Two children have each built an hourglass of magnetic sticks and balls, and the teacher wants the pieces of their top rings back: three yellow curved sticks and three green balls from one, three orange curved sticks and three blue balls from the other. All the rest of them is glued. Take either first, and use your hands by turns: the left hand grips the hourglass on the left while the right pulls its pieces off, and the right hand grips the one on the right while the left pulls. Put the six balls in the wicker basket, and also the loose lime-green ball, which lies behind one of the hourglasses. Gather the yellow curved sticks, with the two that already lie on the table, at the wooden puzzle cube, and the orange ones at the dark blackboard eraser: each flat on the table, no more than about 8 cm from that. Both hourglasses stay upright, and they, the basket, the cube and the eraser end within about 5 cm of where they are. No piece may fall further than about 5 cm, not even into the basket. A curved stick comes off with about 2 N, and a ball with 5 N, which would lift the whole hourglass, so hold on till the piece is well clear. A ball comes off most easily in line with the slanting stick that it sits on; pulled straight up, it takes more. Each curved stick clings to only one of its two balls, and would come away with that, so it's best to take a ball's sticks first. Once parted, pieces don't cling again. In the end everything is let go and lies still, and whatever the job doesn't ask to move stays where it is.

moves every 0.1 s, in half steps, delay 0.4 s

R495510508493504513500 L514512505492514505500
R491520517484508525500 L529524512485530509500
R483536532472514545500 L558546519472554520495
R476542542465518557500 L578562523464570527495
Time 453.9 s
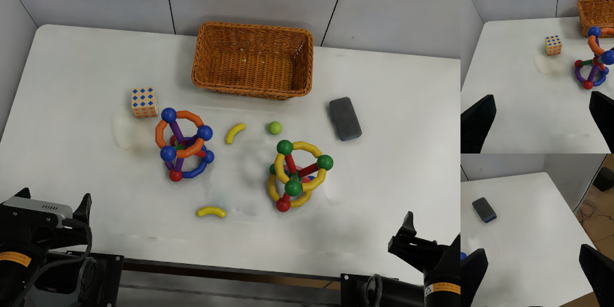C569 R593668283535551578593492464100 L430666296506554584600501493100

R470546549459522566482 L602572523461582535480
R466550551458526570482 L618576520461586539482
R462550553456528570475 L631580511464586547473
R461552556456530570484 L643582500466584549481
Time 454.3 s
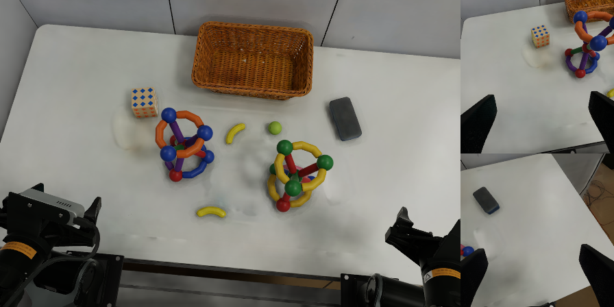C569 R592673286529565570592502460100 L435671298517563576596505474097

R455552556454530568476 L642582494474576552475
R451552558454530568483 L646578492478572550484
R449554559452532568478 L647578487484570548492
R449554559452532568486 L643578484486568545500
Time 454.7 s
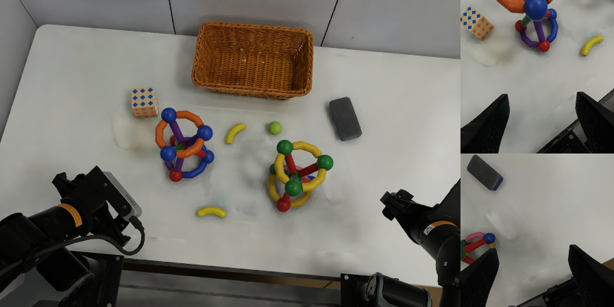C569 R586682293508588547580523444072 L455685300529585544569514429066

R447556561450534571492 L624576497487560541500
R443558561450534571500 L605574511487556539500
R435556560452536568500 L575572530485548533500
R427556558455536564500 L547570538481542532500
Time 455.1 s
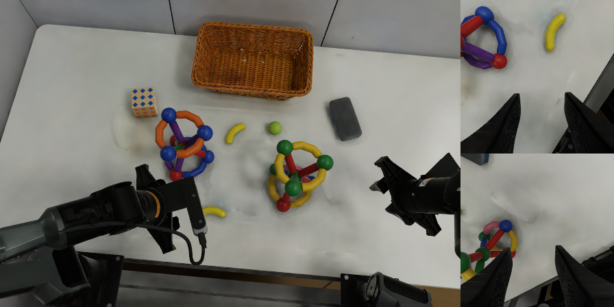C569 R577693304474595518554530421040 L480701297510598519525516404046

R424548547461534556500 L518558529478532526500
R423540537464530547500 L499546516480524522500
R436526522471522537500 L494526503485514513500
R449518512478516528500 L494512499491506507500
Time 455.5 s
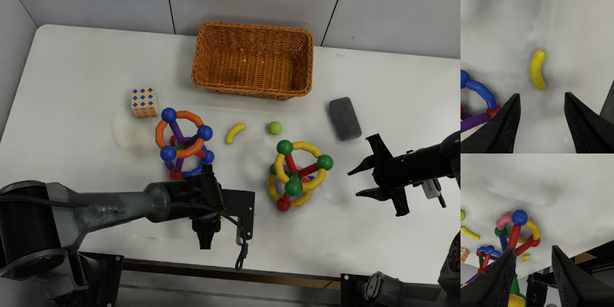C569 R569702312446584503530523407039 L494712300498599512497512401046

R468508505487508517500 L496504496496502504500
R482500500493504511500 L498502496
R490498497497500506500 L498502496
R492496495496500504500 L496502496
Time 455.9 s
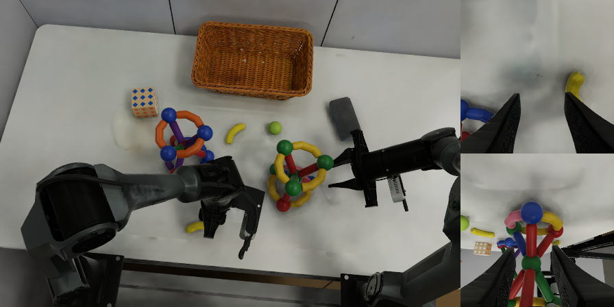C569 R558710318427568499508507401039 L496719304489599504482502402046

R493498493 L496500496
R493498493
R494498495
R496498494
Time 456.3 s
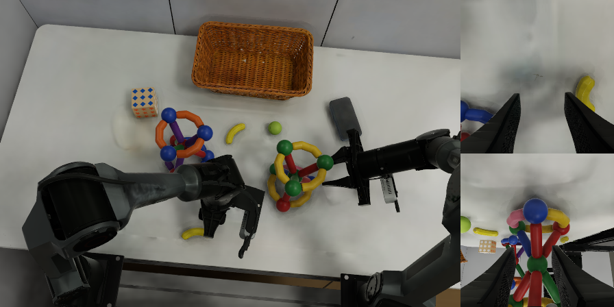C569 R556711319425566500506506400039 L495719304489599503483501402046

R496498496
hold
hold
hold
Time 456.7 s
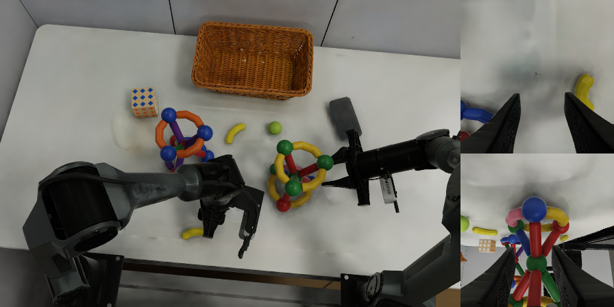C569 R556710319424565499506505400039 L495719304488599503483501402046

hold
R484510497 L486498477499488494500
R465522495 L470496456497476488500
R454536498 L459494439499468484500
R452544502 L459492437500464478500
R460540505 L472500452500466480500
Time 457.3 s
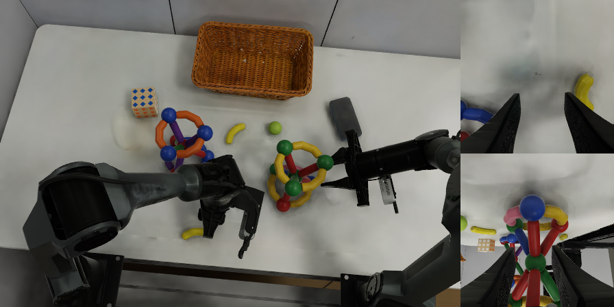C569 R555710318423564498506504400039 L495719303488599502483500401046

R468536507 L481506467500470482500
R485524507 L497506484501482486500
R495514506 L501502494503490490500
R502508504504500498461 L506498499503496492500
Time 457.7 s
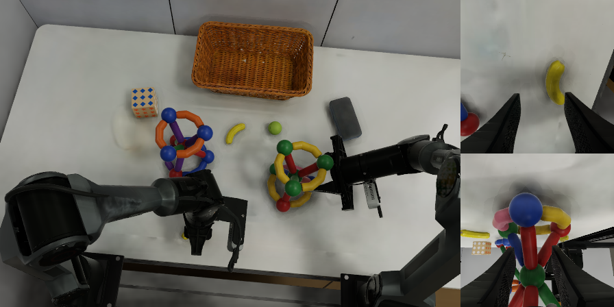C569 R546716317423564497506503400039 L486719293493600499500499400046

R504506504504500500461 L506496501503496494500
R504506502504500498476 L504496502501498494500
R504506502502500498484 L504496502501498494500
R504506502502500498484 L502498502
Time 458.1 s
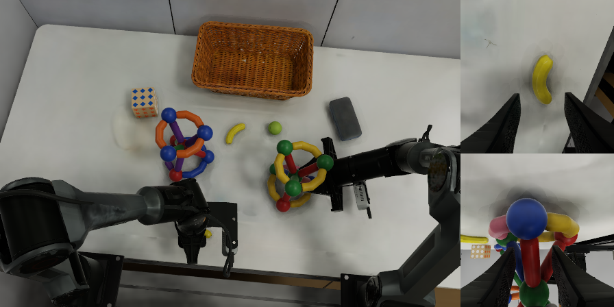C569 R544718317423564498505503400024 L485720290496600498508499400046

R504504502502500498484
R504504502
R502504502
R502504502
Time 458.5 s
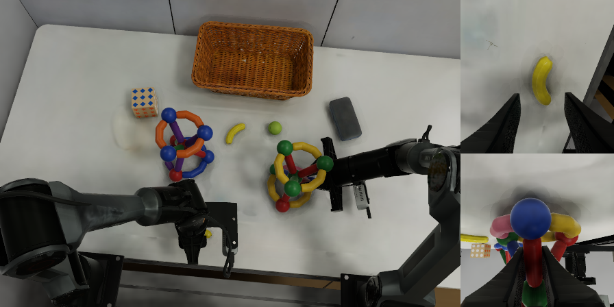C569 R544718317423564498506504400017 L485719290499600499508499400046

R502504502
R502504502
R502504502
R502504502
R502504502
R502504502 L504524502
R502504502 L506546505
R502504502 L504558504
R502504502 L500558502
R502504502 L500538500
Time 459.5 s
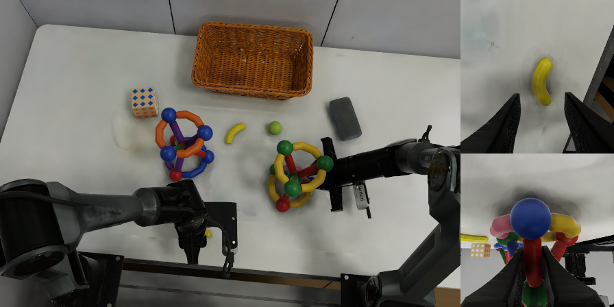C569 R543718317423564498506504400017 L486720291500600499509499400046

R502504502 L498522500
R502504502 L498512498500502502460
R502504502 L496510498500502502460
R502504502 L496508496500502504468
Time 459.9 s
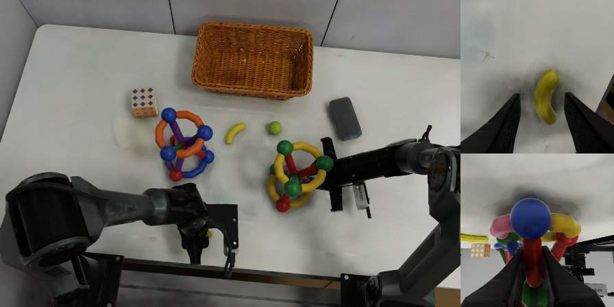C569 R543718317423564498506504400017 L487727291501600500509500400046

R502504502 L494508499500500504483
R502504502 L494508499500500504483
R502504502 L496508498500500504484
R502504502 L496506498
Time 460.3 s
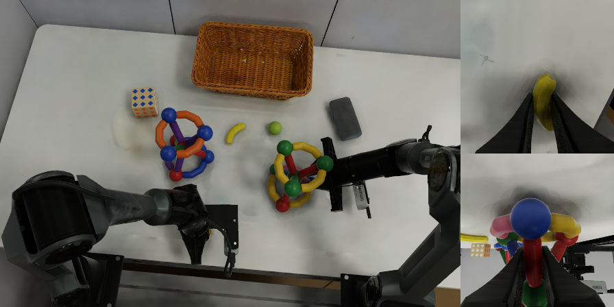C569 R543718317423564498506504400017 L487728291501600500509500400018

R502504502 L496506498
R502504502 L496506498
R502504502 L496506498
R502504502 L496506498
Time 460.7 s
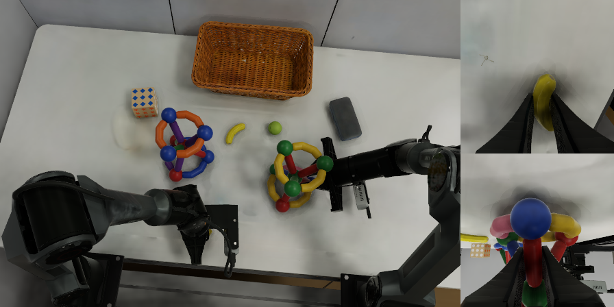C569 R543718317423564498506504400017 L487728291501600500509500400017

R502504502 L496506498
R502504502 L496506498
R502504502 L496506498
R502504502 L496480498500502502490
R502504502 L496452498
R502504502 L515428513508514499490
R502504502 L539412531516526495490
R502504502 L570402562521530490490
R502504502 L588398585521528488490
R502504502 L593398606517522489490
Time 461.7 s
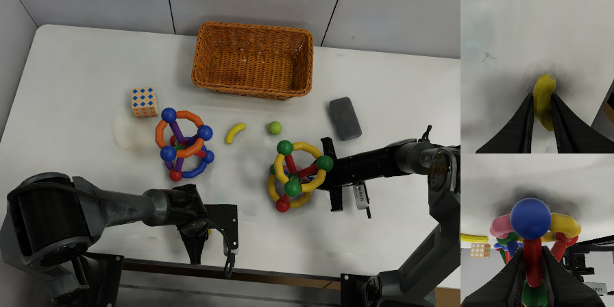C569 R543718317423564498506504400017 L487724292501600501508501400017

R502504502 L588404619513516491490
R502504502 L571418630509512493490
R502504502 L558426638506508496490
R502504502 L534436644503506494490
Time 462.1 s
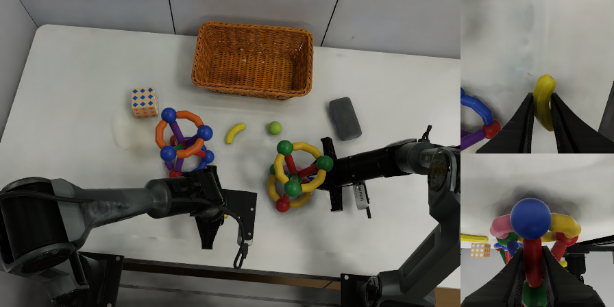C569 R543718317423564498506504400017 L499711301508599510495510401017

R502504502 L517440647501504494490
R502504502 L482450640499502494490
R502504502 L459456630
R502504502 L419464611
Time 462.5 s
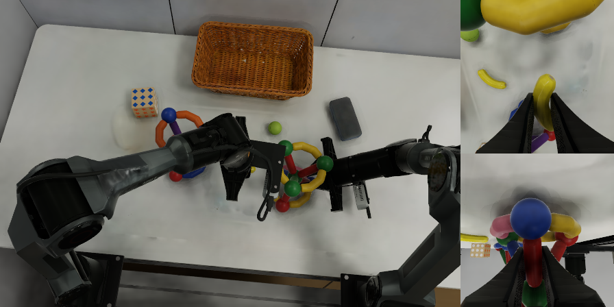C569 R543718317423564498506504400017 L511699324513598516490517402017

R502504502 L394468597496500498490
R502504502 L366478578494498501490
R502504502 L353486563494498503490
R502504502 L345498547492498505490
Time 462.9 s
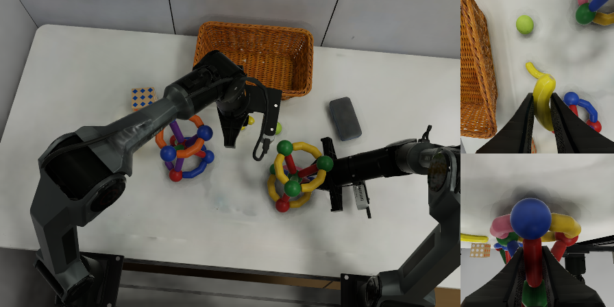C569 R543718317423564498506504400017 L509692348516597516490518402017

R502504502 L340506534492498505490
R502504502 L339514522493496507490
R502504502 L341522516495496506490
R502504502 L344534511495496506490
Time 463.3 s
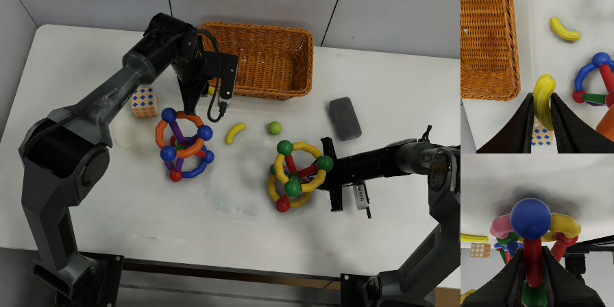C569 R543718317423564498506504400017 L487691363515598514492515401017

R502504502 L346542509495496506490
R502504502 L360556508495494508490
R502504502 L372572507495494508490
R502504502 L405590510493492511490
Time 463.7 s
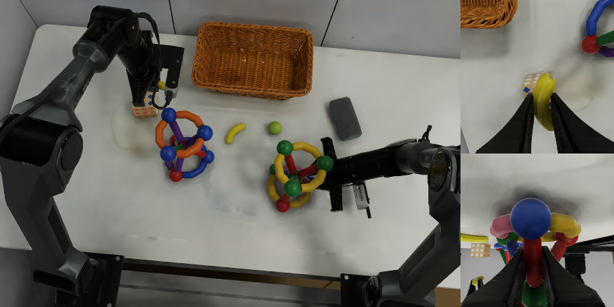C569 R543718317423564498506504400017 L456698367510599507496508400017

R502504502 L435598514495492510490
R504504502 L473594516497492510490
R502504502 L497586516497490508490
R502504502 L509564513499488506490
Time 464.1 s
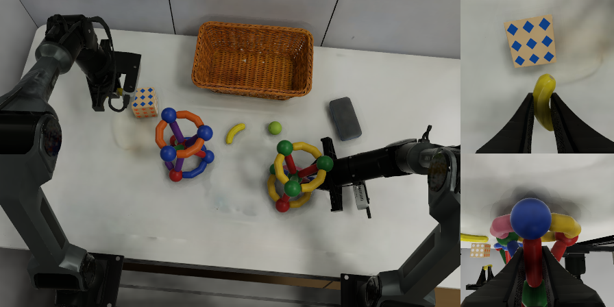C569 R543718317423564498506504400017 L434709368506600504501504400017

R502504502 L515544511498488504490
R502504502 L511518509500492502490
R502504502 L507502507
R502504502 L505496508502500500516
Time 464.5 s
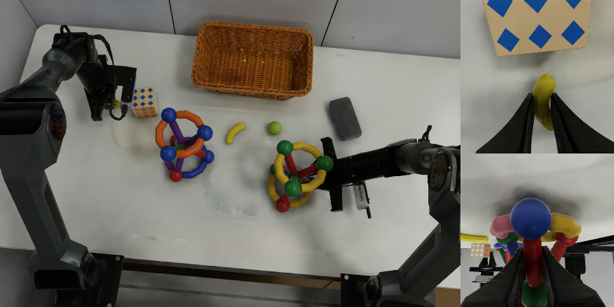C569 R543718317423564498506505400017 L431724369501600500504500400017

R502504502 L505498508502500500516
R502504502 L503498508502500502513
R502504502 L505494510
R502504502 L503492510
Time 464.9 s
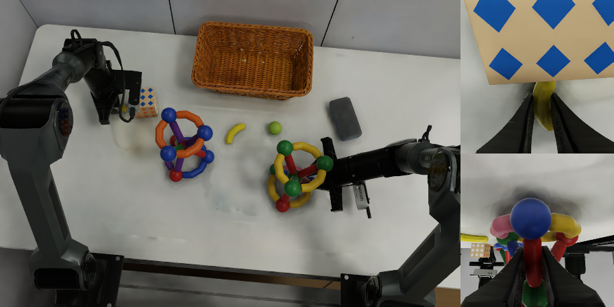C569 R543718317423564498506505400017 L432728369500600499509499400018

R502504502 L503490510
R502504502 L503490510
R504504502 L503492508
R504504502 L502494504
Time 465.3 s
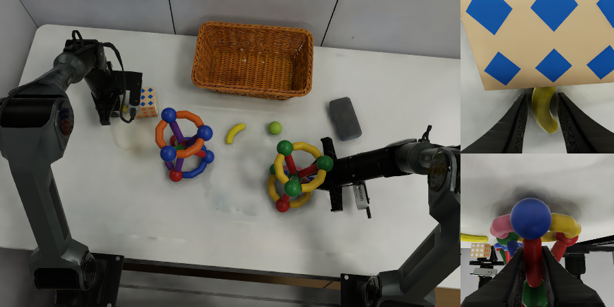C569 R543718317423564498506505400017 L432729369500600498509498400032

R502504502 L500496502
R502504502
R502504502
R502504502
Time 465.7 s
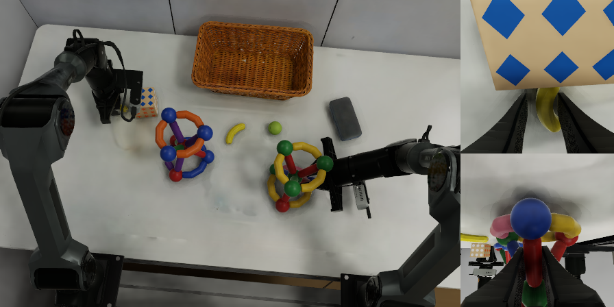C569 R543718317423564498506505400017 L432728370500600500509500400032

R502504502 L500470500502480496500
R502504502 L500442500501460494500
R504504502 L514394499505440494500
R504504502 L528360494507428491500
R502504502 L557356489509428489500
R502504502 L585368485509434487500
R502504502 L619394480509442483507
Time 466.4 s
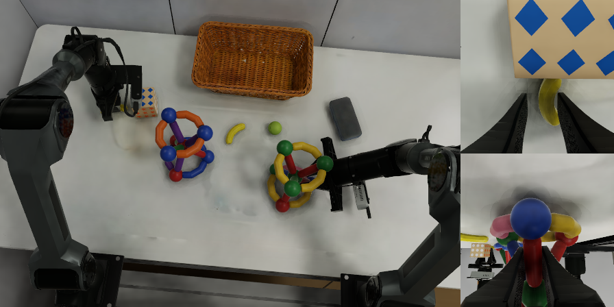C569 R543718317423564498506505400017 L432722372500600502524502403032

R502504502 L641412478506446479507
R502504502 L656426471504452476507
R502504502 L659432462502456474500
R504504502 L658438448500458472505
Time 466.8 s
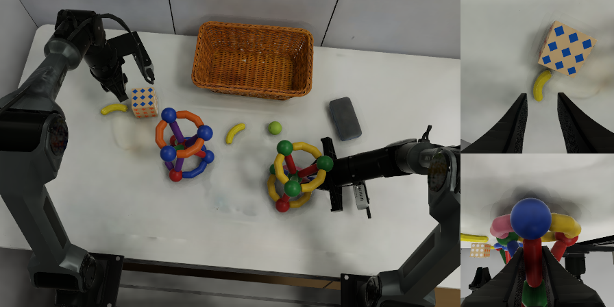C569 R543718317423564498506505400017 L444700372502599510558507419035

R502504502 L653440439498458472500
R502504502 L648444423492460473505
R502504502 L643448411488460473500
R502504502 L634456396484462473500
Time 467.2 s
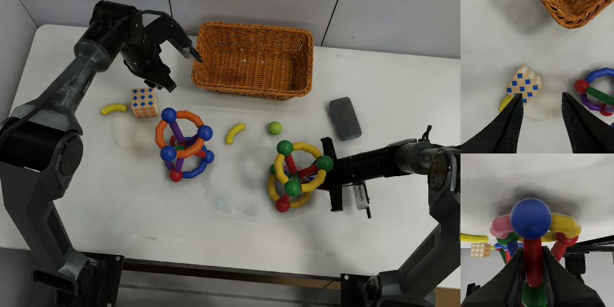C569 R543718317423564498506505400017 L469689367511598515576501436042

R502504502 L629462385480462476500
R502504502 L620472373476462478500
R502504502 L613484366472460482500
R504504502 L599494365473458486500
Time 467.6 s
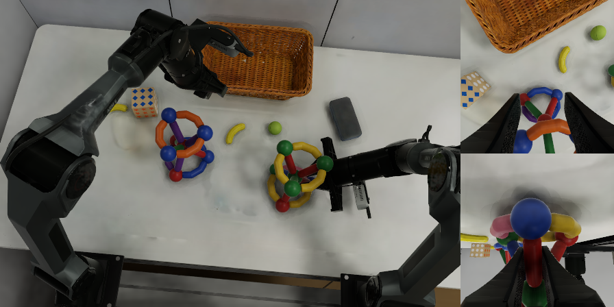C569 R543718317423564498506505400017 L493682354521597514588488454047

R504504502 L589502370473456488500
R502504502 L573510389475454490500
R502504502 L565514410477454492500
R502504502 L545520444481458492500
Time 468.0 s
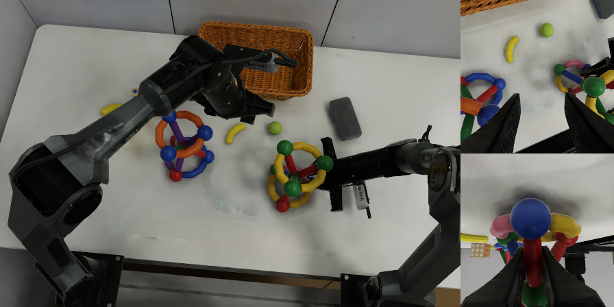C569 R543718317423564498506505400017 L513678334528596508594475475047

R502504502 L531526469483464493500
R504504502 L515524489490478497500
R504504502 L508518495494490499500
R502504502 L502514498
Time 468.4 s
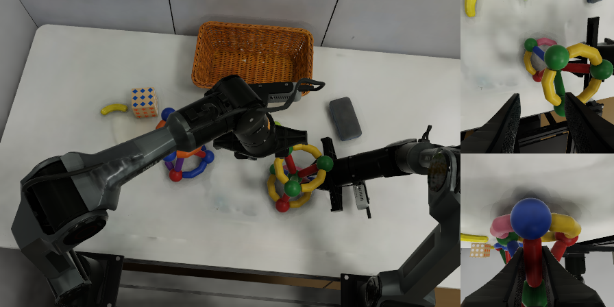C569 R543718317423564498506505400017 L524679318530595504595470502047

R502504502 L502512498
R502504502 L502512496
R502504502 L502510498
R502504502 L502508498
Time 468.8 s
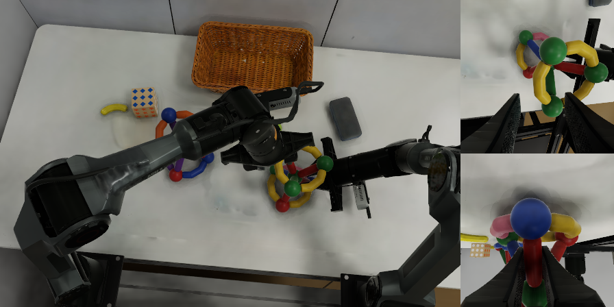C569 R543718317423564498506505400017 L526681317531595504594469512047

R502504502 L502506498
R504504502
R504504502
R502504502
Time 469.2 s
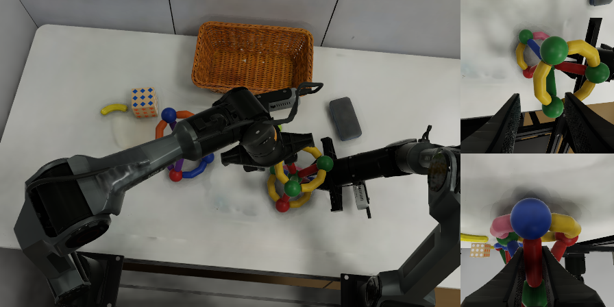C569 R543718317423564498506505400017 L526682317531595503594469512047

R502504502
R502504502 L504516500
R502504502 L510532499
R502504502 L514542501
R502504502 L516546501
R502504502 L516536501
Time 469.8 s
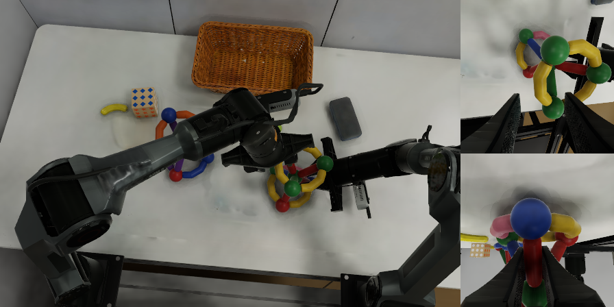C569 R543718317423564498506505400017 L526682316531595503594469512047

R502504502 L514530501
R504504502 L508516501
R504504502 L504506500
R502504502 L502500500500500498460
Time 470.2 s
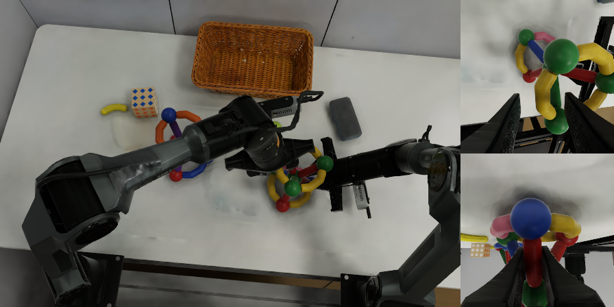C569 R543718317423564498506505400017 L528689316530595503594469513047

R502504502 L500498500500500498460
R502504502 L500498500500500500468
R504504502 L500498500502502500485
R504504502 L500498500502500500485
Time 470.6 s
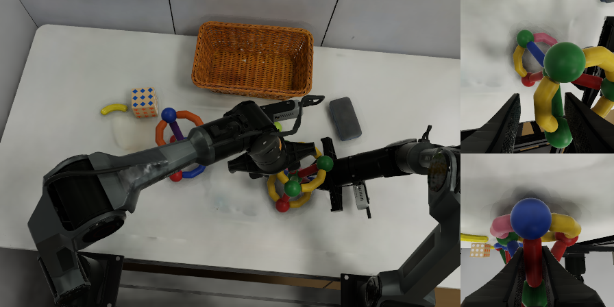C569 R543718317423564498506505400017 L529692317531595503594469513033

R502504502 L500498500502500500485
R502504502 L496482500
R502504502 L494466499
R502504502 L488440499
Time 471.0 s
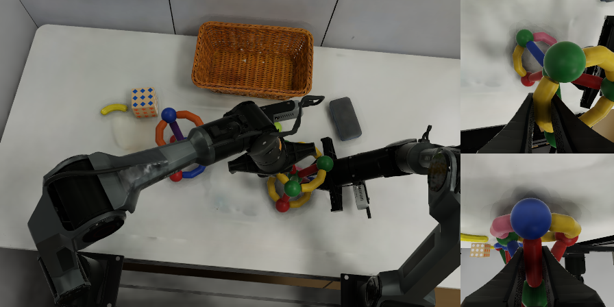C569 R543718317423564498506505400017 L529692316531595503594469513016

R504504502 L484416501
R504504502 L466422525502496500490
R502504502 L448444551502492504490
R502504502 L421476591503490506490
R502504502 L402494617503490508490
R502504502 L391502632505490508490
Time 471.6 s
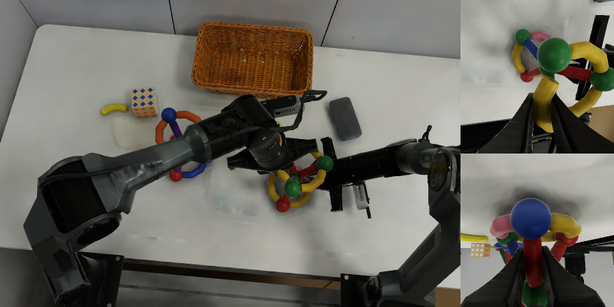C569 R543718317423564498506505400017 L528685316531595503594469511016

R502504502 L387508634505490508490
R502504502 L389518630503492508490
R504504502 L388530626501494508490
R504504502 L386544620497494506490
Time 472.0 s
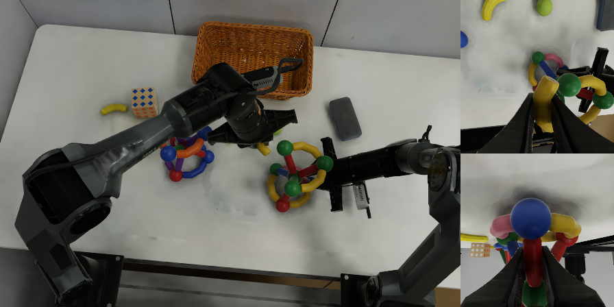C569 R543718317423564498506505400017 L517682331528596506594471517016

R502504502 L385550616497494506490
R502504502 L387558612496494504490
R502504502 L389564608496496502490
R502504502 L391568608496496500490
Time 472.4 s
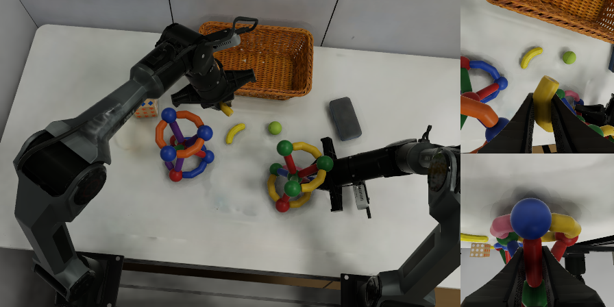C569 R543718317423564498506505400017 L496687356524597510594474522016

R502504502 L393572610498496498490
R504504502 L390576600500494496490
R504504502 L387580590500496496490
R502504502 L387580564499496494490
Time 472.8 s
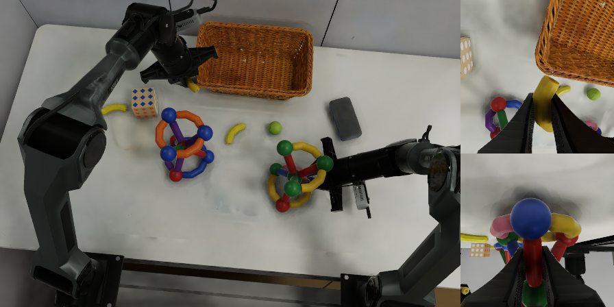C569 R543718317423564498506505400017 L477698374522597509594476526016

R502504502 L389576544503498494490
R502504502 L407566514503500492490
R502504502 L423560495501500492490
R502504502 L454552484499502492490
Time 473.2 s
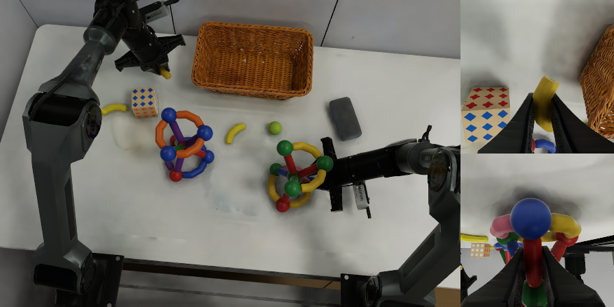C569 R543718317423564498506505400017 L459712389523597508592475529016

R502504502 L479544484497502492490
R504504502 L493526493497502494490
R504504502 L498512498
R502504502 L498504500500500498517
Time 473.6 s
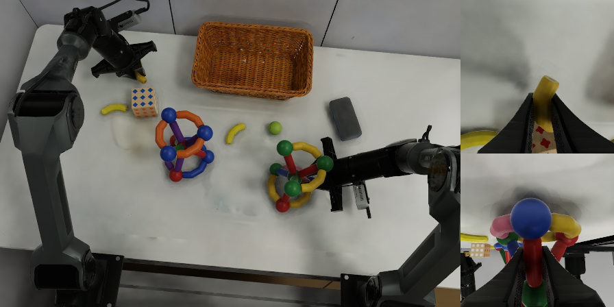C569 R543718317423564498506505400017 L445723389527596509591471529016

R502504502 L498502502500500498517
R502504502 L498502502500498498514
R502504502
R504504502
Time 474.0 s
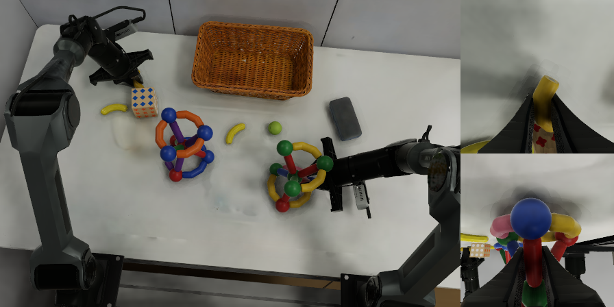C569 R543718317423564498506505400017 L444726388529595508591470528018

R504504502
R502504502
R502504502
R502504502
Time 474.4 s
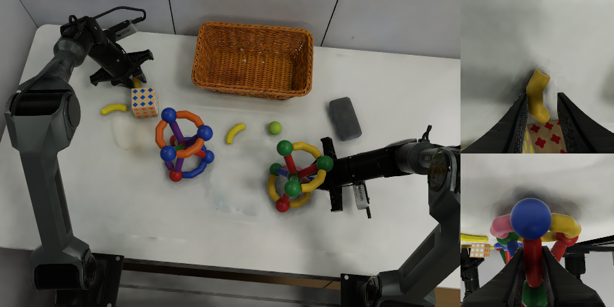C569 R543718317423564498506505400017 L444726388530595508591469528031

R502504502
R502504502
R504504502 L504476500504512506500
R504504502 L512452499507522513500
R502504502 L542420492511534517500
R502504502 L575394486514540519500
R502504502 L609386465513544517500
R502504502 L624392449511542517500
R504504502 L624404427509538515507
R502504502 L621418411505536516507
R502504502 L616430398505534514506
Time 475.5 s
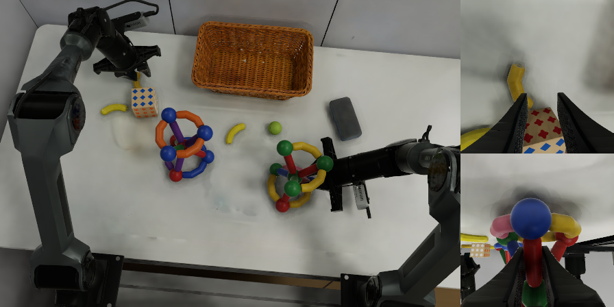C569 R543718317423564498506505400017 L453714388523597511597476509031

R502504502 L613434394505532512500
R504504502 L609436388507532509505
R502504502 L607438388509532509500
R502504502 L605440385509532507505
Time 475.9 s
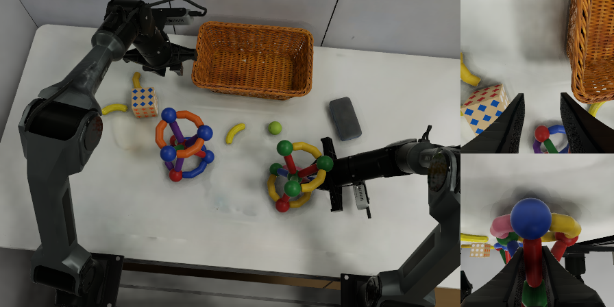C569 R543718317423564498506505400017 L475700377519597512597482486039

R502504502 L602442381511532507500
R504504502 L598446377511532507500
R504504502 L596450375512532505500
R502504502 L594456376514532505500
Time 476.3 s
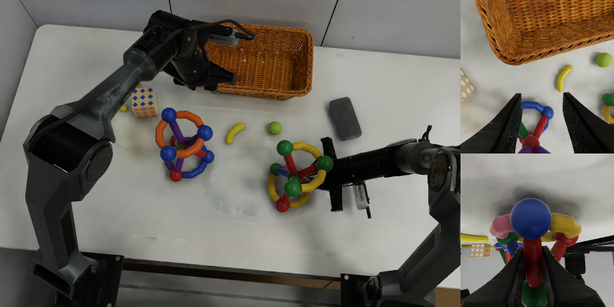C569 R543718317423564498506505400017 L495690360519597513594486468044

R502504502 L592460374514530505500
R502504502 L591470372516532505500
R504504502 L592474374518532502500
R504504502 L590480384520530500500
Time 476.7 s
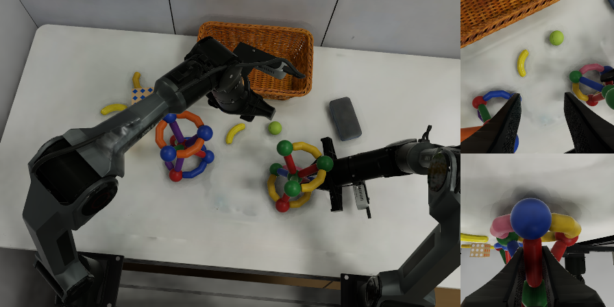C569 R543718317423564498506505400017 L514682341521596516586490450046

R502504502 L589486394522528498500
R502504502 L579502417522526500500
R502504502 L571516434522524502500
R502504502 L551524464522520502500
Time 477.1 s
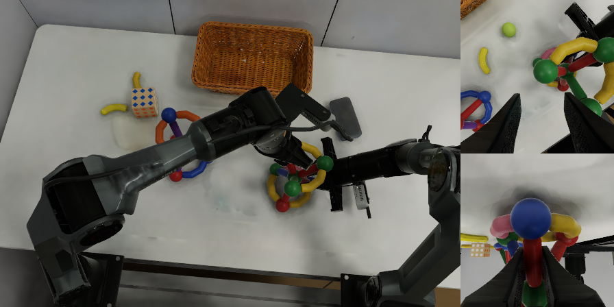C569 R543718317423564498506505400017 L528679322522596520576496435046

R502504502 L537524485520518502500
R504504502 L520514498514510501500
R504504502 L508510503508506501500
R502504502 L500506502506504501500
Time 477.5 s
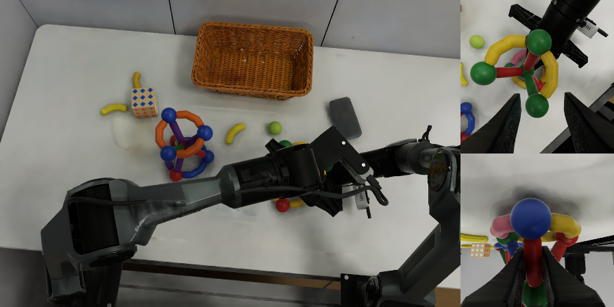C569 R543718317423564498506505400017 L542681306525593526564504423046

R502504502 L500504500
R502504502 L498504500
R502504502
R504504502
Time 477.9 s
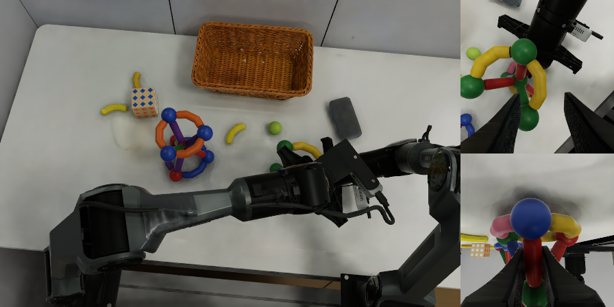C569 R543718317423564498506505400017 L545682306527592530561508421046

R504504502
R502504502
R502504502
R502504502
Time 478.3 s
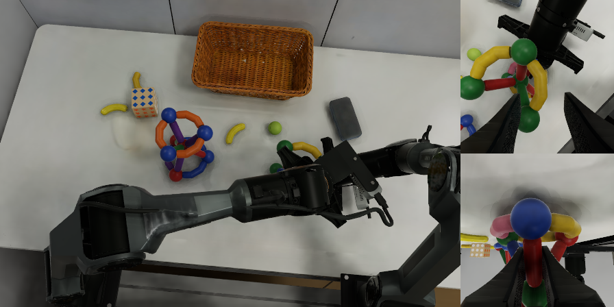C569 R543718317423564498506505400017 L545683307526591531560509421046

R502504502 L504512506
R502504502 L509526511502500502500
R504504502 L513538515
R504504502 L512546519
R502504502 L510544519
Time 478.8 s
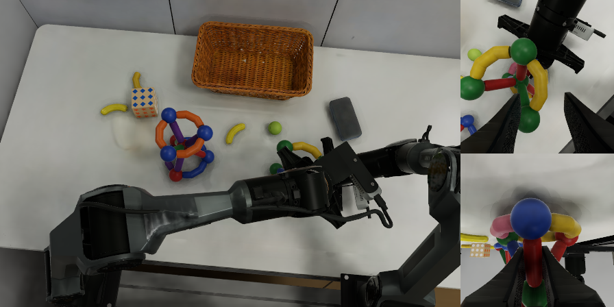C569 R543718317423564498506505400017 L545683307526591531560510421046

R502504502 L508536517
R502504502 L503524514
R502504502 L501514510
R502504502 L499508508498496500460
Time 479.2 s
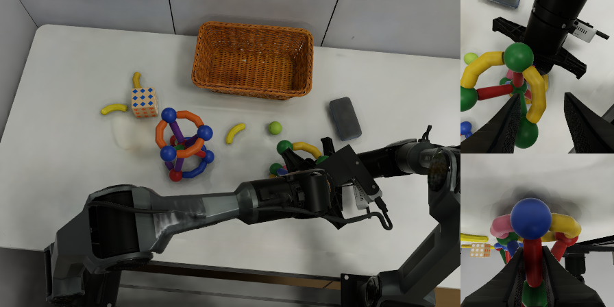C569 R543718317423564498506505400017 L547688308527591532559511420046

R504504502 L499506506498496500460
R502504502 L499506506498496500469
R502504502 L499506506498498500485
R504504502 L499506506498498500485
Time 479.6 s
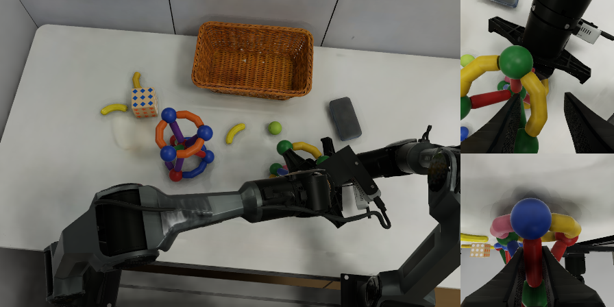C569 R543718317423564498506505400017 L548690309527591532558511420039

R502504502 L498504504498498500485
R502504502 L500488502
R502504500 L502470500
R504504502 L502442498500504498490
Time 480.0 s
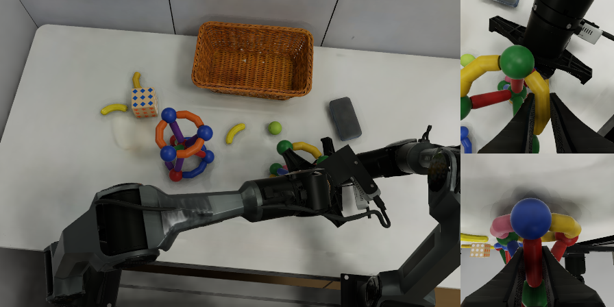C569 R543718317423564498506505400017 L548691309526591532559511420016

R502504502 L500422496500508498490
R502504502 L477422518498516498490
R502504502 L451428540494520499490
R504504502 L416446573490520503490
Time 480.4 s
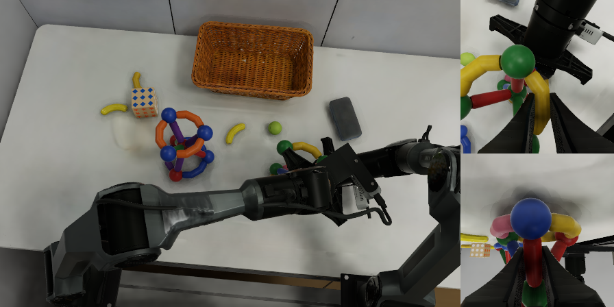C569 R543718317423564499506505400017 L548689309526592531560510421016

R504504502 L391462592489520507490
R502504502 L374484601489518509490
R502504502 L370494599489518511490
R502504502 L370506595491518509490
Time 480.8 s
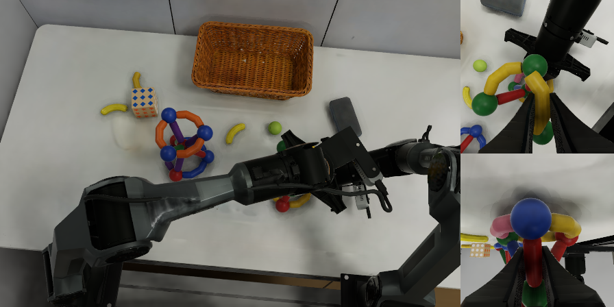C569 R543718317423564499506505400017 L543679316530592527554507416016

R502504502 L371512593491516509490
R502504502 L371518589493516509490
R504504502 L371520587493516509490
R504504502 L369526583493516507490
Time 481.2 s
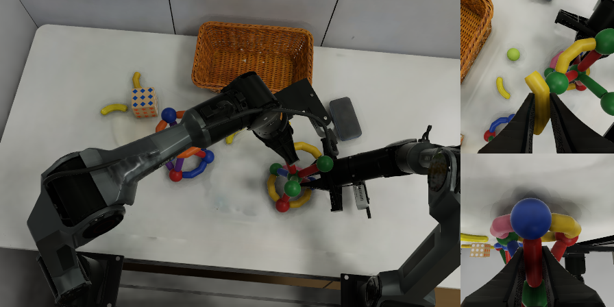C569 R543718317423564499506505400017 L522679336527594519548504412016

R502504502 L368532580492516505490
R502504502 L368540578494516504490
R504504502 L370544575494516503490
R502504502 L372548573498516500490
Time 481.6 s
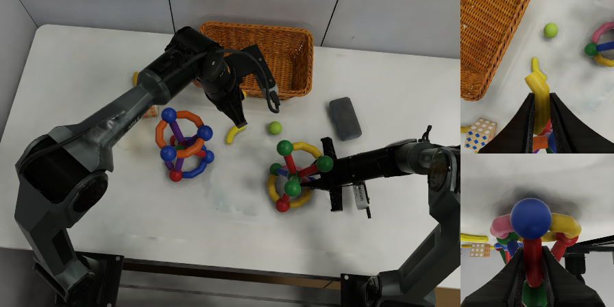C569 R543718317423564499506505400017 L500682354525596515543503410016

R502504502 L374548575500516498490
R502504500 L376554571504518498490
R504504502 L378558571508518495490
R504504502 L379570559509520493490
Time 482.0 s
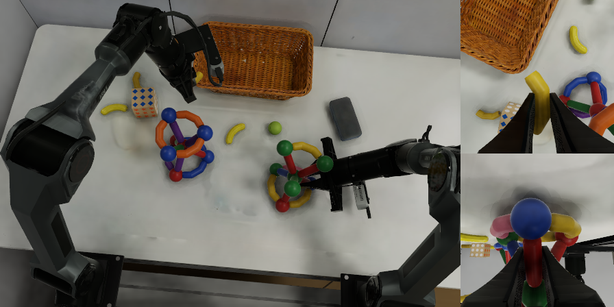C569 R543718317423564499506505400017 L477690369524596512538502408015

R502504502 L380580550511520493490
R502504502 L394588527511522491490
R502504502 L408594506511524491490
R504504502 L435590488509524491490
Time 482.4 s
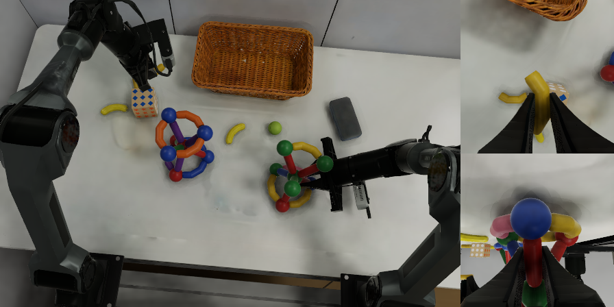C569 R543718317423564499506505400017 L454701380526596512532503405015

R504504502 L458582479509524491490
R502504502 L485562483507522491490
R502504502 L501546488507518489490
R502504502 L511524493505512492490
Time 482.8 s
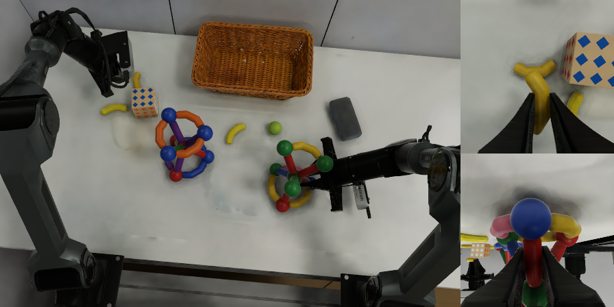C569 R543718317423564499506505400017 L435717382531594514523507403015

R502504502 L514508495503508494490
R504504502 L512502497500504496517
R504504502 L512500497498504498517
R502504502 L512500497498502498514
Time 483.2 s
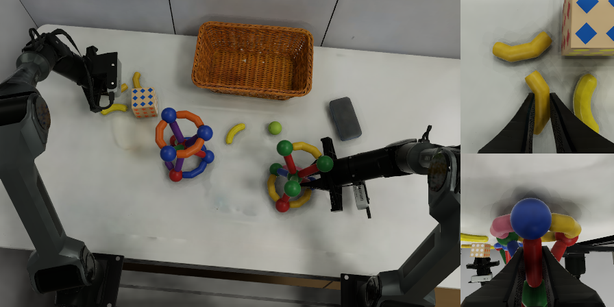C569 R543718317423564499506505400017 L432726380536592516514511402016

R502504502 L512498497
R504504502 L512496497
R504504502 L512496497
R502504502 L512498497
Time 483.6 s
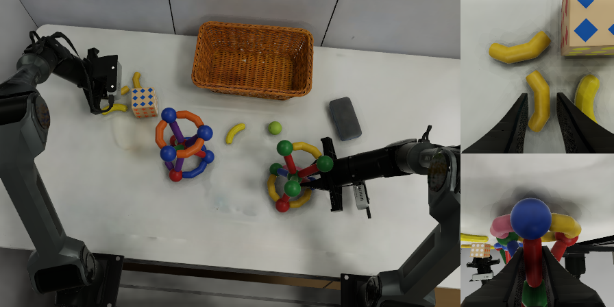C569 R543718317423564499506505400017 L432726380536592516514512402031

R502504502 L510498497
R502504502 L508496497
R504504502 L506498497
R504504502 L504498498
R502504502 L504498498
R502504502 L504498498
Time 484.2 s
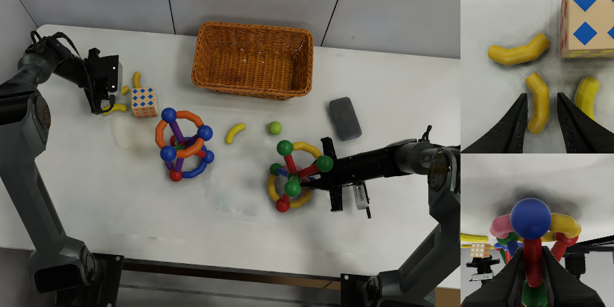C569 R543718317423564499506505400017 L433727380536592516513512402031

R502504502
R504504502
R504504502
R502504502
R502504500
R502504502 L497470494496492500500
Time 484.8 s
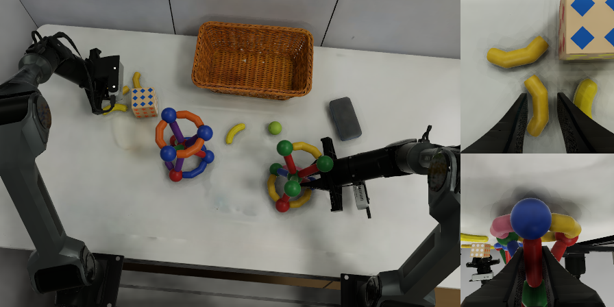C569 R543718317423564499506505400017 L433726380537592515513511401031

R504504502 L495442490490482501500
R504504502 L512400479486472501500
R502504502 L530372473484468503500
R502504502 L564364470486466503508
R502504502 L588370470486464501508
R504504502 L610386471488464501510
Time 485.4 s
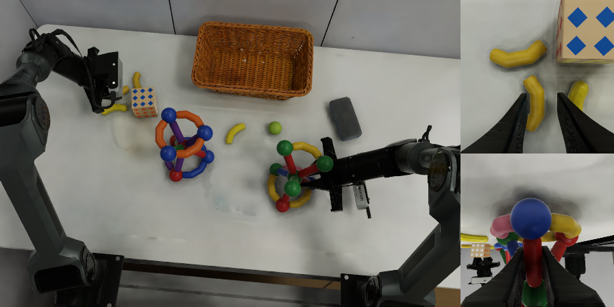C569 R543718317423564499506505400017 L434722379537592514519507402031

R504504500 L622400471488466501506
R502504502 L627414465490466501509
R502504502 L631422461492466501506
R502504502 L630430447492466499509
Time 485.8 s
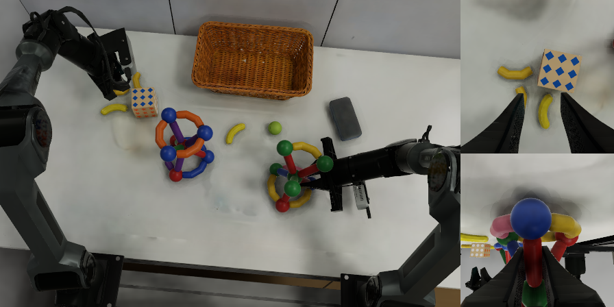C569 R543718317423564499506505400017 L448699374534593512539497408041

R504504502 L627436439494466499506
R504504502 L624444425494468499508
R502504502 L619452416494468499506
R502504502 L612464404494468499506
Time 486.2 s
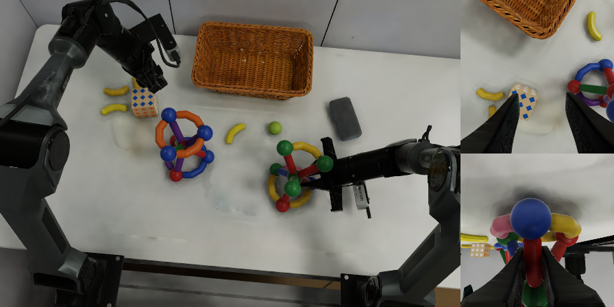C569 R543718317423564499506505400017 L471686367532594511555491417052

R504504502 L607476394492468499500
R504504502 L601486389492470501500
R502504502 L599488387496470498500
R502504502 L597492385498470498500
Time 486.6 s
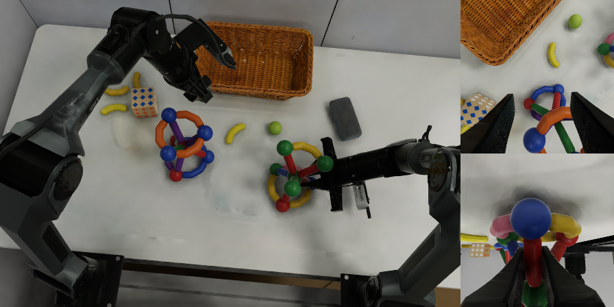C569 R543718317423564499506505400017 L492678352531595511567486427061

R502504500 L599494387500470496500
R504504502 L597498391501470494500
R504504502 L595500395501470492500
R502504502 L587506412501470492500
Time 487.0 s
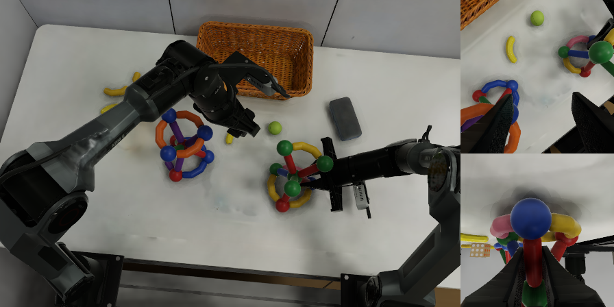C569 R543718317423563499506505400017 L509677331527596508578483440062

R502504502 L578514429501470492500
R502504502 L565530464503472494500
R502504502 L555542489503474494500
R502504502 L543554512505482494500
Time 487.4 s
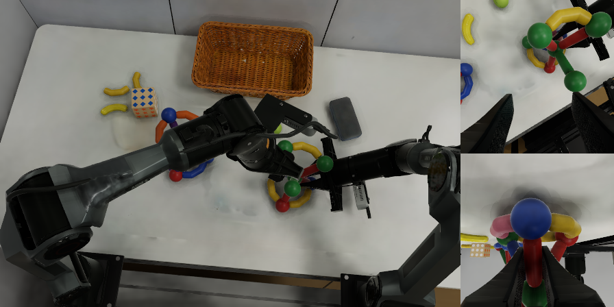C569 R543718317423563499506505400017 L522677312526596510585482451062

R504504502 L538558521505492494500
R504504502 L530554522505498494500
R502504502 L526548520506500496500
R502504502 L518530519506500496500
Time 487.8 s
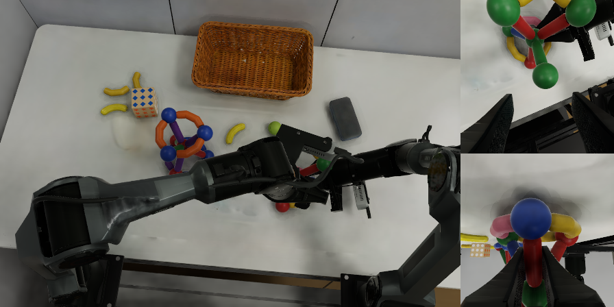C569 R543718317423563499506505400017 L531683304525596513592481465062

R502504502 L513516517506502496500
R504504502 L509508515506502497500
R504504502 L507504513506502497500
R502504502 L507504513506502497500
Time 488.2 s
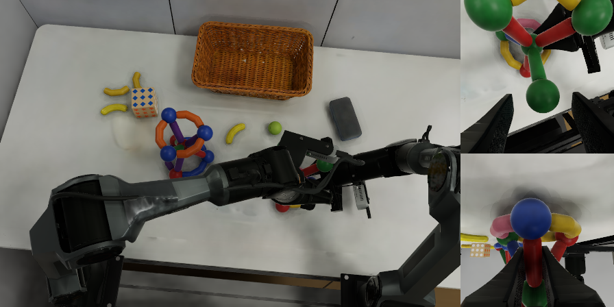C569 R543718317423563499506505400017 L534691305525596514593480468062

R502504502 L507504513506502497500
R502504502 L505504512
R504504502 L503504508
R504504502 L500502504
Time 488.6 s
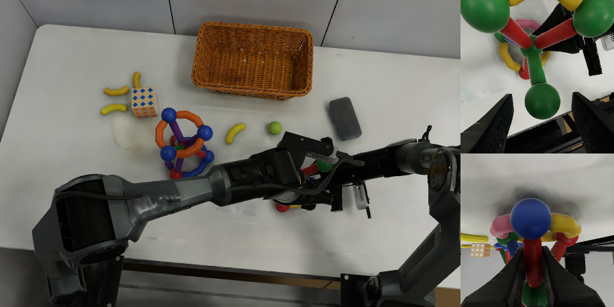C569 R543718317423563499506505400017 L535692305526596514592480467062

R502504502
R502504502
R504504502
R504504502 L498500502500500500483
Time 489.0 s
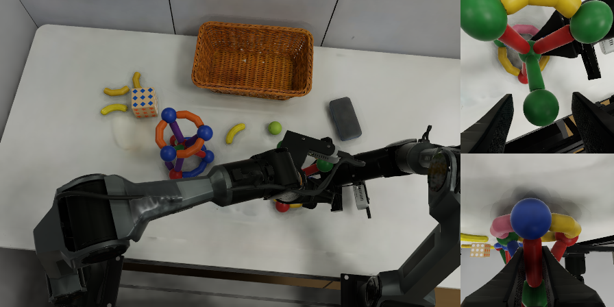C569 R543718317423563499506505400017 L536692306527595516592480466062

R502504502 L498502504500500500483
R502504502 L498500504500500500460
R504504502 L500500502500500500460
R504504502 L500500500500500500467
R504504502 L498500500500500500468
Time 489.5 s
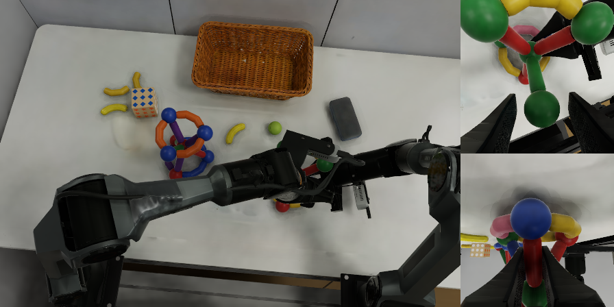C569 R543718317423563499506505400017 L536693307527595516592480467046

R504504502 L500500500500500500468
R502504500 L495488492
R502504500 L490474483
R504504502 L483452471
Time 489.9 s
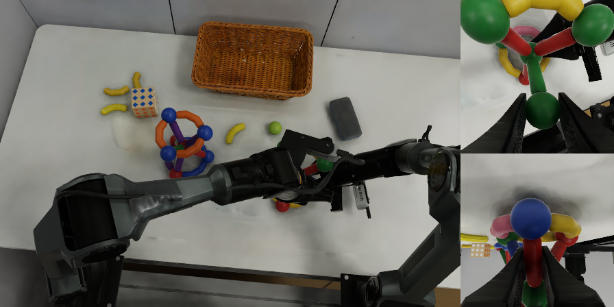C569 R543718317423563499506505400017 L536693307527595516592480467033

R504504502 L477430464
R504504502 L469418491504502498490
R504504502 L468420527508502497490
R504504502 L463436585512502497490
R504504502 L455448628514500497490
R504504502 L455466656516500499490
R504504502 L462480664516500499490
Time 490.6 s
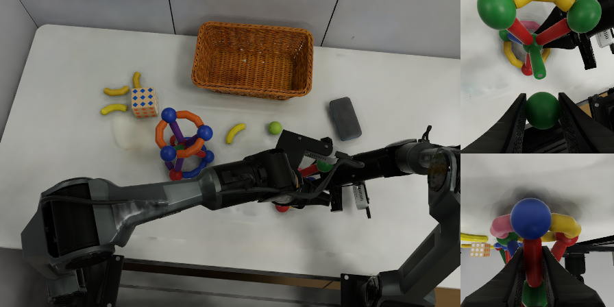C569 R543718317423563499506505400017 L532684305527595517592480466033

R504504502 L478506662516502499490
R504504502 L488528662514502497490
R504504502 L500544659516502495490
R504504502 L505552658515502493490
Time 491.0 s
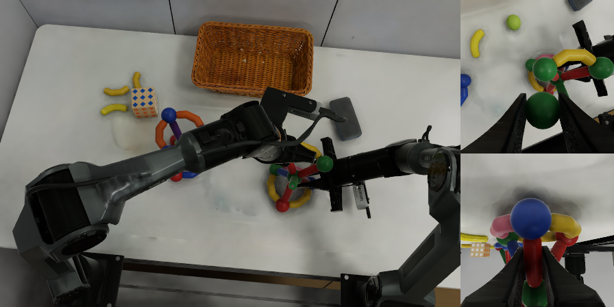C569 R543718317423563499506505400017 L525679326527593524592483465033

R504504502 L509558656517502492490
R504504502 L509562654517502492490
R504504502 L507566652519502492490
R504504502 L507568652519502490490
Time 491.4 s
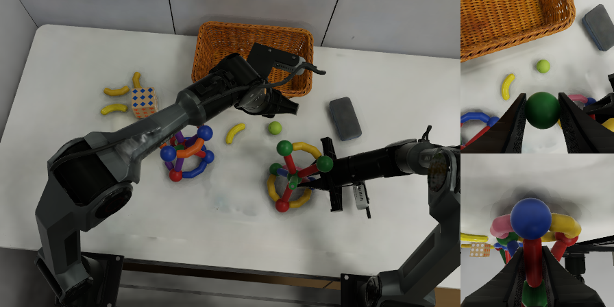C569 R543718317423563499506505400017 L521687357526591532592486464033

R504504502 L506566642521502490490
R504504502 L505564630521504488490
R504504502 L507556604519504488490
R504504502 L509548586517504489490
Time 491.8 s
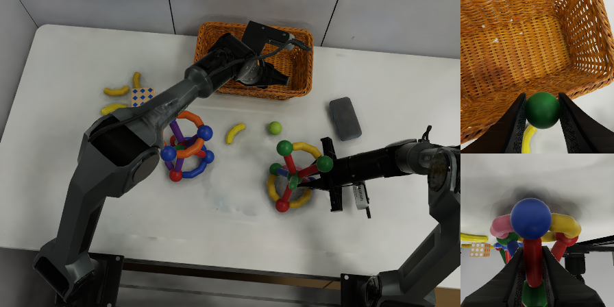C569 R543718317423563499506505400017 L520702382528588539592488463033

R504504502 L515534555513502491490
R504504502 L517522535511502493490
R504504502 L518502519507502493490
R504504502 L515486511507502493490
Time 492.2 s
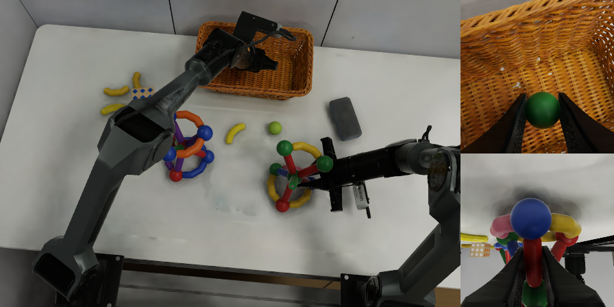C569 R543718317423563499506505400017 L518716400531583546591488460033

R504504502 L513478509505500494514
R504504502 L513478507505500494512
R504504502 L510480505503500494510
R504504502 L510480505
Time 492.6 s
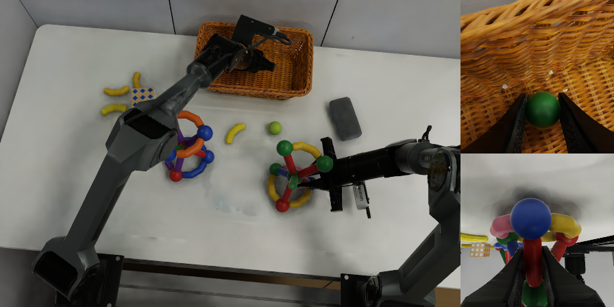C569 R543718317423563499506505400017 L519722404532582548591489459033

R504504502 L508482503
R504504502 L506484503
R504504502 L504488502
R504504502 L502490502
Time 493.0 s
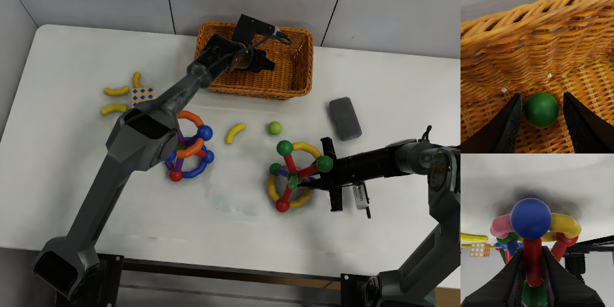C569 R543718317423563499506505400017 L520721404533581549590488459044

R504504502 L502492500
R504504502 L502494500
R504504502 L500496500
R504504502
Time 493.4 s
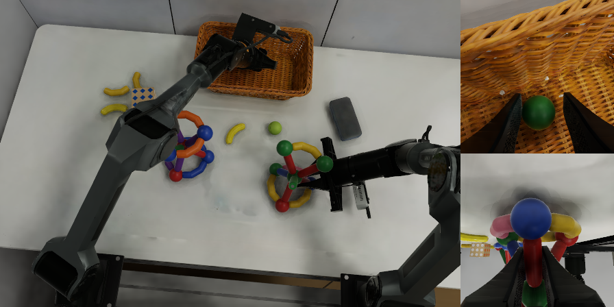C569 R543718317423563499506505400017 L520720405534580550590487459044

R504504502
R504504502
R504504502
R504504502
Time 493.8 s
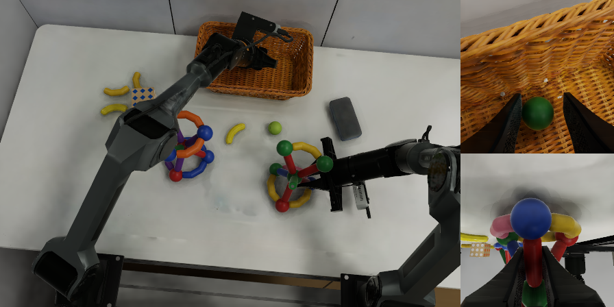C569 R543718317423563499506505400017 L521719405534579550590487459044

R504504502
R504504502
R504504502 L498482482501512512500
R504504502 L495460468504524522500
R504504502 L509428437507538532500
R504504502 L523410412507546536500
R504504502 L535406391509552537500
R504504502 L542410378509554539500
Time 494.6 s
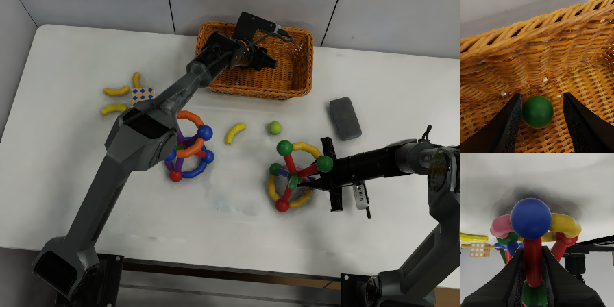C569 R543718317423563499506505400017 L520717404534580549589490455044

R504504502 L541420372509554537500
R504504502 L537428368509552537500
R504504502 L535436365509552537500
R504504502 L533440365511552537500
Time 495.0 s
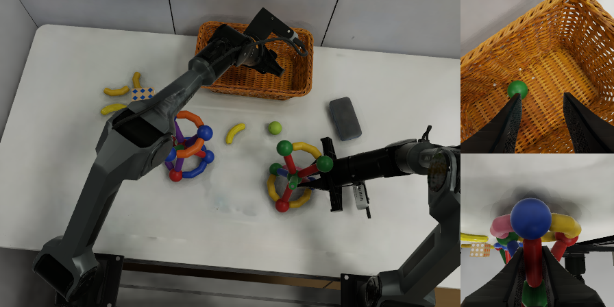C569 R543718317423563499506505400017 L526699389534582545573507432044

R504504502 L530442363513552535500
R504504502 L528444361513554535500
R504504502 L524452359513554535500
R504504502 L520462360515554537500
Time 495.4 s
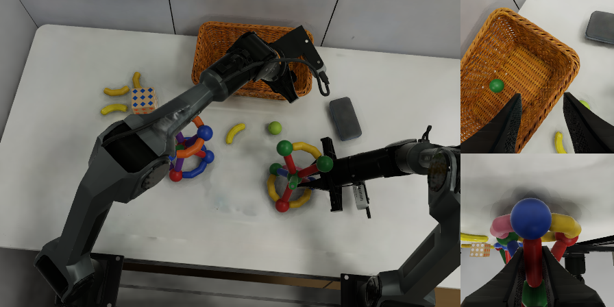C569 R543718317423563499506505400017 L535686368533585541547523415044

R504504502 L511488369515552537500
R504504502 L504510377515550537500
R504504502 L496534406515546537500
R504504502 L492548428517544535500
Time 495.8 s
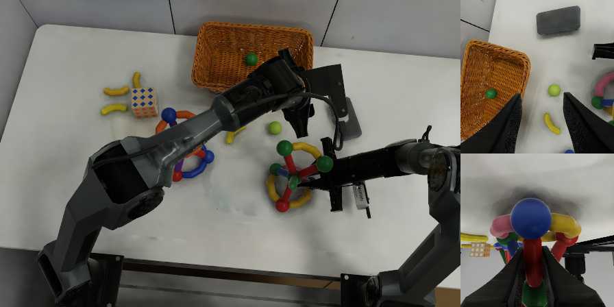C569 R543718317423563499506505400017 L541676348532586539518534408044

R504504502 L493548464515534529500
R504504502 L497542488514528523500
R504504502 L500522502509516513500
R504504502 L501518506505508508500
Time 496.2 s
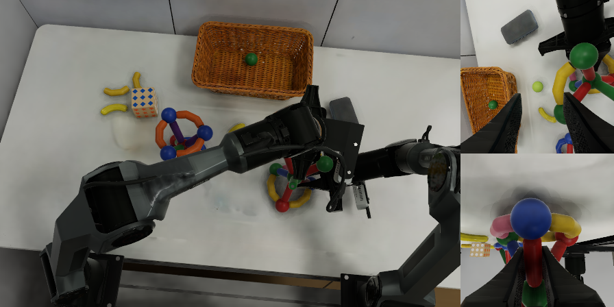C569 R543718317423563499506505400017 L543676328529588537484542411044

R504504502 L500516504503502506500
R504504502 L500518502
R504504502 L498518502
R504504502 L498518502
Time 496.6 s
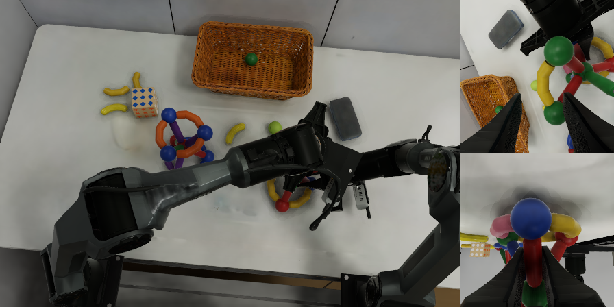C569 R543718317423563499506505400017 L543680324526589538467545417044

R504504502 L498516502
R504504502 L498512500
R504504502 L500506500
R504504502
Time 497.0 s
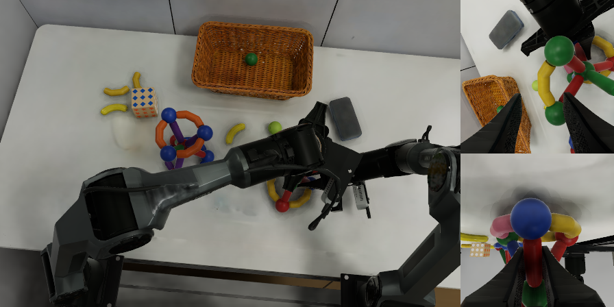C569 R543718317423563499506505400017 L543681325525589539466546418044

R504504502
R504504502
R504504502
R504504502
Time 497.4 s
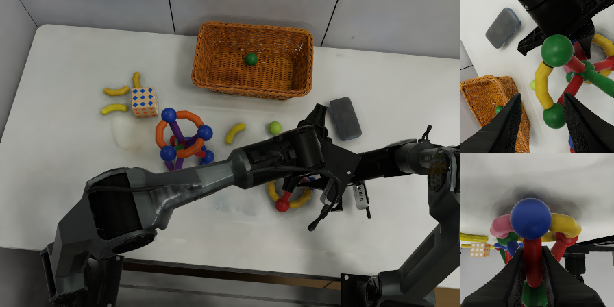C569 R543718317423563499506505400017 L543683325524589539465545418044

R504504502 L504512506
R504504502 L511526511
R504504502 L513536515
R504504502 L514542521
R504504502 L510536519
R504504502 L506530520
R504504502 L501518514
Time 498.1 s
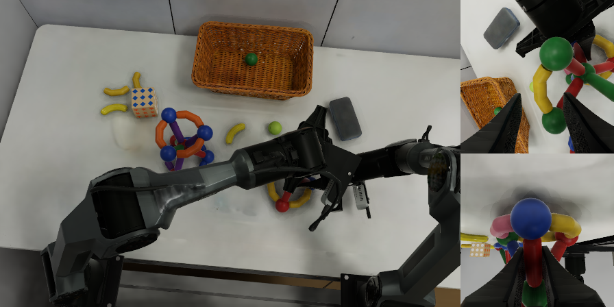C569 R543718317423563499506505400017 L544686325523589539465545418044

R504504502 L499510510
R504504502 L499504508500498500460
R504504502 L497502506500498500460
R504504502 L497502506500500500471
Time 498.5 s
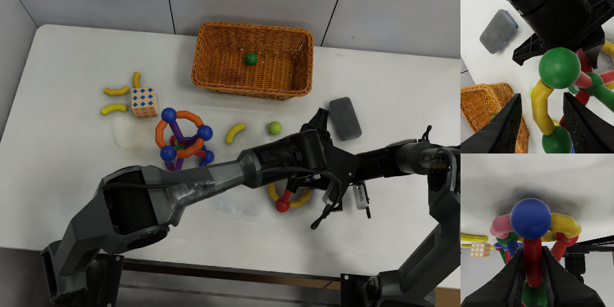C569 R543718317423563499506505400017 L546691327524589539465545418044

R504504502 L497502506500500500483
R504504502 L497502506500500500483
R504504502 L496500504500500500483
R504504502 L499484506
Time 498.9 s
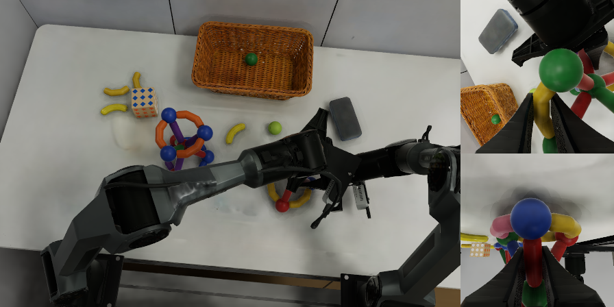C569 R543718317423563499506505400017 L546691327524589539465545418018

R504504502 L499468508
R504504502 L499444510498494500490
R504504502 L499426506496488498490
R504504502 L480438520494470495490
R504504502 L463456533491454489490
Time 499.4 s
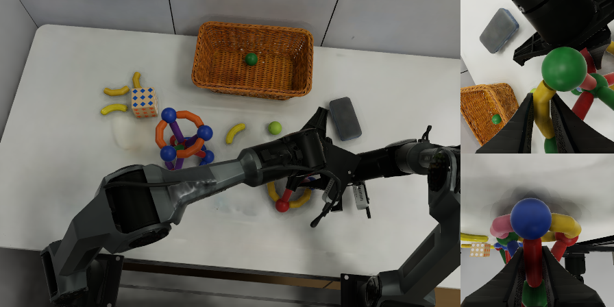C569 R543718317423563499506505400017 L546691328524589539465546418018

R504504502 L429482564491434487490
R504504502 L403492589493424487490
R504504502 L378500601493418489490
R504504502 L366508604493418491490
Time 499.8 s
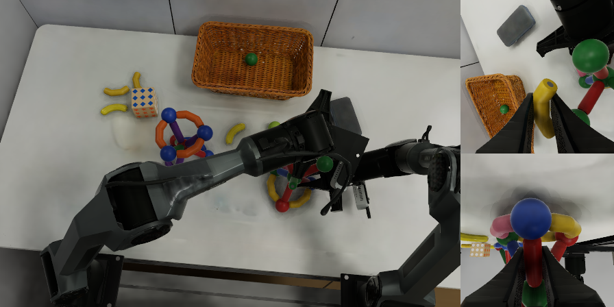C569 R543718317423563499506505400017 L544680333522589541478545414018

R504504502 L362518596493420493490
R504504502 L361524588494422495490
R504504502 L356524579494424495490
R504504502 L352522571493426493490
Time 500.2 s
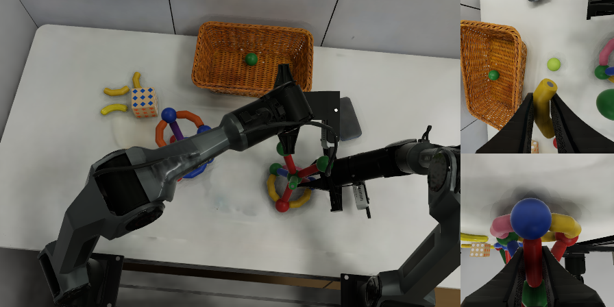C569 R543718317423563499506505400017 L527682350509589544520542411018

R504504502 L344516557495428492490
R504504502 L341510546496428494490
R504504502 L360518532496434496490
R504504502 L375530521494440497490
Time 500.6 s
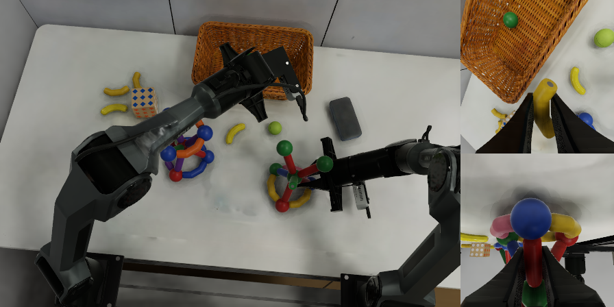C569 R543718317423563499506505400017 L504688365493591541557538427018

R504504502 L400566507488446501490
R504504502 L419596497484450503490
R504504502 L447620492483456508490
R504504502 L465636487483462511490
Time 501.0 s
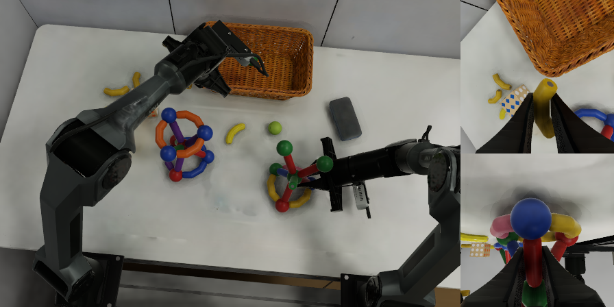C569 R543718317423563499506505400017 L479692373481592534581534453018

R504504502 L485622487491474515490
R504504502 L495602490498482518490
R504504502 L504570496504490518490
R504504502 L514546499505496516490
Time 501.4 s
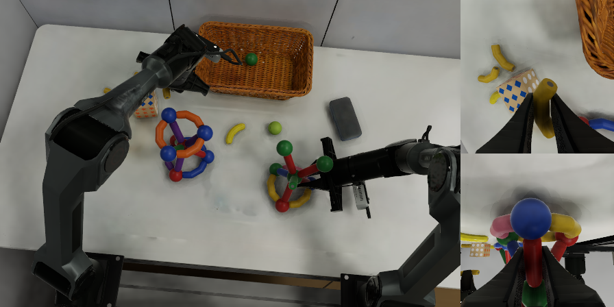C569 R543718317423563499506505400017 L467709372470594519590534473018

R504504502 L514520501505500510490
R504504502 L514504503504502506490
R504504502 L510496503504502502516
R504504502 L510498503504502502516
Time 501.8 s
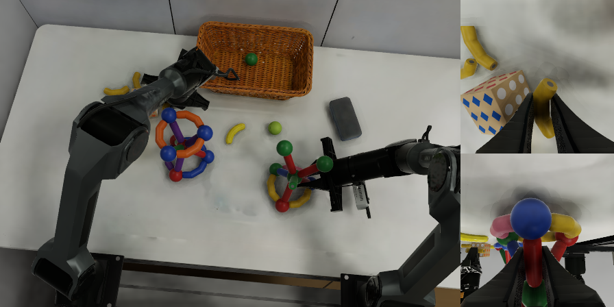C569 R543718317423563499506505400017 L465724370460590514588542480017

R504504502 L510498501502502500513
R504504502 L510498501
R504504502 L510498499
R504504502 L510498499
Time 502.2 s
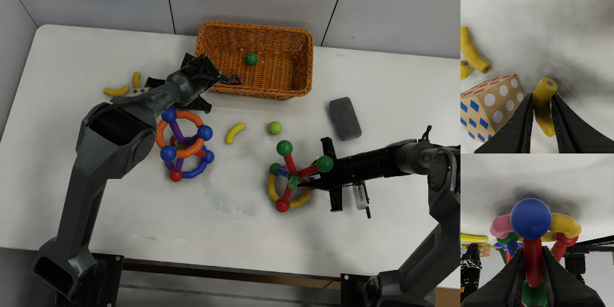C569 R543718317423563499506505400017 L465725371458590516588544480031

R504504502 L510498499
R504504502 L508498499
R504504502 L506500501
R504504502 L504500502
R504504502
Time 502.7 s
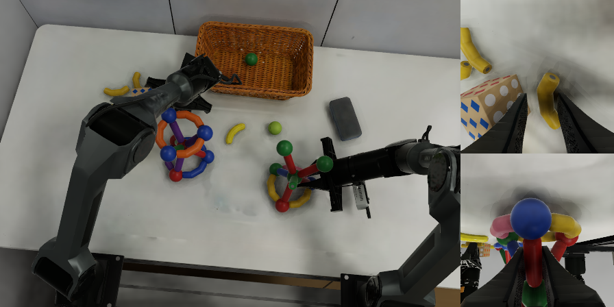C569 R543718317423563499506505400017 L466725371458590516588544480032

R504504502
R504504502
R504504502
R504504502 L505476492493500491500
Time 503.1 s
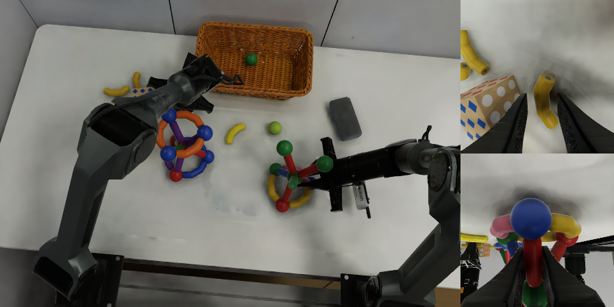C569 R543718317423563499506505400017 L467725371459590517588544480032

R504504502 L509454483488498479500
R504504502 L521402488495496464500
R504504502 L530356495506492457500
R504504502 L538334503521490460500
R504504502 L544332502529486465500
R504504502 L557364489530486471509
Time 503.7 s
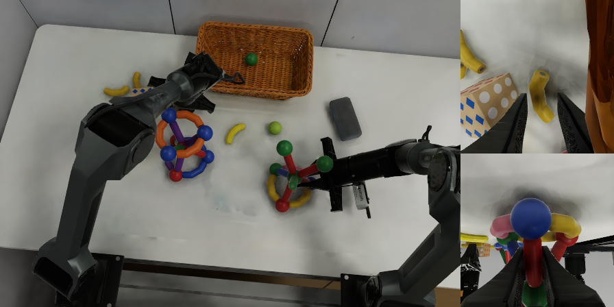C569 R543718317423563499506505400017 L470721370467593513591535478032

R504504502 L570392476526486476509
R504504502 L596432454518488478512
R504504502 L615456436512490479508
R504504502 L625464413508492479513
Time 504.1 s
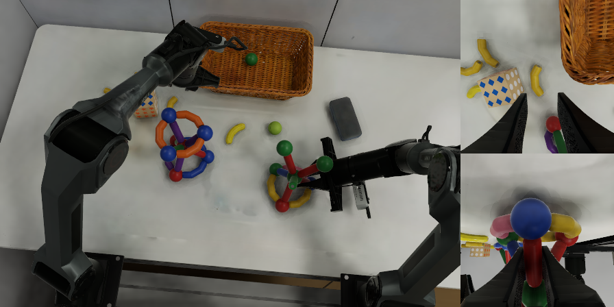C569 R543718317423563499506505400017 L477695372485595526597519487036

R504504502 L626460399506492477510
R504504502 L617446386506494473511
R504504502 L608438378503494470506
R504504502 L598444375499494470500
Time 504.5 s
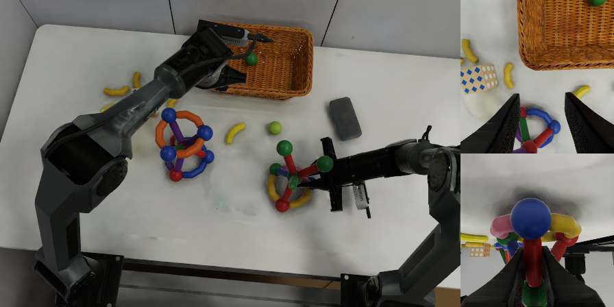C569 R543718317423563499506505400017 L492688364493594533599510493049

R504504502 L591458372494494472500
R504504502 L578484385490494479500
R504504502 L566500398491492485500
R504504502 L547522436491492489500
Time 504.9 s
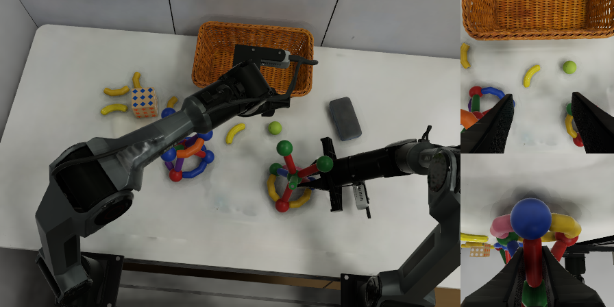C569 R543718317423563499506505400017 L514681347506593537600496494061

R504504502 L533542467493492491500
R504504502 L524562498496494494500
R504504502 L517574515496496496500
R504504502 L512566519
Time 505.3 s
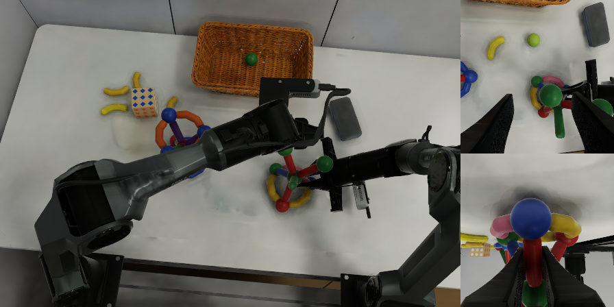C569 R543718317423563499506505400017 L528678329516592534599484496061

R504504502 L508556519
R504504502 L503534514
R504504502 L499518508
R504504502 L496508504
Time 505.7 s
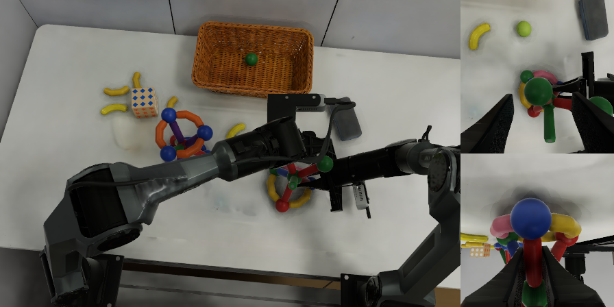C569 R543718317423563499506505400017 L532687327518593533598481498061

R504504502 L494506504
R504504502 L494506504
R504504502 L494506504
R504504502 L496504502
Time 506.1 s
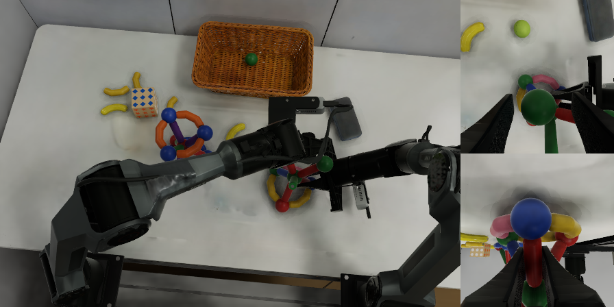C569 R543718317423563499506505400017 L533692328519593533598481498061

R504504502
R504504502
R504504502
R504504502 L498502500500500500484
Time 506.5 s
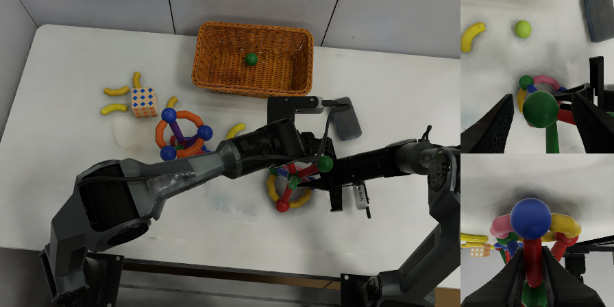C569 R543718317423563499506505400017 L533692329518593532598481499061

R504504502 L496502500500500500484
R504504502 L496502500500500500460
R504504502 L498498500500500500460
R504504502 L500496500502500500467
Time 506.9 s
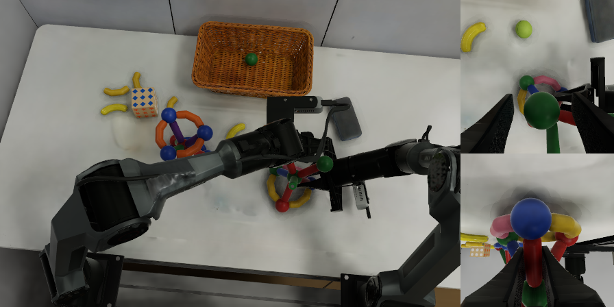C569 R543718317423563499506505400017 L533693329518593532598481499055

R504504502 L498496500500500500468
R504504502 L498496500500500500468
R504504502 L498496500500500500468
R504504502 L493484507
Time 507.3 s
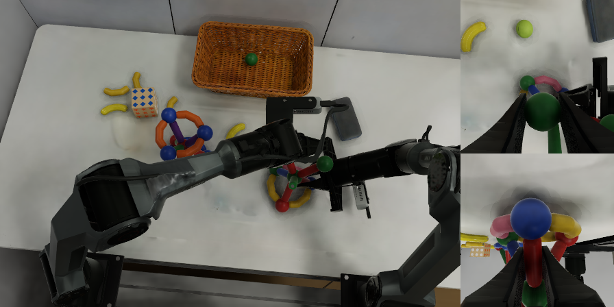C569 R543718317423563499506505400017 L532693329518593532598481499033

R504504502 L487472513
R504504502 L478452526502500502490
R504504502 L469430537504502502490
R504504502 L473428563508506501490
R504504502 L478446574510510501490
R504504502 L496486597512516501490
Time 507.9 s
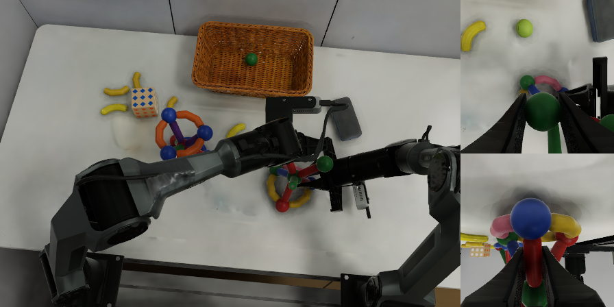C569 R543718317423563499506505400017 L532693329518593531598481499033

R504504502 L506516616512520503490
R504504502 L512540637514522503490
R504504500 L517550647516522501490
R504504502 L517552651518524498490
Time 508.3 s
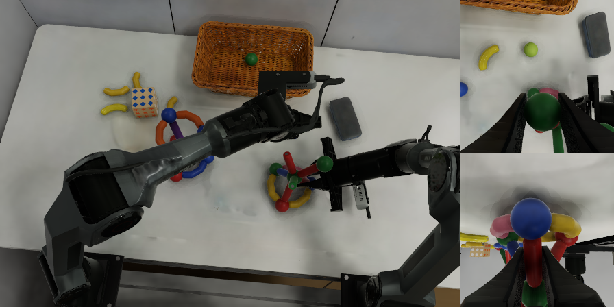C569 R543718317423563499506505400017 L528684339519592535598481497033

R504504502 L519554649520524498490
R504504502 L516562643522524496490
R504504502 L516568639522524496490
R504504500 L516574621522522496490
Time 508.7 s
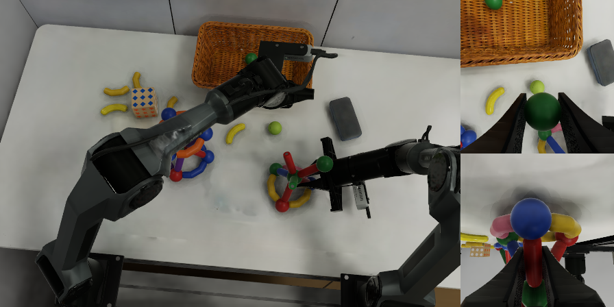C569 R543718317423563499506505400017 L528691361521590538598483486033

R504504502 L515576607520522496490
R504504502 L513568581518518496490
R504504502 L515560561516518497490
R504504502 L517542537514514497490
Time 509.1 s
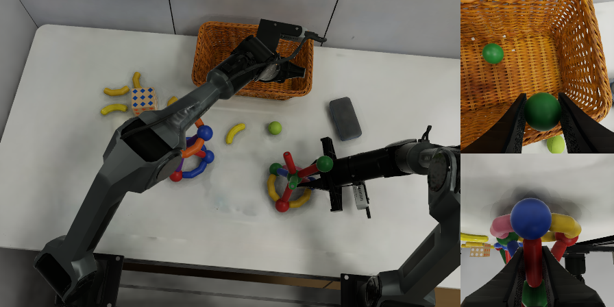C569 R543718317423563499506505400017 L529705387527585545595485472033

R504504502 L518528525512512497490
R504504502 L515510515510508497490
R504504502 L513496511508506497490
R504504502 L509490507506504497514
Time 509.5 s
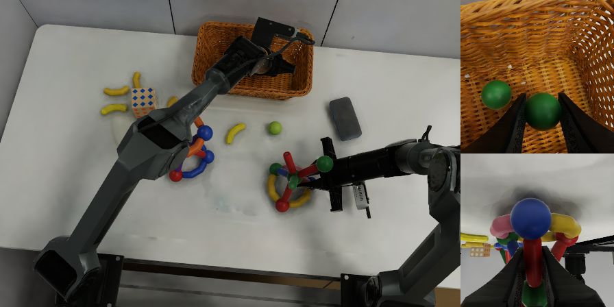C569 R543718317423563499506505400017 L529718398531582548592487463033

R504504502 L509492507506502497512
R504504502 L509492507504502496511
R504504502 L506492505
R504504502 L506494505
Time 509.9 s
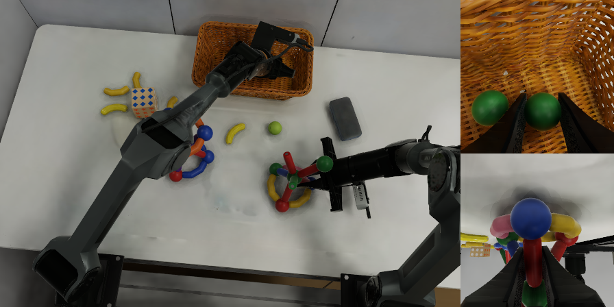C569 R543718317423563499506505400017 L530721399532581549591488460033

R504504502 L506494503
R504504502 L506496503
R504504502 L504496504
R504504502
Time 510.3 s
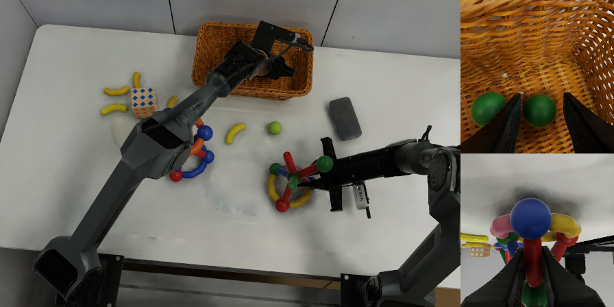C569 R543718317423563499506505400017 L531720399533581549591487460044

R504504502
R504504502
R504504502
R504504502
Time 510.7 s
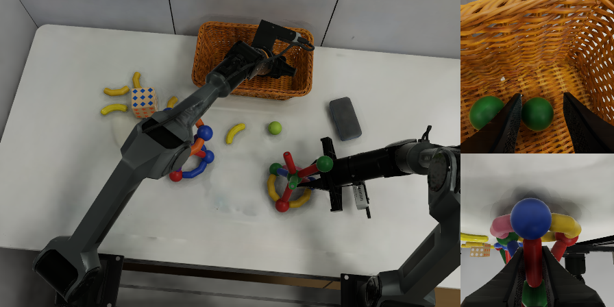C569 R543718317423563499506505400017 L532719399534580550590487459044

R504504502
R504504500
R504504502 L495476484496508502500
R504504502 L489454471490518503500
R504504500 L493418440488528503500
R504504502 L499388418490534501500
R504504502 L509384391494538501508
R504504502 L519394368496542500508
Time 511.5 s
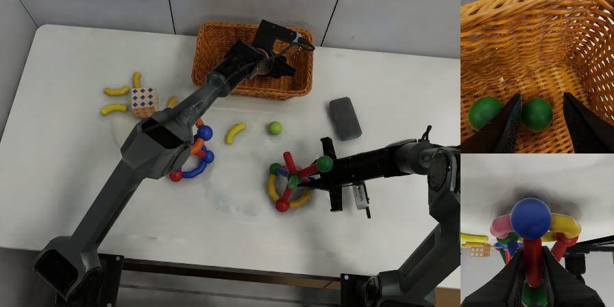C569 R543718317423563499506505400017 L532719398535580548589487457044

R504504502 L527416349498544502509
R504504500 L533430341500546502506
R504504502 L532436339502546500509
R504504502 L529438341504544498506
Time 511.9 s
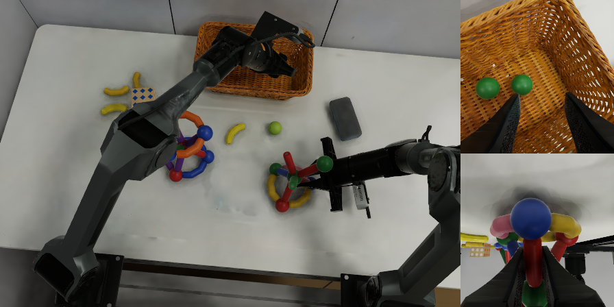C569 R543718317423563499506505400017 L531703387542583537581484443049

R504504500 L527440341506544496500
R504504502 L525442341505544494500
R504504502 L527450347505544494500
R504504502 L528460353507542493500
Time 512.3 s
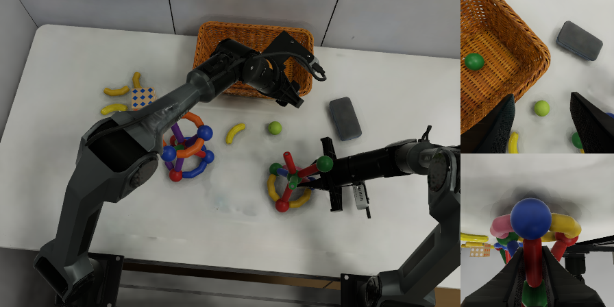C569 R543718317423563499506505400017 L536691362549584524564484425060

R504504502 L531478375507538493500
R504504502 L535494393507534493500
R504504502 L540516428507528493500
R504504502 L542532456508522495500
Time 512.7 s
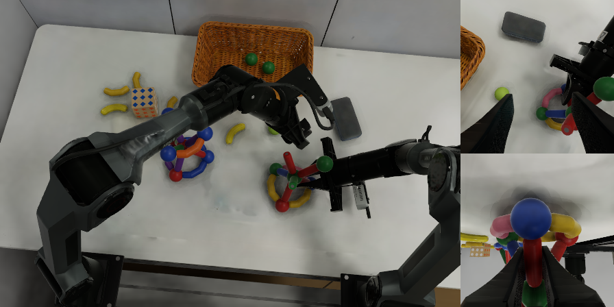C569 R543718317423563499506505400017 L541682334556582512540485410061

R504504502 L545544482506514496500
R504504502 L543556492502506500500
R504504502 L538550497
R504504500 L536538497
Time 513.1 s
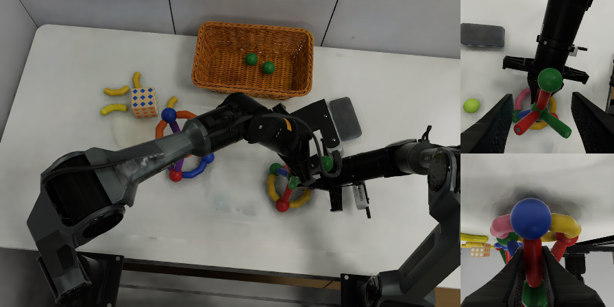C569 R543718317423563499506505400017 L547682320561579505523488403061

R504504502 L524520498
R504504502 L514508497
R504504502 L508502495
R504504502 L506498496
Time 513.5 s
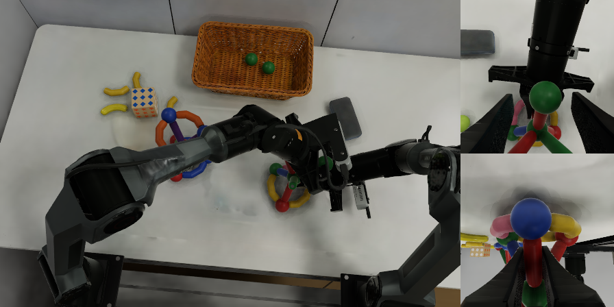C569 R543718317423563499506505400017 L553691320560580504520489403061

R504504502 L506498496
R504504502 L506500496
R504504502 L504500496
R504504502
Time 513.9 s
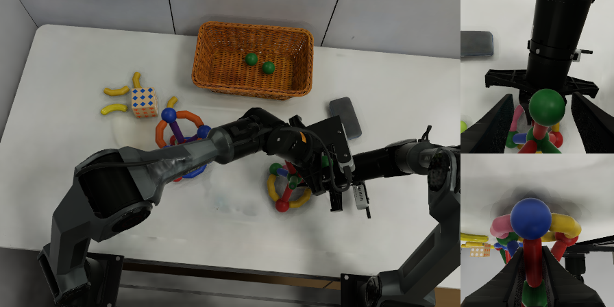C569 R543718317423563499506505400017 L554692320561579504520489403061

R504504502
R504504502
R504504502
R504504502 L502500498500500500484
R504504502 L504498498500500500484
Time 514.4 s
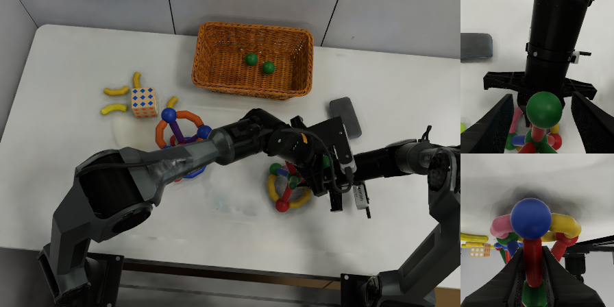C569 R543718317423563499506505400017 L555692320561579504520489403061

R504504500 L504498498500500500460
R504504502 L502498500500500500460
R504504502 L500498500500500500467
R504504502 L500500500500500500468
R504504502 L500500500500500500468
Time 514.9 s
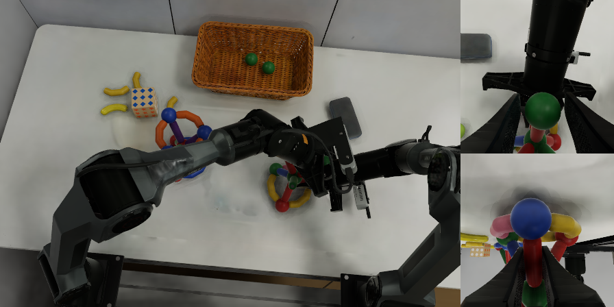C569 R543718317423563499506505400017 L555692319561579504520489403033

R504504502
R504504502 L510486501
R504504502 L518472502
R504504502 L530450503500498498490
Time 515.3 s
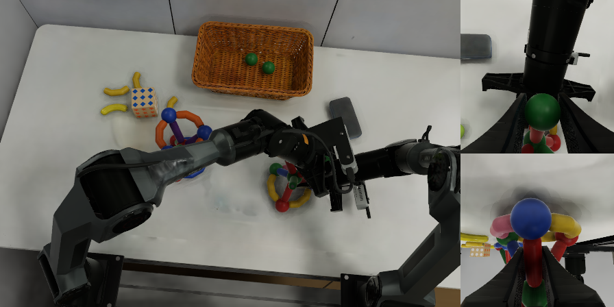C569 R543718317423563499506505400017 L555692319561579504520489403033

R502504500 L541428507501496492490
R502504500 L525428532499486488490
R502504500 L491450557497478490490
R502504500 L448498593490466503490
R502504500 L424520623489458511490
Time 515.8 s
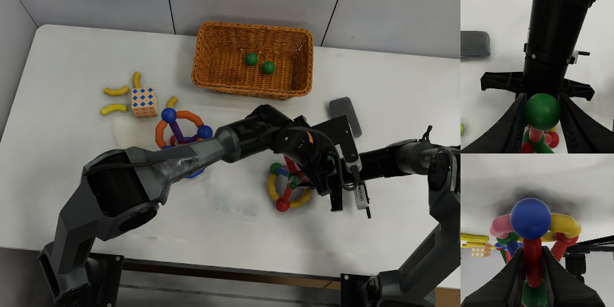C569 R544718317423563499505505400017 L557690319559581503521488403033

R502504500500500498522 L412530646489450515490
R504504500500500498522 L411538654489448517490
R502502500500500498518 L411544652487448517490
R496490496 L408546650487446517490
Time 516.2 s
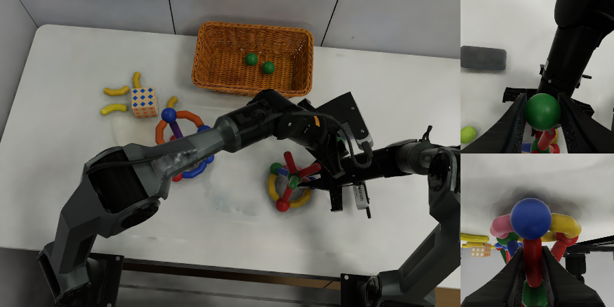C569 R544718317423563499505505400017 L558683329563577510532485407033

R505476494498498504500 L404552645489446515490
R518466494 L402556643491446515490
R532458497 L401566637491446515490
R542452502 L401574633491446513490
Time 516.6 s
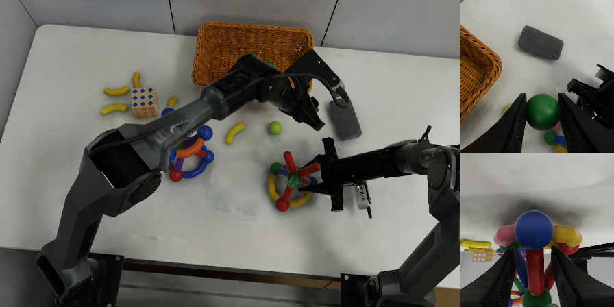C569 R545720318425566500505505400037 L544688354552582522559484421033

R541454505 L406584616491448513490
R537458505 L412590602491450513490
R522470504 L428586576493456511490
R510478505 L440580555495460510490
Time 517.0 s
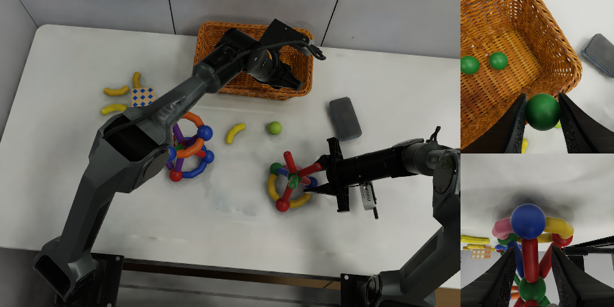C569 R548717317424565499506505400037 L530698378538587532581485443033

R502484504 L461560533497468506490
R503486506 L474546520498474504490
R503488506 L483522510498484504490
R503488506 L489506507500492502490
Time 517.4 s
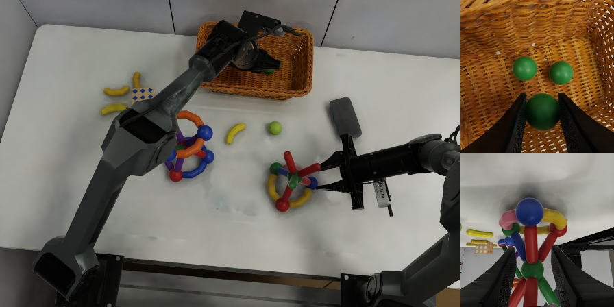C569 R553712317424565498506504400037 L517714395523590538595489470033

R500490504 L492498505500498502514
R500494502 L492500501500500502512
L492500501500500502510
L492500501
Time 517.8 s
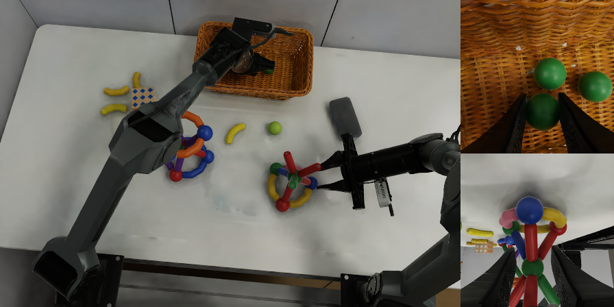C569 R553711317424565499506505400037 L514720397517590539598490480033

L492498501
L492498501
L492498501
L494494503
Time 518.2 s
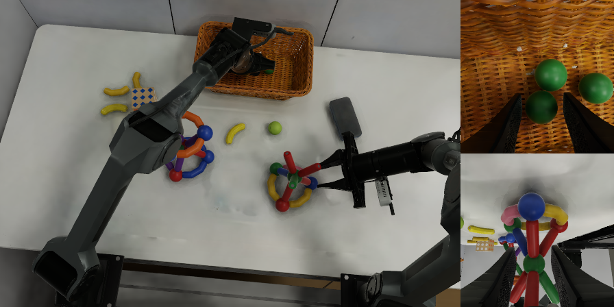C569 R553711318423564499506505400037 L514721397517591539598490480044

L497490506
L497488506
L498490504
L500492504
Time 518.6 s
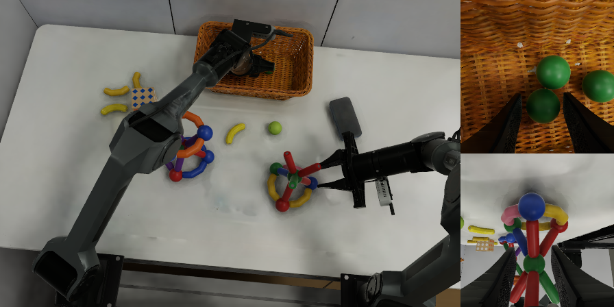C569 R553711318423564499506505400037 L514722396517591538598490480044

L500496502
hold
hold
hold
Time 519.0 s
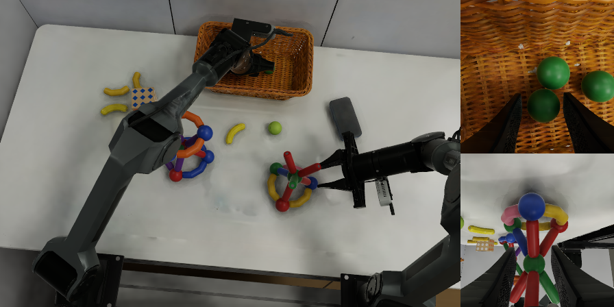C569 R553711318423564499506505400037 L514721396517591539598490480044

R508492505507490489500 L497472488496494494500
R519484510514480477500 L494442476489490487500
R511482531523464462500 L472408456480484474500
R496486550530456451500 L451392440469482463500
R476496576537448441509 L416404429458476453500
R464502595545444434509 L391420427452472450500
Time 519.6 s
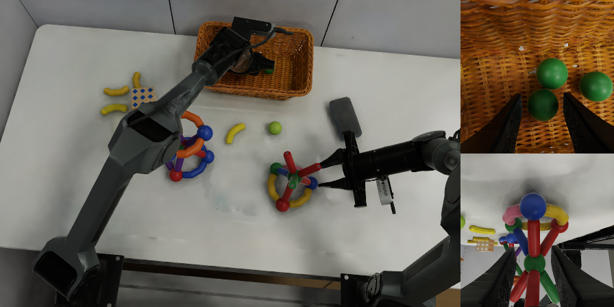C569 R555709319426568499510508401037 L514717396518590539598489481044

R451506603548440432511 L373458419445468448500
R443512603550442431507 L366486411439464449500
R434520594550442431505 L369524401438460451494
R427524587552444431500 L376548392436456451494
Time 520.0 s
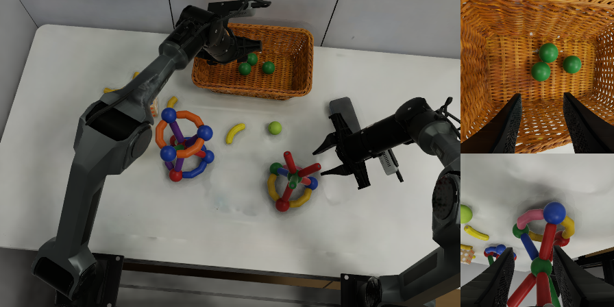C569 R552707329451587495543518411045 L502698388535590527593464499044

R427526566553446437500 L388564383438452453500
R430526552554450445500 L399570378442450451500
R447526537548458456500 L429558370450448452500
R460528525541464464500 L452544366456448454500
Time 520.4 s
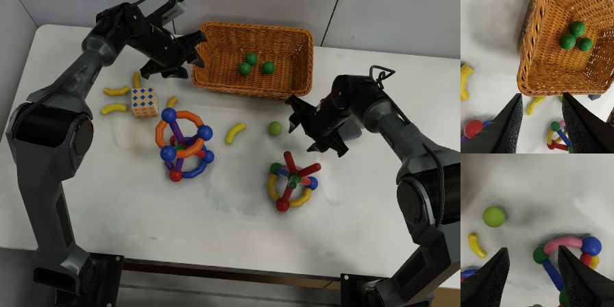C569 R543709341483598506573517434052 L480697376551585513579447531040

R479530516530474473500 L488528379466452459500
R491530513522480480500 L509522397473454462500
R495522506513488489500 L525516436482460471500
R492516503506492496500 L529514467484466477500
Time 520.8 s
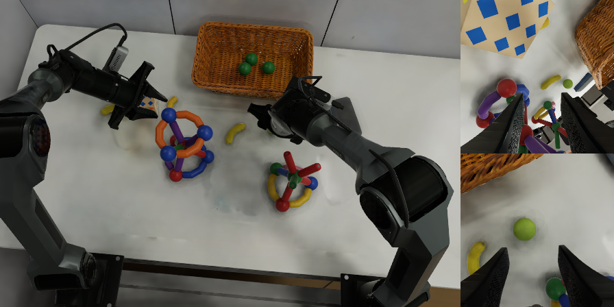C569 R533713349510593534593504462053 L462708353570571507546447571039

R490510499 L521508490491478485500
R490510497 L516504497495490490500
R490510497 L511502493497498494500
R490510497 L511504489
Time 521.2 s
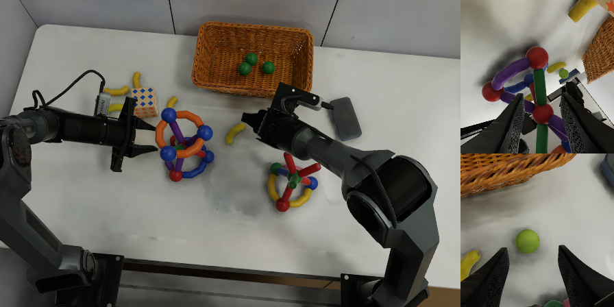C569 R534716351516588544595499468053 L463711340578561516519452586039

R492508497 L511506489496500496500
R496506496 L511506489496500496500
R498504498 L507504489
L503504494
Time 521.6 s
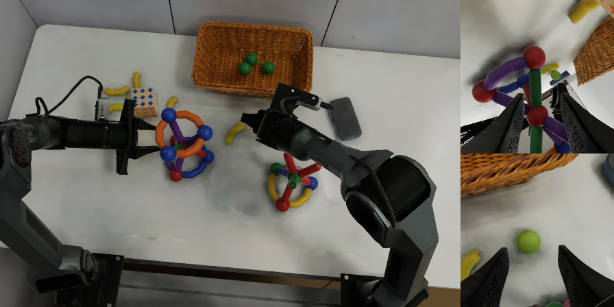C569 R533716351515588544595499469053 L464711341578559520514452586039

L504504496
hold
hold
hold
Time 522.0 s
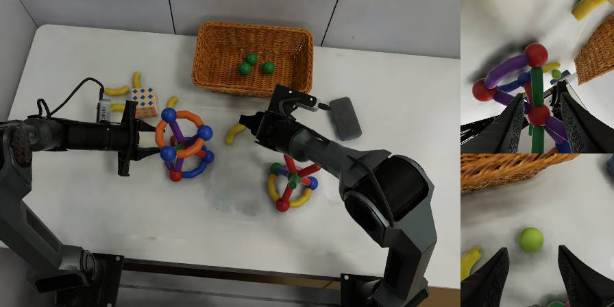C569 R532717351515589544595499470053 L465711340579558519514452587039

hold
R499514506 L518508500
R495530512 L536520499500502498500
R498542518 L549530504
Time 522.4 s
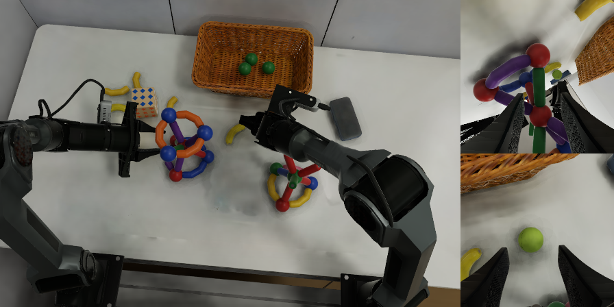C569 R532717351515589544595499470053 L465712340579558519514453587039

R502544526 L549536512
R502534528 L541532515
R504524528 L533528515
R504510522 L517516515
R503500516 L505508514
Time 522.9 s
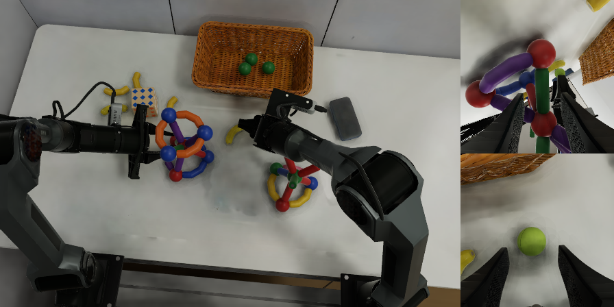C569 R532723351515589543596497472053 L472715339580557517514453587039

R501496512502504504460 L499502514502498502462
R501494510502504504460 L497500512502500502462
R501494510502504502461 L497500510502500502476
R503496508502504502467 L496504502500500502484
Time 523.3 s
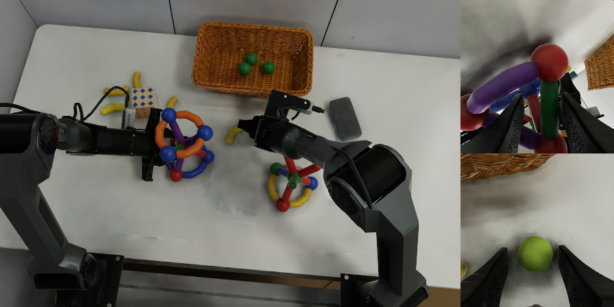C569 R532728354514589543596498473053 L477719339580557517514454588039

R500498504502502502468 L496504502500500502484
R502500500500502500468 L496504502500500502484
L496504502
L496502502
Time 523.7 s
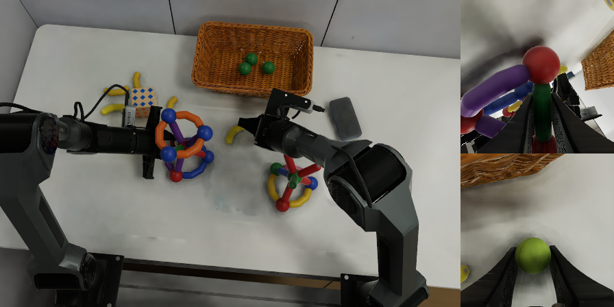C569 R532728355514589544596499471033 L477718341580557518513453587017

L496502502
L496504502
L498502502
hold
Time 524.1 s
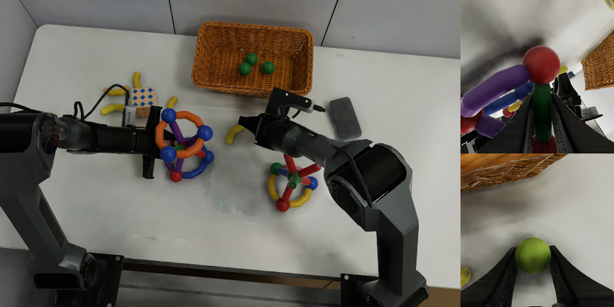C569 R532727355514589544596500471033 L477718341581557518513453587017

hold
L498502502
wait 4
R497476488
R494454476
R483426483501494506490
R471410492501486510490
R456394522503480516490
R444378551506478518490
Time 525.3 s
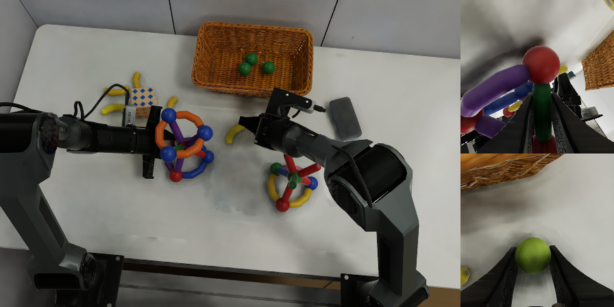C569 R532725354515589544595500469033 L477718341581557518514453587017

R438384574508478519490
R443396583508478519490
R446434593508480517490
R446470601506478518490
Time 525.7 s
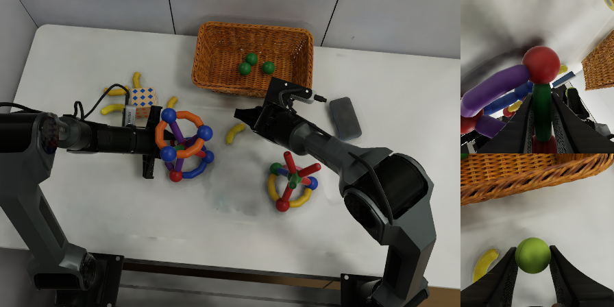C569 R526710357505589545597507477033 L477718341581557518514453587017

R443514609506478518490
R442542617506476518490
R443562607506478518490
R444572595508478517490
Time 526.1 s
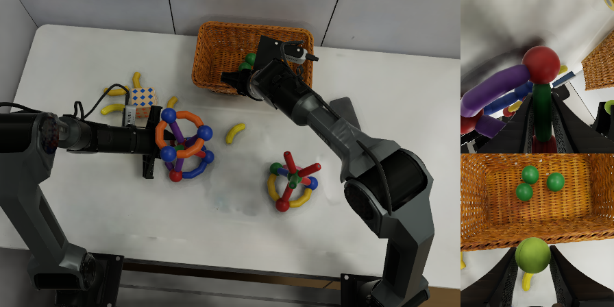C569 R515697372490587549598519488033 L477718341581557518514453587017

R452566570507482515490
R458558554509486515490
R471538537511490513490
R480524528511492511490
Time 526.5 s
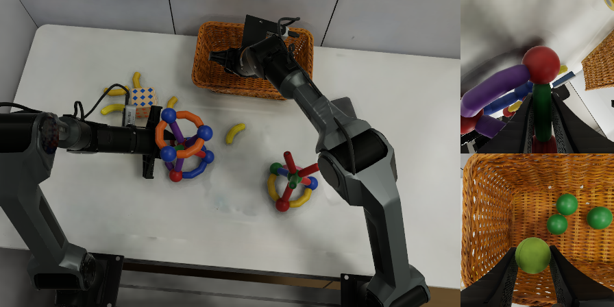C569 R506708389476585547596528499033 L477718341581557518514453587017

R490504523511496507490
R496492518508498505490
R497486516508500503514
R499484514508500503512
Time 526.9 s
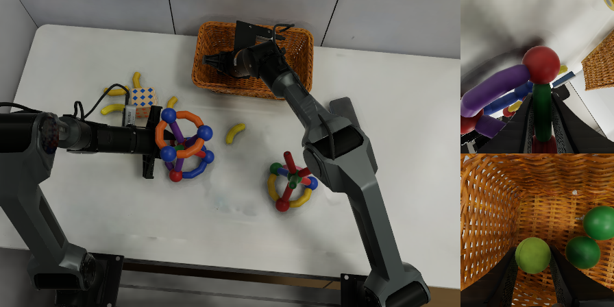C569 R502719394468583545594533505033 L477718341581557518514453587017

R499484514508500503510
R499486512506500503500
R501488512506500501500
R501488512
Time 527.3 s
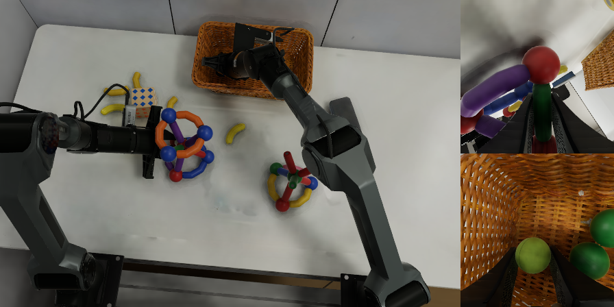C569 R501721394466582546594534507044 L477718341581557518514453587017

R501488510
R501490508
R500494504
R500496502
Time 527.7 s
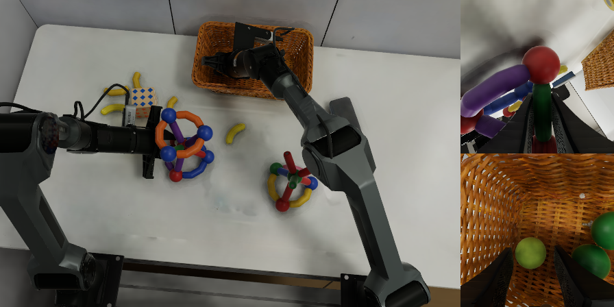C569 R500720395466582547593535507044 L477718341581557518514453587017

R500496500
hold
hold
R505472488499482492500
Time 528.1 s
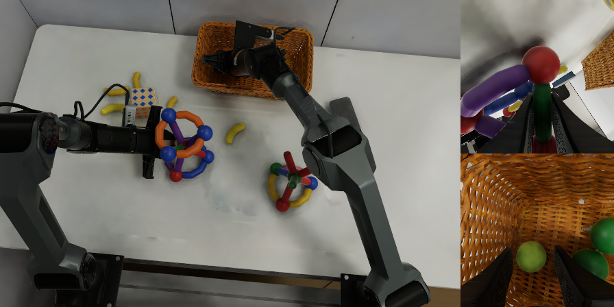C569 R501720396466581548593535508044 L477718341581557518514453587017

R510446473498464482500
R509410441503442470500
R505382415509430463500
R494380386515422459500
R485392367516418454500
R477412349516416452500
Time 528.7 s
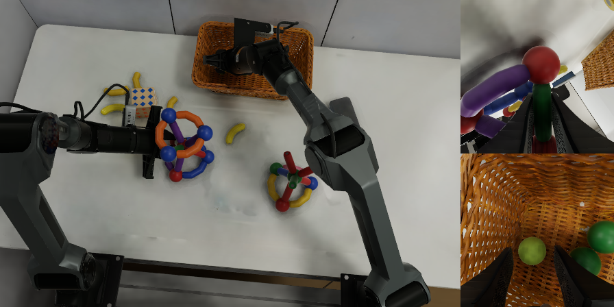C569 R502715394465583544594530519044 L477718341581557518514453587017

R477422343518414450500
R480428341520414450500
R482432341520412450500
R476452337524410450500
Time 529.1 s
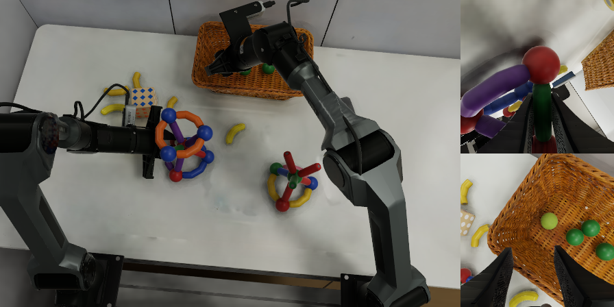C569 R501693379464585538581508558044 L477718341581557518514453587017

R470472334526406448500
R460506341526406448500
R455528351526408448500
R462544389524422454500
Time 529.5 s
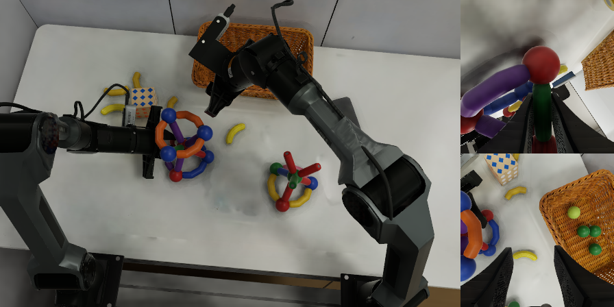C569 R496676351469589532536480591044 L477718341581557518514453587017

R471550422523432460500
R485544463518450470500
R491536489514462477500
R498528498509480485500
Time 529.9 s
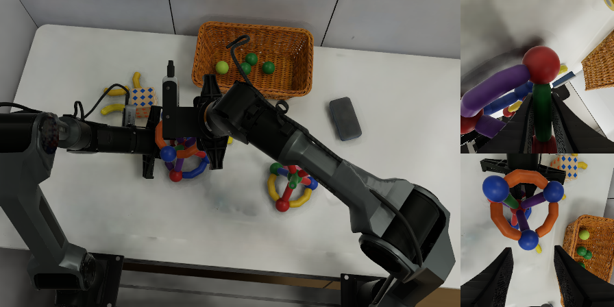C569 R488677326476592531479463591044 L477718341581557518514453587017

R500524500503490490500
R502520496501496494500
R502518496
R502518496
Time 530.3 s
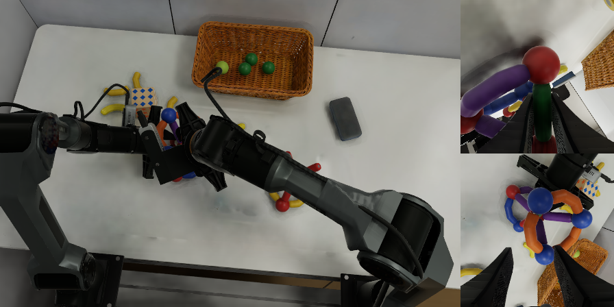C569 R486681323479591534454460579044 L477718341581557518514453587017

R501514494
R502512496
R500510496
R502508498
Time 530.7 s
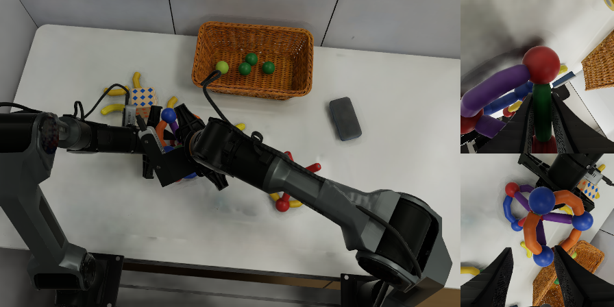C569 R486682323479591535452459578044 L477718341581557518514453587017

R502504500
hold
hold
hold
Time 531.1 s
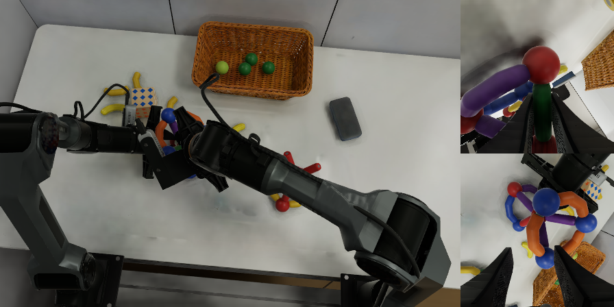C569 R486683322480592534451460577044 L477718341581557518514453587017

R495512506
R489528513502502500500
R486538519
R488544521
R490538519
R493530517
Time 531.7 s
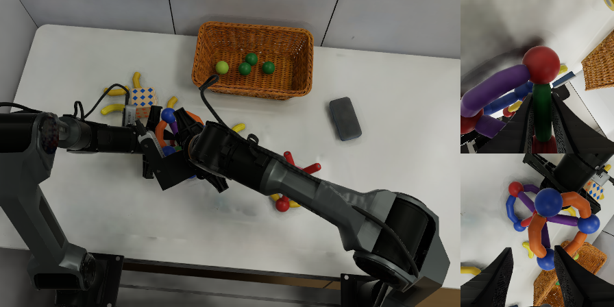C569 R486685323481592534451460578044 L477718341581557518514453587017

R497516512
R501506510
R503500506500502500460
R503498506500502500460
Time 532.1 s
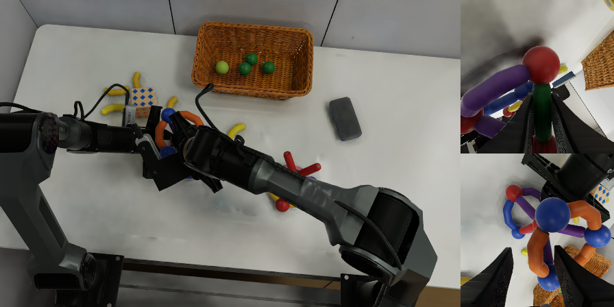C569 R484692324481592535450460577044 L477718341581557518514453587017

R503498506500502500470
R503498506500502500483
R503498506500502500483
R503498506500500500483
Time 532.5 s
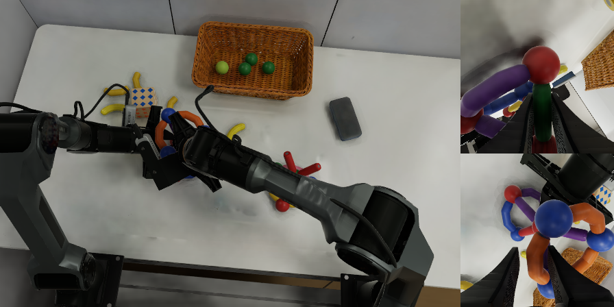C569 R483693325481592535451460577024 L477718341581557518514453587017

R504482502
R506466499
R510440495500504502490
R513418493500506502490
R538420503500510504490
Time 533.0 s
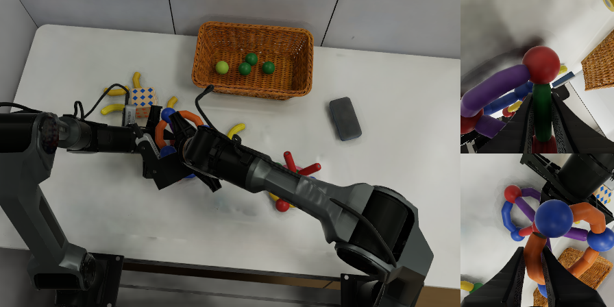C569 R483693325481592535451460578018 L477718341580557518513453587017

R563436511498514504490
R603470529494520503490
R632496541494524499490
R647522552494526497490
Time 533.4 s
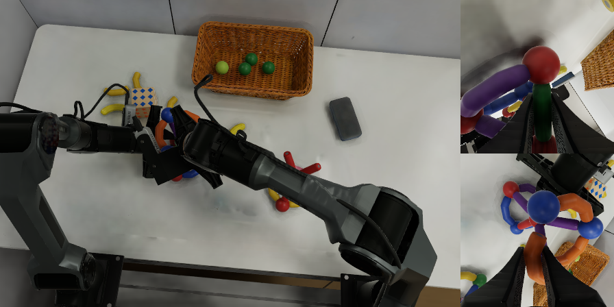C569 R486683326482592536454460579018 L477718341580557518513453587017

R644534560494526497490
R638544564496524498490
R634548567496524498490
R628560563498524498490
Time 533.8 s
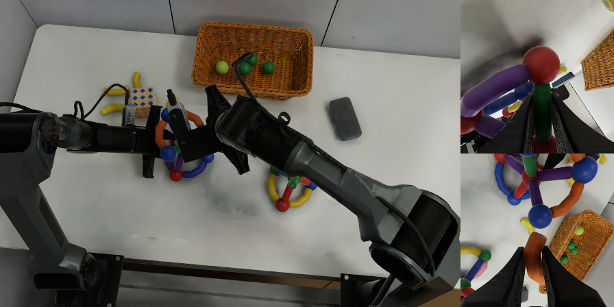C569 R506681333489593536466463586018 L477718341580557518513453587017

R624570562500524498490
R613596551502526500490
R606616543504528500490
R589624531506528501490
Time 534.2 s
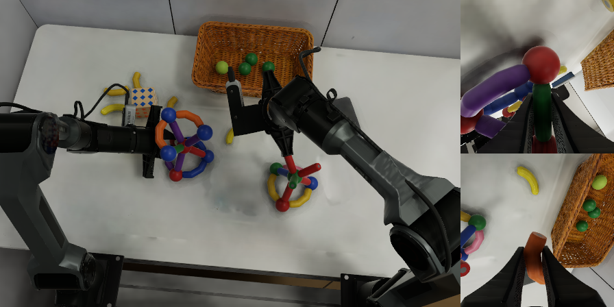C569 R531689345497594534480466592018 L477718341580557518513453587017

R576624526508528503490
R554608519508526505490
R537594515506522505490
R519568510507516507490
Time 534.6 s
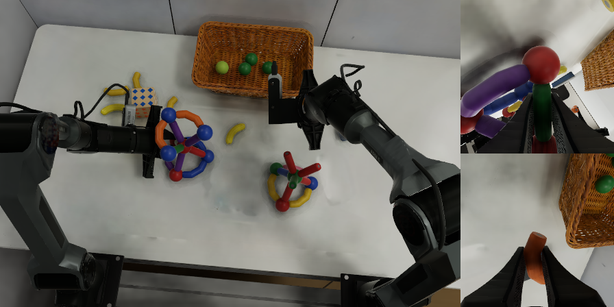C569 R550706352504594535495465594018 L477718341580557518513453587017

R508550505505512508490
R500528502504506506490
R496514498
R494506497500500502515
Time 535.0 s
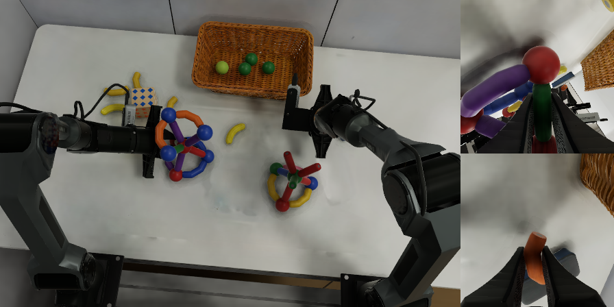C569 R559723355508593537509462592018 L477718341580557518513453587017

R494506497500500500515
R496506494500500500513
R494504495
R494502495
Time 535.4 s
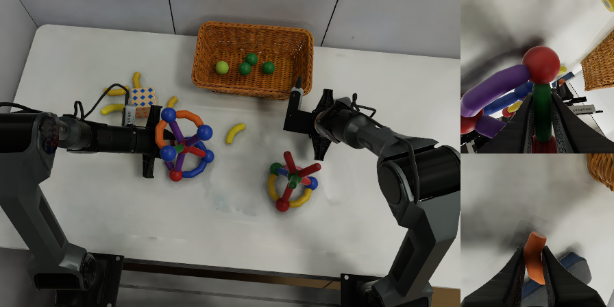C569 R559726356508592539513460591019 L477718341580557518513453587017

R496502496
R496500498
hold
hold
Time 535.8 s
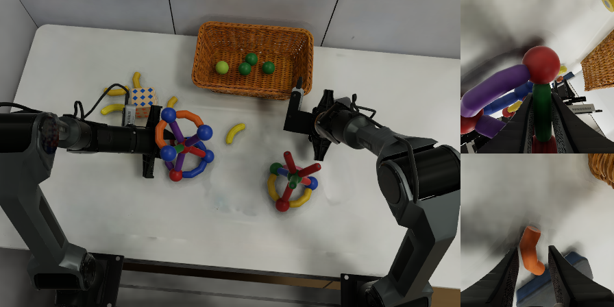C569 R560726356508592539513461591031 L477718341580557518513453587017

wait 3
R492472495492506503500
R485446489485512507500
R461404489479518512500
R439374491477520516500
R409366492482518520507
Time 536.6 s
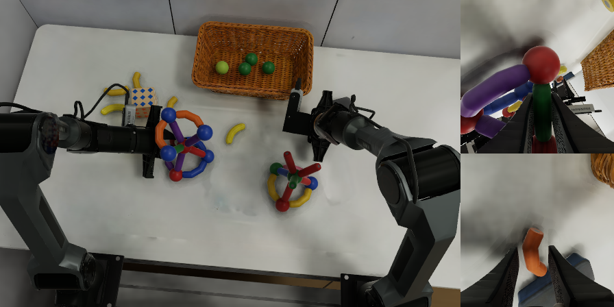C569 R559726355508592538513461591031 L477718341580557518513453587017

R393372487484516521507
R376388479488514525508
R369400471490516525505
R362412462494514529507
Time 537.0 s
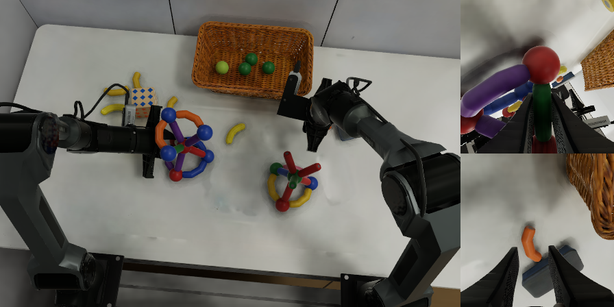C569 R551709355505596528525472593034 L477718341580557518513453587017

R358418456497512530505
R355424452499510532500
R353422452499508534500
R358436460499508532500
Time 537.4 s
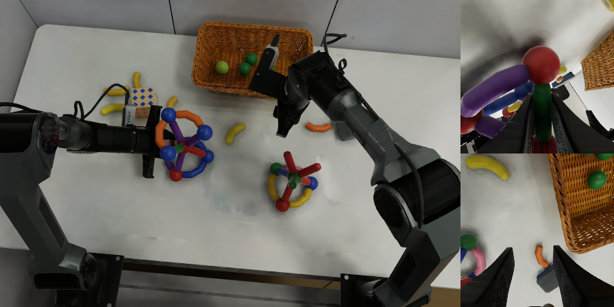C569 R529693352495597524535479591044 L477718341580557518513453587017

R363452466497506530500
R384484476494506523500
R400506484492504519500
R431522494491504513500
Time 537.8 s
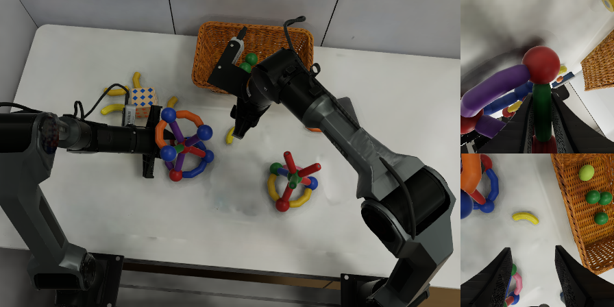C569 R508683346481595526541484590046 L477718341580557518513453587017

R454526502493504511500
R474514504497502508500
R484502505501502506500
R490494503
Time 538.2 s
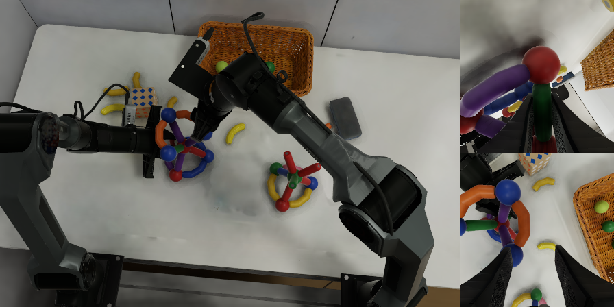C569 R489681342471593524545491589046 L477718341580557518513453587017

R492494503
R492494501
R494494501
R494494501
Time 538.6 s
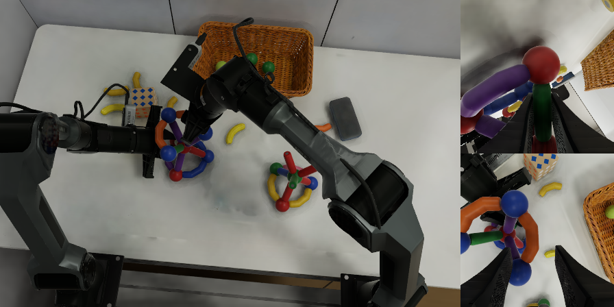C569 R486684343469592523546493588046 L477718341580557518513453587017

R496494500
R496496500
hold
hold
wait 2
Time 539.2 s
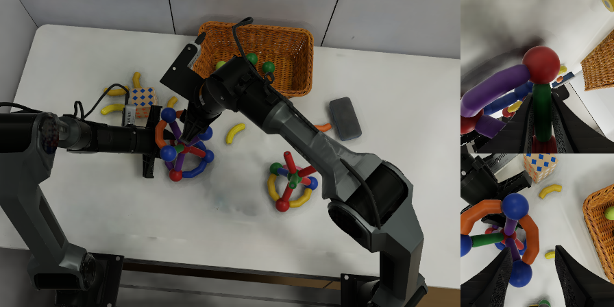C569 R486683343469592523547493588046 L477718341580557518513453587017

R492514505
R485528507498498502500
R481540512
R481546512
R487540511
R491532509
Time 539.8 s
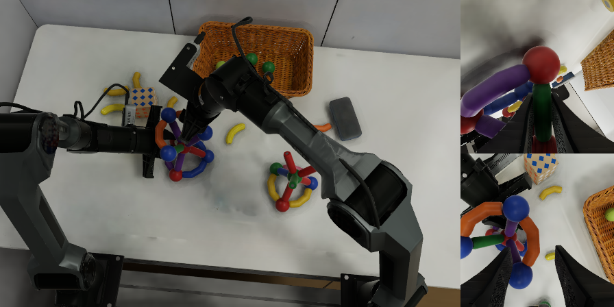C569 R484685343468592523547494588046 L477718341580557518513453587017

R496520504
R500510500
R502506498500498498460
R504504498500498498460
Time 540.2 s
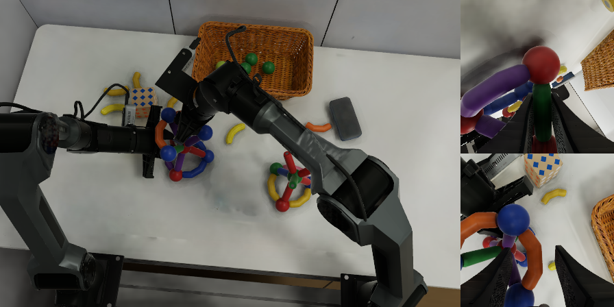C569 R482691345467592523547495588046 L477718341580557518513453587017

R504504498500498498468
R504504498500498498482
R504504498500498498482
R502504500500498498482
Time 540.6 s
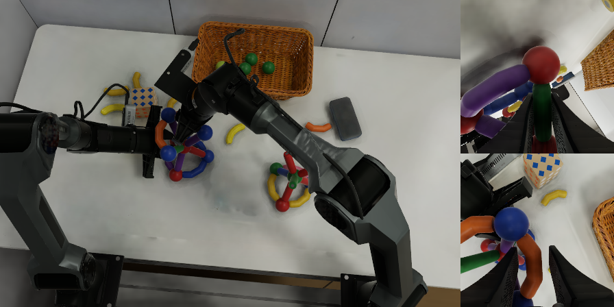C569 R481692346467591523547495588019 L477718341580557518513453587017

R504486502
R506470503
R508446505
R513426509500500502490
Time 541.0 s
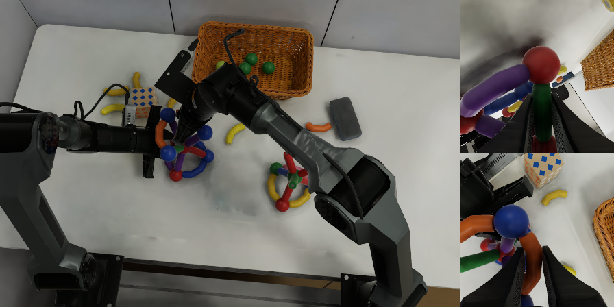C569 R481692345467592523546495588018 L477718341580557518513453587017

R539442515
R568464522498498502490
R609494529
R639516532494498499490
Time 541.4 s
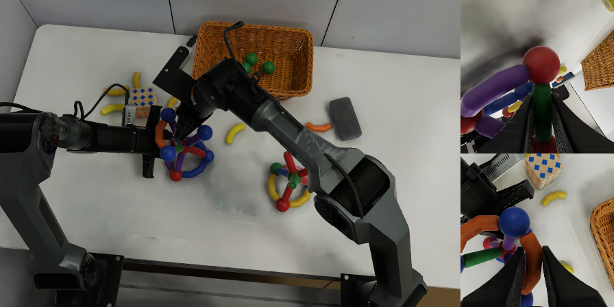C569 R481688345467592522545495589018 L477718341580557518513453587017

R656530535
R660534539496500498490
R660536535
R659538533500500500490
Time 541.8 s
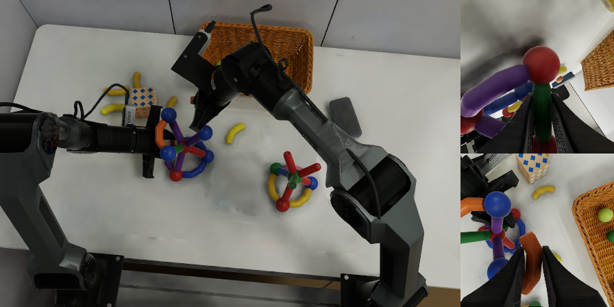C569 R496684349466592520544497590018 L477718341580557518513453587017

R657540529
R657542527502500500490
R659544525502502500490
R660544522504502498490
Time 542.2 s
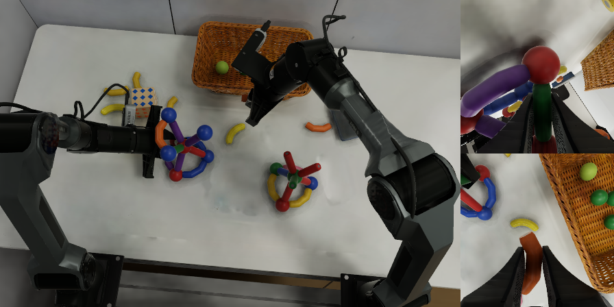C569 R523692354467593516545500590018 L477718341580557518513453587017

R660544520
R660548520504502500490
R658556517
R658560515504502502490
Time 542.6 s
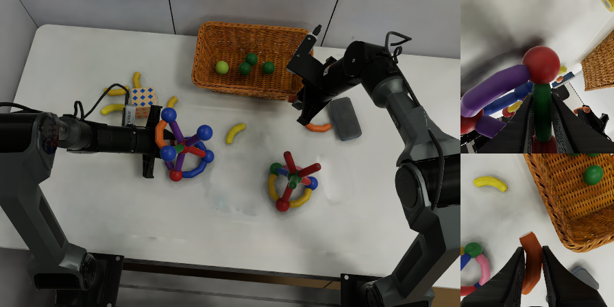C569 R545698358467593517545500589018 L477718341580557518513453587017

R641572510504500502490
R625578509506498501490
R587578509506498501490
R557576507506498501490
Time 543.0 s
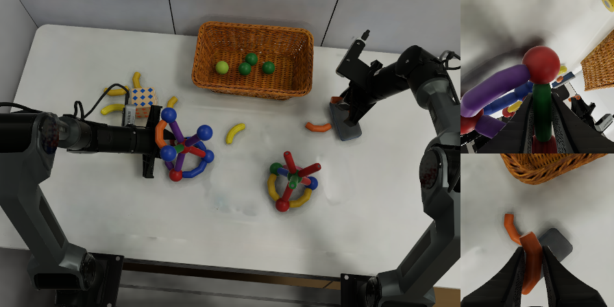C569 R572706361467593519547498588018 L477718341580557518513453587017

R525560506
R504548504
R498528500
R498514498
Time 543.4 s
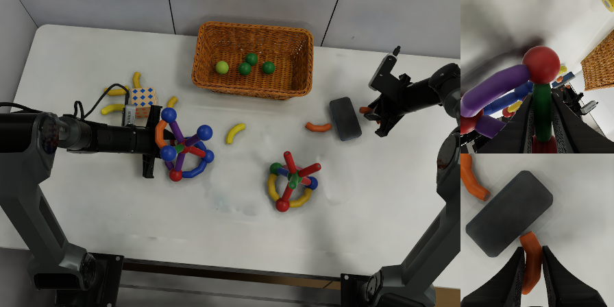C569 R592721362467592521546496588018 L477718341580557518513453587017

R498506498500502502514
R498506496498502502514
R498504496498500502512
R498502498
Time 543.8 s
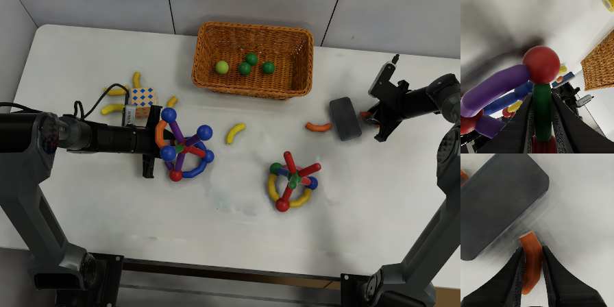C569 R593727363467592523546494589018 L477718341580557518513453587017

hold
hold
hold
hold
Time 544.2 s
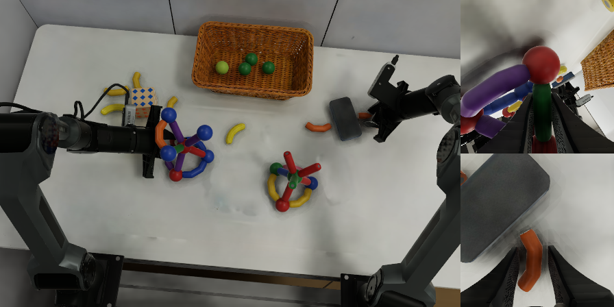C569 R593727363467591523546494588031 L477718341580557518513453587017

hold
hold
hold
hold
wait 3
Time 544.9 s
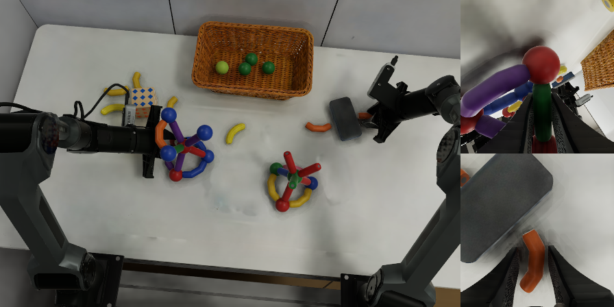C569 R592728362466591522546495589031 L477718341580557518513453587017

R505476494494508501500
R511450487490514503500
R492422481486522503500
R474404478486526503500
R429404472484528501511
R393412465482530502511
R362428458482530504512
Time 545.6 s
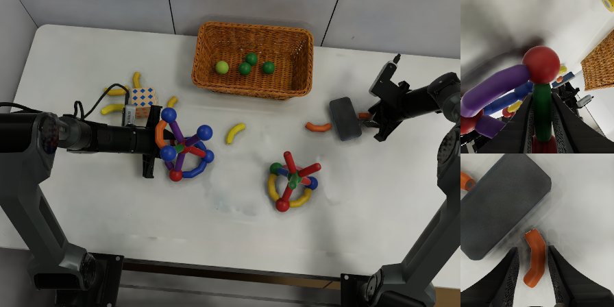C569 R592722361465592520551500586031 L477718341580557518513453587017

R351440452480530504507
R351446452482530504510
R353446452484530503507
R355444452486530505510
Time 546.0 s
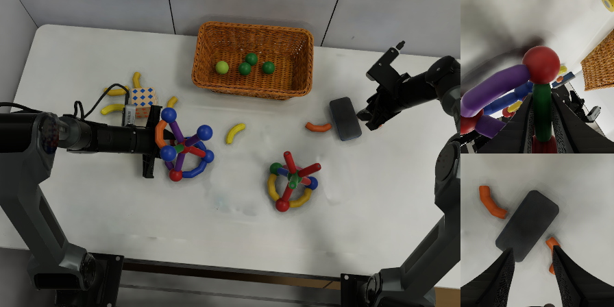C569 R578707358467593518565508576044 L477718341580557518513453587017

R355442452489532507507
R355442450489532507506
R355440452491532507500
R356440454493534507500
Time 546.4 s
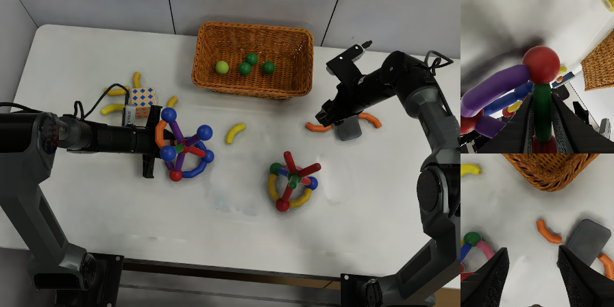C569 R556699352468593515574515565055 L477718341580557518513453587017

R358440456495534506500
R362444458495536506500
R364448459495536506500
R379468466497534506500
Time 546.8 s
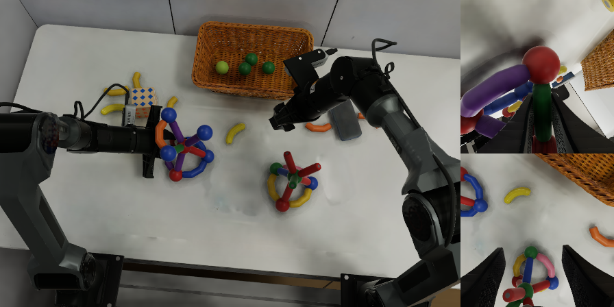C569 R530690343466593512583523551061 L477718341580557518513453587017

R393484473496534504500
R423514491496530502500
R444534505498528500500
R463552515500518500500
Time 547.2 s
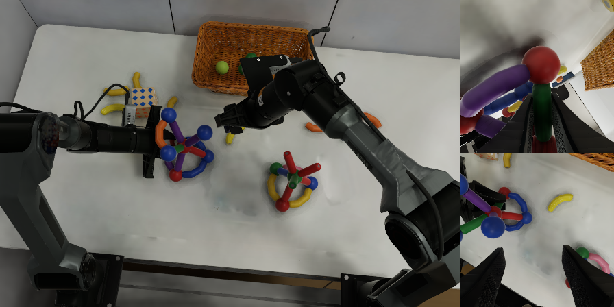C569 R507681335466593515590528533061 L477718341580557518513453587017

R470556523504512500500
R476550522506504501500
R479544518506500501500
R489528513
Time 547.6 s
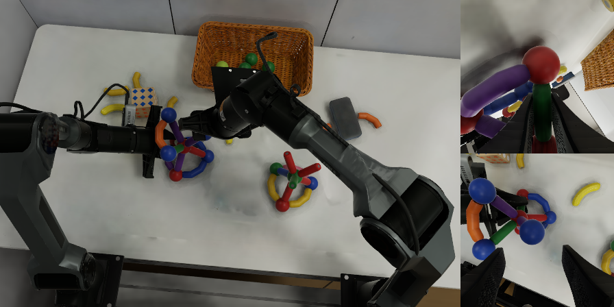C569 R493685332469594516595529515061 L477718341580557518513453587017

R493514509
R496504504
R496502504
R496502502
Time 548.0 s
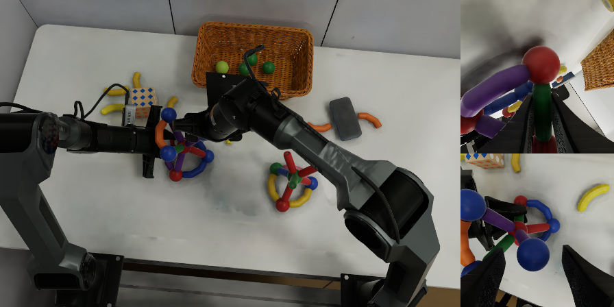C569 R490693335469593518595529513061 L477718341580557518513453587017

R498502502
hold
hold
hold
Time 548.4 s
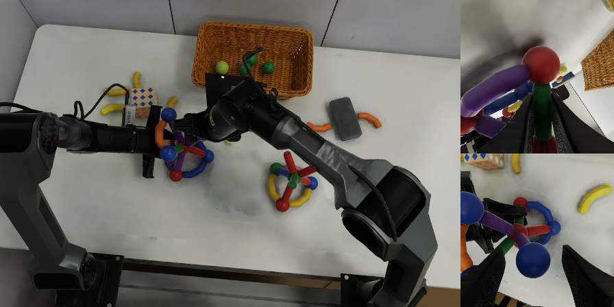C569 R490693335469593518595529513061 L477718341580557518513453587017

hold
hold
hold
R500498500500500500460
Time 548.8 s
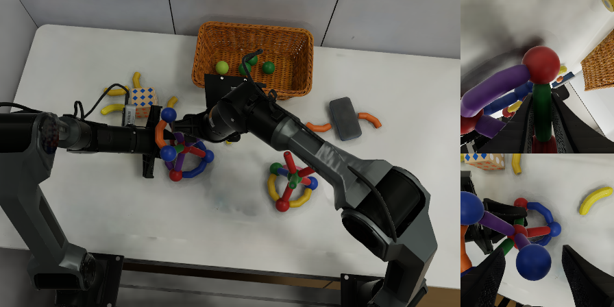C569 R490694335468593519595529515061 L477718341580557518513453587017

R500498500500500500460
R500498500500500500460
R500498500500500500468
R500498500500502500468
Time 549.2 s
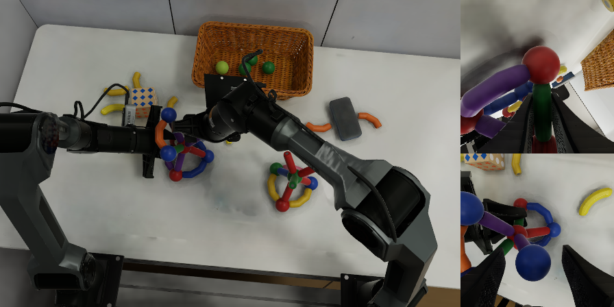C569 R490694335469593519595529515048 L477718341580557518513453587017

R500498500500502500468
R508486501
R518474502
R533454505
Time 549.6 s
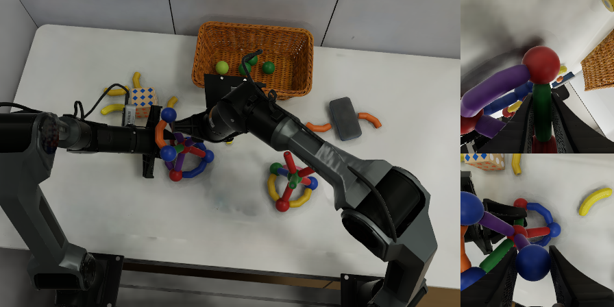C569 R490694335469593519595529515033 L477718341580557518513453587017

R545432504502502500490
R545438532506506501490
R535460555510508501490
R528500592512508499490
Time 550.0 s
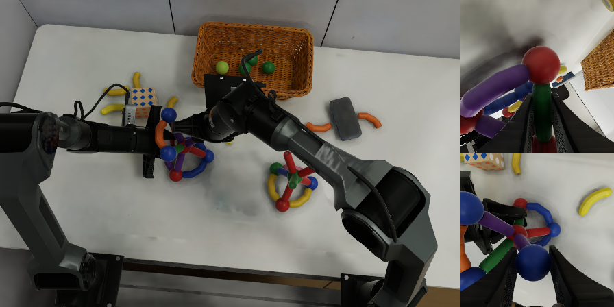C569 R491693335469593519595528515033 L477718341580557518513453587017

R528526620514510495490
R528548642516510495490
R527556654518512496490
R526558658520512498490
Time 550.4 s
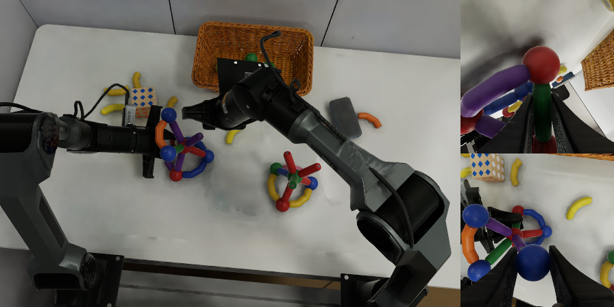C569 R496684342469592524595529513033 L477718341580557518513453587017

R526558658520510500490
R527562656522510500490
R529566652522510502490
R528566638522510502490
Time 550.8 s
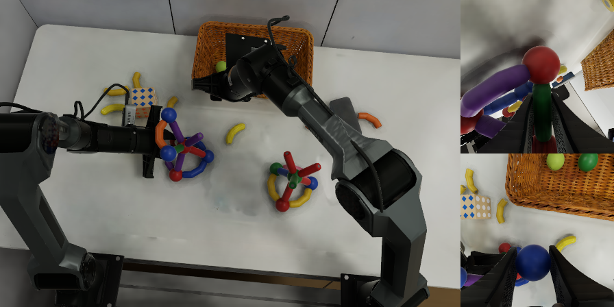C569 R500693365473590533596525510033 L477718341580557518513453587017

R527566626522510502490
R523560600520508502490
R517554583516506501490
R511542555512504501490
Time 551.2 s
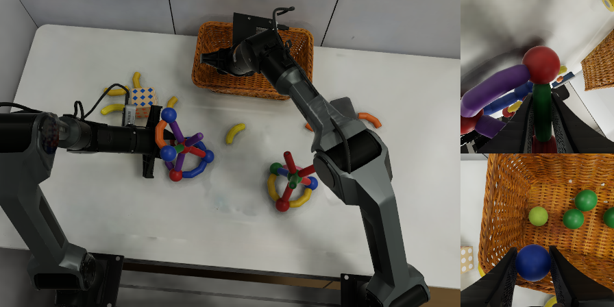C569 R503703386474587543597525508033 L477718341580557518513453587017

R507532536508504501490
R506518520506502499490
R505504516
R505498512504502502514
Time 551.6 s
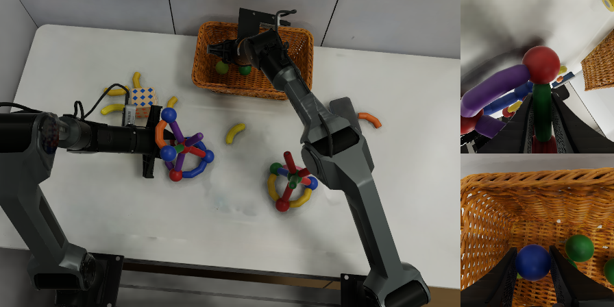C569 R506716402476582552597525506033 L477718341580557518513453587017

R503496510504502502512
R505498510502504502510
R505498510
R505498508
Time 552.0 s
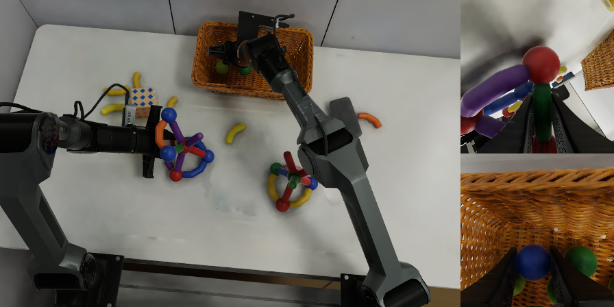C569 R507719403477581553597524506033 L477718341580557518513453587017

R504502504
R506504501
R506504501
R504504502
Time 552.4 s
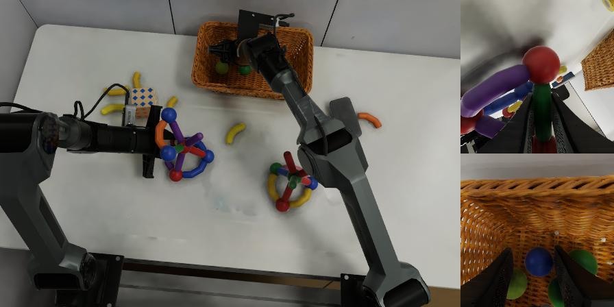C569 R506718404476581554597524506043 L477718341580557518513453587017

R504502502
R504502502
hold
hold
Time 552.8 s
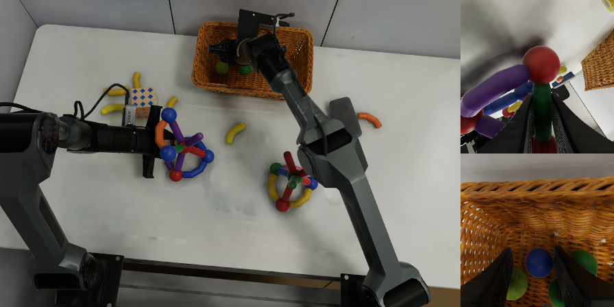C569 R506718404477581555597524505043 L477718341580557518513453587017

hold
hold
hold
R499476484496498502500
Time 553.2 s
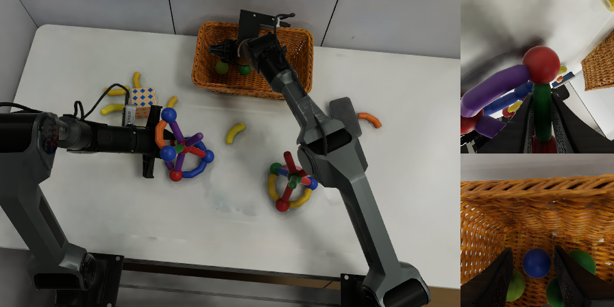C569 R507718404477581554597524505043 L477718341580557518513453587017

R497454466492496503500
R480426435486494505500
R462406411483492510500
R444404386481490512500
R428412368477488514500
R426422358475490514500
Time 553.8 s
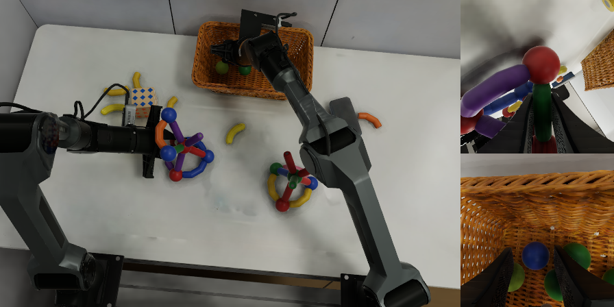C569 R508714401477583551597525504043 L477718341580557518513453587017

R429428355473490514500
R433430355475492514500
R435432355475492514500
R431438353475490516500
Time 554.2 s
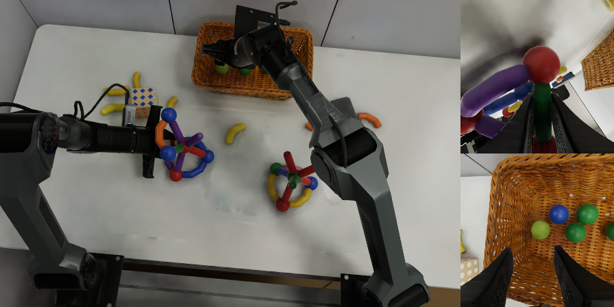C569 R500697383470586542595531506043 L477718341580557518513453587017

R429444352475490516500
R426462358477490514500
R424476366477492512500
R430498388479492510500
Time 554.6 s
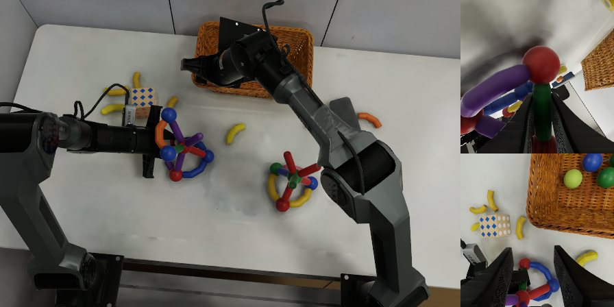C569 R491687364463587532593537506043 L477718341580557518513453587017

R436512407481494508500
R451522438483496508500
R463526463486496505500
R474522480490498505500
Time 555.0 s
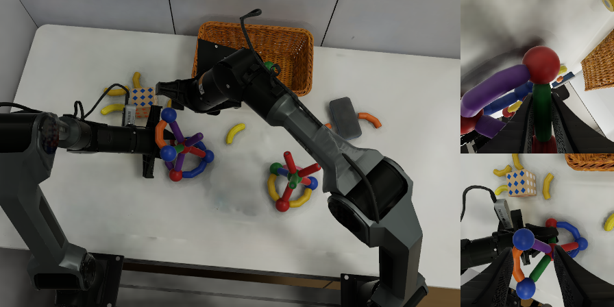C569 R478680341455587519589545506043 L477718341580557518513453587017

R485518489494498503500
R489508493
R492504495
R493506493
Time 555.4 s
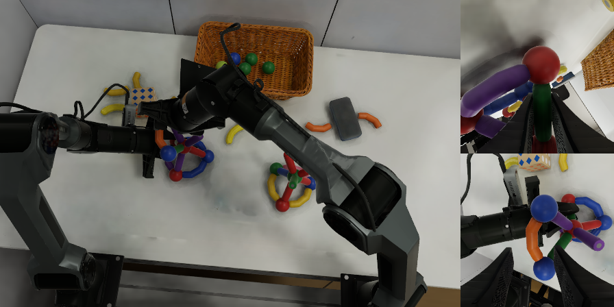C569 R472683334453587512588547504043 L477718341580557518513453587017

R493506493
R494506495
R496504496
R498504496
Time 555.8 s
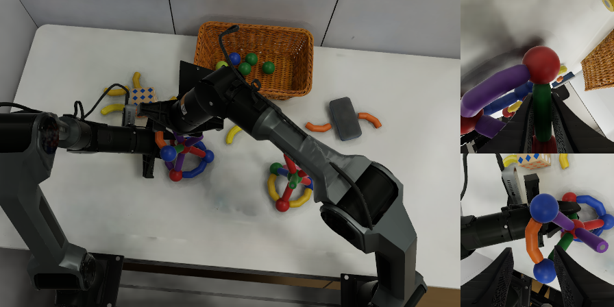C569 R472683334452587512588548503043 L477718341580557518513453587017

hold
hold
hold
hold
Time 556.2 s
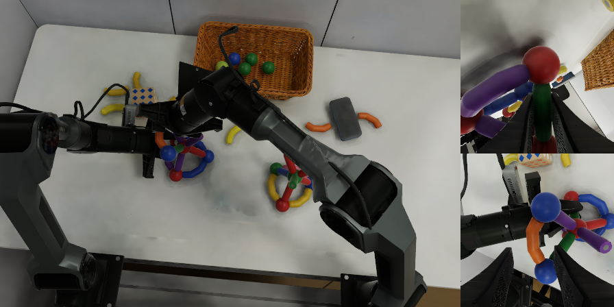C569 R471684334452587511588548503043 L477718341580557518513453587017

hold
R492512499
R482526500
R476538500
R474546502
R478538506
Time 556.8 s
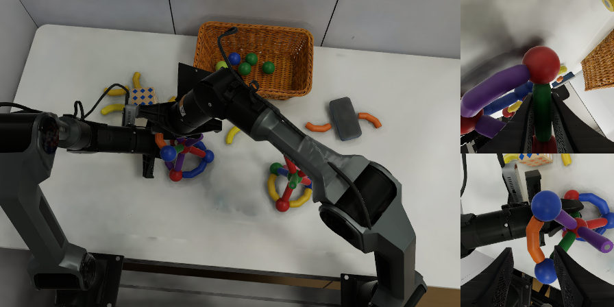C569 R471684333452587511588548504043 L477718341580557518513453587017

R482530506
R490514505
R492500505
R496494504500502502460
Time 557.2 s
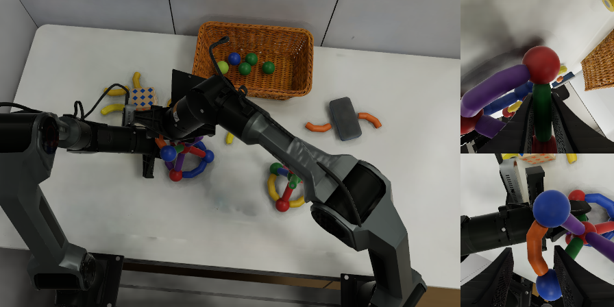C569 R467691333452587511588548504043 L477718341580557518513453587017

R496492504500502502460
R496494504500500502471
R498494504500500502483
R498494502500500502484
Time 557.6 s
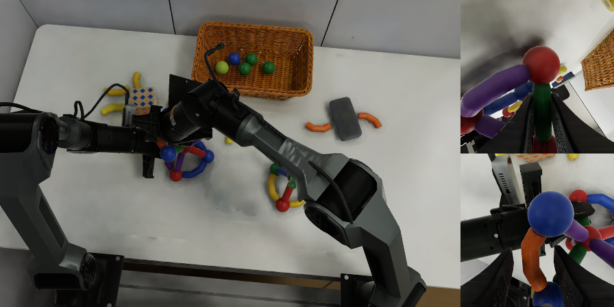C569 R466693333453587510588547504037 L477718341580557518513453587017

R498494502500500502484
R496478502
R494462503
R496438500500504502490
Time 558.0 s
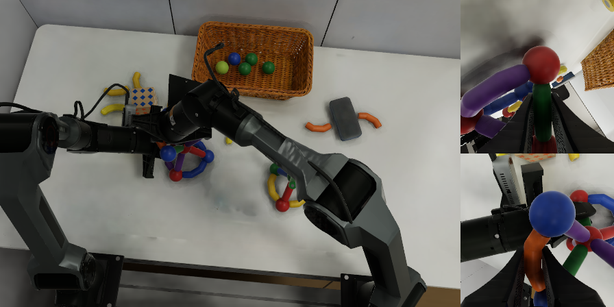C569 R466693333452587510588547504017 L477718341580557518513453587017

R502428498498508500490
R534444503496514498490
R565458512496518496490
R611486527496520494490
R648506544493524493490
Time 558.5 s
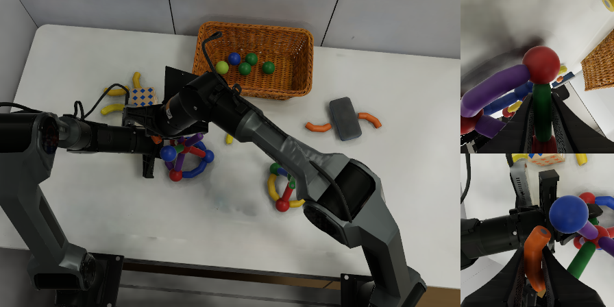C569 R464686334450586511587550504017 L477718341580557518513453587017

R667526556495526492490
R668534562496526494490
R662540562498526496490
R660544563498524496490
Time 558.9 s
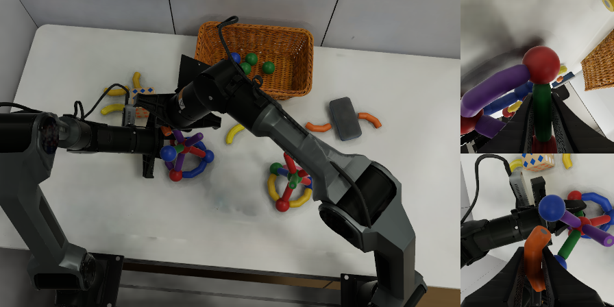C569 R477680337452587513587549492017 L477718341580557518513453587017

R660548561498524496490
R660548559500524496490
R661550554500524496490
R661550550502524496490
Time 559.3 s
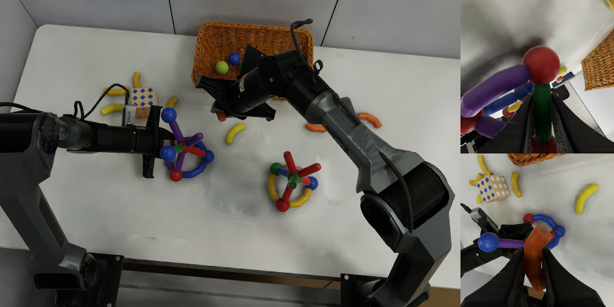C569 R504685348457588518586546477017 L477718341580557518513453587017

R661550548502524498490
R661550548502526498490
R663554548502526498490
R662560544502526498490
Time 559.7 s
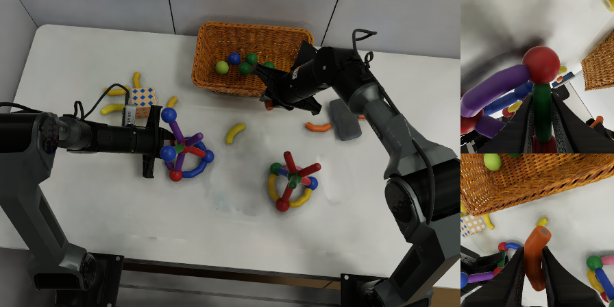C569 R530693358461589523582545464017 L477718341580557518513453587017

R660566541502526500490
R658572539502526500490
R643582534502526500490
R629586531504526500490
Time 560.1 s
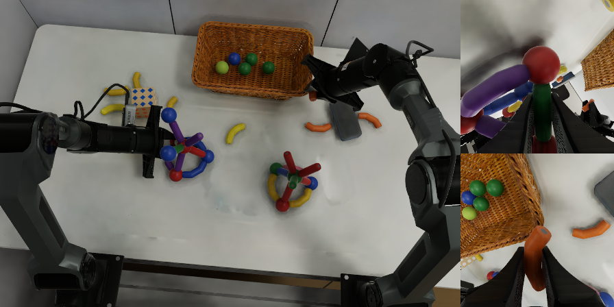C569 R553699366465589530576546454017 L477718341580557518513453587017

R596584524504524498490
R570582518504522498490
R537568511504518498490
R514558503504514500490
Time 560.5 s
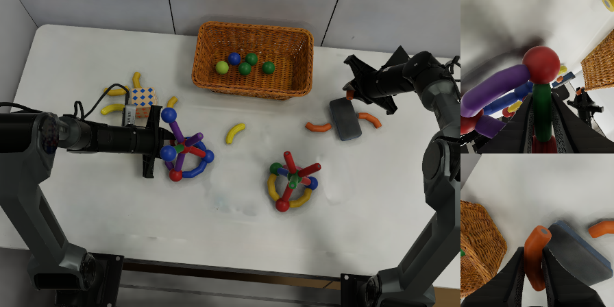C569 R578710373470588537568547444017 L477718341580557518513453587017

R503538494500508500490
R499522492
R497514490498500500516
R497512490498500500516
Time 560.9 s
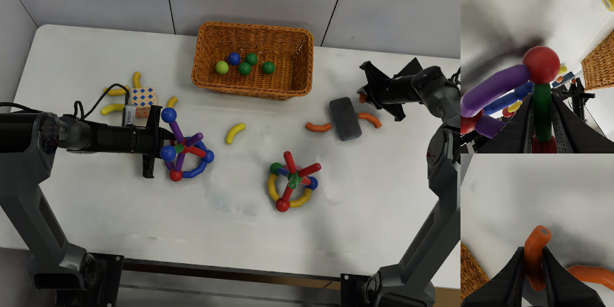C569 R589723377476587544560549437017 L477718341580557518513453587017

R497514488498500500513
R497514488
R497510490
R497508492
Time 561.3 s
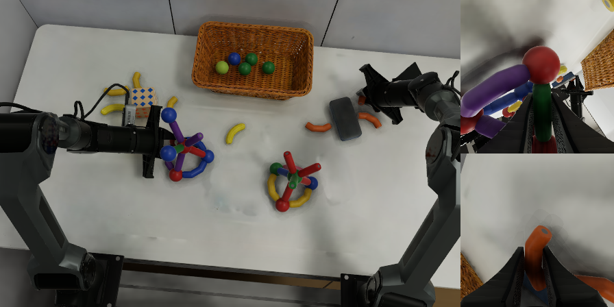C569 R590724377477586545559550436030 L477718341580557518513453587017

R497508492
R499506494
R500504496
hold
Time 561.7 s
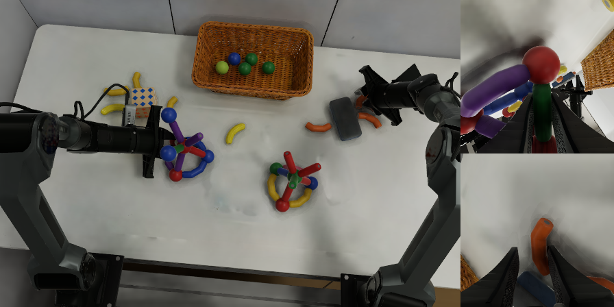C569 R589725376477586545559549436031 L477718341580557518513453587017

hold
hold
hold
R497474492496500500500
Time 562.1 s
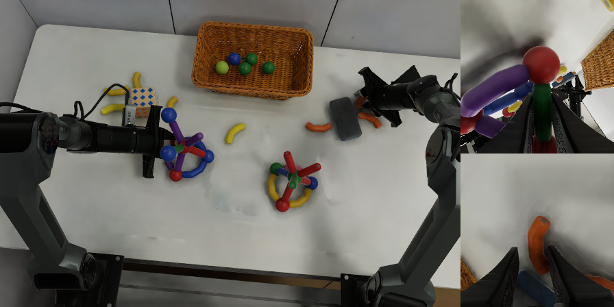C569 R589726376477587544559549436031 L477718341580557518513453587017

R494450482494498499500
R463420467490498501500
R432398456490494501500
R393402445490494501509
R370416435488494499509
R358434430488494499511
R356446430488494499507
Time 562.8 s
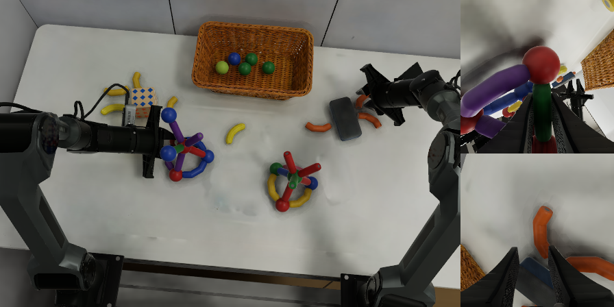C569 R586716373477588542559547434031 L477718341580557518513453587017

R355452428488494501509
R357454428490496501506
R359452428492496503509
R359452428492496503507
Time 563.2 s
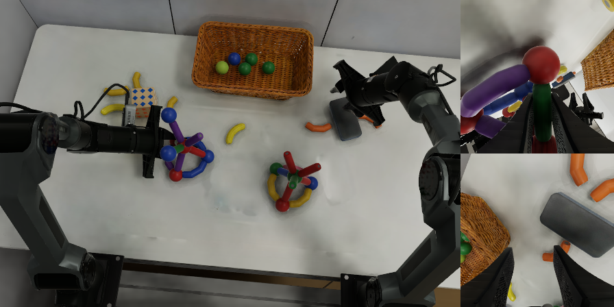C569 R563704363475590535562543434045 L477718341580557518513453587017

R361450426494496503509
R361448428496498502506
R361444430498498502500
R362444432500498504500
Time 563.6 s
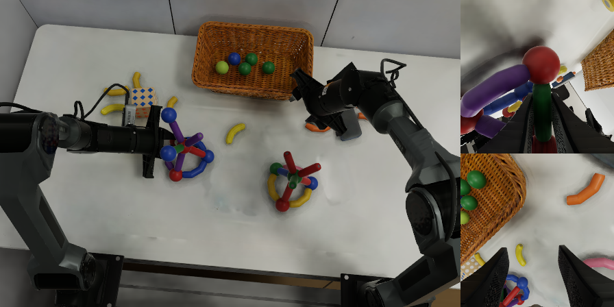C569 R541698353473591530564541435055 L477718341580557518513453587017

R363446429
R363448429500500504500
R368456431502500502500
R374462435
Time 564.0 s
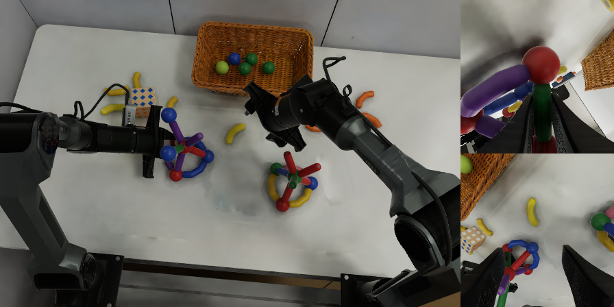C569 R514690339470592526566540436061 L477718341580557518513453587017

R389474445502502500500
R404482454504504500500
R430506478504506500500
R450526496504506498500
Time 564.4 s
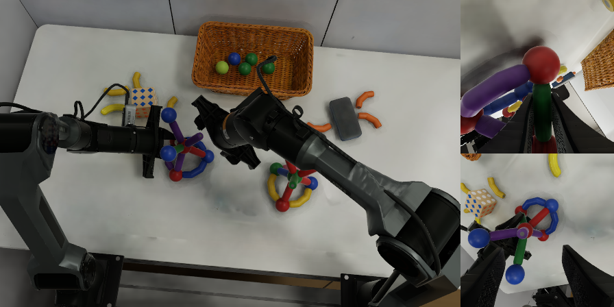C569 R490683326467591527566542438061 L477718341580557518513453587017

R465544513504504498500
R472550526
R476542528
R480534526
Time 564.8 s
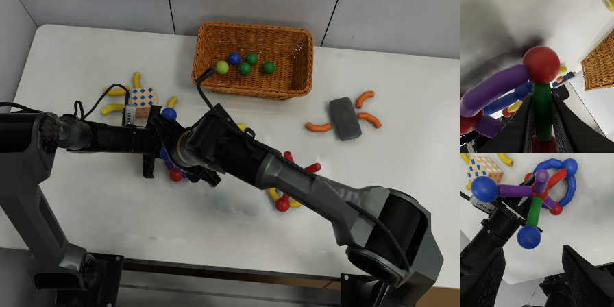C569 R475684320468591527566542438061 L477718341580557518513453587017

R488516521
R495502516
R499492514
R501490514
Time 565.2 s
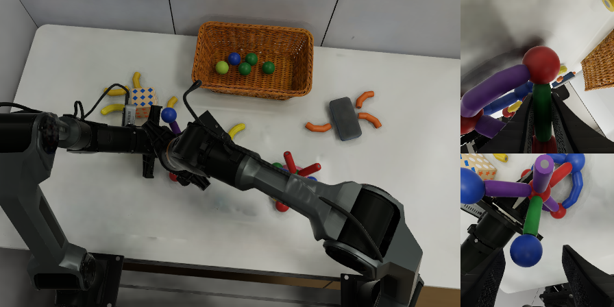C569 R472692322469591527567541438061 L477718341580557518513453587017

R501490514
R501490512
R501490510
R501492508
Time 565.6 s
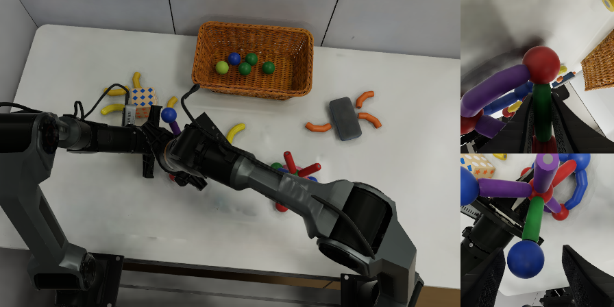C569 R471695322469591528567542438061 L477718341580557518513453587017

R500496504
hold
hold
hold
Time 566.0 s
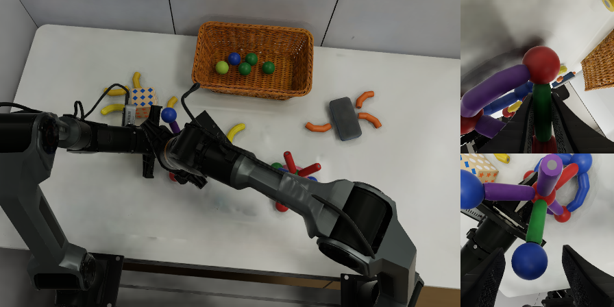C569 R471694324469590529566543438061 L477718341580557518513453587017

R500498502500500500482
R502496504500500500482
R502498504500500500460
R502500502500500500460
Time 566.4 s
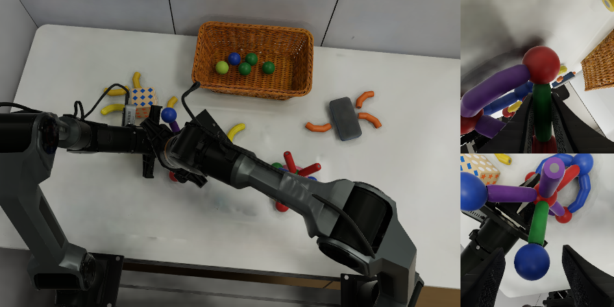C569 R471694324469590529566543438061 L477718341580557518513453587017

R502500500500500498468
R502500500500500500468
R502500500500500500468
R497486492
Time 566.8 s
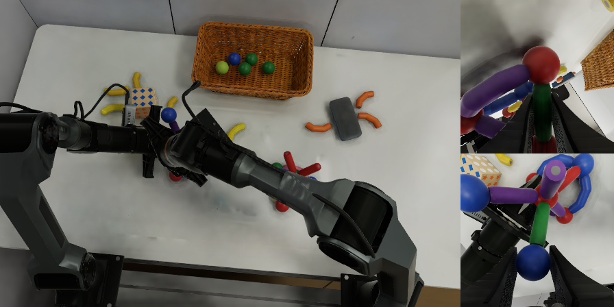C569 R471693324469590530565543438033 L477718341580557518513453587017

R492472483
R489452471500496498490
R485432463502492498490
R501434486504482496490
R523454514505472490490
R557486561509466483490
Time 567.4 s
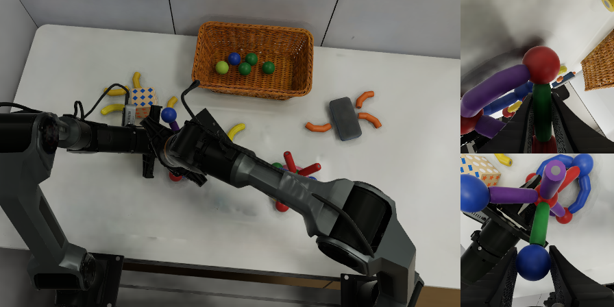C569 R471692324470591530566542438033 L477718341580557518513453587017

R580506595508464481490
R594518618510464481490
R597524626511462483490
R593534631511460483490
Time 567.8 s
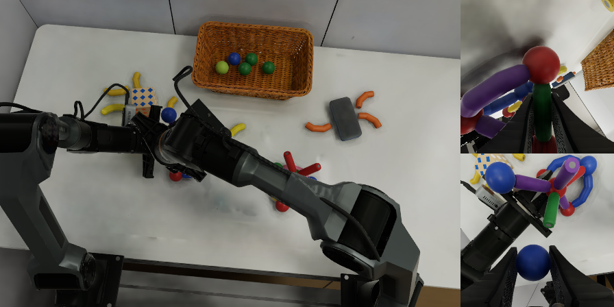C569 R471683324469590529573543446033 L477718341580557518513453587017

R589540631511460485490
R585546631511460485490
R585550629513460487490
R585560623513460487490
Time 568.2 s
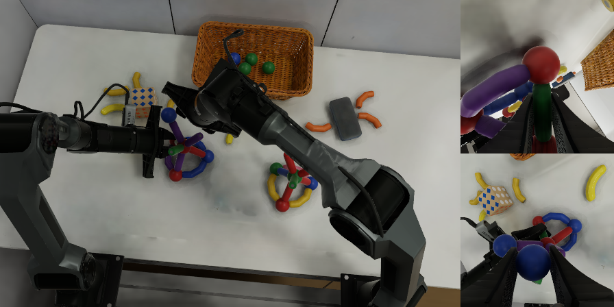C569 R489686347472591529586537466033 L477718341580557518513453587017

R584568619513458487490
R573582604511460489490
R564592589511460491490
R545592562507464493490
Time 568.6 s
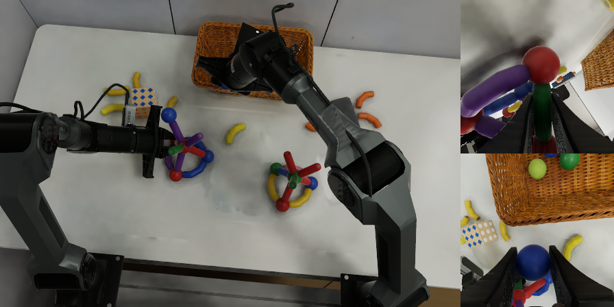C569 R505694370473592530594532487033 L477718341580557518513453587017

R528586548508466495490
R509564531508472497490
R496546520508478499490
R489522511506486501490
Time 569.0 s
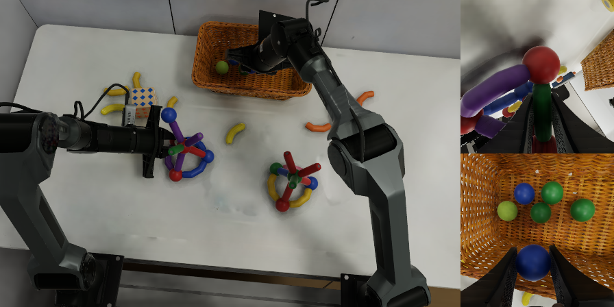C569 R518709386473592529596526508033 L477718341580557518513453587017

R486506505504492504490
R490500505502498504514
R492500505502500504512
R492498503502500504510
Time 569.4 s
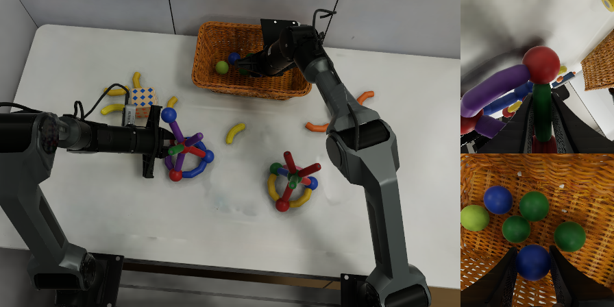C569 R521718389471592527595524520033 L477718341580557518513453587017

R492500503
R492502501
R494502499
R494502499
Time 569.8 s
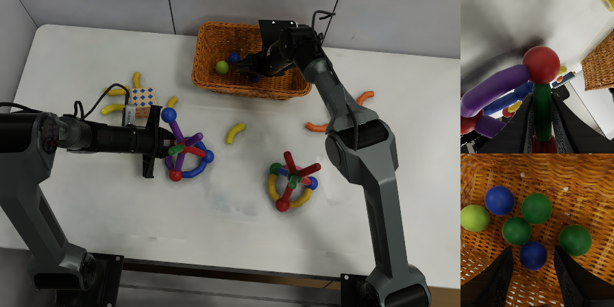C569 R520718390470591528594524523043 L477718341580557518513453587017

R496502498
R498502498
hold
hold
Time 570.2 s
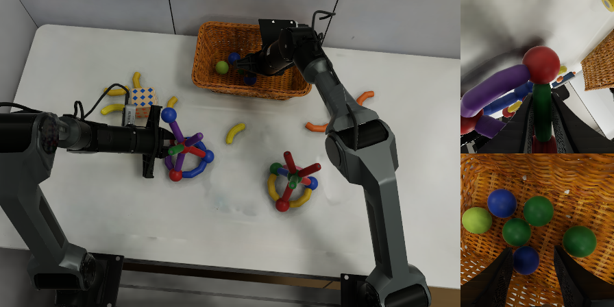C569 R520718390469591529594525523043 L477718341580557518513453587017

R497474488498496502500
R494446476497492506500
R468408451497486510506
R444380433499482514506
R418380411499480516510
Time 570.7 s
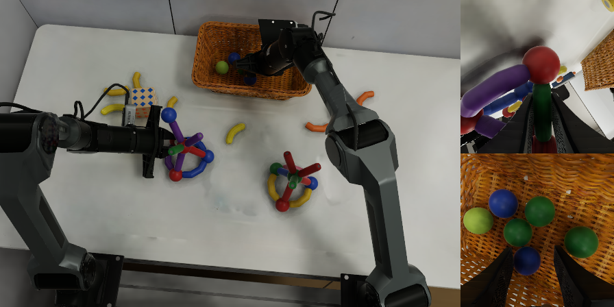C569 R519718390469591528594525523043 L477718341580557518513453587017

R398392390499476516507
R387414375497474514510
R388426369495474514507
R393434373497476514500
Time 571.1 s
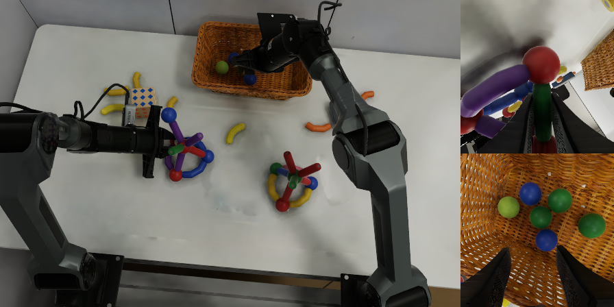C569 R514702382461588526590532529052 L477718341580557518513453587017

R395436376499476516500
R405448394501480516500
R412460407501482514500
R424490438501486512500
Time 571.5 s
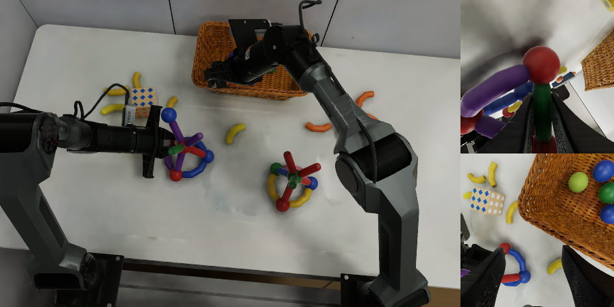C569 R498691365452586519584538539061 L477718341580557518513453587017

R433514464501488510500
R441534487501492508500
R448550500
R456550506
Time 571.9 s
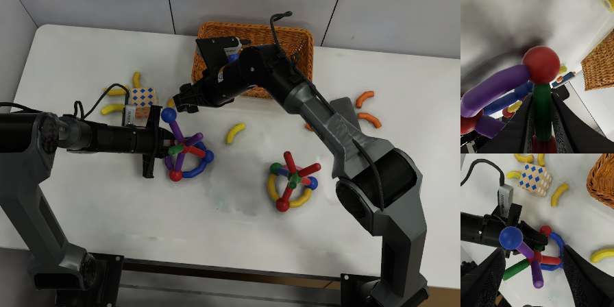C569 R480683346443581512574545549061 L477718341580557518513453587017

R460538507
R472516504
R482502504
R490494503
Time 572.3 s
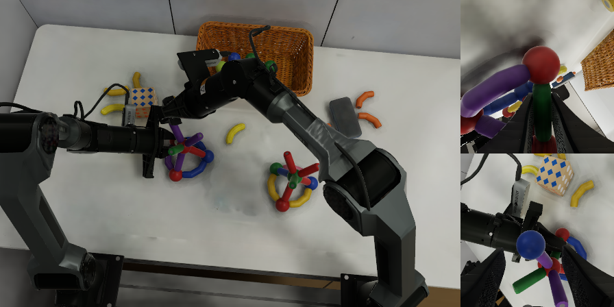C569 R473691345441580509572547551061 L477718341580557518513453587017

R492492503
R492492501
R494494501
R494496501
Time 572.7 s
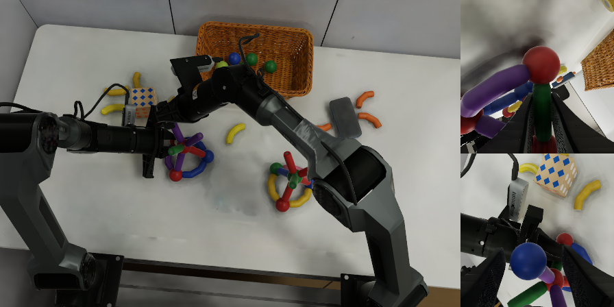C569 R470694345441580509572547551061 L477718341580557518513453587017

R496498498
hold
hold
hold
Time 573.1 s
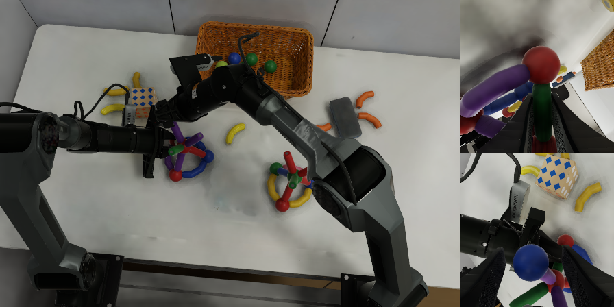C569 R470693345440579510571547552061 L477718341580557518513453587017

hold
R500498502500500500482
R500496502500502500482
R500496502500500500460
R500498500500500498460
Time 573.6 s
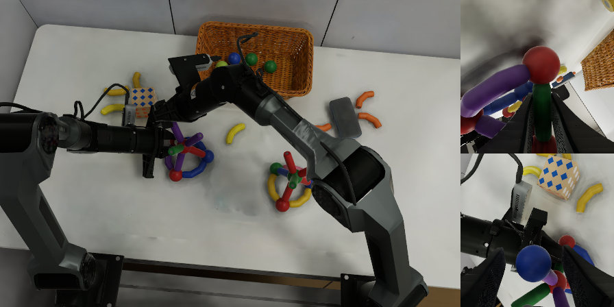C569 R469693345440579510571548552061 L477718341580557518513453587017

R500498500500500498468
R500498500500502500468
R500498500500502500468
R497486506
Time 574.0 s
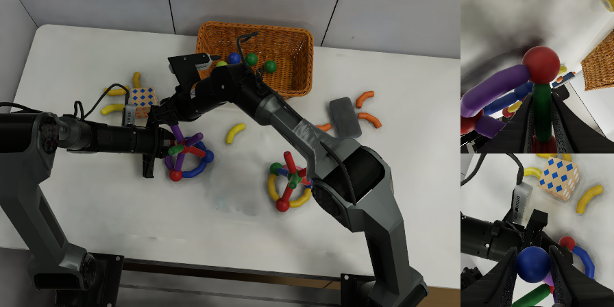C569 R469693345440579510571548552033 L477718341580557518513453587017

R493474515
R486452525
R479432536504504502490
R498430548512512497490
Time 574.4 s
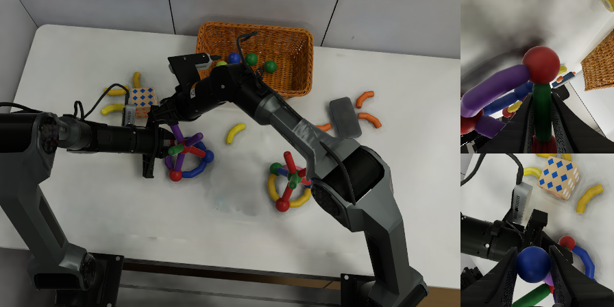C569 R469693346440579510571548552033 L477718341580557518513453587017

R524444548513516491490
R569496552508518479490
R600532562506520471490
R625548576505522467490 L500500498500502500522
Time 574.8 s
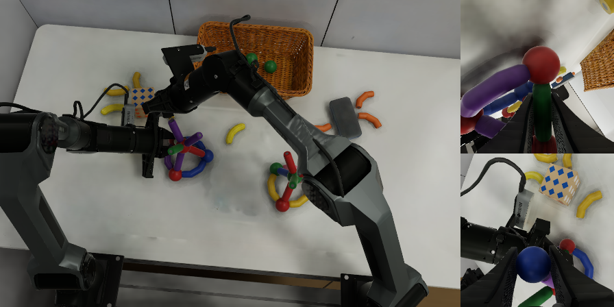C569 R467688349441580510572547551033 L477718341580557518513453587017

R644552586505526465490 L500500498500502500522
R650552586505526465490 L502500500500500500518
R650552584505526465490 L508488499
R649558578505524465490 L496476498501500494500
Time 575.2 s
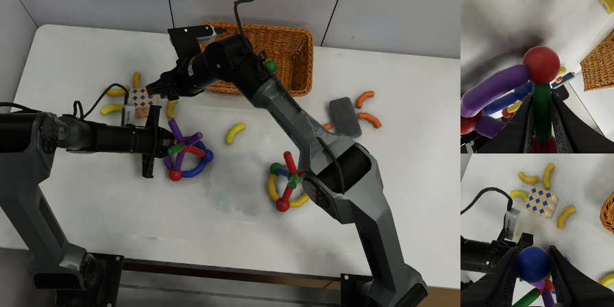C569 R477686359451585521581535547033 L477719341580557518513453587020

R649566574505524465490 L480468496501500494500
R646576570503524466490 L465458493501500494500
R644580570505524467490 L457452492
R632578563505522469490 L461454491
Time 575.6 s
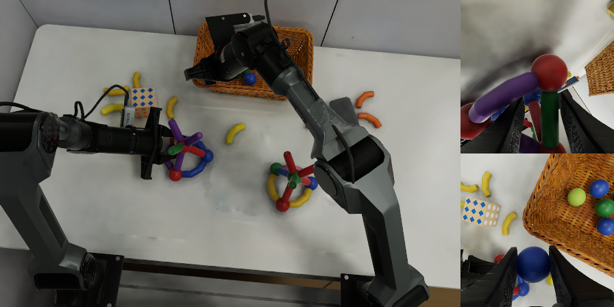C569 R499693373470590531591518536033 L476721340578560517516455588038

R621576556506520471490 L467458491
R598570542506516473490 L481468494
R579564533506514477490 L494476495
R554554521504512482490 L500482498
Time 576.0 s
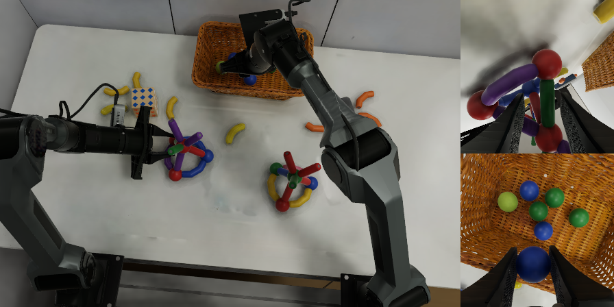C569 R518703383488593535596502527033 L470717340579559518515454588038

R535546513505510486490 L502482498
R523530506503506490490 L502484500
R516516503501504494490 L502484500
R512510501500502496514 L502486500
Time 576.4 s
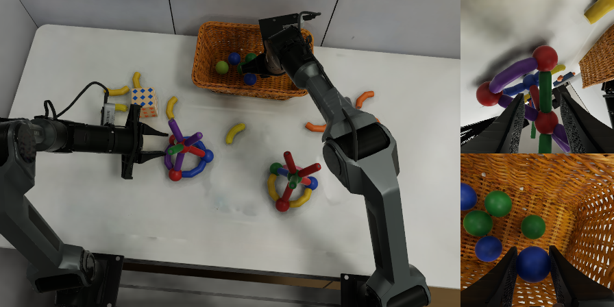C569 R533714390505592539597487518033 L467714339579559517515455588038

R510508499500502498512 L500492500
R508508499500502498510
R508508499
R510508497
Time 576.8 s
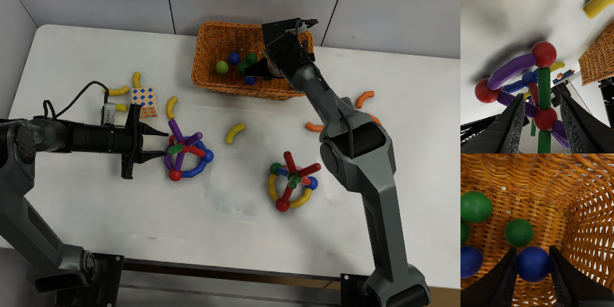C569 R535717391509591541597484516033 L467713339580558517515454587038

R510508497
R508508497
R508506497
R506506497
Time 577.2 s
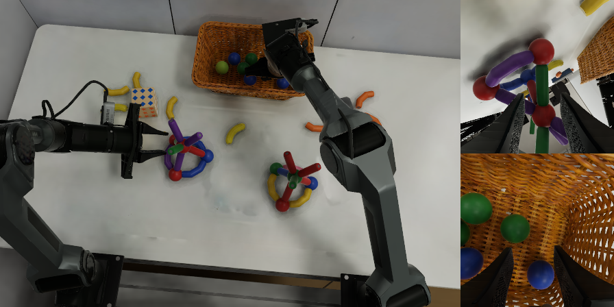C569 R535717391509591541598484515043 L467712339580557518514453587038

R504504498
hold
hold
hold
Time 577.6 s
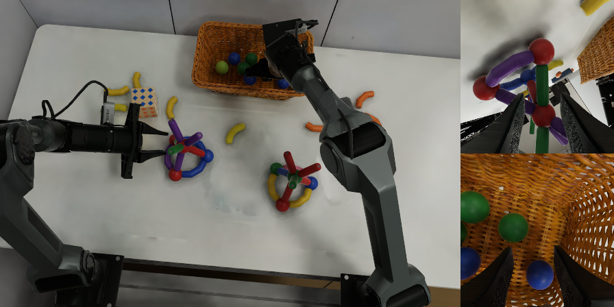C569 R536718391510591541597483515043 L467712339580557518514453587038

R501472492496500504500 L490492503509514509500
R501446484493502511500 L483486508515528517500
R509412465495502512500 L487480535526548528500
R520386452497500512500 L497478558533558533500
R544388432501500510505 L525474578541572539500
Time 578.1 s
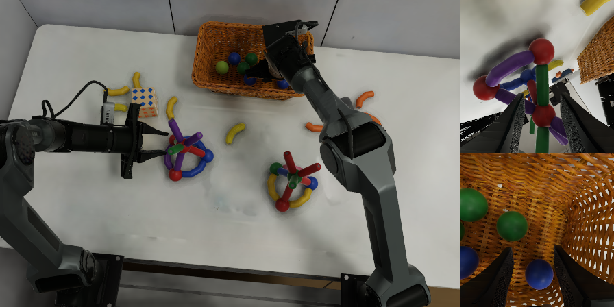C569 R536718390510591540597483515043 L467712339580557517515453587038

R567404416501500508505 L549476584544582544500
R590428406503500506505 L575480574546588548506
R602438405504500504500 L586480563546588550506
R601446409506500503500 L594490538548586548505
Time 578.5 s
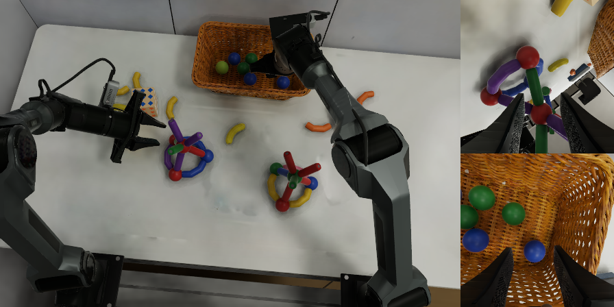C569 R538703384505592539598489515045 L465708347572569506548444568038

R593448416508500503500 L596498522548582546500
R576456427508500503500 L600522497550582546500
R563464438508500503500 L605540481554584546500
R546472454506500503500 L600552475558580539500
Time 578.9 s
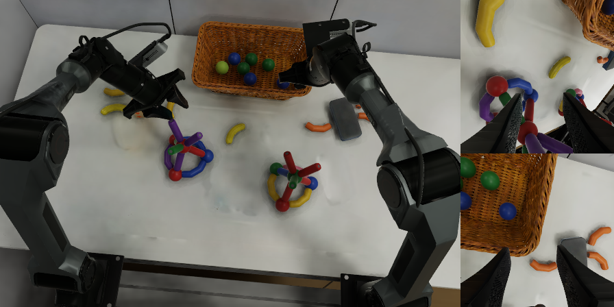C569 R555692368504592539599490513049 L479703358551586495585450518044

R533478467506500501500 L595556480559576533500
R517486483 L573556490551566528500
R505490494 L556554499544556524500
R500494498 L537544509534542517500
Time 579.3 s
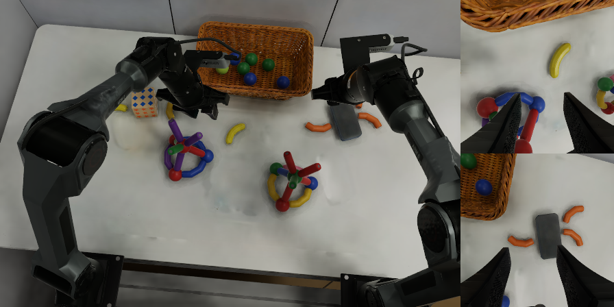C569 R567686356503590543599491512049 L495707353526597499590476464045

R500494500 L525534514527532510500
R500494500 L517522515518520504500
R500494500 L515512513510512499500
R500494500 L517506509506506497500
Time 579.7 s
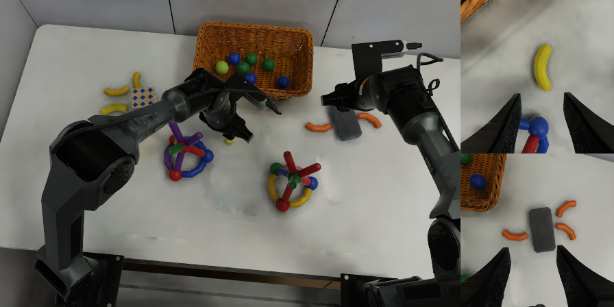C569 R569685354503590544599490512049 L503714350514598513577498436045

L517506507506504497500
L517504507506504496500
L517504507504504496500
L512504505
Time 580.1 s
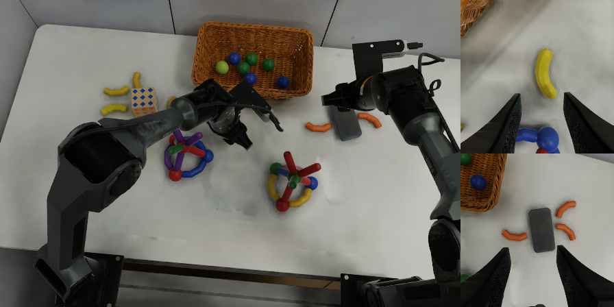C569 R569685354503590544599491512049 L503717351511597519570506428045

L508502503
L506500503
L506496503
L504496502
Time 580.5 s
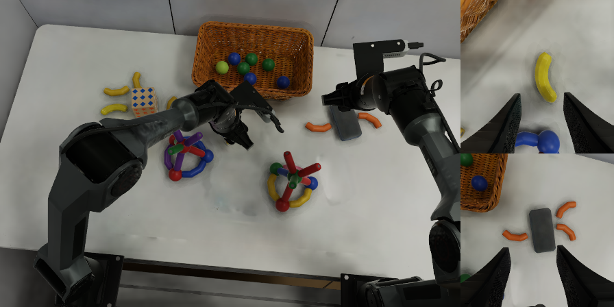C569 R569684354503590544599491512049 L504718351512597521569507428045

L504496502
hold
hold
hold
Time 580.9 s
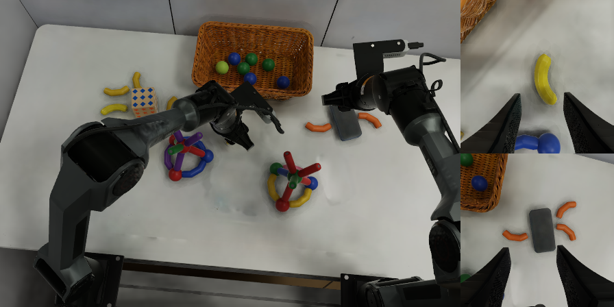C569 R569684354503590544599491512049 L505718351512597521568507427045

hold
hold
L504516504
L507530507500498500500
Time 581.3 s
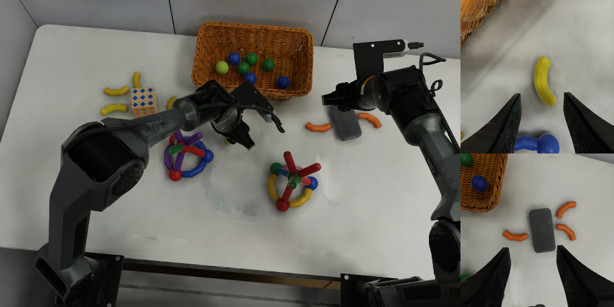C569 R569684354503590544599491512049 L505718352513597521568507427045

L509542511
L509548511
L507540511
L505532512
L503516510
L501506508
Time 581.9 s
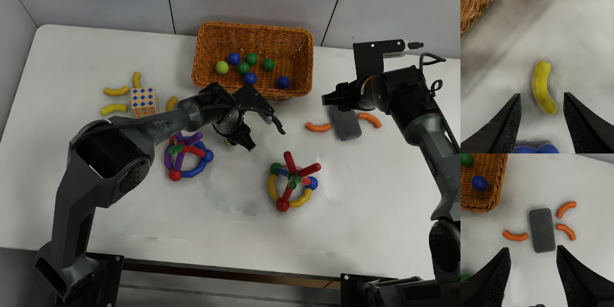C569 R569684354503590544599491512049 L507724353513597520568506427045

L499500506502498500460
L498500504502498500460
L498500504502498500470
L496500504502498500485
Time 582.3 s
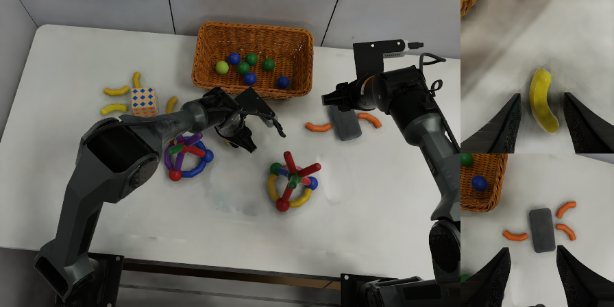C569 R569684354503590544599491512049 L507728353513597520568506427045

L496500502502498500485
L496502502500500500485
L496502500
L496502498
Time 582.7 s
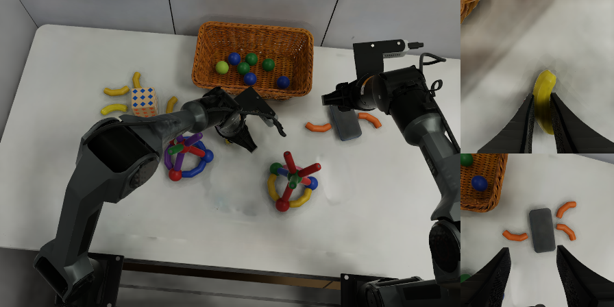C569 R569684354503590544599491512049 L508728354513597521569506428016

L498502498
hold
L498502498
hold
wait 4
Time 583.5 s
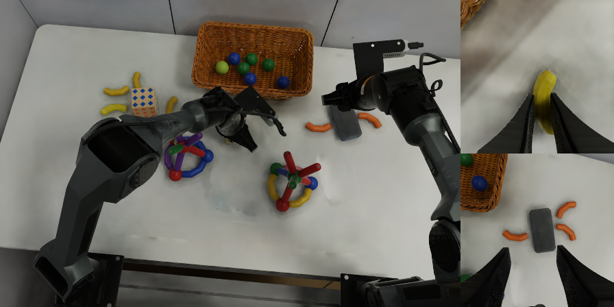C569 R569684354503590544599491512049 L508728354513597522569507428016

hold
L493474491
L489448485
L469418495492506501490
L453398508486512501490
L416390527484518499490
L389388538484520499490
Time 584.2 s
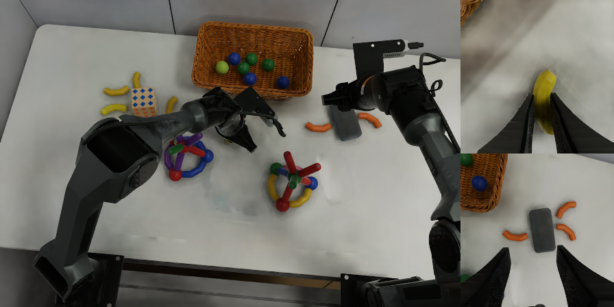C569 R569684354503590544599491512049 L507726353512597521568507427016

L368406529486522497490
L359424520490524497490
L351462499496528494490
L344494481497528494490
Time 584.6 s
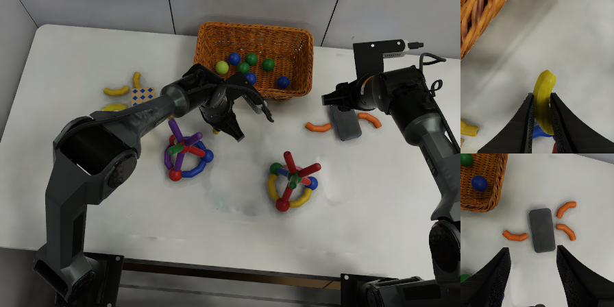C569 R569684354503590544599491512049 L498714355513598512564501423016

L345528469501528494490
L349544471507528491490
L372558485513524493490
L393566497520520494490
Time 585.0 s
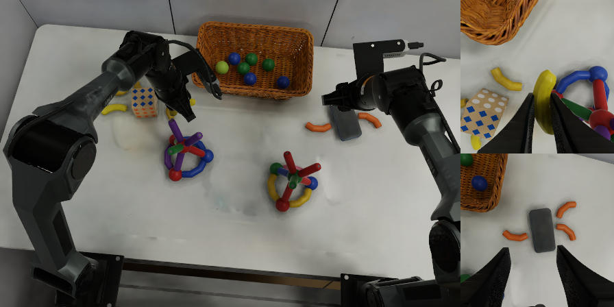C569 R569684354503590544599491512049 L473704358516599504554495416016

L429570514522512498490
L454574526522506502490
L480564526518500504490
L492552521516496505490
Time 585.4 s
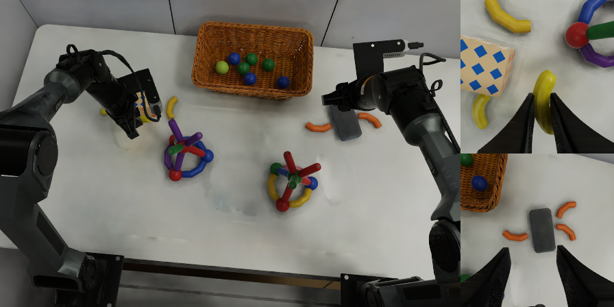C569 R569684354503590544599491512049 L448713352521598502542493410016

L499530512510496503490
L503514508506498501490
L504506506504500500517
L506504503502502500517
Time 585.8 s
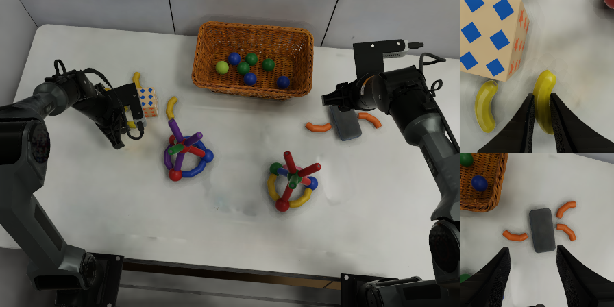C569 R569684354503590544599491512049 L441724355520597511539503408016

L506504501500502500514
L504504500
L504502500
hold
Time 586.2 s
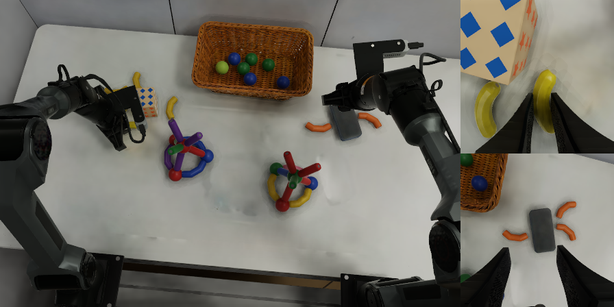C569 R569684354503590544599491512049 L440727356519597515541506409031

hold
hold
hold
hold
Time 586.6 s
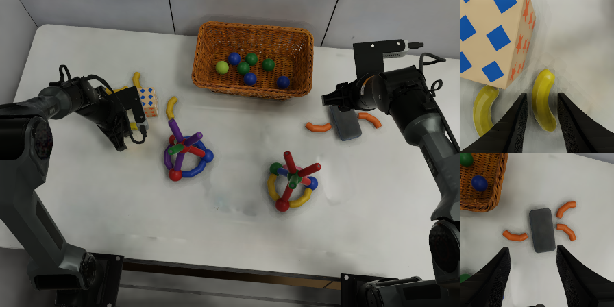C569 R569684354503590544599491512049 L441727356520597515540506408032

L496472494
L493446485
L489402465500500500514
L487372445498500498514
L486366431496498498512
L486370427494498501506
L488390433
L489406443
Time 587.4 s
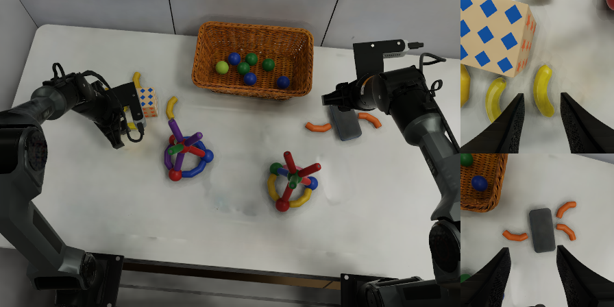C569 R569684354503590544599491512049 L440715354520597517539509408045

L490426459
L491440471
L492462481
L493476489
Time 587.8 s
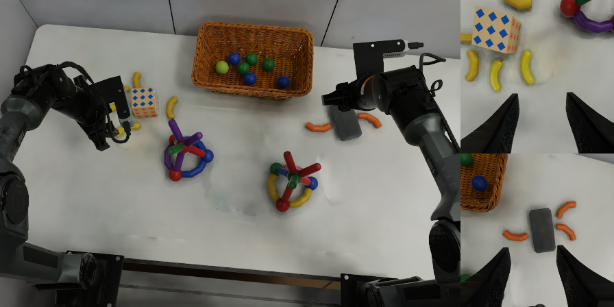C569 R569684354503590544599491512049 L439698345520597516538507408050

L494486495
L494486497
L494486497
L494488497
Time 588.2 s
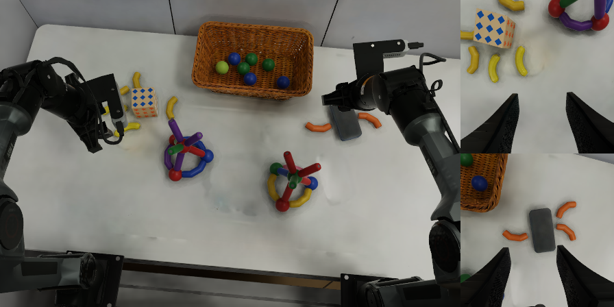C569 R569684354503590544599491512049 L439691341520597515538506408050

L496490496
L498494498
hold
hold
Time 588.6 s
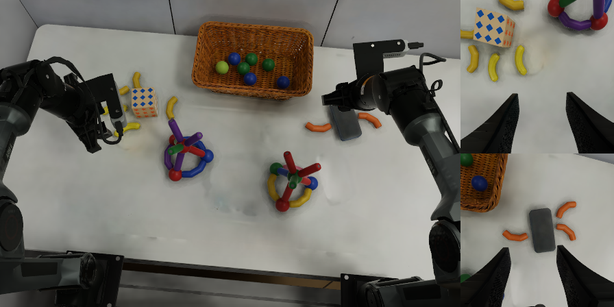C569 R569684354503590544599491512049 L438690340519597515539506408050

hold
hold
hold
hold
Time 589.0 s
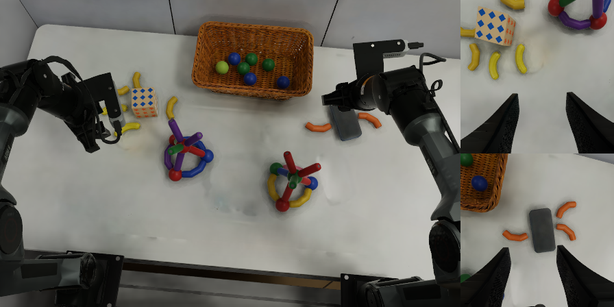C569 R569684354503590544599491512049 L438689340519597515539506408050

hold
hold
hold
hold
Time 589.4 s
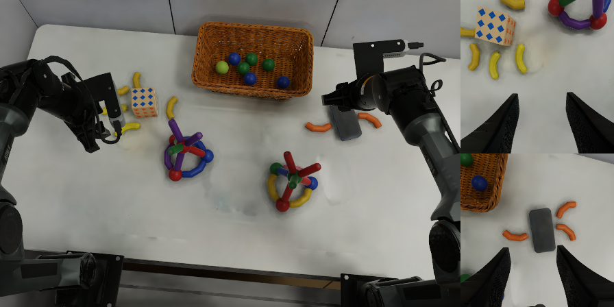C569 R569684354503590544599491512049 L438689340519597515539506408050

hold
hold
hold
hold
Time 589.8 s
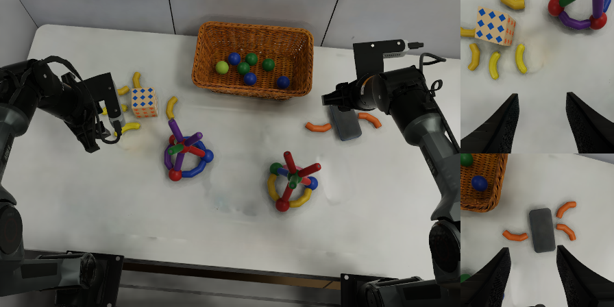C569 R569684354503590544599491512049 L438689340519597515539506408050

done
